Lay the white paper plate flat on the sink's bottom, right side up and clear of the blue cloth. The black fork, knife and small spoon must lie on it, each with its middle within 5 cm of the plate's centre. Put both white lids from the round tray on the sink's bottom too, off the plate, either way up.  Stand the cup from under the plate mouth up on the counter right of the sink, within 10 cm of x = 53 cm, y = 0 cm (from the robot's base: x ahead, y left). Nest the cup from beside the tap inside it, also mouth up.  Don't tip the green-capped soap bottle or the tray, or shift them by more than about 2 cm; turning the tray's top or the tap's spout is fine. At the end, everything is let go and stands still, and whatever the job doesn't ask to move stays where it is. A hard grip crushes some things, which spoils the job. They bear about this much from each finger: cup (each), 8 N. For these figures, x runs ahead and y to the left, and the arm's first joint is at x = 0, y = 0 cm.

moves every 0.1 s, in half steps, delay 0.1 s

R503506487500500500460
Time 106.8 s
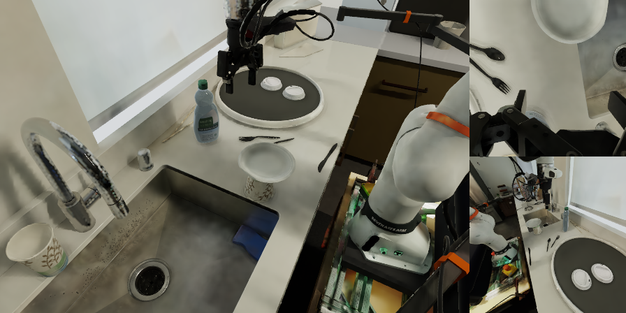C544 R503597414500598480435484426088e602516361

R507514472503498500460
R514532434517492495460
R522546402533486491466
R532552384557476484476
R537552378575468481486
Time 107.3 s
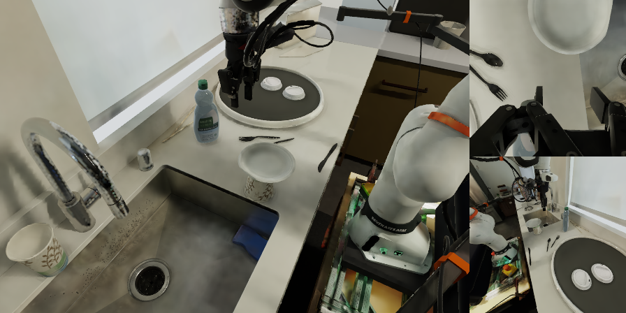C544 R504603406506599487439493421050e604516358

R540548386583462480500
R540546396588460481500
R538544408588460481500
R533544414588458481500
R532546410586460479500
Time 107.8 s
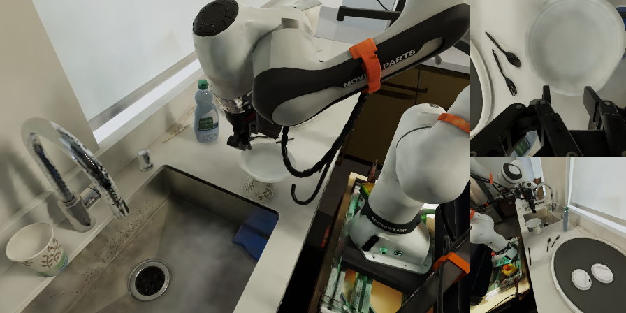C544 R509613382519590540464545418041e611518347

R532546405583462477500
R527544406565472480500
R517544409547480486500
R506534433528490491500
R496522453514498496500
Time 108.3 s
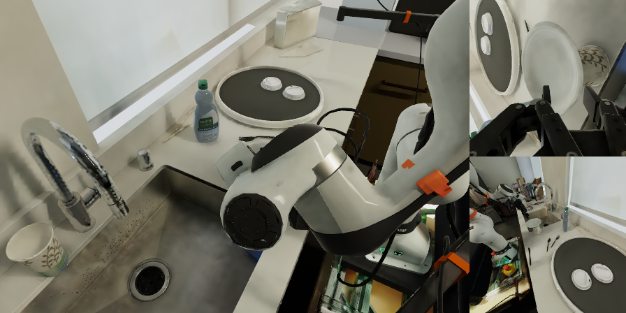C544 R517622363513560579489580441041e604518343

R490508474505502497500
R489498488
R489492494
R491490498
R493488499
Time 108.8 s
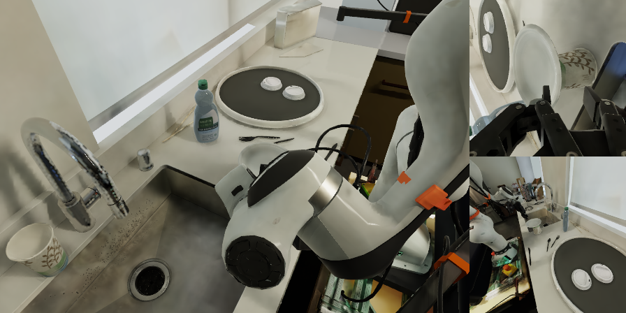C544 R517625359514558580491582443041e597517345

R496492499
R496496499
hold
hold
hold
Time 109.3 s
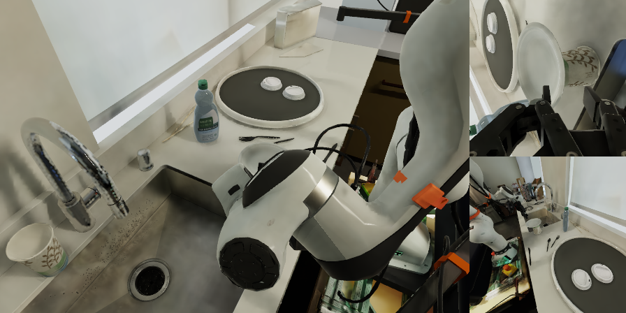C544 R516624359514557581490582444041e595517345

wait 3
R505506517
R508514532
R511526547
R512536561
R510538557
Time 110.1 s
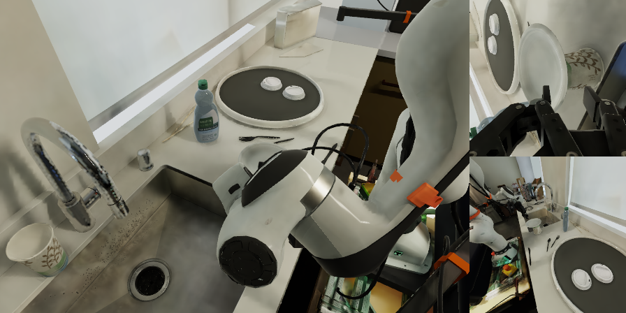C544 R517625362516555582491583445041e594517346

R508534550
R505524532496498505500
R502516520496498505500
R501510511496496505500
R500506510496496505500
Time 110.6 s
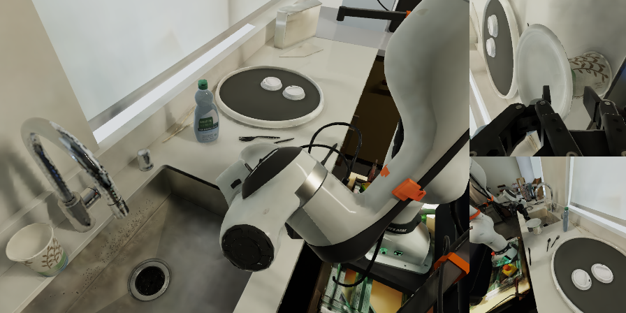C544 R518630368517555582491583445041e594517346

R500506510496496505460
R500506510496496505460
R502502510499498504463
R502500507500498503473
R502498504500498500483
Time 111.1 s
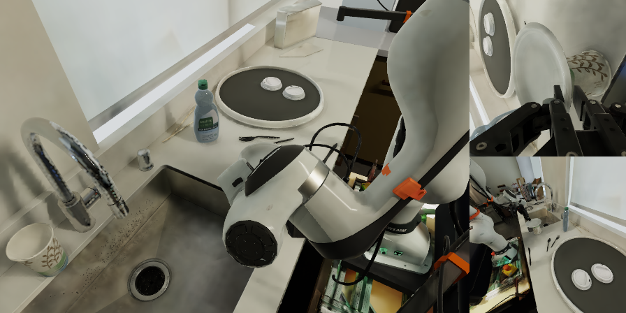C544 R518631369515556581490583444012e595517346

R500498500500498500493
R500500497498498499494
R500500497498500499494
hold
hold
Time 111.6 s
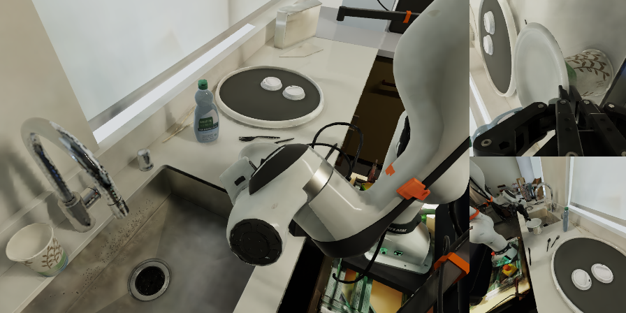C544 R518630369514557581489582445007e597517345

hold
R499484494
R498468493
R481454479
R465442467
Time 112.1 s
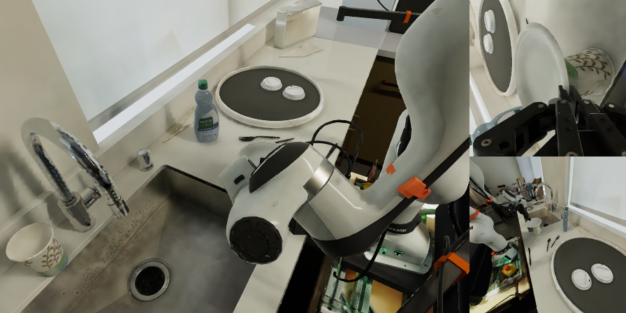C544 R517629369513557581490582444007e597517345

R434448439
R410460417
R391496402497504495494
R381530396495506493494
R382578405494510495494
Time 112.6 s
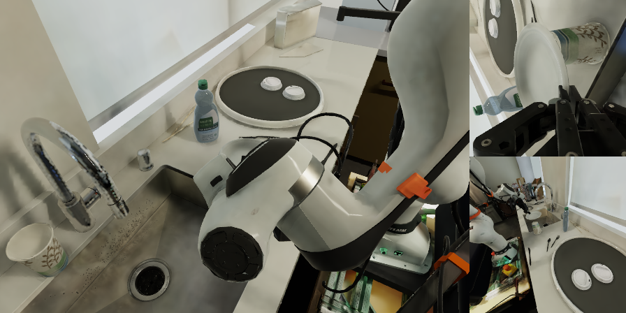C544 R504619358509557582491582444007e589518348

R387610411493514497494
R400640427493514497494
R410654443494514495494
R417658466495514496494
R421656480498514499494
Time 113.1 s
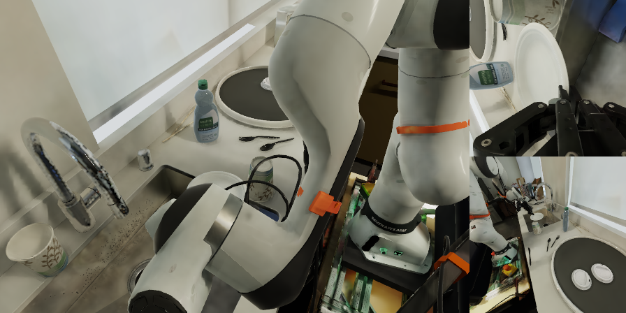C544 R485637346509561579493580440007e555529356

R420652494497514500494
R418650503496512502494
R416650512496510502494
R415650516497510503494
R422650517497510503494
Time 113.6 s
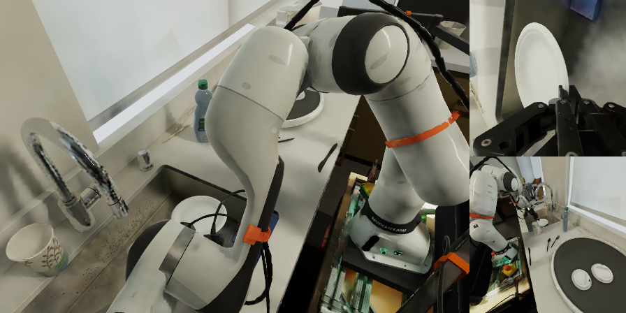C544 R471664348511562578493578438007e535548357

R430650513497510503494
R451640504499508504494
R468630498500508503494
R483608492502508504494
R489592488501508506494
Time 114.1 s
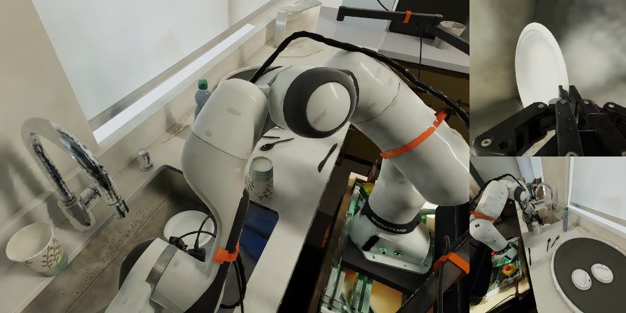C544 R462687352512563577493578437007e525565356

R490570490501508506494
R491558492501508506494
R494540495501508506494
R495528496501508506494
R495522496501506506518
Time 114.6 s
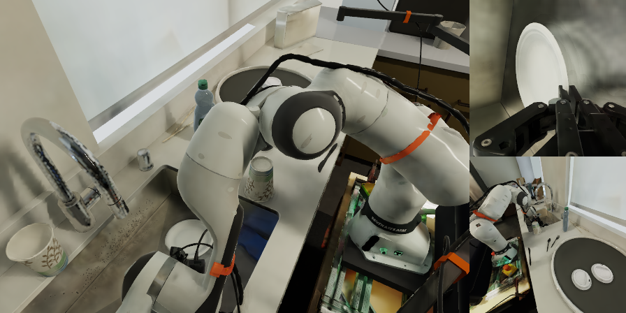C544 R462697351513563577493578438007e522573353

R497518497501506506518
R497518497501506506517
R498518499501506506507
R498516499502506504500
R498514499
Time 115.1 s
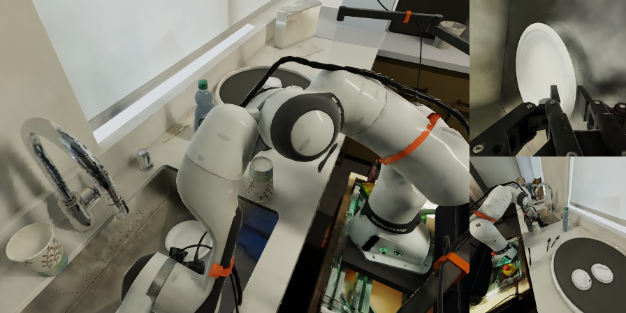C544 R461698350513563577491578438024e521574353

R498508499
hold
R502496501
R502492501
R503492503
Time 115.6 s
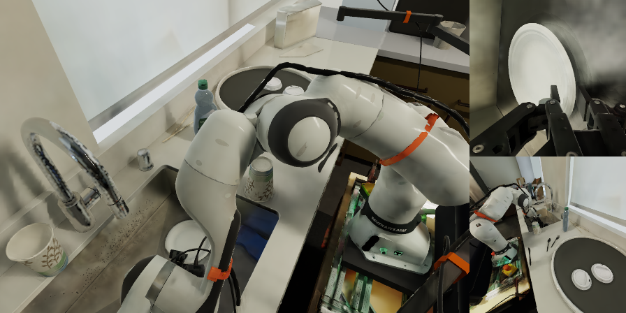C544 R461700350514563576489577438024e521576353

R503492503
R506494502
R504494501
R504494501
R503496500
R502496501
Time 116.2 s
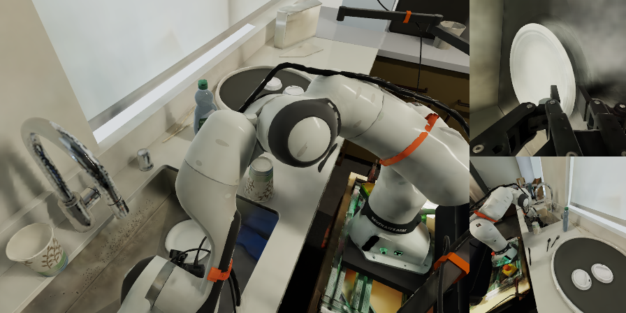C544 R461700350514563577489578438024e521576352

R502496501
R498494486
R497494469
R498482468
R504474470
R525444504
R541414538
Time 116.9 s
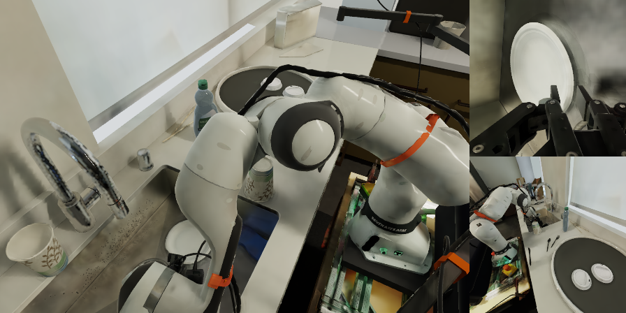C544 R460697347512562578489579439024e522574351

R563384579491502498500
R580364605488500498500
R593360624476494498508
R604364630467490499508
R609376629457486499506
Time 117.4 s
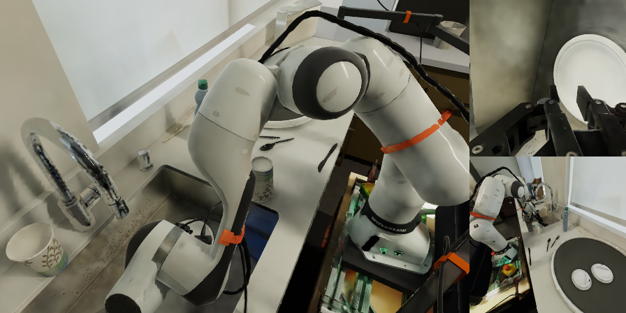C544 R467678360514565575488576436029e531554361

R613384627453482501500
R613396622450480501500
R612402616452480502500
R604414607455480505500
R593422598461480507500
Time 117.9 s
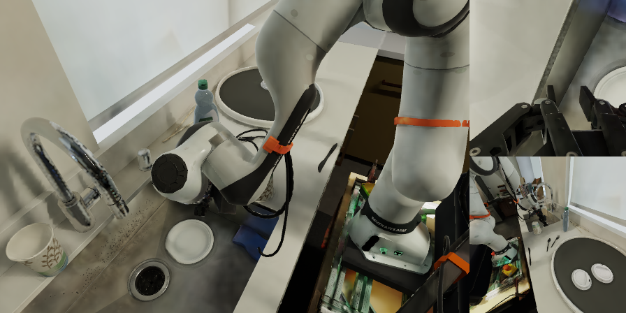C544 R480661382510583554492555417032e560527371

R584434591465482508500
R576442587467482506500
R571450588465482508500
R564456590467482509500
R565462601466484511500
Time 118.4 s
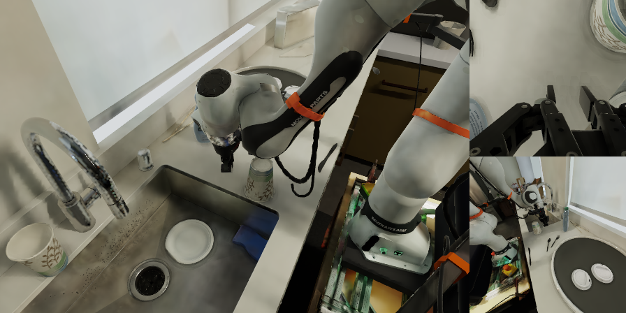C544 R496648401506595529499529404032e585517360

R567466608464484510500
R578476627465484508500
R586484641467484506500
R591502645473486504500
R585516646479490504500
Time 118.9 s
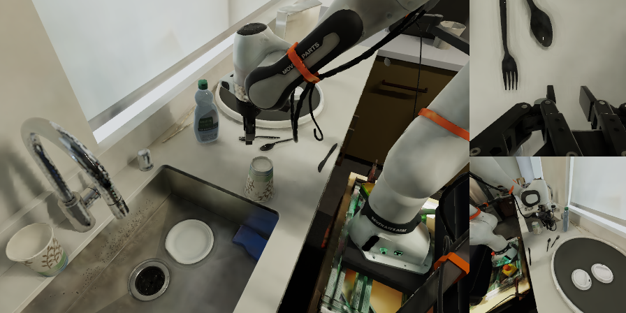C544 R512643424501600507505507400032e593516362

R562540617487492503500
R540562591492494501500
R513568554496494499500
R492564535
R486544524
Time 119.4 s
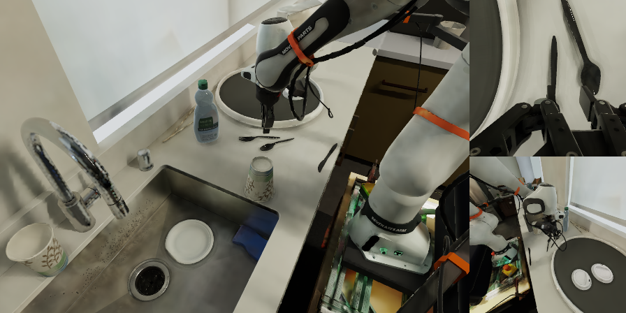C544 R525650441501600499507499400032e591517369

R485524522
R485510522503496505500
R487504520503496505500
R488504518503496505500
R489504517
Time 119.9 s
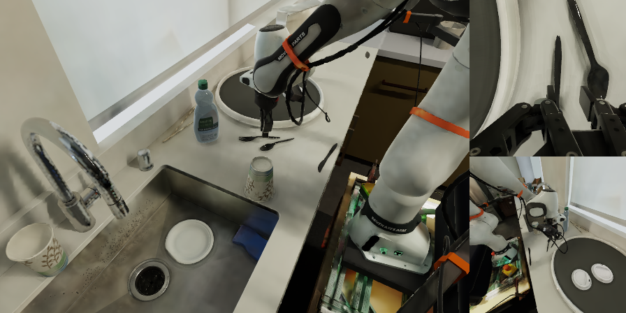C544 R524653442502600499508499400032e588517373

R492504514
R496506512
R498504509
R499504504
hold
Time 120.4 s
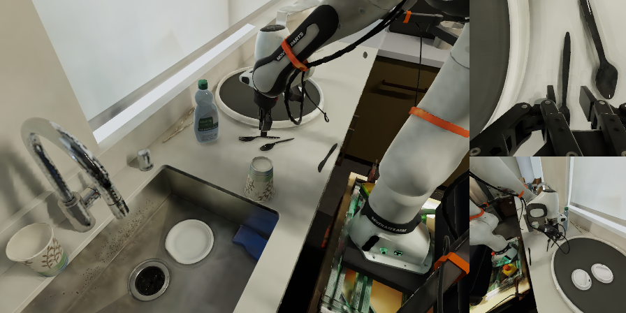C544 R523654444500600500510500400032e587518374

hold
R498498496
hold
hold
hold
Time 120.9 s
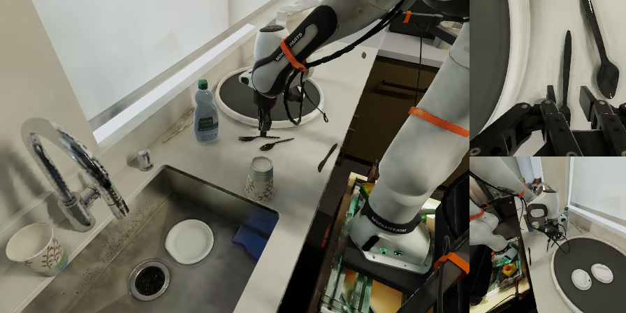C544 R523654444500600500510500400032e586518374

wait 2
R504508498
R504518498500502500500
R505528497
R504538495
R505540494
R504536495
R504526495
R504516495
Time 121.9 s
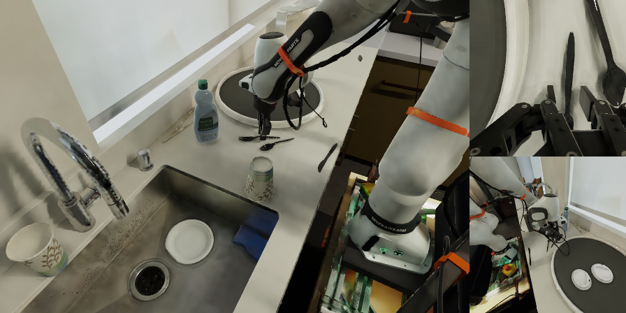C544 R523659444500600500509500400032e584519377

R504510495
R504506495
R504506495500502500468
R504506495500502500468
R503504497500502500471
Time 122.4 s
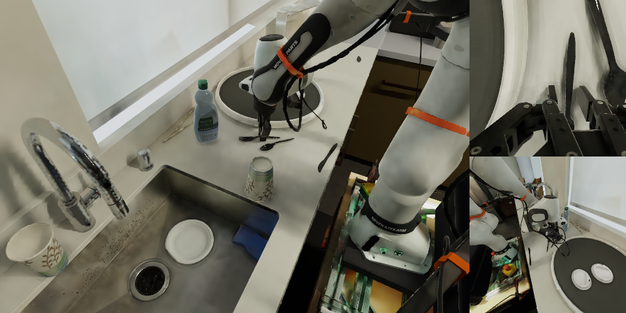C544 R523660444500600500509500400024e584519377

R501502498501502498482
R501502498501502498492
R501502498501502498494
R501502498501500498494
R501502498500500497494
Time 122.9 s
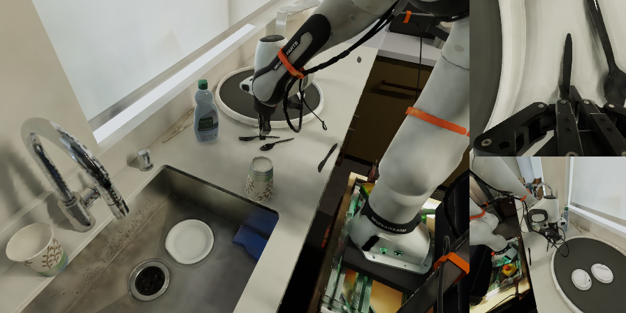C544 R523661444500600500508500400007e584519377

hold
hold
hold
hold
hold
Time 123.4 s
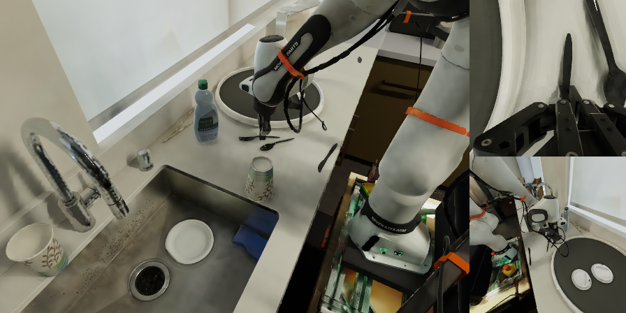C544 R523661444500600500508500400007e584519377

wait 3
R501484498
R501468498
R485454480
R469442465
R434436426500504503494
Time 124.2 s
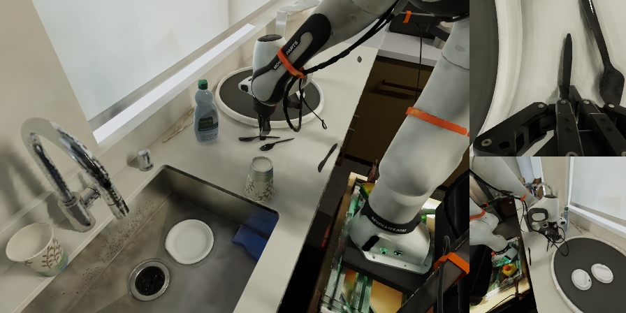C544 R523660442502600499509499400007e584519376

R406434394502506504494
R387440366502520504494
R380446352502534504494
R382458346502550504494
R386468349500558503494
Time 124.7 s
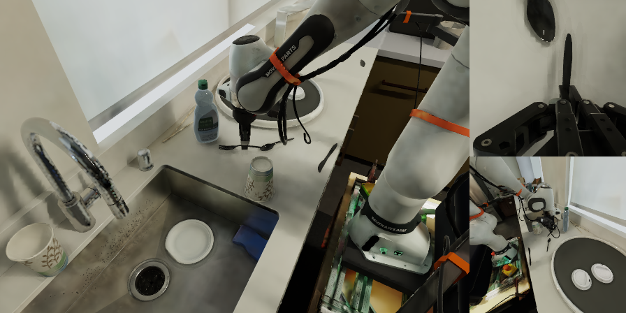C544 R504653420501600500498500400007e584518370

R392486354500562503494
R392502359499564502494
R394534363499556502494
R393560368499546502494
R399598380499530502494
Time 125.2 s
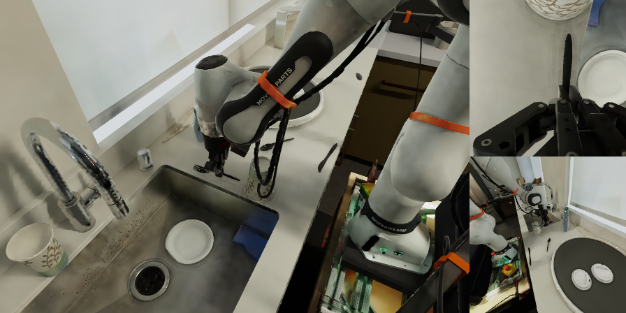C544 R486654390501600501463501407007e577519367

R403624388497518503494
R418646416497510503494
R431658436496506505494
R445646469496506505494
R457630493497504503494
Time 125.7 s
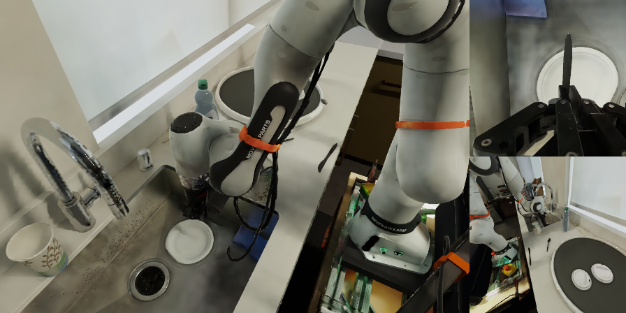C544 R475678369502600501454502411007e556529372

R462600508
R466578514
R467552512501502506494
R468534511502502507494
R470514509502502507494
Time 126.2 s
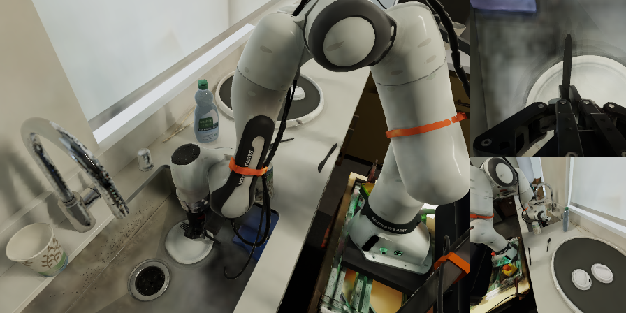C544 R474698368503600499454501411007e542541376

R472500509502502507494
R474492510502502507514
R476488511502502507510
R476488511502500507510
R478488511499500507500
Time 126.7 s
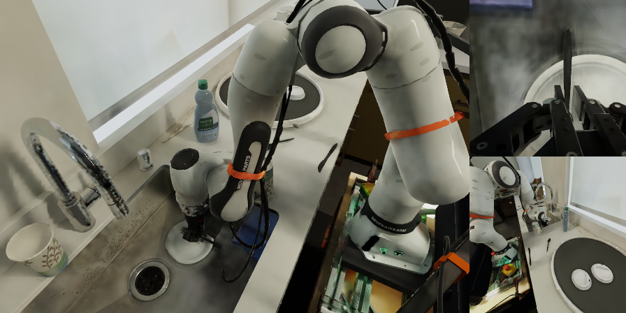C544 R473700368503600500453501412016e540543375

R482490509
R491492505
R496494505
R500496503
R502496501
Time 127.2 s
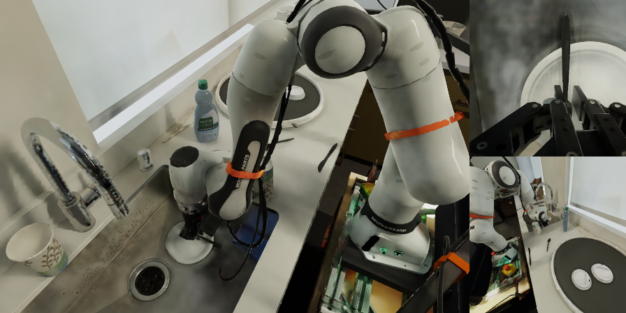C544 R470699369500600500453500412016e540543375

R502496501
R503496500
R503496500
R503496497
R503496497
R503496497
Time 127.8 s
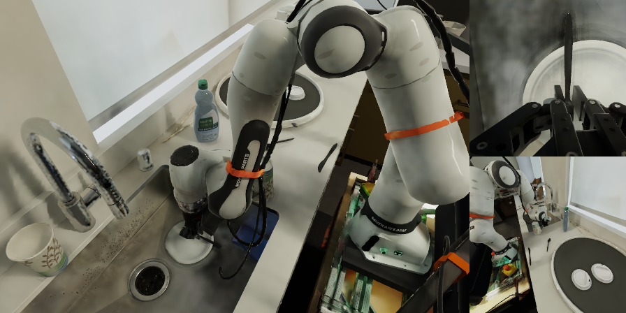C544 R470699369500600500453500412016e540543376

R503496497
R503498497
R504498498
R504500498
R506500499
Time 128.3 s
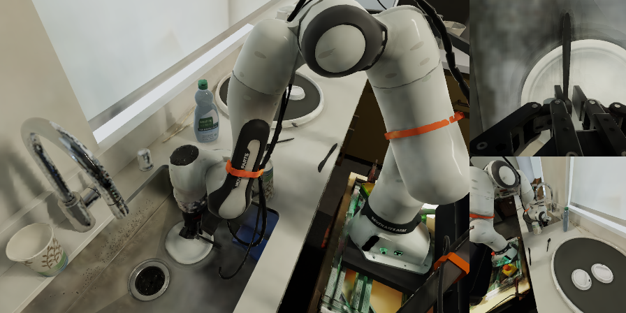C544 R470699369500600499453499412016e540543376

R506500499
R506500499
hold
hold
hold
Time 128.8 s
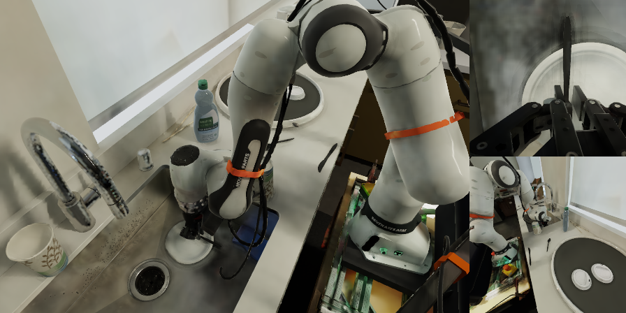C544 R470699369500600499453500412016e541543376

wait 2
R497484500
R497466500
R503424503
R511390506
R528350520503496497500
R545322534505492497500
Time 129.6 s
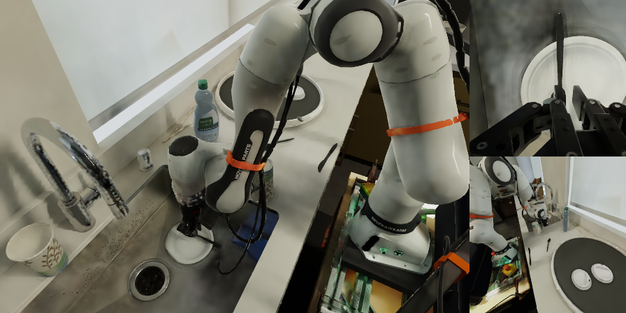C544 R469689369499600498453498412016e547537375

R569318555505480497516
R586322572505468497516
R602352587504456498513
R608378595504448498500
R615410603504442498500
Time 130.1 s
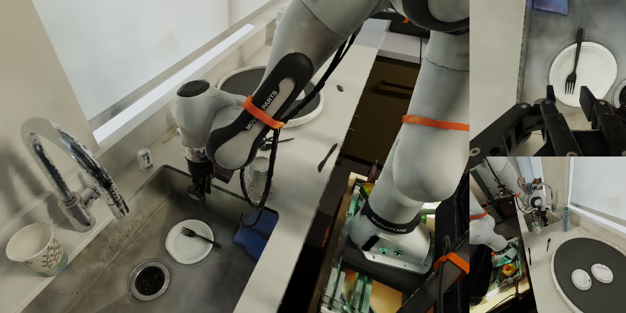C544 R479659380499600499469499405033e571521369

R614430607501438498500
R616450614501436498500
R618462618501434498500
R621476621500434500500
R624484620500432500500
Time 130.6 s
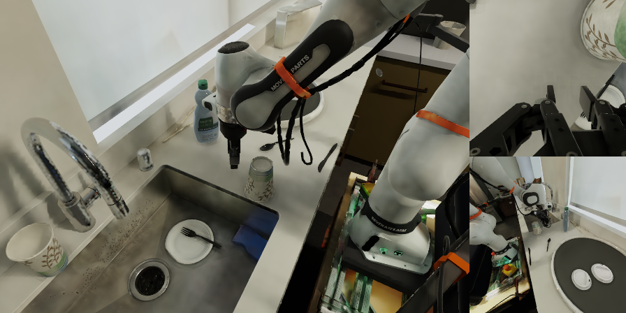C544 R500648402500600500509500400033e590516361

R630492623500438500500
R633498625500444500500
R630504623501458498500
R624508618503470500500
R600514596503482500500
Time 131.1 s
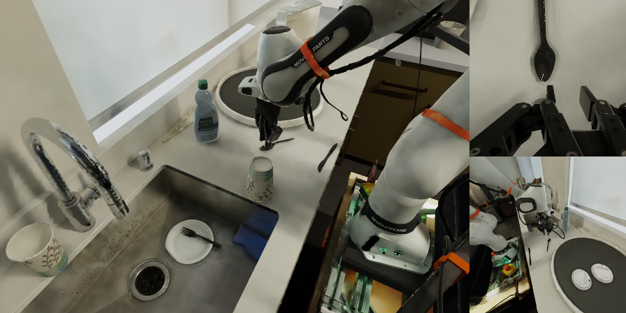C544 R526648425500600498542499409033e599516361

R577518577504490501500
R541524551506494499500
R516532534506496499500
R500526523506496499500
R495520522504496498500
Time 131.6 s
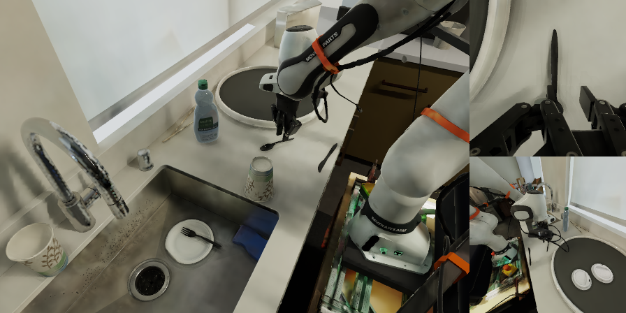C544 R539652434499600498546499411033e600516362

R494512523
R494506523
R493504525
R493504525
R492504522
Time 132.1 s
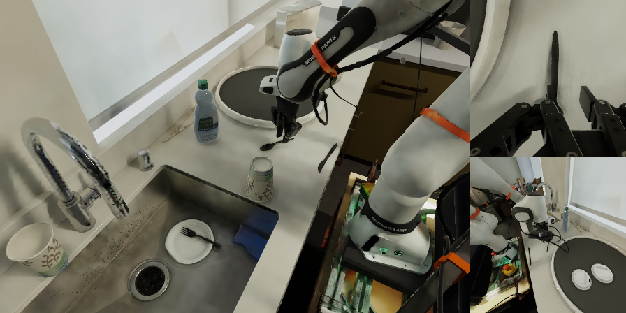C544 R539653434500600499547499412033e599516364

R493504518
R494502511
R493500505
R496500499
hold
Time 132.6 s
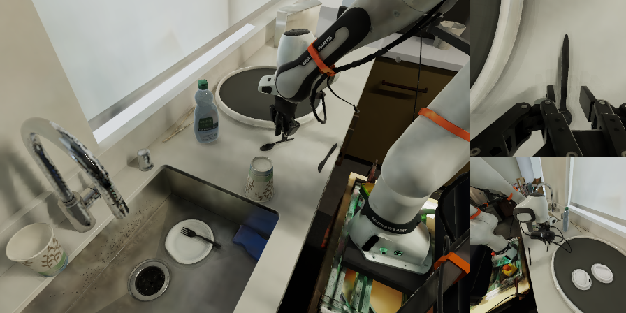C544 R538654437500600500548500412033e598516366

hold
hold
hold
hold
hold
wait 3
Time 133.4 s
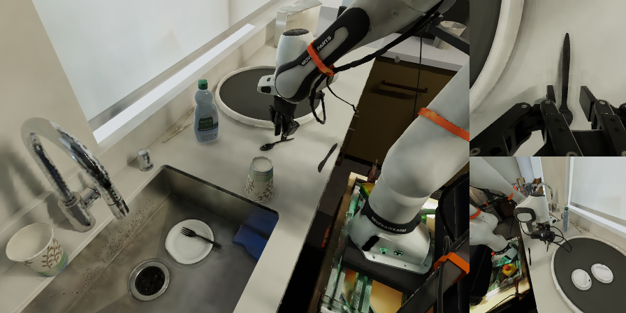C544 R538654437500600500548500412033e597516366

R504508498
R504518498
R504528498
R503538500
R503540500
R502538501
R500528503
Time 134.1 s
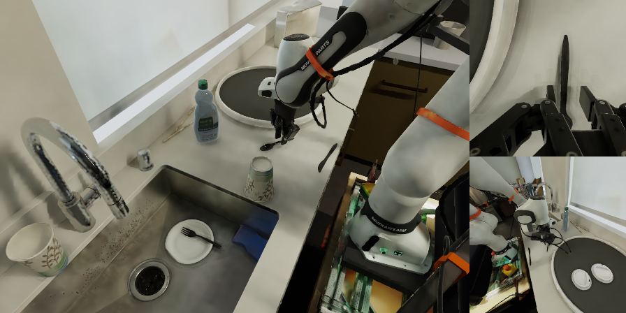C544 R539658437500600500547500412033e596516367

R499518502
R499512502
R497508503
R497508503502500501468
R499508502500500500468
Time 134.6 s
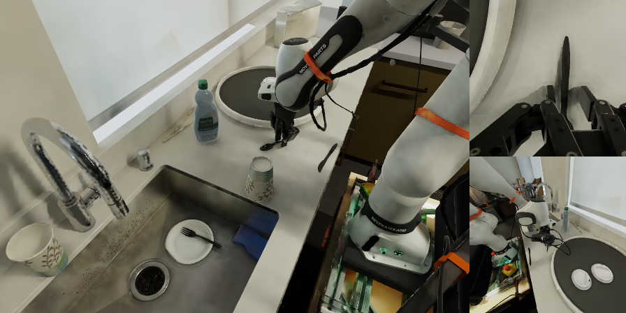C544 R539660437501600500547500412031e594516369

R499508502500500500471
R500506500500500500481
R500504500500500500491
R500502500500500500493
R501502498500500500493
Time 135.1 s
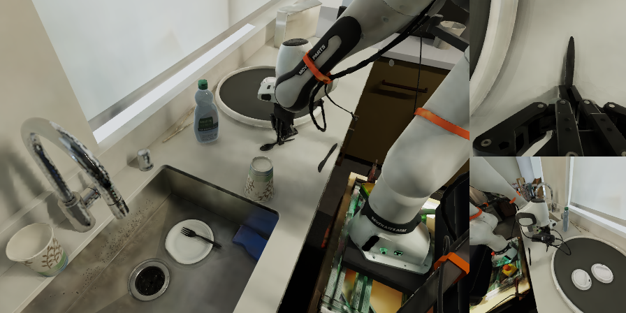C544 R538660437500600501547500412007e594516369

R501502498500500500493
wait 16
R501486498
R501470498
R483462486
R464452474
R419446445
R379440423500504500493
R352442406499522502493
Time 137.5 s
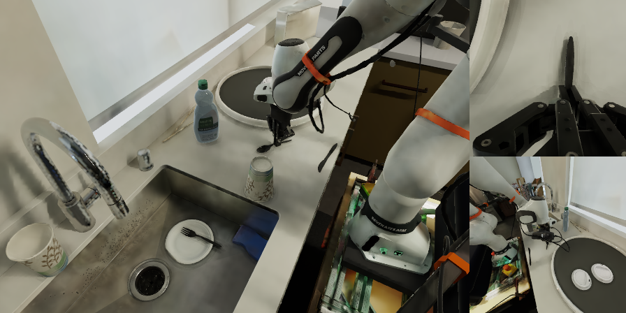C544 R533659432501600500548500412007e594516368

R341444398499538502493
R351452401499556502493
R361462408498566499493
R371474412497572497493
R377482414497574497493
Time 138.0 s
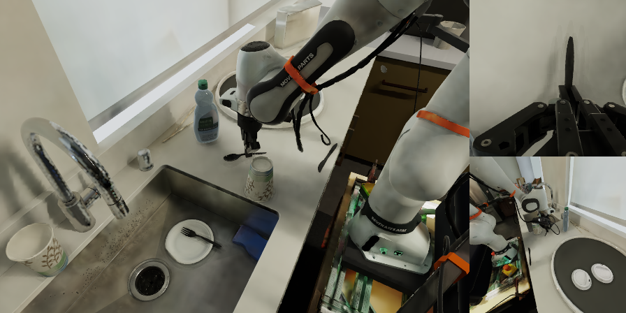C544 R507653412499600502522502402007e590516365

R379492411496576499493
R383498409497576497493
R385508400497574497493
R386518396497570497493
R386538383500556497493
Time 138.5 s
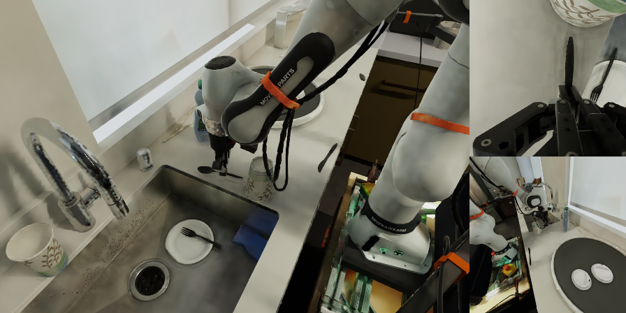C544 R488655393499600500474500403007e579519367

R384556376501542498493
R390582375500526500493
R395602375500514500493
R412620399500508500493
R423630420
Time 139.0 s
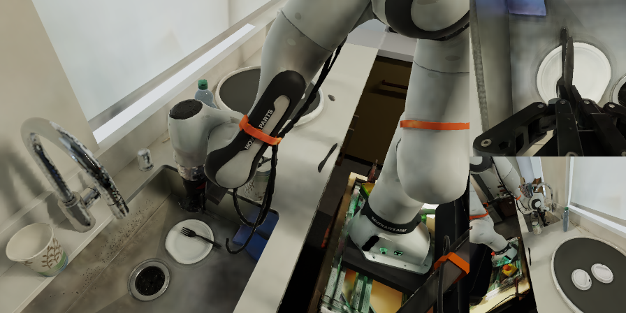C544 R474670368501600500455500411007e561526369

R439620458
R450608488
R455584508
R459564513
R460540511
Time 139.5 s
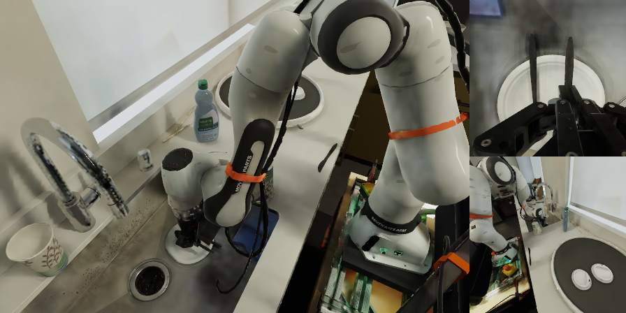C544 R470694359502600499453500412007e542540371

R462526508
R464506507
R465492508
R465484508503500505514
R467480509503500505510
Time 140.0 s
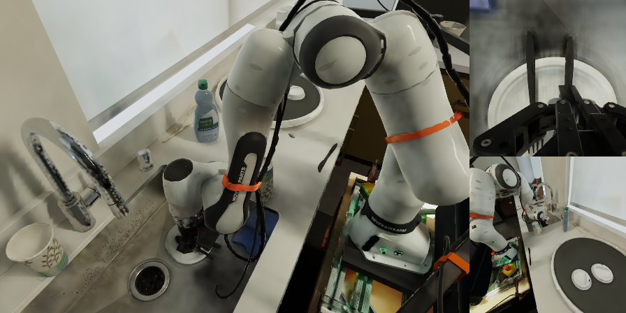C544 R469701359502600499453500412007e537545371

R470480509503500505510
R470480509
R475482508
R485488506
R495492503
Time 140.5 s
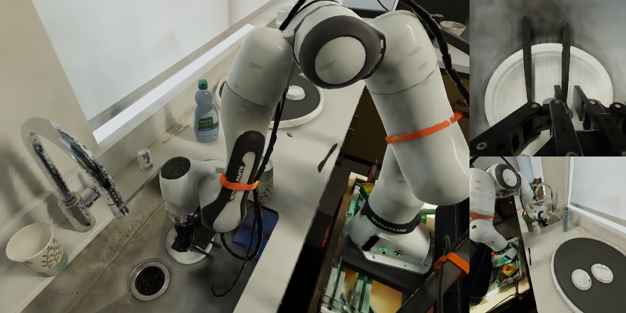C544 R465699360499600499453499412017e537545371

R503496503
R507496501
R507496501
R507496501
R506496502
R504496501
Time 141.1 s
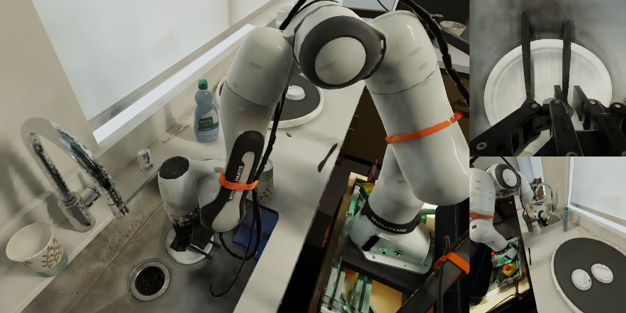C544 R465699360499600500453500412017e537545371

R502496501
R502496501
hold
hold
hold
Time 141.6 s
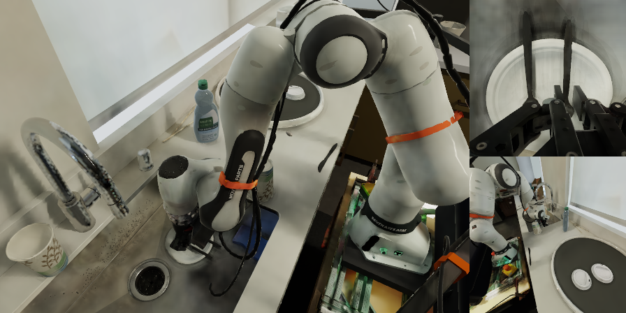C544 R465699360500600500453500412017e538545371

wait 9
R500482500
R500466500
R504424501
R512388502
R531350509
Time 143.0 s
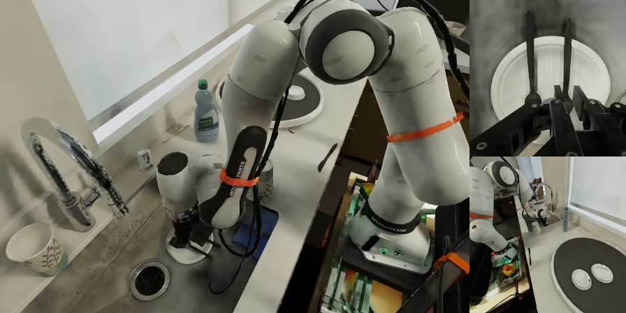C544 R464694361499600501453501412017e541541370

R549324519
R573314531497488500500
R591316540497480500500
R608326548497466503509
R618336554499456504509
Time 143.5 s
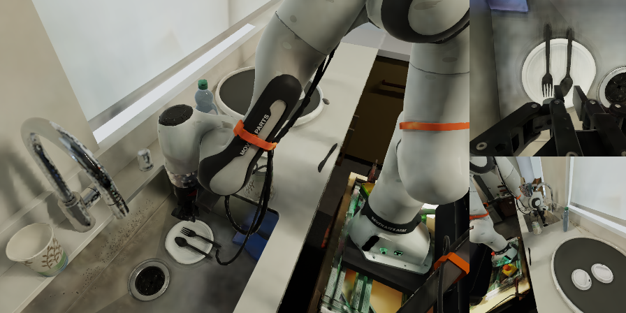C544 R472663365500600500456500410018e564525367

R626352558499446507507
R630366558498438509500
R636382564498432512500
R641394570497426513500
R650412575496422515500
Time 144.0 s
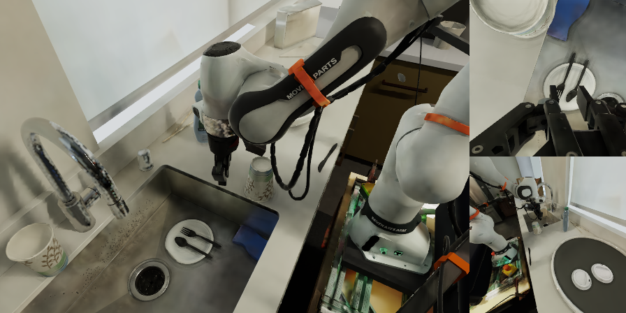C544 R494638377498600499488498401026e598516356

R656424574496420515500
R659446574495420516500
R662464576496418517500
R661486581497418516500
R660500585499418517500
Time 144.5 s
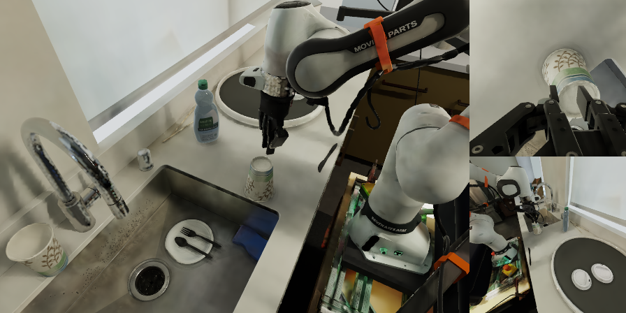C544 R524627393494600493535495406026e630523349

R657518588499422517500
R655528591499428517500
R651542593500440516500
R648552594502448514500
R641564593502462510500
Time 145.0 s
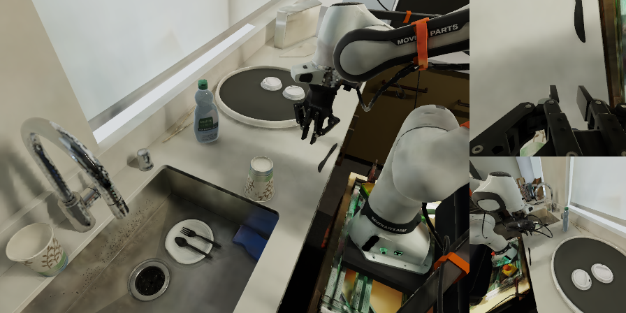C544 R555633409491599486572497430026e647534342

R637574592502474507500
R610582581503484505500
R585590573506490502500
R554580557506494499500
R535566543504496495500
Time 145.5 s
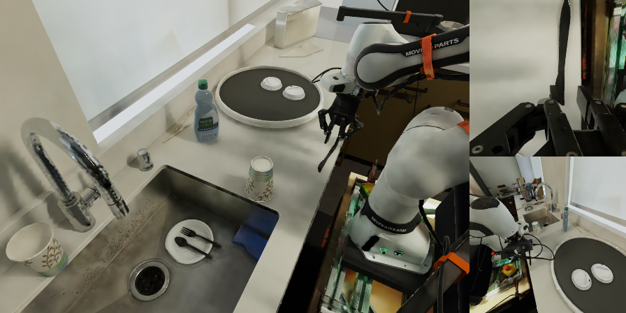C544 R575647419488598484580500440026e647535339

R524542537504498495500e461460548
R520524536505498497500e471472536
R514510534506498499500
R510502536507498501500
R510498536507498501500
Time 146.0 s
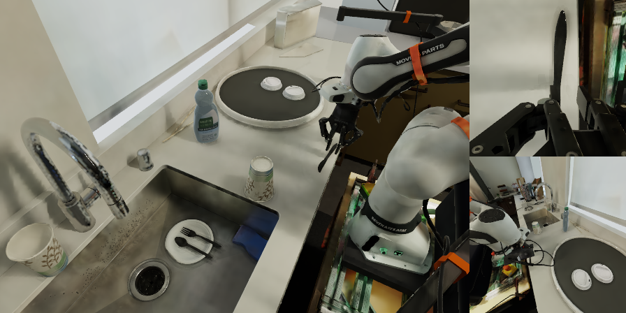C544 R578654420490598483581498441026e643530344

R510498536507498501500
R512500530
R512500523
R509500515
R505500507
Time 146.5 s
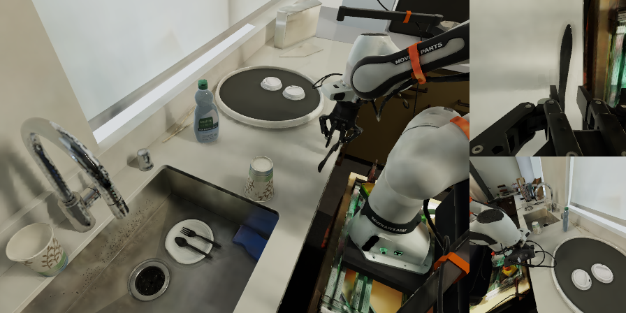C544 R579654424489598486581501442026e642529345

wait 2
R497498497
R497498497
R497498497
R497498497
R497498497
R497498497
R497498497
R497498497
R498508499
R498516499
R500524500
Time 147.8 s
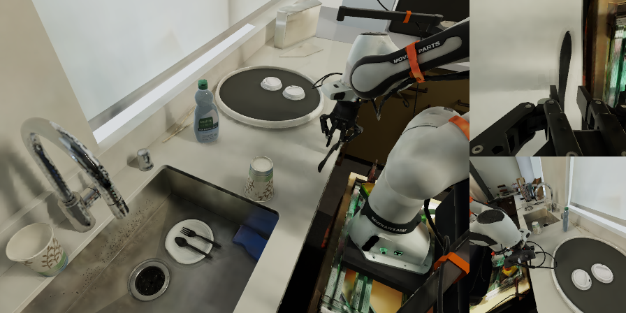C544 R579654425490599486581500442026e641528347

R501532498
R504534498
R504532498
R504528498
R504526498
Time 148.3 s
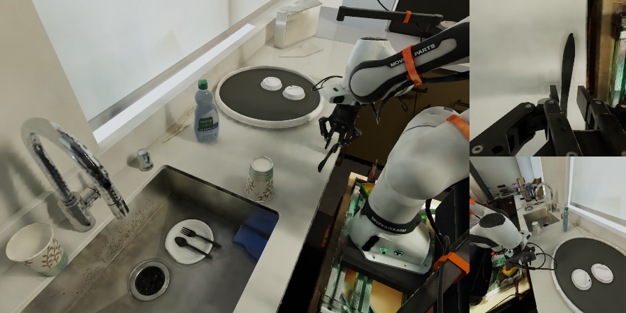C544 R579657425489598487581501441026e639527349

R504522498e500496528
R504520498e504498527
R501518498
R500514500
R500512500
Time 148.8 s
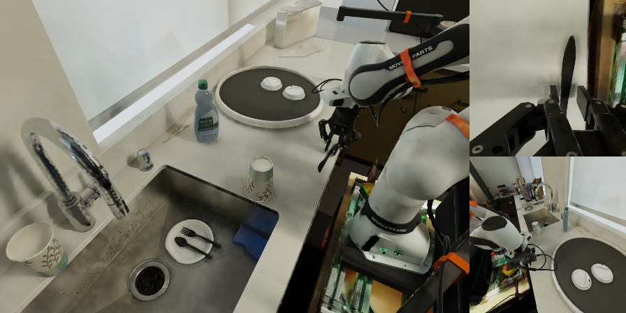C544 R579659425489598486581501442026e639526351

R503510500
R503510500
R503508500
R503506500
hold
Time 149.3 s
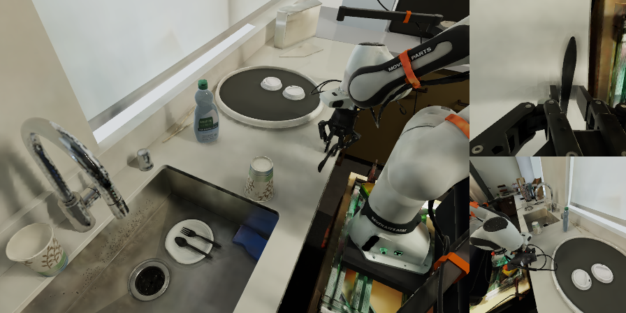C544 R579660424489598486582501442026e639526352

hold
hold
hold
R502502501498500499474
R500502500498500499474
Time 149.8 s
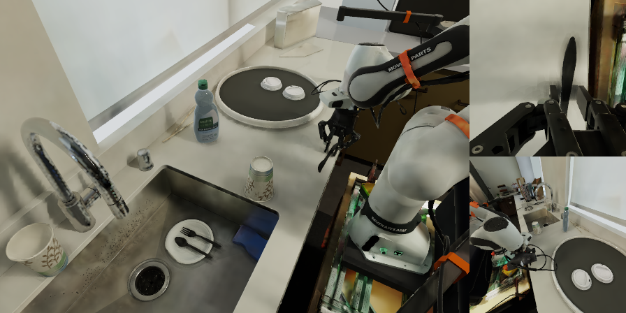C544 R579660425489598486581501442025e639526353

R501502498498500499477
R503502497498500499488
R505502497498500499491
R505502497498500499491
R505502497498500499491
R505502497
R505502497
R505502497
R505502497
R505502497
R505502497
R505502497
R505502497
R505502497
R505502497
R505502497
R505502497
R505502497
R505502497
R505502497
R505502497
R504502498
R505486497
R505470497
R490432487
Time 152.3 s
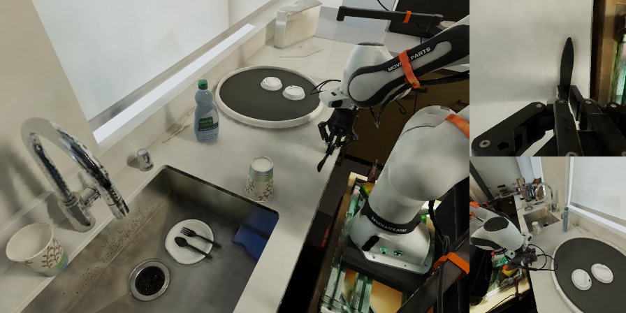C544 R579660425489598486581501442010e639527352

R472396477
R431366455503504503491
R400350433505506507491
R377356411507520508491e593592426
R365368397507530508491e585584455
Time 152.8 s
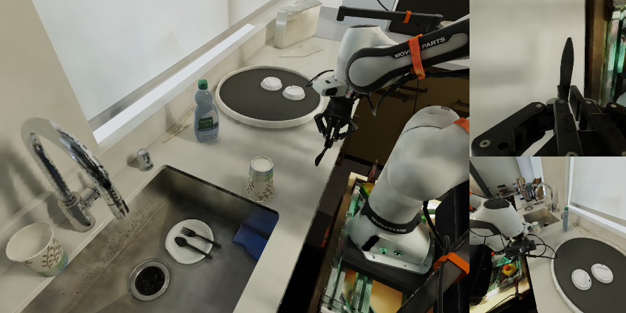C544 R571646418494598484580496441010e645532345

R360390390505548509491
R364408385504562508491
R372430392503572505491
R378442399502578504491
R376458408505580504491
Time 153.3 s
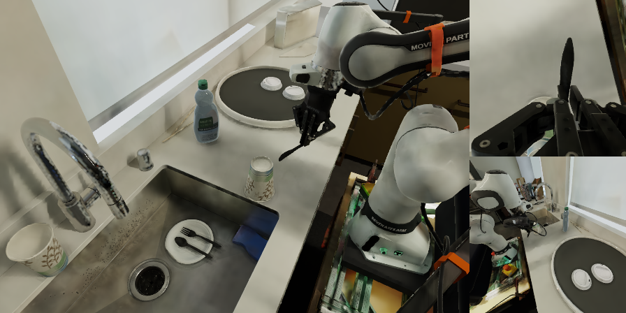C544 R546629399488599489556498417010e653538343

R373470413505582504491
R366486418503584503491
R361498421502584501491
R354514426500584500491
R348526427498584499491
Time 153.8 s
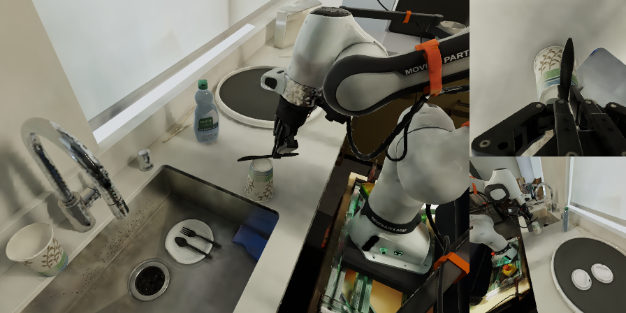C544 R523626383482598500505501400010e643531343

R342550429498578499491
R335570431496572499491
R334594441496556499491
R335612447493544499491
R349618458494526498491
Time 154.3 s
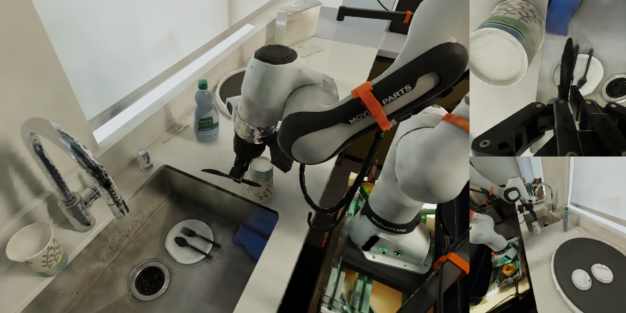C544 R498637371483598510461503408010e613519346

R364620462493514499491
R381610469492506501491
R397600471490504502491
R408602474490504502491
R411606477493504502491
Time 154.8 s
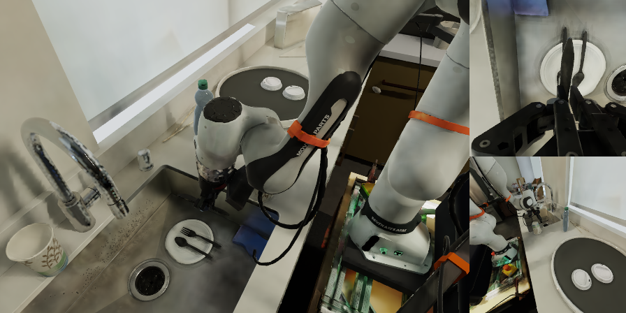C544 R480659367486598511454503411010e576520363

R420620482495502503491
R426634484
R441626484
R453612485
R458584489
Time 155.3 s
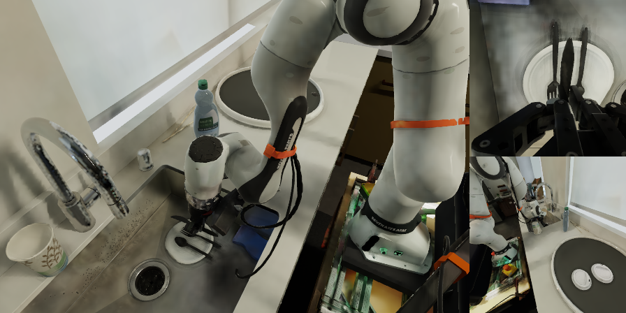C544 R473684365487599508454501411010e552533377

R461560491501502506491
R459534493501502508491
R461518494501502508491
R462500493501500508491
R464486494499500507491
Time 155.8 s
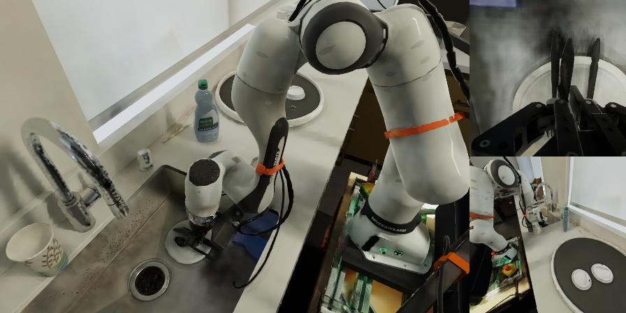C544 R472699364488599508453502412010e541543377

R471486495499500507514
R474488494498502506510
R474488494499502504510
R477488497
R480488497
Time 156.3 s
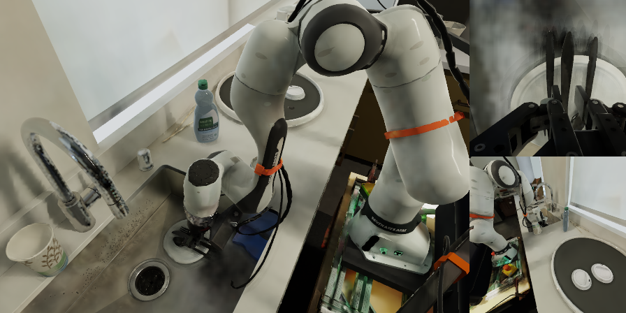C544 R470699364486599508453501412021e540543377

R485490496
R491490495
R497490495
R499492494
R503494497
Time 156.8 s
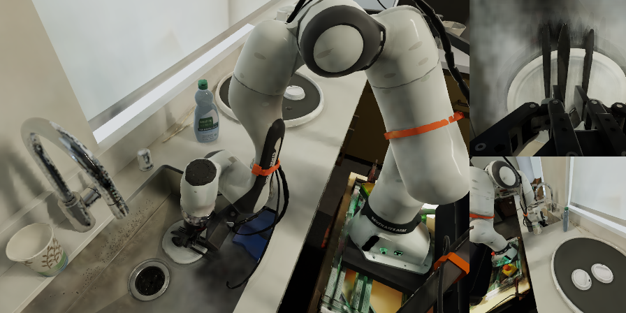C544 R467698364485599508453500412020e540544376

R503494500
R503494503
R505494504
R505494504
R505494504
R505494504
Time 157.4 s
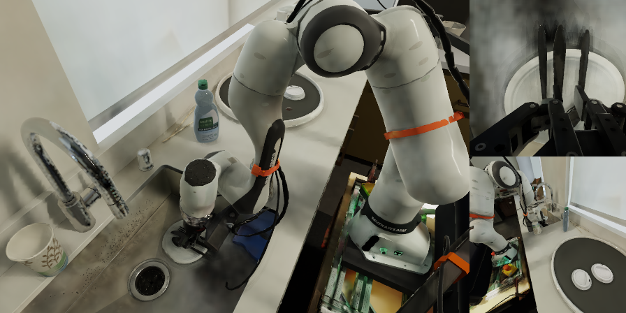C544 R467698363485599508452500412020e540544376

R505496504
R505496504
R504498501
R506500499
R506500499
hold
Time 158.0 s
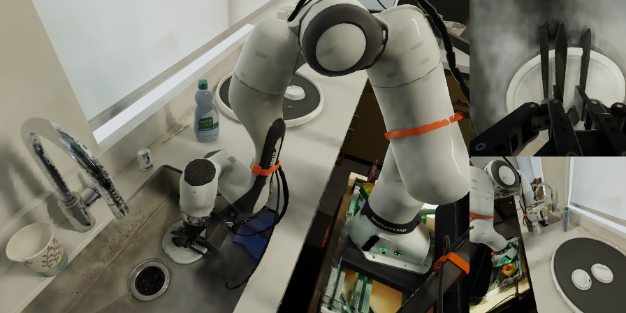C544 R467697364485599509452500412020e540543376

hold
hold
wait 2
R499484502
R499466502
R503422505
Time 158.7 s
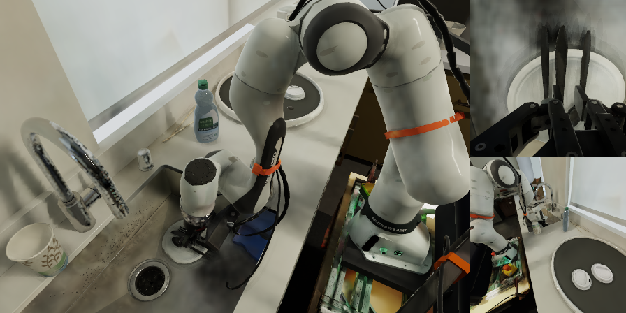C544 R467696363485599508452500412020e542542376

R508384512
R522348533
R539326554
R556334574
R568350588504498501500
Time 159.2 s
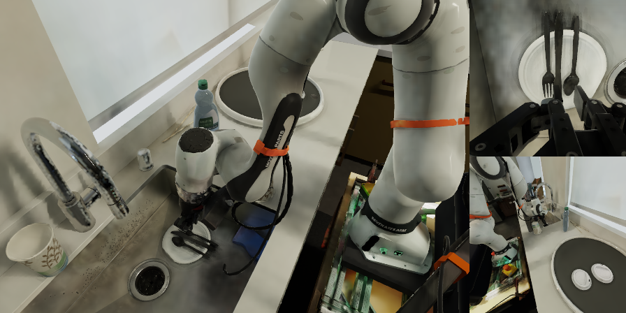C544 R468675367486599506452498412020e556530376

R574376596
R576394600502496501500
R582406615499496502500
R585412630
R590420647496498502540
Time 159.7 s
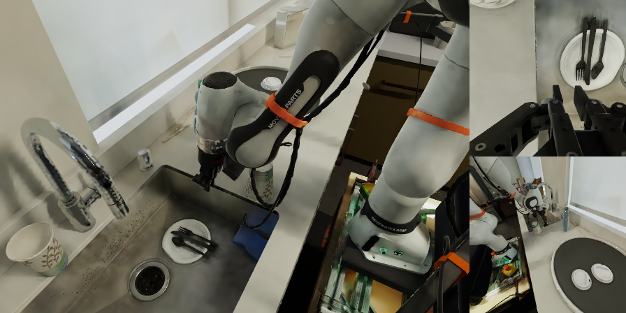C544 R481654385487599503452497412020e579518364

R592430656493498502540
R593444662490498502540
R590456665489498501540
R590470665489498501540
R586478667487498500537
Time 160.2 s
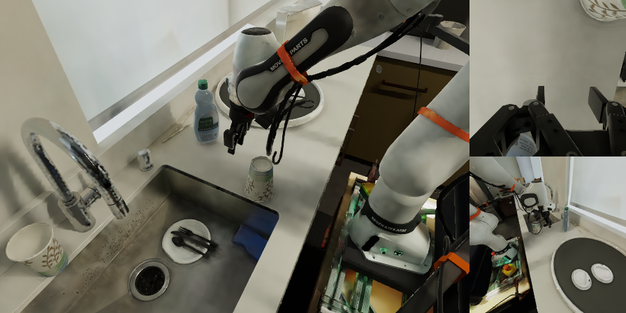C544 R501644415487599498453492412056e592516359

R581482670486498502528
R576488674484498500518
R572498681484498500508
R573506687484498497500
R573514693484498497500
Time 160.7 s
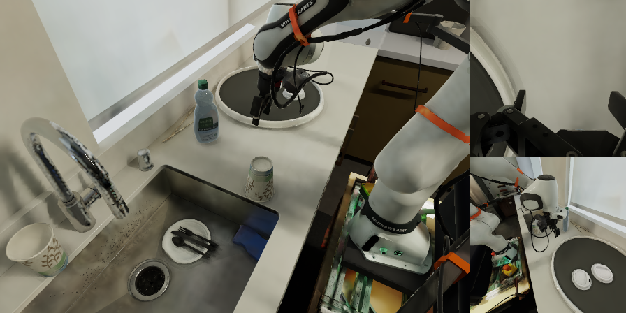C544 R521640443486599490454484413089e593516367

R577518698485498496500
R579522702488498496500
R582524705489498494500
R586526705492498494500
R588526707492498494500
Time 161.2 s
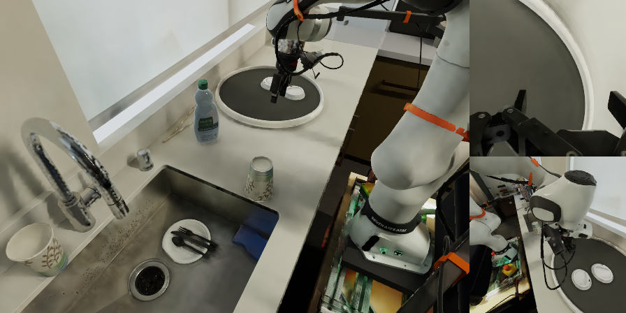C544 R539640473486597482454477414088e587521386

R587528698495498493500
R583528693497498495500
R566534664
R552538639
R529546598
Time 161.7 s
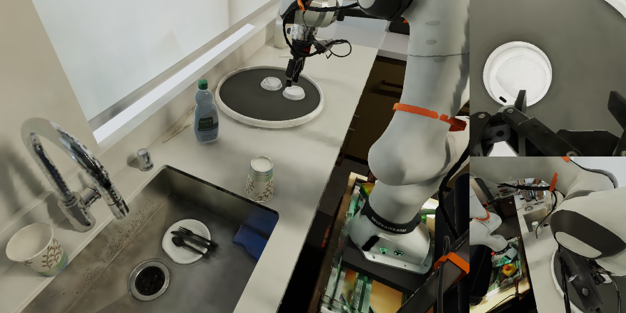C544 R555642502486597479455475415088e584531406

R513552567
R503542544e495540545
R502530532e498530532
R503518531
R511512532502502494500
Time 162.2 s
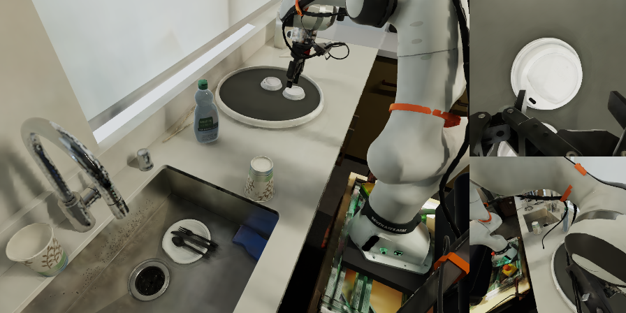C544 R556647508486596477455473415088e584537413

R512512530503502493500
R512512530503502493500
R510514526502502494500
R505512519
R503510513
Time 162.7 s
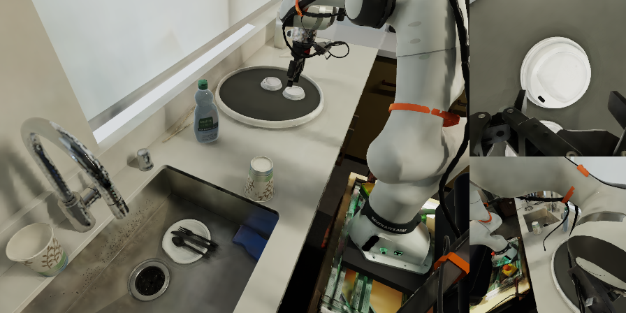C544 R557648511487597478455475414088e584538415

R501504506
hold
R498496499
R500494497
R501496496
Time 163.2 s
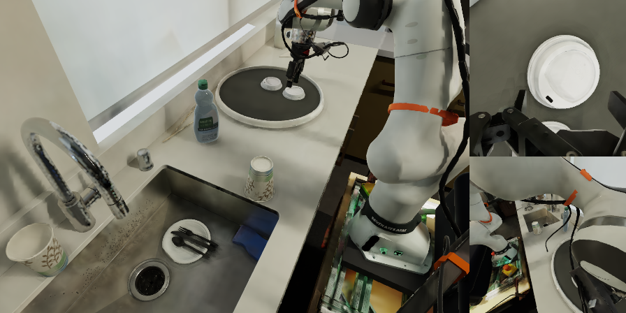C544 R558649513488597478454476415088e583540416

R501496496
R501496496
R501498496
R501498496
R501498496
R493508499
R485518503
R485526503
R486534504
R492536507501500498500
R496536505504500498500
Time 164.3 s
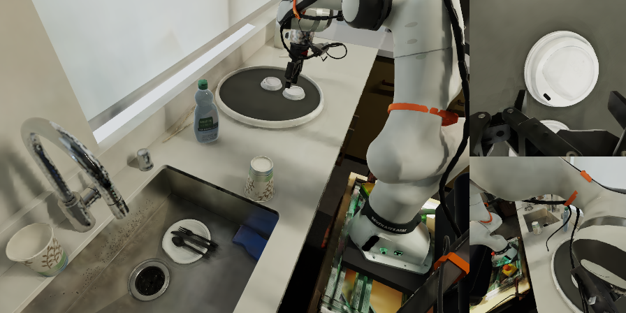C544 R556650512488597478454475414088e583540417

R497532503505500497500
R500526500507500495500
R501522496507500495500
R503518493507500495500
R503512493
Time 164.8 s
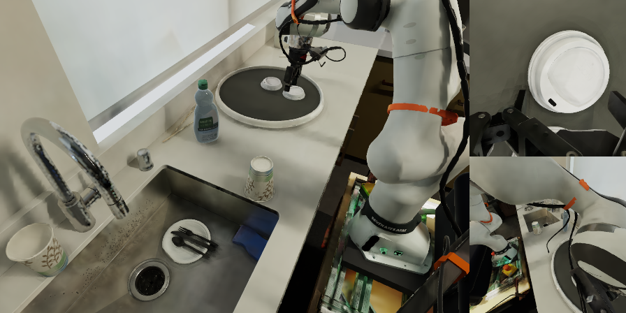C544 R556654513490598481454478414088e583541417

R503506493
R503502493
R502500494
R502500494
R502500494
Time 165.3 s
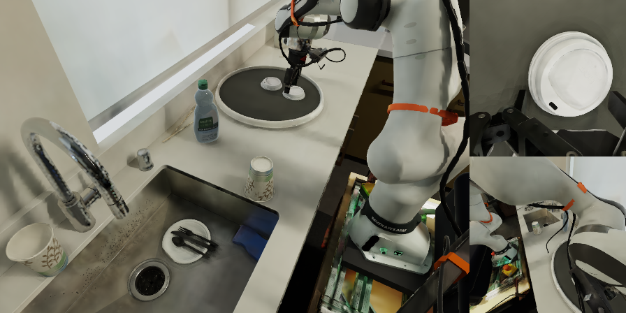C544 R556655512490598482454479414088e582540417

R504500495
R503502497
hold
hold
hold
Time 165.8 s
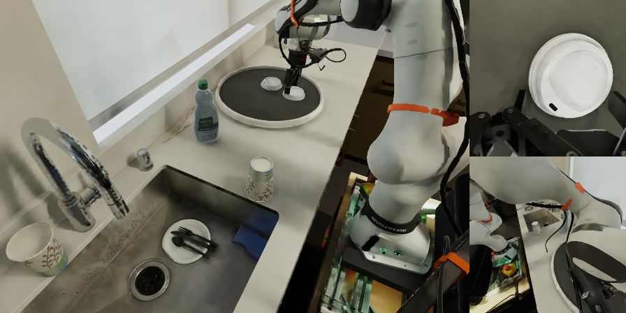C544 R556655511491598482454480414088e582540415

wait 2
R497500500
R497502497
R497504497
R497508497
R497508497
R498508499
R498508499
R498506499
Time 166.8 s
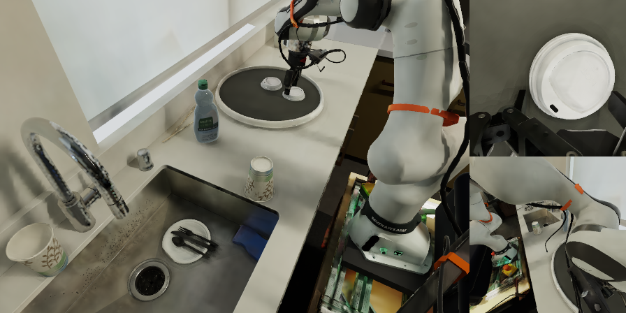C544 R556656511491598483454481413088e582540415

R497504500
R498504499
R498504499
R498504499
R498504499
R498504499
R498504499
R498504499
R498504499
R498504499
R498504499
R498502499499500502490
R498500499499500502490
R498500499499500502492
R497502495499500502495
R498502496499500502495
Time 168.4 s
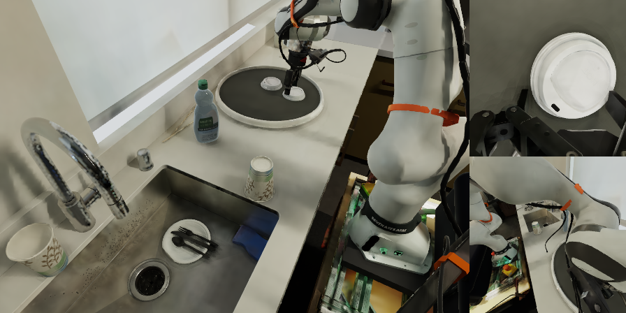C544 R556656511491598483453481414084e582539415

R497502495499500502495
R495502496
R497502495
R498502496
R498502496
R498502496
R497502497
R497502497
R497502497
R497502497
R497494497
R497486497
R497470497
R497454497
R498442496
R500432497
R503440500
R504452501
R506464502
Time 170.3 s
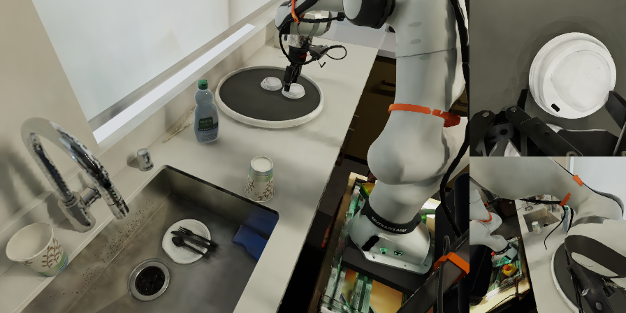C544 R555651511490598483454480413084e582538414

R506474502
R506476502
R506476505
R506480505
R507486508
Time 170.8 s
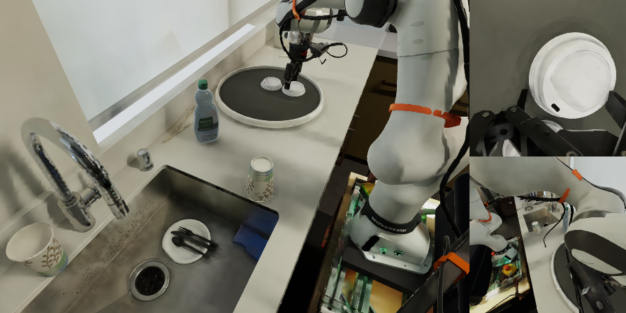C544 R555648510490598483454480414084e583537413

R508496506
R506502505
R505506504
R502506504
R500506503
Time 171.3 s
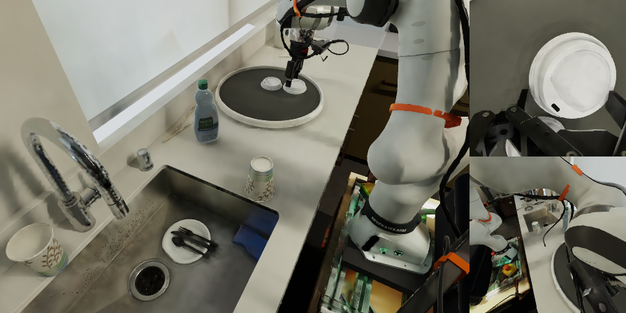C544 R556646510490598483454480414084e583536412

R499506504
R499506504
R499506504
R499504504
R499502504
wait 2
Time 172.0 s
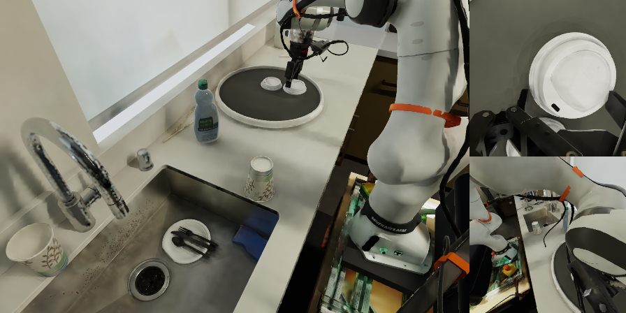C544 R556647511491598483454480414084e583537413

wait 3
R498484493
R494470488
R473448450
R455428412
R433418364
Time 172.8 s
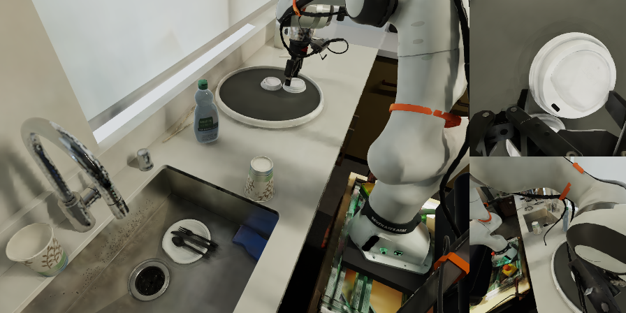C544 R555644510491598482453480414084e583535411

R423416325
R424424298500496500490
R431434286
R441446283
R448454287504496501490
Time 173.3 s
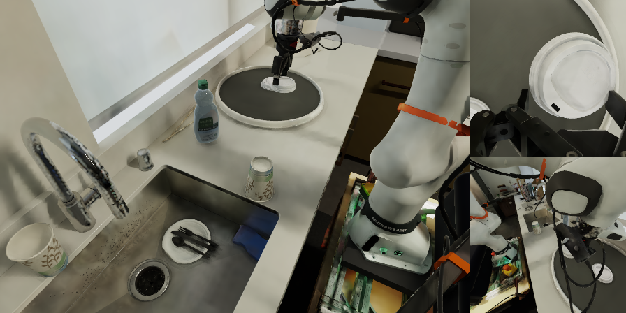C544 R538631484491598480455479414084e585524392

R453462287506494502490
R455468292507494501490
R456474293509494502490
R457480296507494503490
R458486297508496506490
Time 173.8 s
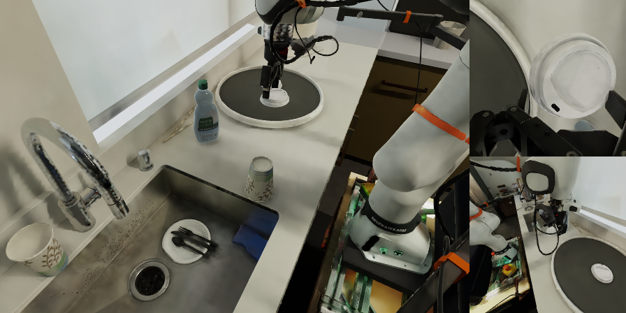C544 R526623448494598479458478412084e593517369

R457490298508496506490
R458498300508496506490
R457504301508496506490
R456514306507496508490e582518417
R457522311507496508490e577518433
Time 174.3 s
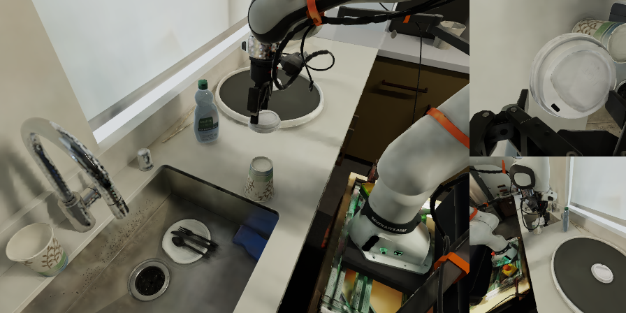C544 R515620411496598479463479409084e603516350

R456532316507498508490
R453540319505498507490
R452552323505498507490
R450560329505498507490
R445572335503498505490
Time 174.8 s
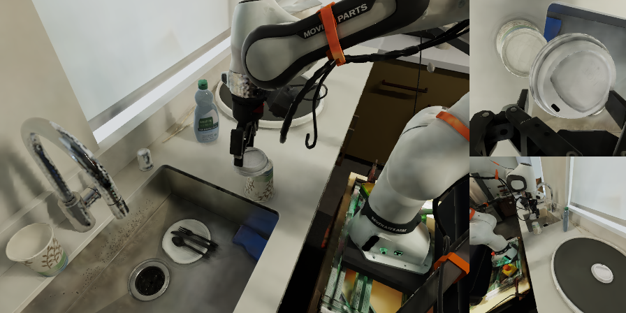C544 R503624375496598480468480408084e609518344

R440580341
R432594348
R426606353497500503490
R418614357
R411620359
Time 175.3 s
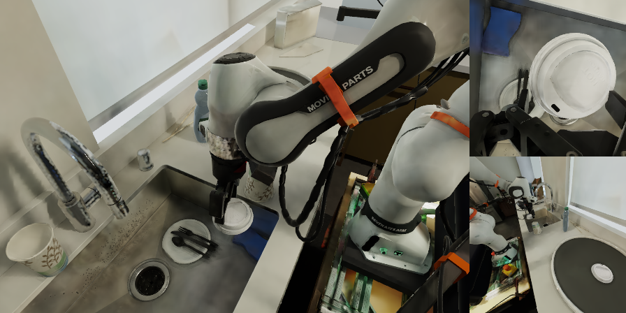C544 R492638344494598484470483406084e600518346

R409622373
R410622382493502499490
R408630388491502498490
R405636388490504500490
R405652388488504498490
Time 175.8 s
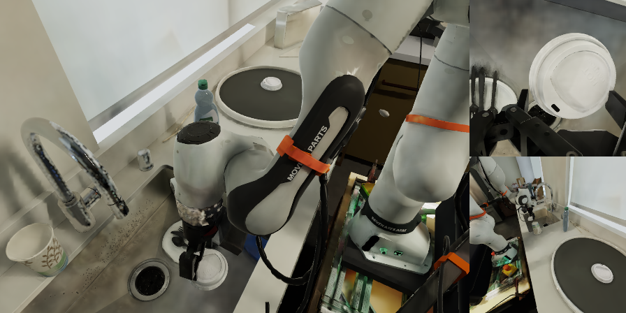C544 R479655325493599486471484406084e574520359

R406662391491502498490
R415660408494502498490
R423652423
R446632449
R465614470
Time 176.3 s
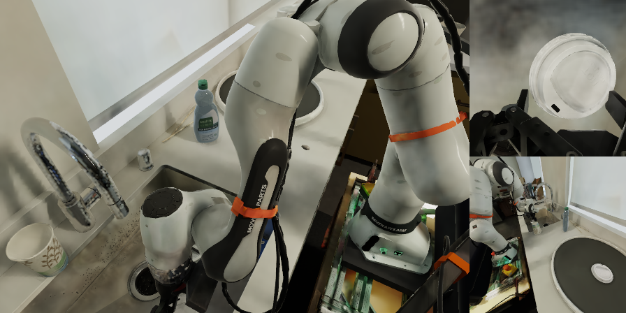C544 R464684307495598482469481407084e541541362

R480588484
R488568490
R492548491
R495538491
R496522489
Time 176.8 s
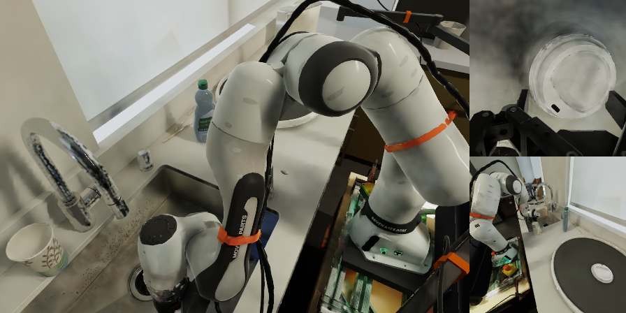C544 R461700305496598482468481407084e531553359

R498512490
R499504492
R499500492
R501500493499498504514
R503500493499498504505
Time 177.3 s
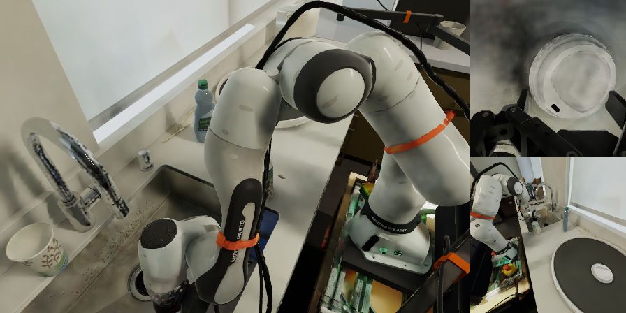C544 R460702305495598481469481407084e530555358

R505500497500498503505
R507500501
R507500503
R506498502
R505498504
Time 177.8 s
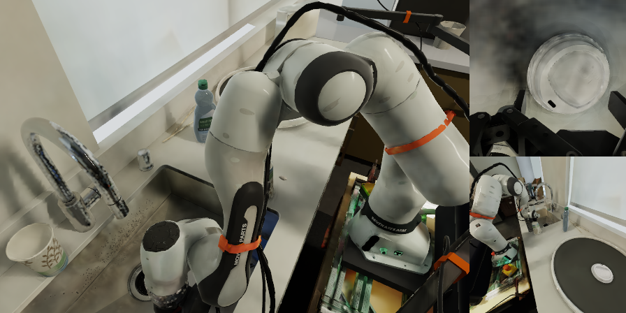C544 R460702304494598481470480407089e529555357

R503496503
R502496501
R502496501
R502496501
R502496501
R502496501
R502496501
R502496501
R502496501
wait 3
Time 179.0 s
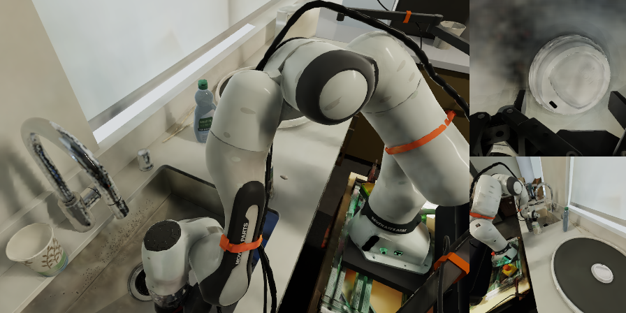C544 R460702304494598481470480407089e530554357

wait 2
R500484500
R500466500
R510440513
R521418525
R549400563
R573388600
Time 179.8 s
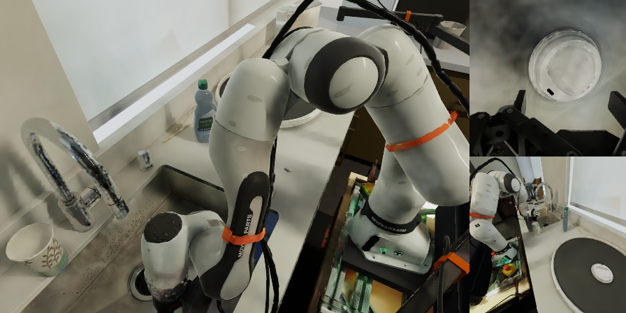C544 R460694306492598481470480407089e534549360

R593386634
R602388654502496494500
R606394665504498495500
R603400665505498494500
R598406666507500495500
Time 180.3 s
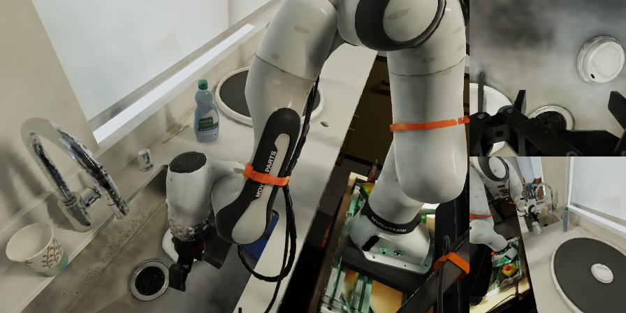C544 R472676330493598481466479408089e553531370

R590410665509500495500
R581414668512502494500
R574416667513504493500
R565420668513508493500
R558424667513510493500
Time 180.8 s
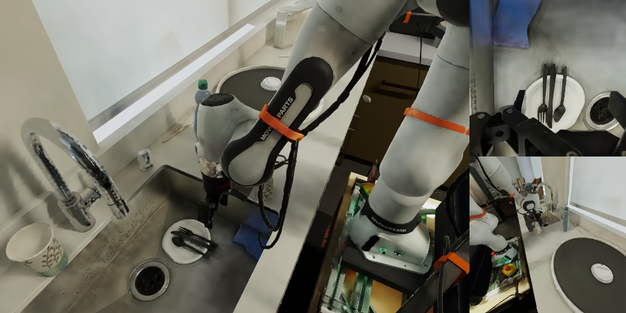C544 R488662364496599487460486410089e576519365

R553430671512510492500
R547436671509512492500
R542444675510510490500
R535450677510510490500
R526456678509510489500
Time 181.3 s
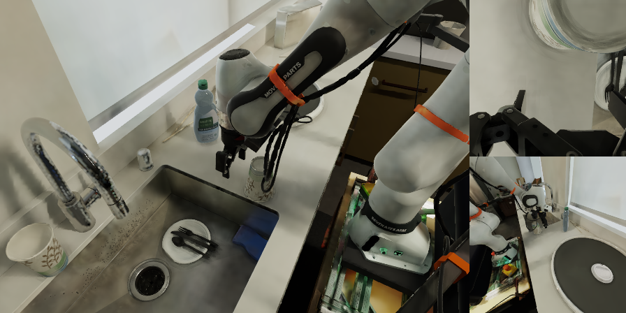C544 R499651399500600498448499415089e586517359

R521460681508512491500
R517466683508514491500
R513474685505514491500
R510484685505516491500
R509490690503518490500
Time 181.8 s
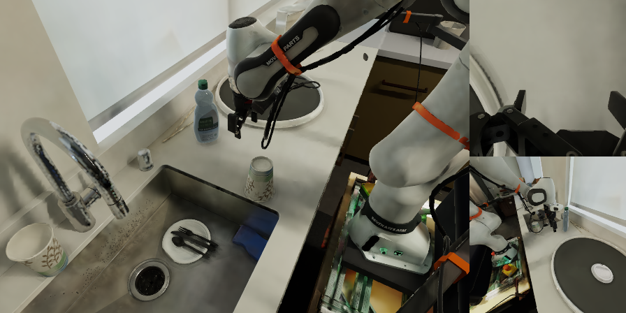C544 R509643435506599509440511421089e585517366

R509496692503518490500
R510500695503518490500
R513504698503516493500
R517508699503514493500
R522512700501512493500
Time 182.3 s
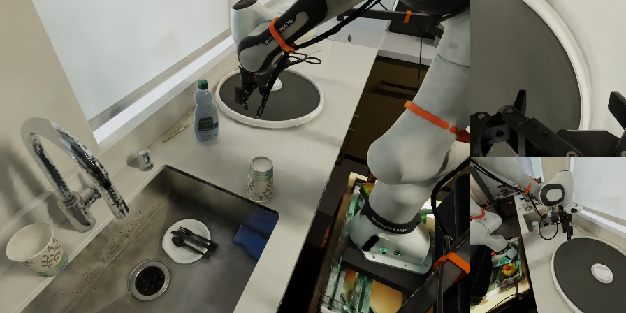C544 R517640470513598516432520430089e582521383

R526514701499510494500
R530516702498508496500
R533520704497504495500
R540524696495498496500
R540528689494496498500
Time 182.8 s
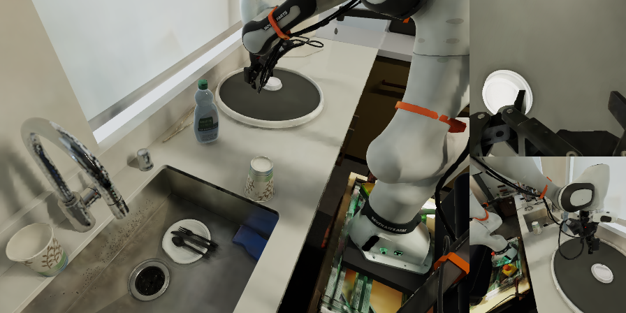C544 R527639505518597519426526437089e580530402

R533536657493494499500
R524542630493494499500
R505550583493494499500
R491554549493494499500
R484542526493492499500
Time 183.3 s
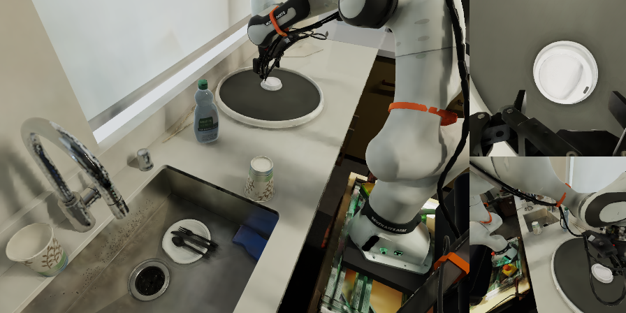C544 R536643528518597518426526438089e579541416

R485528516493492499500
R486516514496492499500
R487510513496492499500
R487512513496492499500
R488512511494492498500
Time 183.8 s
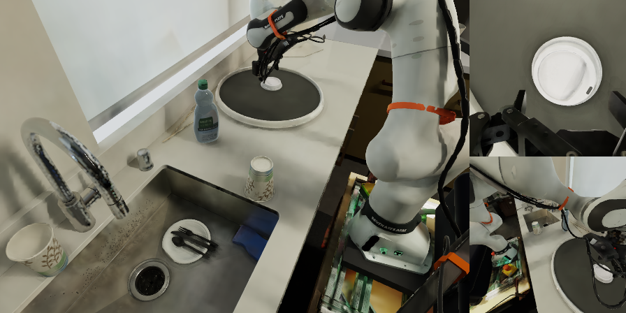C544 R535646529518597518426525438089e578544418

R490512510496494499500
R491510508
R493506505
hold
hold
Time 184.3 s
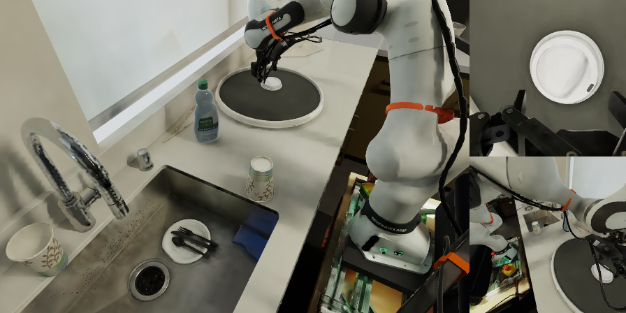C544 R534648531519597517428525435089e578546420

R500496497
R498496496
R499498494
R499498494
R501498496
R501498496
R501498496
R503498497
R503512500
R505524504
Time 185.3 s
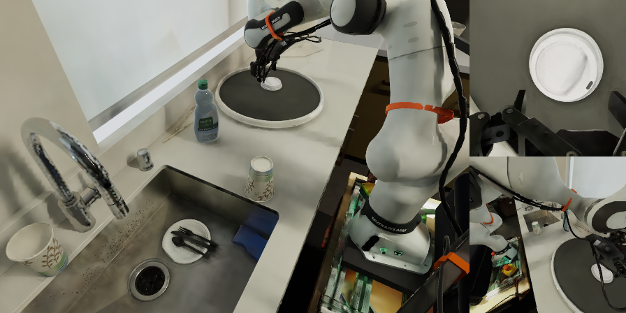C544 R533648531518597516428524435089e577547421

R505532504
R505538504
R503536505499500502500
R505532507
R505526509499500504500
R507520511499500507500
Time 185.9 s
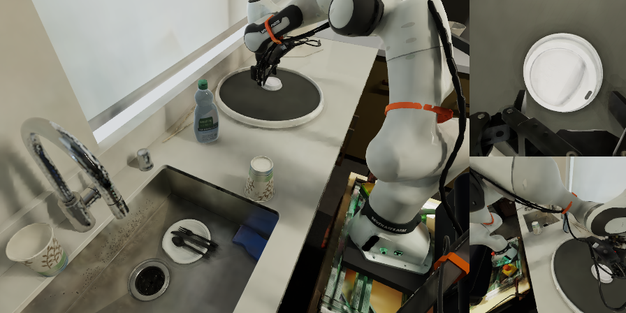C544 R534652530519597514428523435089e577548422

R508516509499500507500
R508514509499500507500
R504514508501498506500
R499514507
R495512506
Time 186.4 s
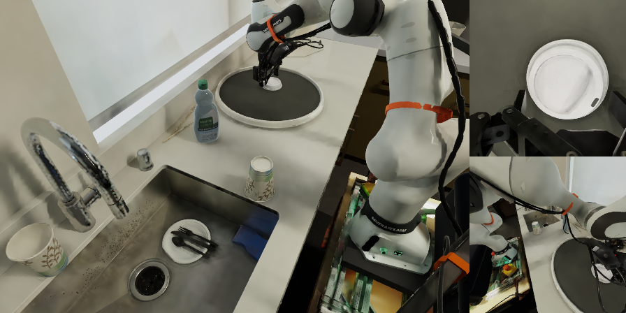C544 R536653530517598512427521435089e578548422

R495512506
R495512506
R495512506
R498508506
R500504503
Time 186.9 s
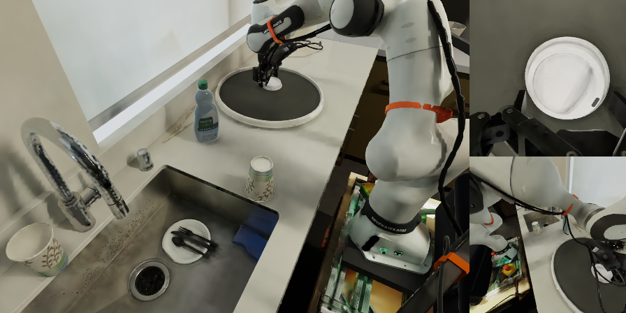C544 R536655531516598513427520434089e578549423

hold
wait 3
R501502498
R501506498
R501508498
R500508500
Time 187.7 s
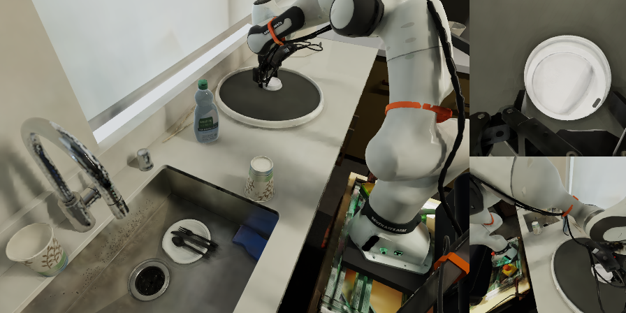C544 R535655531515598513427520434089e579549423

R502506501
R502504501
R502504501
R502504501
R502504501
R502504501
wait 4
R502502501500502500490
R502500501500502500490
R500498500500502500492
R500496497500502500492
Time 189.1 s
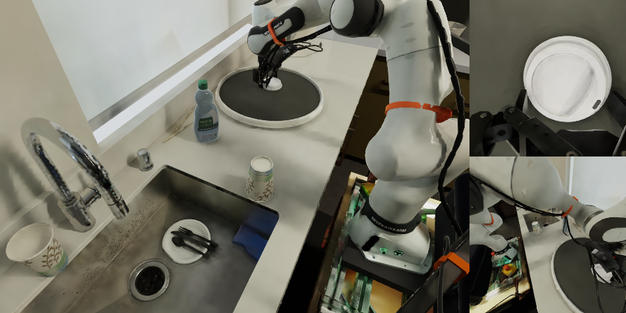C544 R535656531515598513427520434086e579549423

R500496497500502500492
R500496497
R500496497
R500496497
R500496497
R500496497
R500496497
R500496497
R500496497
R500496497
R500496497
R500480497
R500464497
R499438489
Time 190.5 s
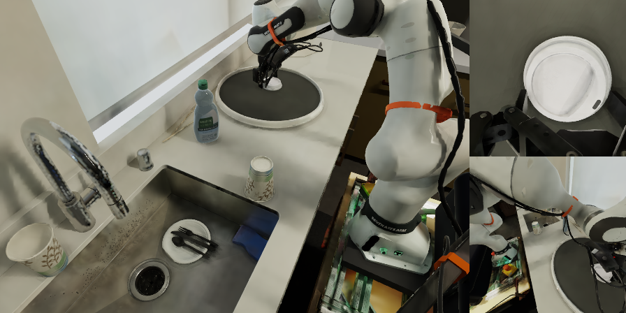C544 R535655531514598513427519435086e579548422

R496418479
R483406435
R473404393
R461412351
R457418321
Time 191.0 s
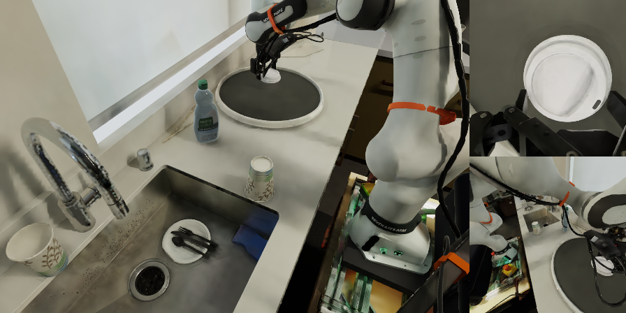C544 R531642525513598514426519435086e579541416

R456428306
R459436302
R462446302499502494490
R463452306
R462460308501504496490
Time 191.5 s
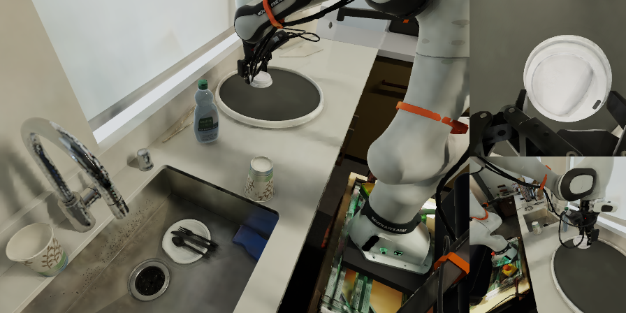C544 R518631492513598513426519435086e580526395

R460464311
R457472314500504497490
R456478316
R455490320501504496490
R454498322
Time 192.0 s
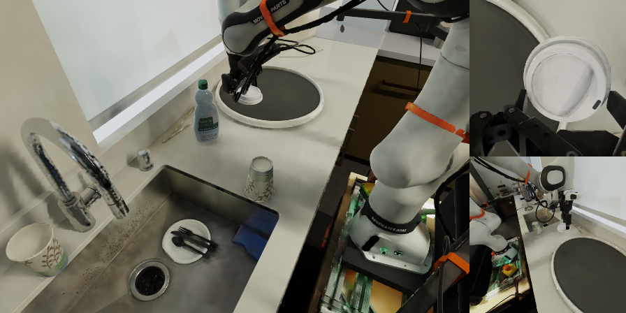C544 R506626457514598512425518437086e583519376

R455512323503504497490
R456520326
R457534330501504498490
R456542334
R454554340502504501490
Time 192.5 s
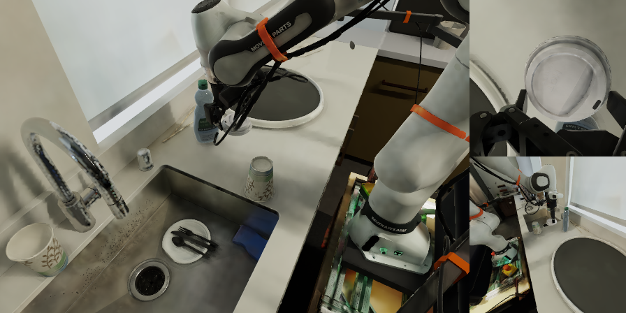C544 R497630425516598512423520439086e584517365

R452564343
R453574344
R450586345499502502490
R451596347
R450602352
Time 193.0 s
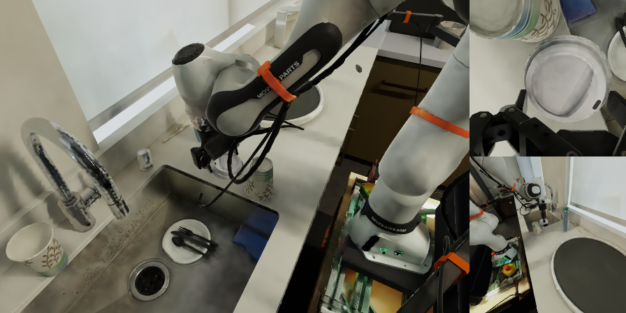C544 R490644390516598512421520442086e580518363

R450610352
R451614350
R451620350
R450622349
R449622353
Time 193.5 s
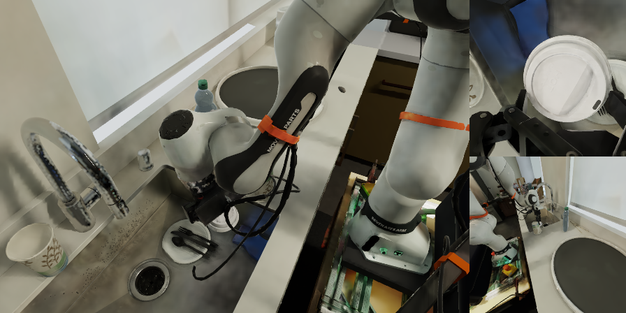C544 R487664362516598514421521442086e566523369

R448626358e362592512
R450620383e373592501
R454614407
R457606445
R459600475
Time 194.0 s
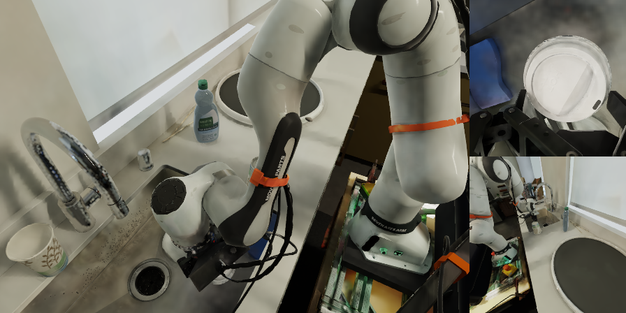C544 R485684338517598512421521442086e547535370

R462586493
R463574498
R466558498
R467548494
R468532492
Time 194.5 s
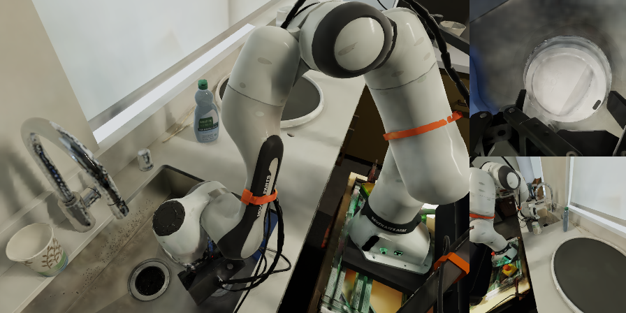C544 R484697337518598511421521442086e538544371

R471520492
R469512493
R471510495
R473508496502496504514
R474510497
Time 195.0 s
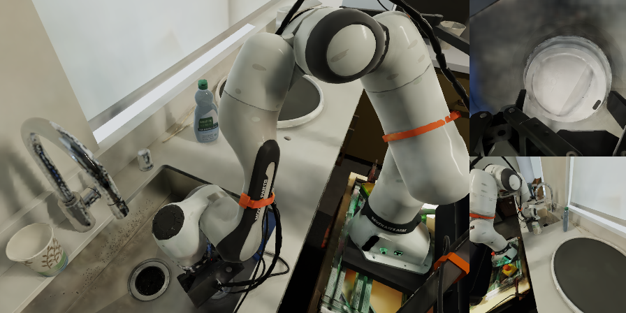C544 R483700336518598511421521442086e536546370

R480510497
R487508497
R493506499
hold
hold
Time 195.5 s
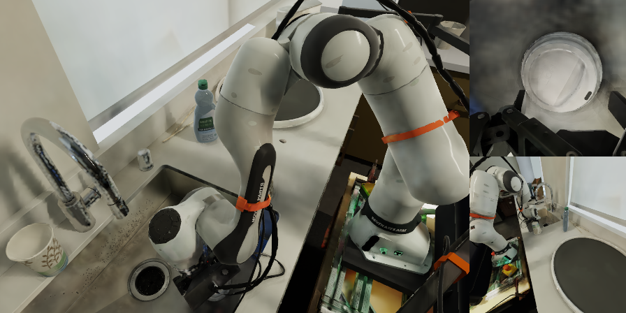C544 R480701336516598512422520441089e535548370

hold
R502496501
R502496501
R502496501
R502496501
R502496501
R502496501
R502496501
R502496501
R502496501
R502496501
R502496501
R502496501
R502496501
R502496501
R504498501
R504498501
R504498501
R504500498
R504500498
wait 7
R500482500
R500464500
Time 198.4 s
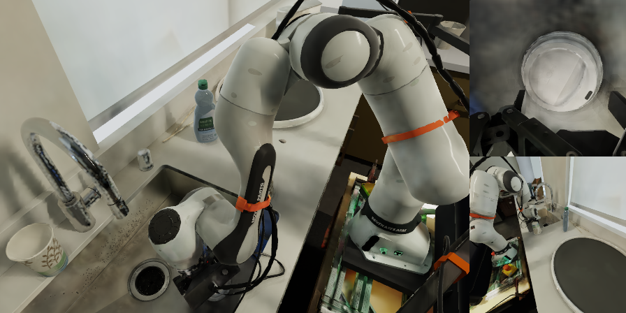C544 R480701336516598512422520441089e535548370

R515438497
R531418494
R569394491498492493500
R603380490498484486500
R608378503499460466500
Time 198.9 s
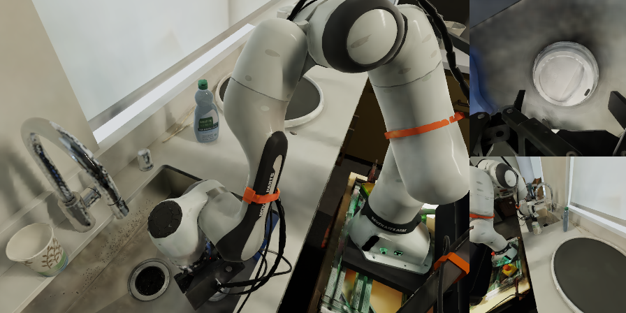C544 R484689333518598512422521441089e542540369

R601384515500440452500
R572400525499426440500
R547418525494422434500
R526432526491422428500
R510442526489424424500
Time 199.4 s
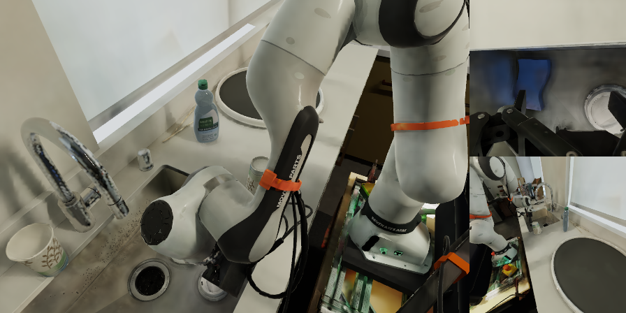C544 R503668338541587529461545420089e552531366

R500454528489424422500e420566494
R492464532489422422500e416572489
R487474541491420421500
R485480550491420421500
R488486557493422423500
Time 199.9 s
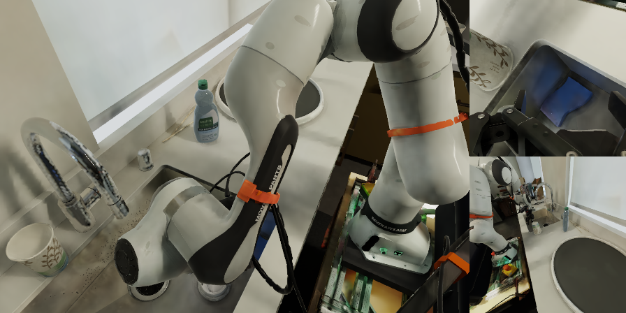C544 R508655346556562555528548417089e544537364

R490490561494424421500
R494492567494424421500
R501492572494422421500
R513492583495430429500
R527488594496438438500
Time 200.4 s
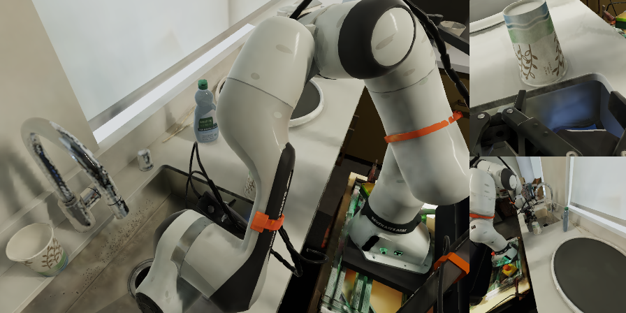C544 R509650360545536581581522445089e539542362

R526490583494458457500e538462513
R523488570493474474500e544456512
R509492543491486485500
R497500523489492494500
R489506507490494497500
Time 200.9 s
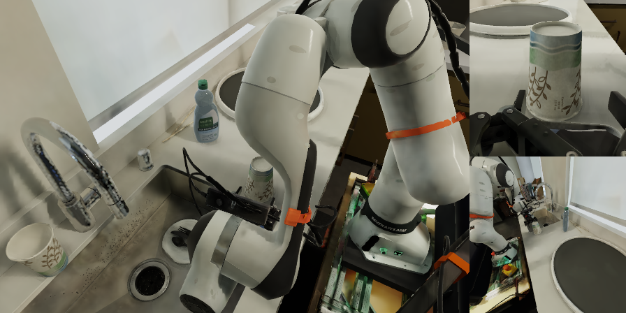C544 R515647373535525590593503463089e543539363

R487514500490494497500
R486516499490494497500
R486518499490496497500
R490514500491498498500
R494510501493498499500
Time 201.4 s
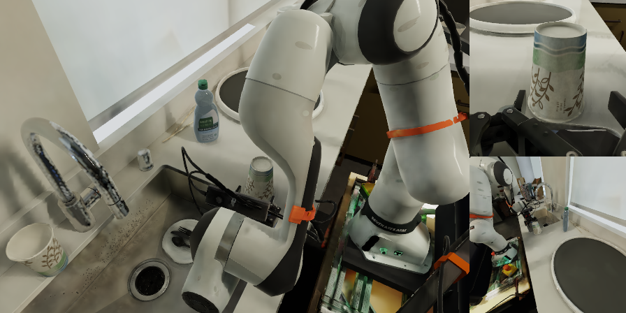C544 R514647373533527590594501465089e544537363

R496504502
hold
hold
hold
hold
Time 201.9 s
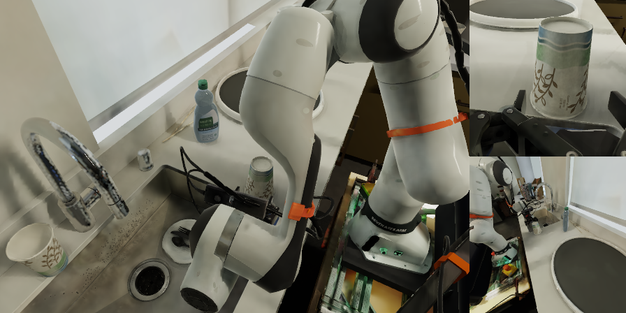C544 R513648373533530590594500466089e545537364

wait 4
R503512513
R506522525
R512528543
R519530556
R522528559
R522522556
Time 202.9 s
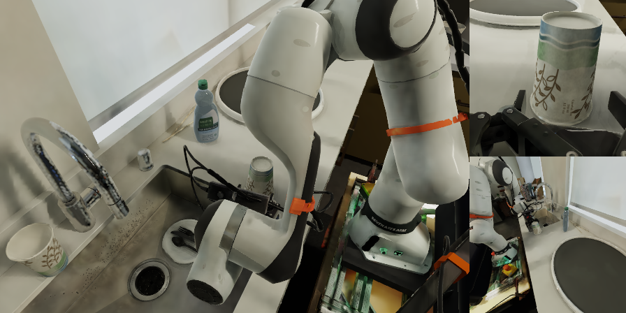C544 R515651379532530590594499467089e545537366

R518516545
R512510536
R506504521
R504502511
R501500506
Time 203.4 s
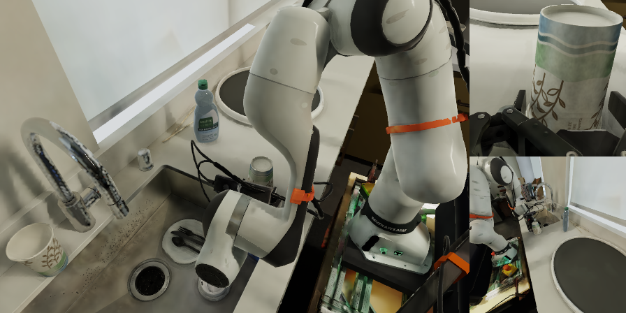C544 R518654386533530590594498466089e546536369

hold
hold
hold
hold
hold
R501500498503502503489
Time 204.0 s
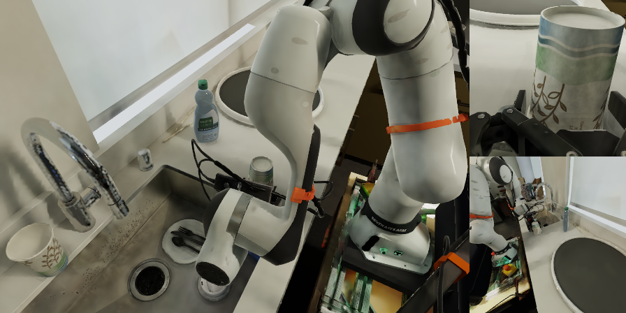C544 R518654387533530590594499466089e546536369

R500500497502500501489
R501500496502500501491
hold
hold
hold
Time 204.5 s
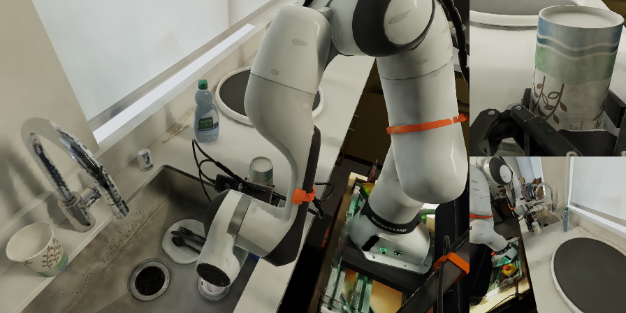C544 R518654386532530590594500466077e547536368

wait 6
R501496498
R501492498
R501474498
R501456498
R500448500
R500448500
R503458500
R504472501499498494500
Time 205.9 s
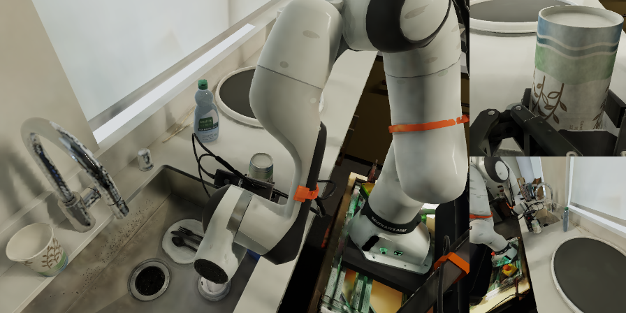C544 R517650386533530590594503465077e549533367

R506482502498498493500
R506488502498500493500
R504490501498500493500
R503490503498500493500
R502490501499500494500
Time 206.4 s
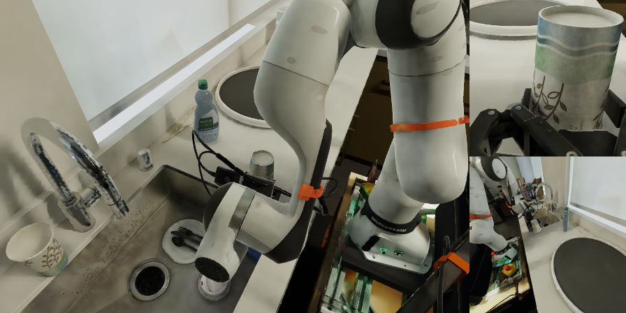C544 R517648386532529590594502465077e551532366

R502490501
R503494500
R501496498
hold
hold
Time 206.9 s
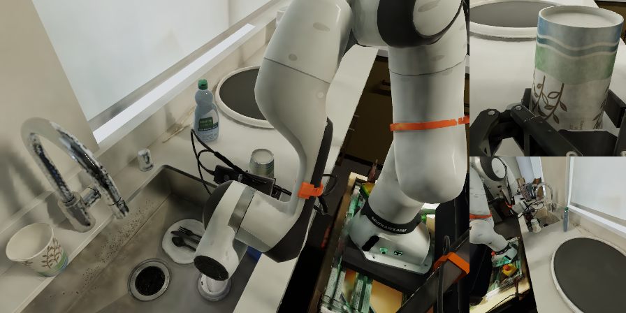C544 R518647386533529590594500465077e552531367

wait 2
R492490507500500503500
R484480513503500505500
R465472528519506533500
R443468542535512562500
R436474544549516586500
R439484541557520598500
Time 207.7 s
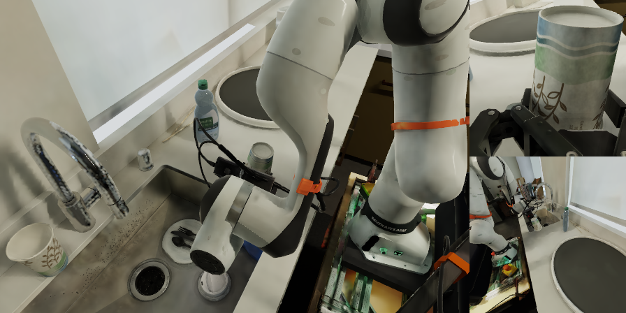C544 R514642390532525591591519463077e553530366

R445494530561520603500
R448504523562520604500
R448510520564520605500
R448512520566522607500
R447512521567522608500
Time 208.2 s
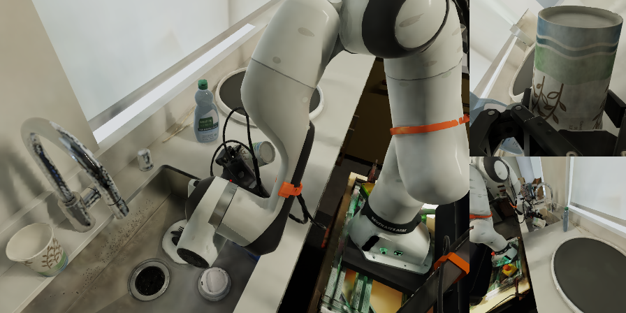C544 R507636397533511594552580472077e548534365

R446512523567522608500e425574481
R446512523570512608500e434568473
R446510523573502607500
R447508521577492605500
R447508521578486604500
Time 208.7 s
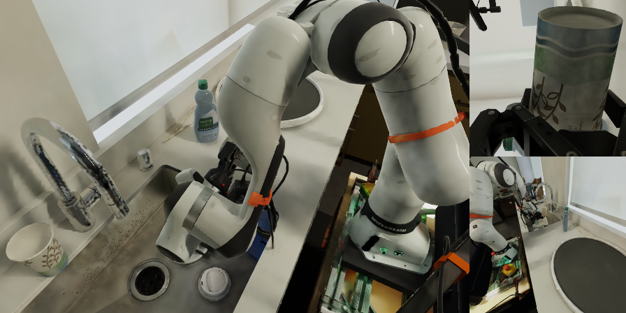C544 R501634402540499592486599507077e539542363

R448508523578484604500
R447508524580484605500
R443508529580484608500
R438508532582484609500
R426508538578486601500
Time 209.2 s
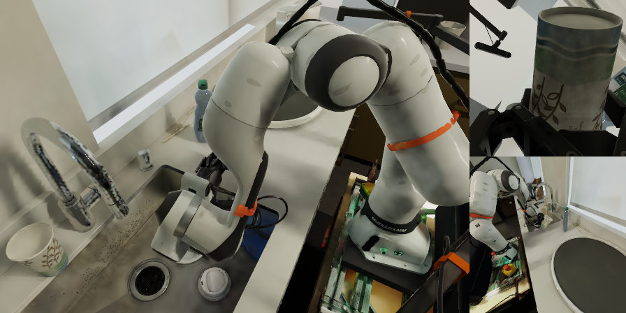C544 R494632407540483590428556542077e533550359

R417508546572488592500
R427524536552490563500e449598474
R443538523535494536500e457588473
R461546507522494518500
R471550495515494510500
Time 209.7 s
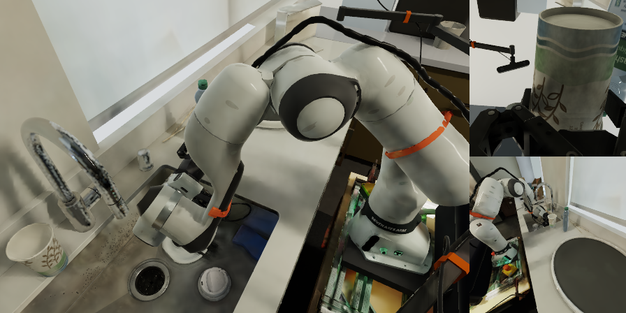C544 R485632415547475585413505549077e527560358

R479542494511494506500
R484532495509496505500
R486522499507496503500
R487518500507496503500
R489518501507496503500
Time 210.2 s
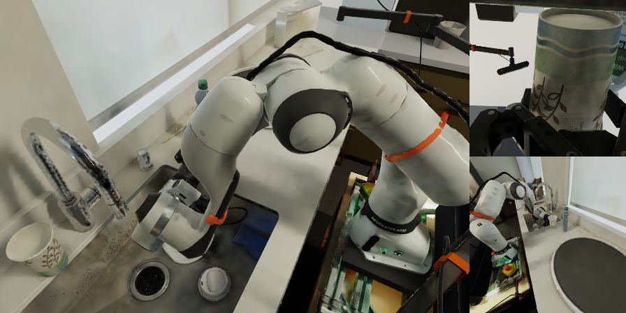C544 R483636414546474585412502548077e524565356

R490518500509496502500
R492518501507498501511
R493516499504498501511
R494508501503498500509
hold
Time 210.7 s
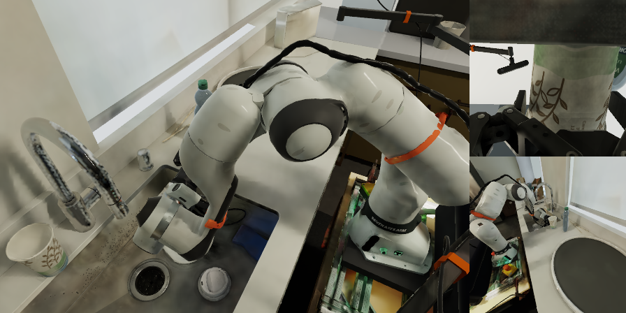C544 R482638414545471584412500547089e523568355

R499496502
R499494502
R500494500
R502494501
R502494501
R502494501
R503496500
R503496500
R503496500
R503496500
R503496500
R503496500
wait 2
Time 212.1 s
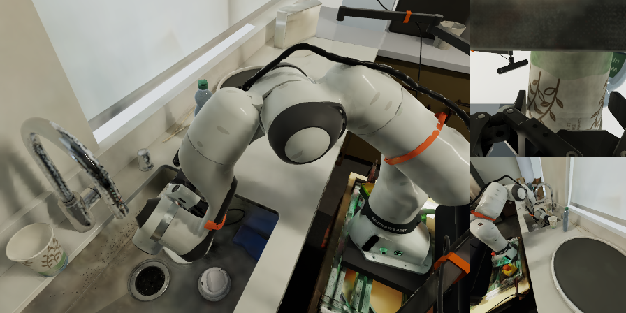C544 R482638414545471584412499547088e523569355

hold
hold
hold
hold
hold
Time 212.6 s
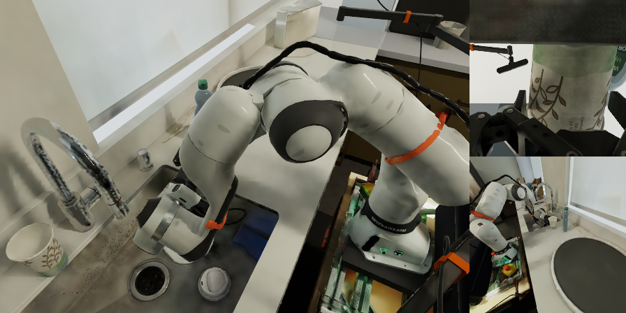C544 R482637414545471584412500547088e523568354

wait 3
R492502488
R483502471
R469502446
R456500424
R442502400
R434508385502500501500
R413516363497488500500e491578416
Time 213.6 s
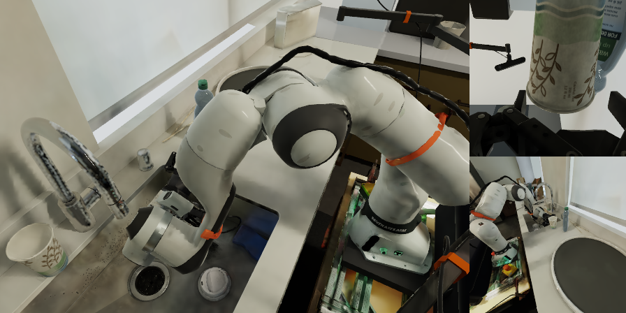C544 R476635404543473586411501545088e524569350

R396518349493478499500e498576406
R379516338486458499500
R367514337480442499500
R361514342473428499500
R361510350467422496500
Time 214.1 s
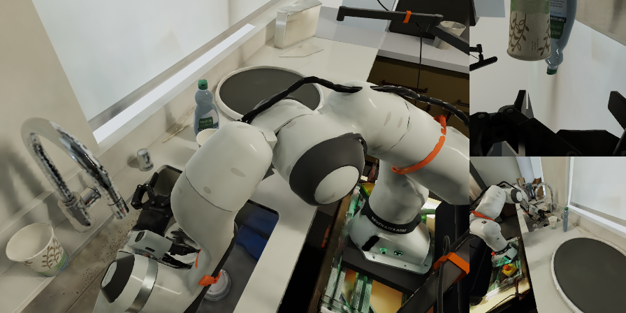C544 R456636376520481596402505521088e525573337

R362504358465418495500
R366498364464416494500
R372496366465414492500
R375496366465414492500
R379498367469426493500
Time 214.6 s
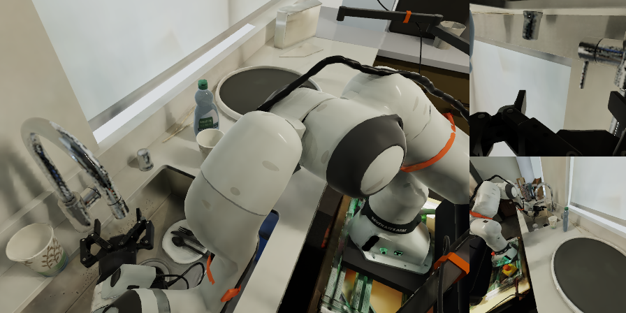C544 R428636346466503594406505465088e531563332

R381502371474436494500e514476501
R393506388481456495500e497514487
R403512401488472496500
R421512426494486498500
R435518440497494500500
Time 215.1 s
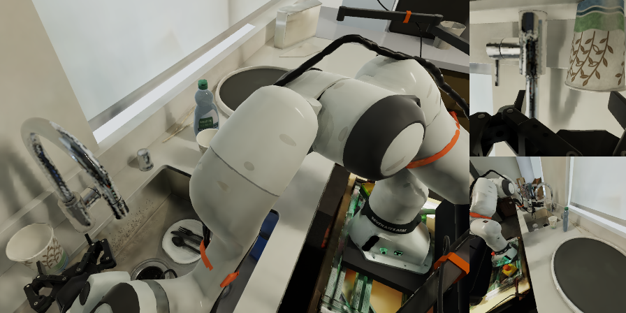C544 R410633325436516575424501435088e534557333

R452526461
R466530475
R473528486
R479524491
R481518492
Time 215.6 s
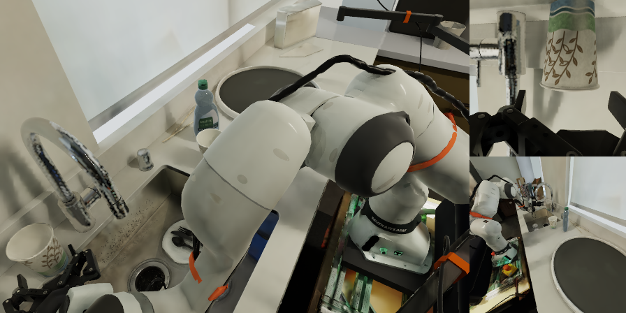C544 R404634318434517573425500433088e532563330

R483518492
R485514493
R489510494
R493504497
hold
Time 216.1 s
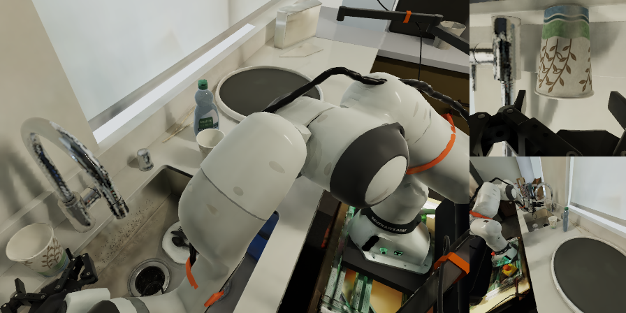C544 R402636317434517573426500433088e531566329

hold
R503498503
R506500502
R506502502
R506500502
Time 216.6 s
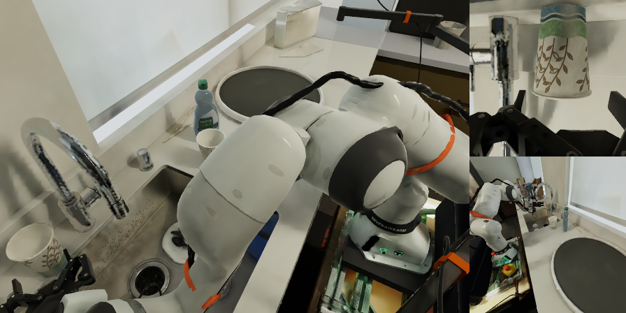C544 R401636317434517574425500433088e531567328

R504500501
R504498501
R504498501
R504498501
R492500509
R483504517
R471506530
R460510540
R455512543
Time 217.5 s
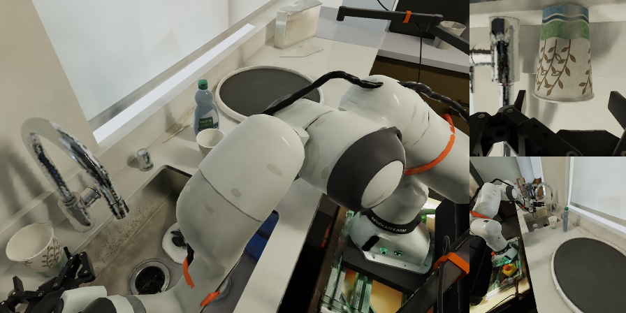C544 R400636319435517574425500433088e530567329

R451514542
R455514533
R460512524
R466510516
R469508513
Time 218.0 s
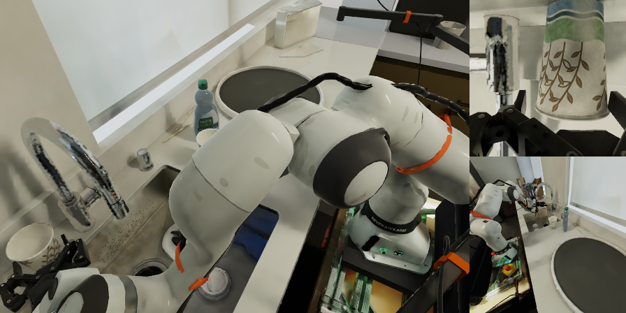C544 R394638327435519574425500434088e528569332

R474506507
R478506505
R480504502
R482504501
R483504502
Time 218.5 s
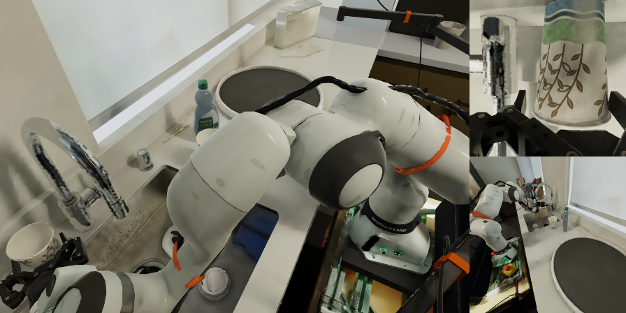C544 R393638328435519574425500434088e528570332

R483504502
R486506502
R492506501
R496504499500498500489
R498500499498500499489
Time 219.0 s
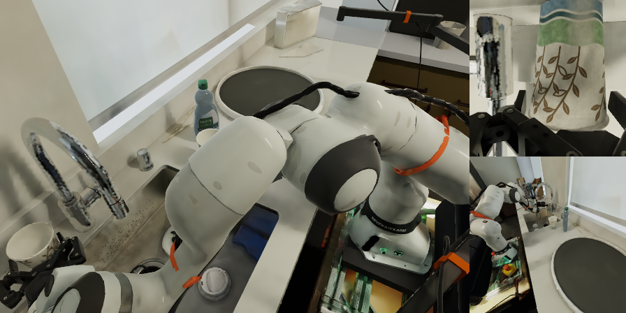C544 R391639328434517574425500433087e527572332

R501498498498500499491
hold
hold
hold
hold
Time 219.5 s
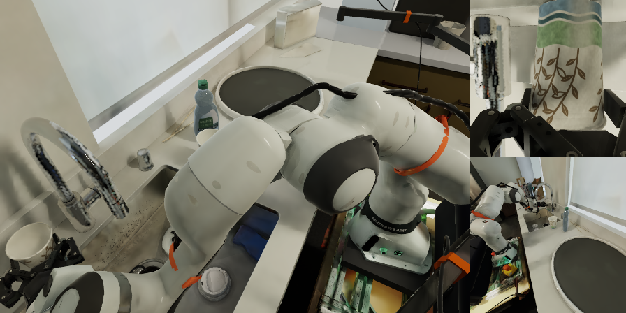C544 R390639328434517573426500433078e527573332

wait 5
R504490498
R507480498
R513472490
R520466485
R520470488
R521480494
R520488501
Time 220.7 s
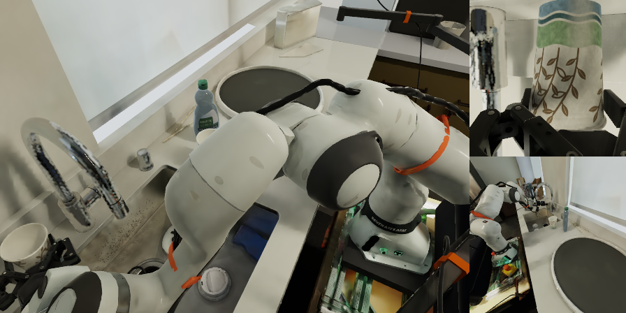C544 R390636325433518572426500432078e527571332

R519492505
R519494505
R516492505
R515492504
R512492502
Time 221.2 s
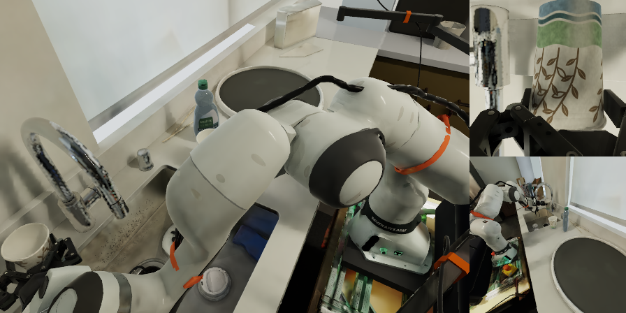C544 R392635326434518573426500433078e528570332

R507494501
R503496500
hold
hold
hold
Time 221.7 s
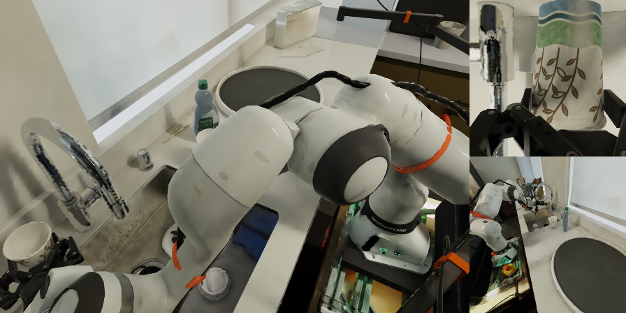C544 R393634326434518573426501433078e528568332

hold
hold
R497502497
R497504497
R498504499
R497504500
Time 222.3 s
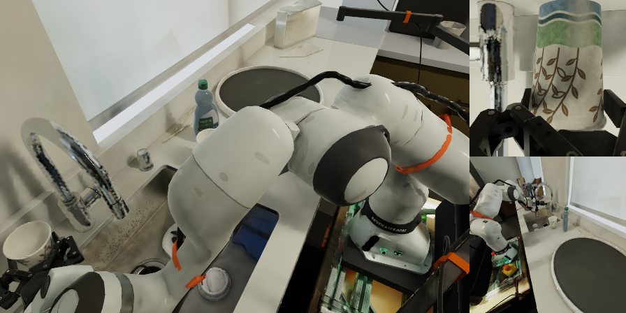C544 R393634326434517574425501433078e528568332

R497504500
R511502509
R526500519
R566498543
R599492565500504500500
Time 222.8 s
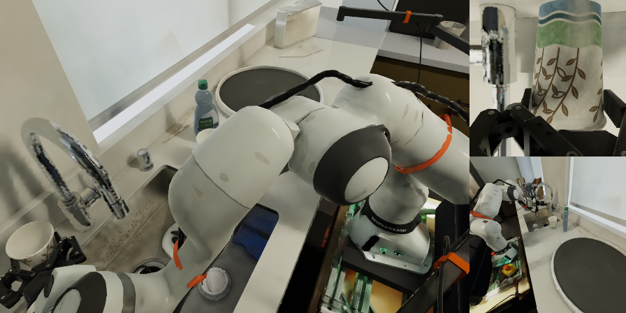C544 R394635326435517574425500434078e529568332

R632488585501508498500
R653486597501512498500
R663482603500516497500
R665478605500518497500
R661466606501522498500
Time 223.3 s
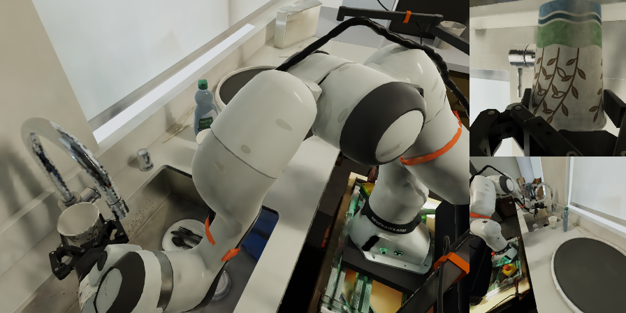C544 R415636342441517579420500441078e536552337

R656458605500524500500
R645444607500524500500
R638434606500524500500
R627420607500524500500
R620412609500524500500
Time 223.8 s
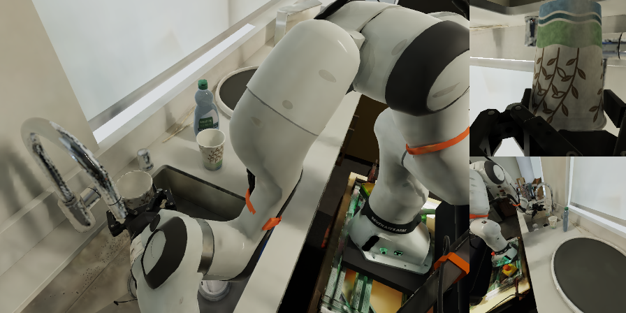C544 R441630362457517589410500457078e548537343

R611406610500524500500
R606404611500524500500
R602406613500522500500
R598410615500520497500
R596422621501516496500
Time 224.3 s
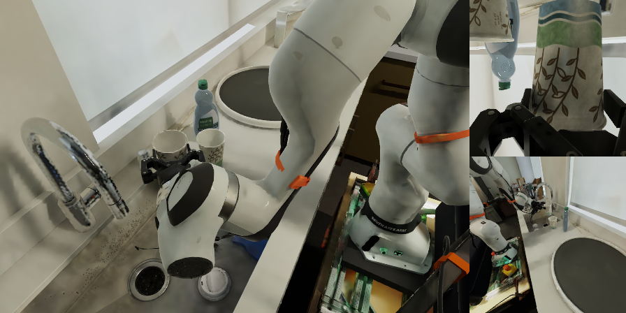C544 R461615385474516595403497474078e563525351

R596434623499512494500
R588460614499506494500
R577480603498500493500
R552492573499494494500
R532496549499492494500
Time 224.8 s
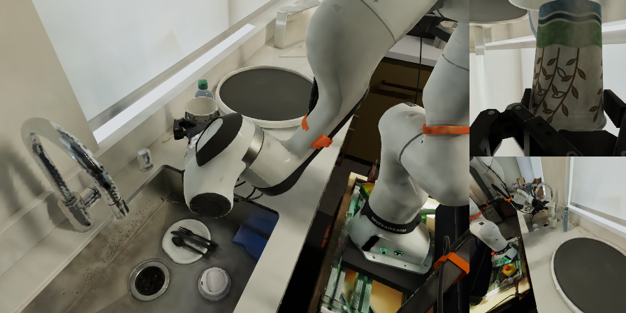C544 R478607408486516598401497487078e577519357

R510494523501490496500
R493492505501490496500
R484490497500490497500
R481490495501490498500
R480488497501490498500
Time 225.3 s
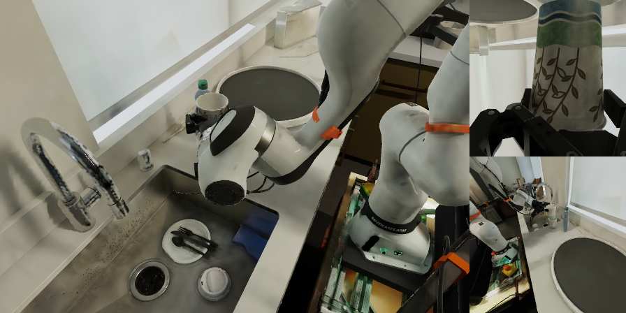C544 R483608413487517598401499487078e582518359

R481488498501490498500
R487490497500492497500
R493492499
R497494497
R498496499
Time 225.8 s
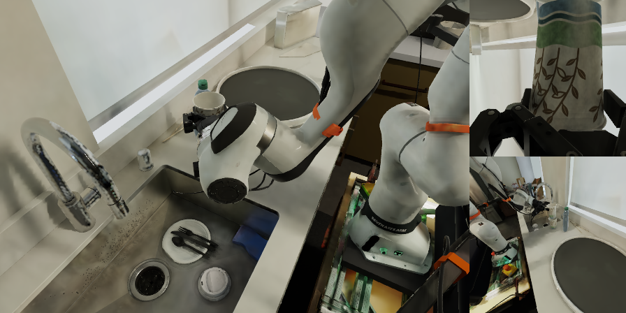C544 R481607413483517597401499483078e583517359

R500500497
hold
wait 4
R501514498504502501500
R504528498506502502500
R504548498506502502500
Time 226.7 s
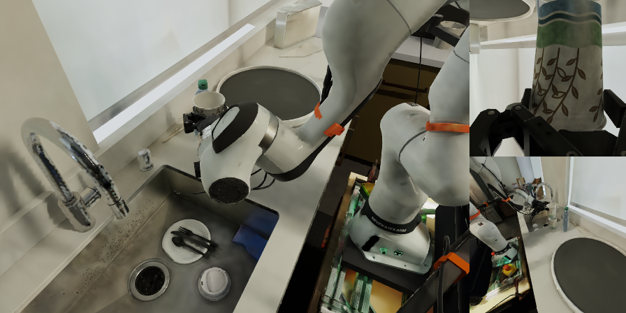C544 R481607413482517597402500482078e583517359

R501564498505502504500
R500574500506502505500
R497578500505502507500
R494576501505502507500
R494572501505502507500
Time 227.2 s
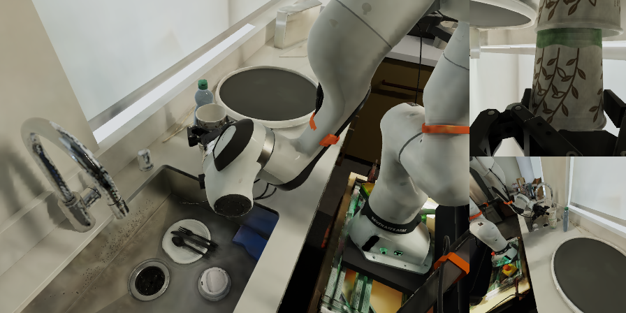C544 R483618412482517597402501481078e576519359

R492558501505504507500
R492546501505504507500
R489534501505504507500
R487526500505504507500
R489516501505504507500
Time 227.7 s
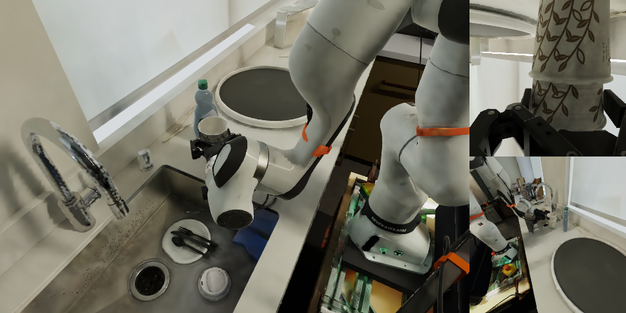C544 R483628412482517597402502481078e569522358

R489508501505502507500
R489504501505502507511
R490502502505502507511
R490502502505504507509
R490502502505504507500
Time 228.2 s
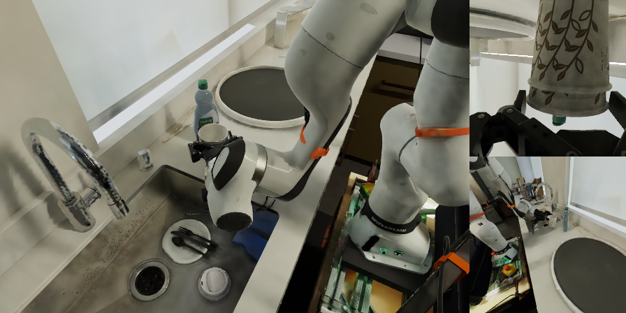C544 R483629412482517597402502481089e567522358

R493502502505504507500
R494502501503502505500
R496502499
hold
R500496497
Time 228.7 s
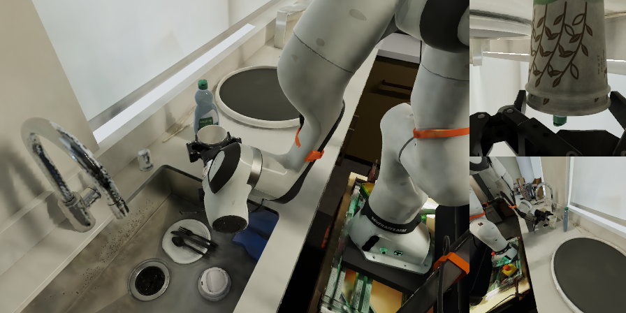C544 R482630413483515597401499483089e564524357

R501494496
R503496497
R503496497
R503496500
R504496501
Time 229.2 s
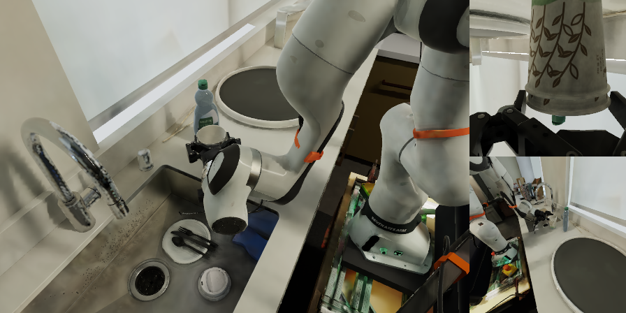C544 R481630412483514597402499483089e564524357

R504496501
R504496501
R504496501
R504496501
R504498501
R504498501
R504500501
R504500501
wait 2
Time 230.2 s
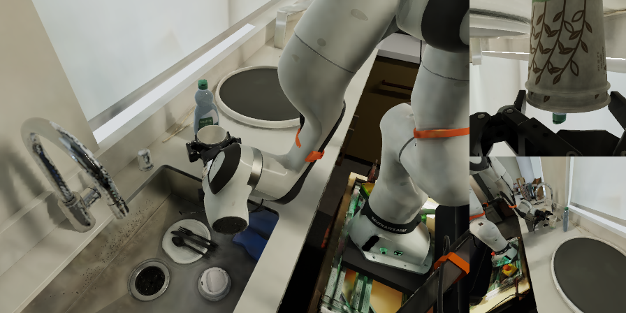C544 R482629412483514597402499483089e564524357

hold
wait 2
R502502481
R504502463
R511500435
R517498411
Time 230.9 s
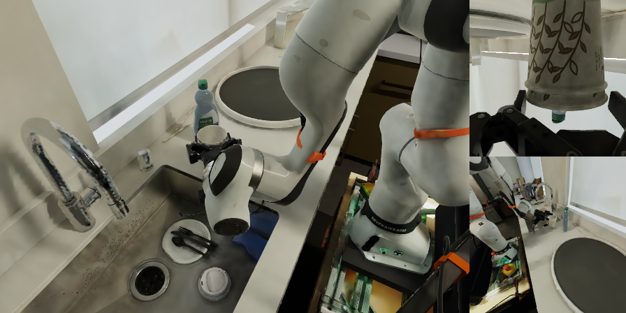C544 R482629410482515597402499482089e565523357

R521476401
R522456397
R518450420
R514452442
R508468471
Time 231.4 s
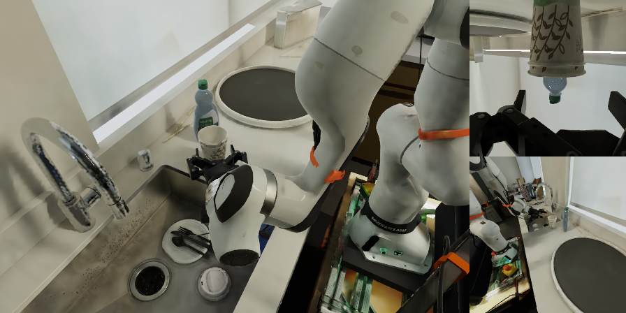C544 R485625393481514597402497481089e568522352

R506484489501504496500
R505494497501504496500
R506500499499504494500
R505502497499504494500
R504502498499504494500
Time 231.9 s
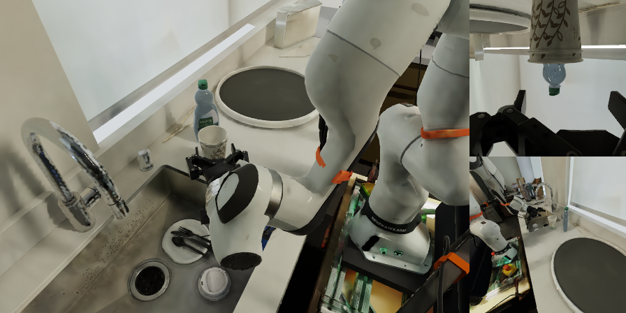C544 R485622391481514597402497481089e571521352

hold
hold
hold
R496498499
hold
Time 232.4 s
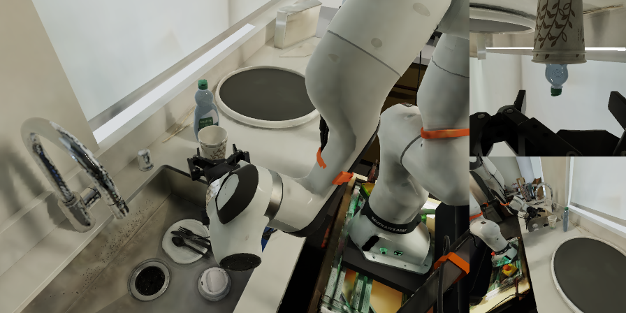C544 R486622390482515597402499482089e571521352

hold
hold
hold
hold
hold
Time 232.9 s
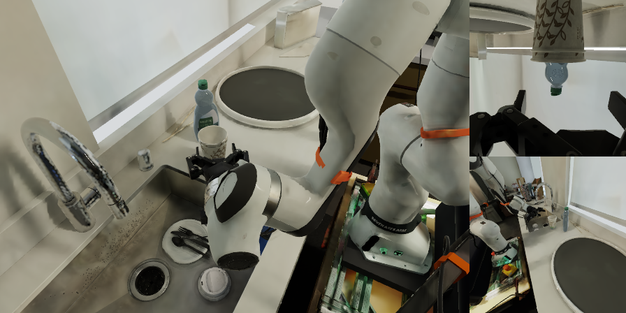C544 R486621390483515597401499483089e571521352

hold
hold
hold
hold
hold
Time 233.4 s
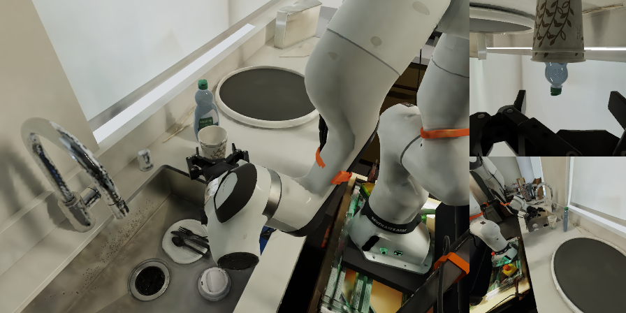C544 R486621390483515597402499483089e571521352

hold
hold
hold
hold
hold
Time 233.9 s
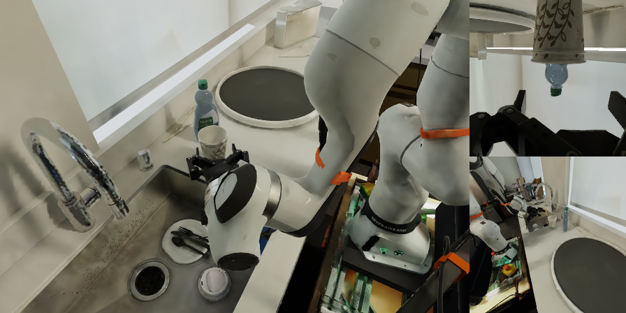C544 R486622390483515597402500483089e571521352

done
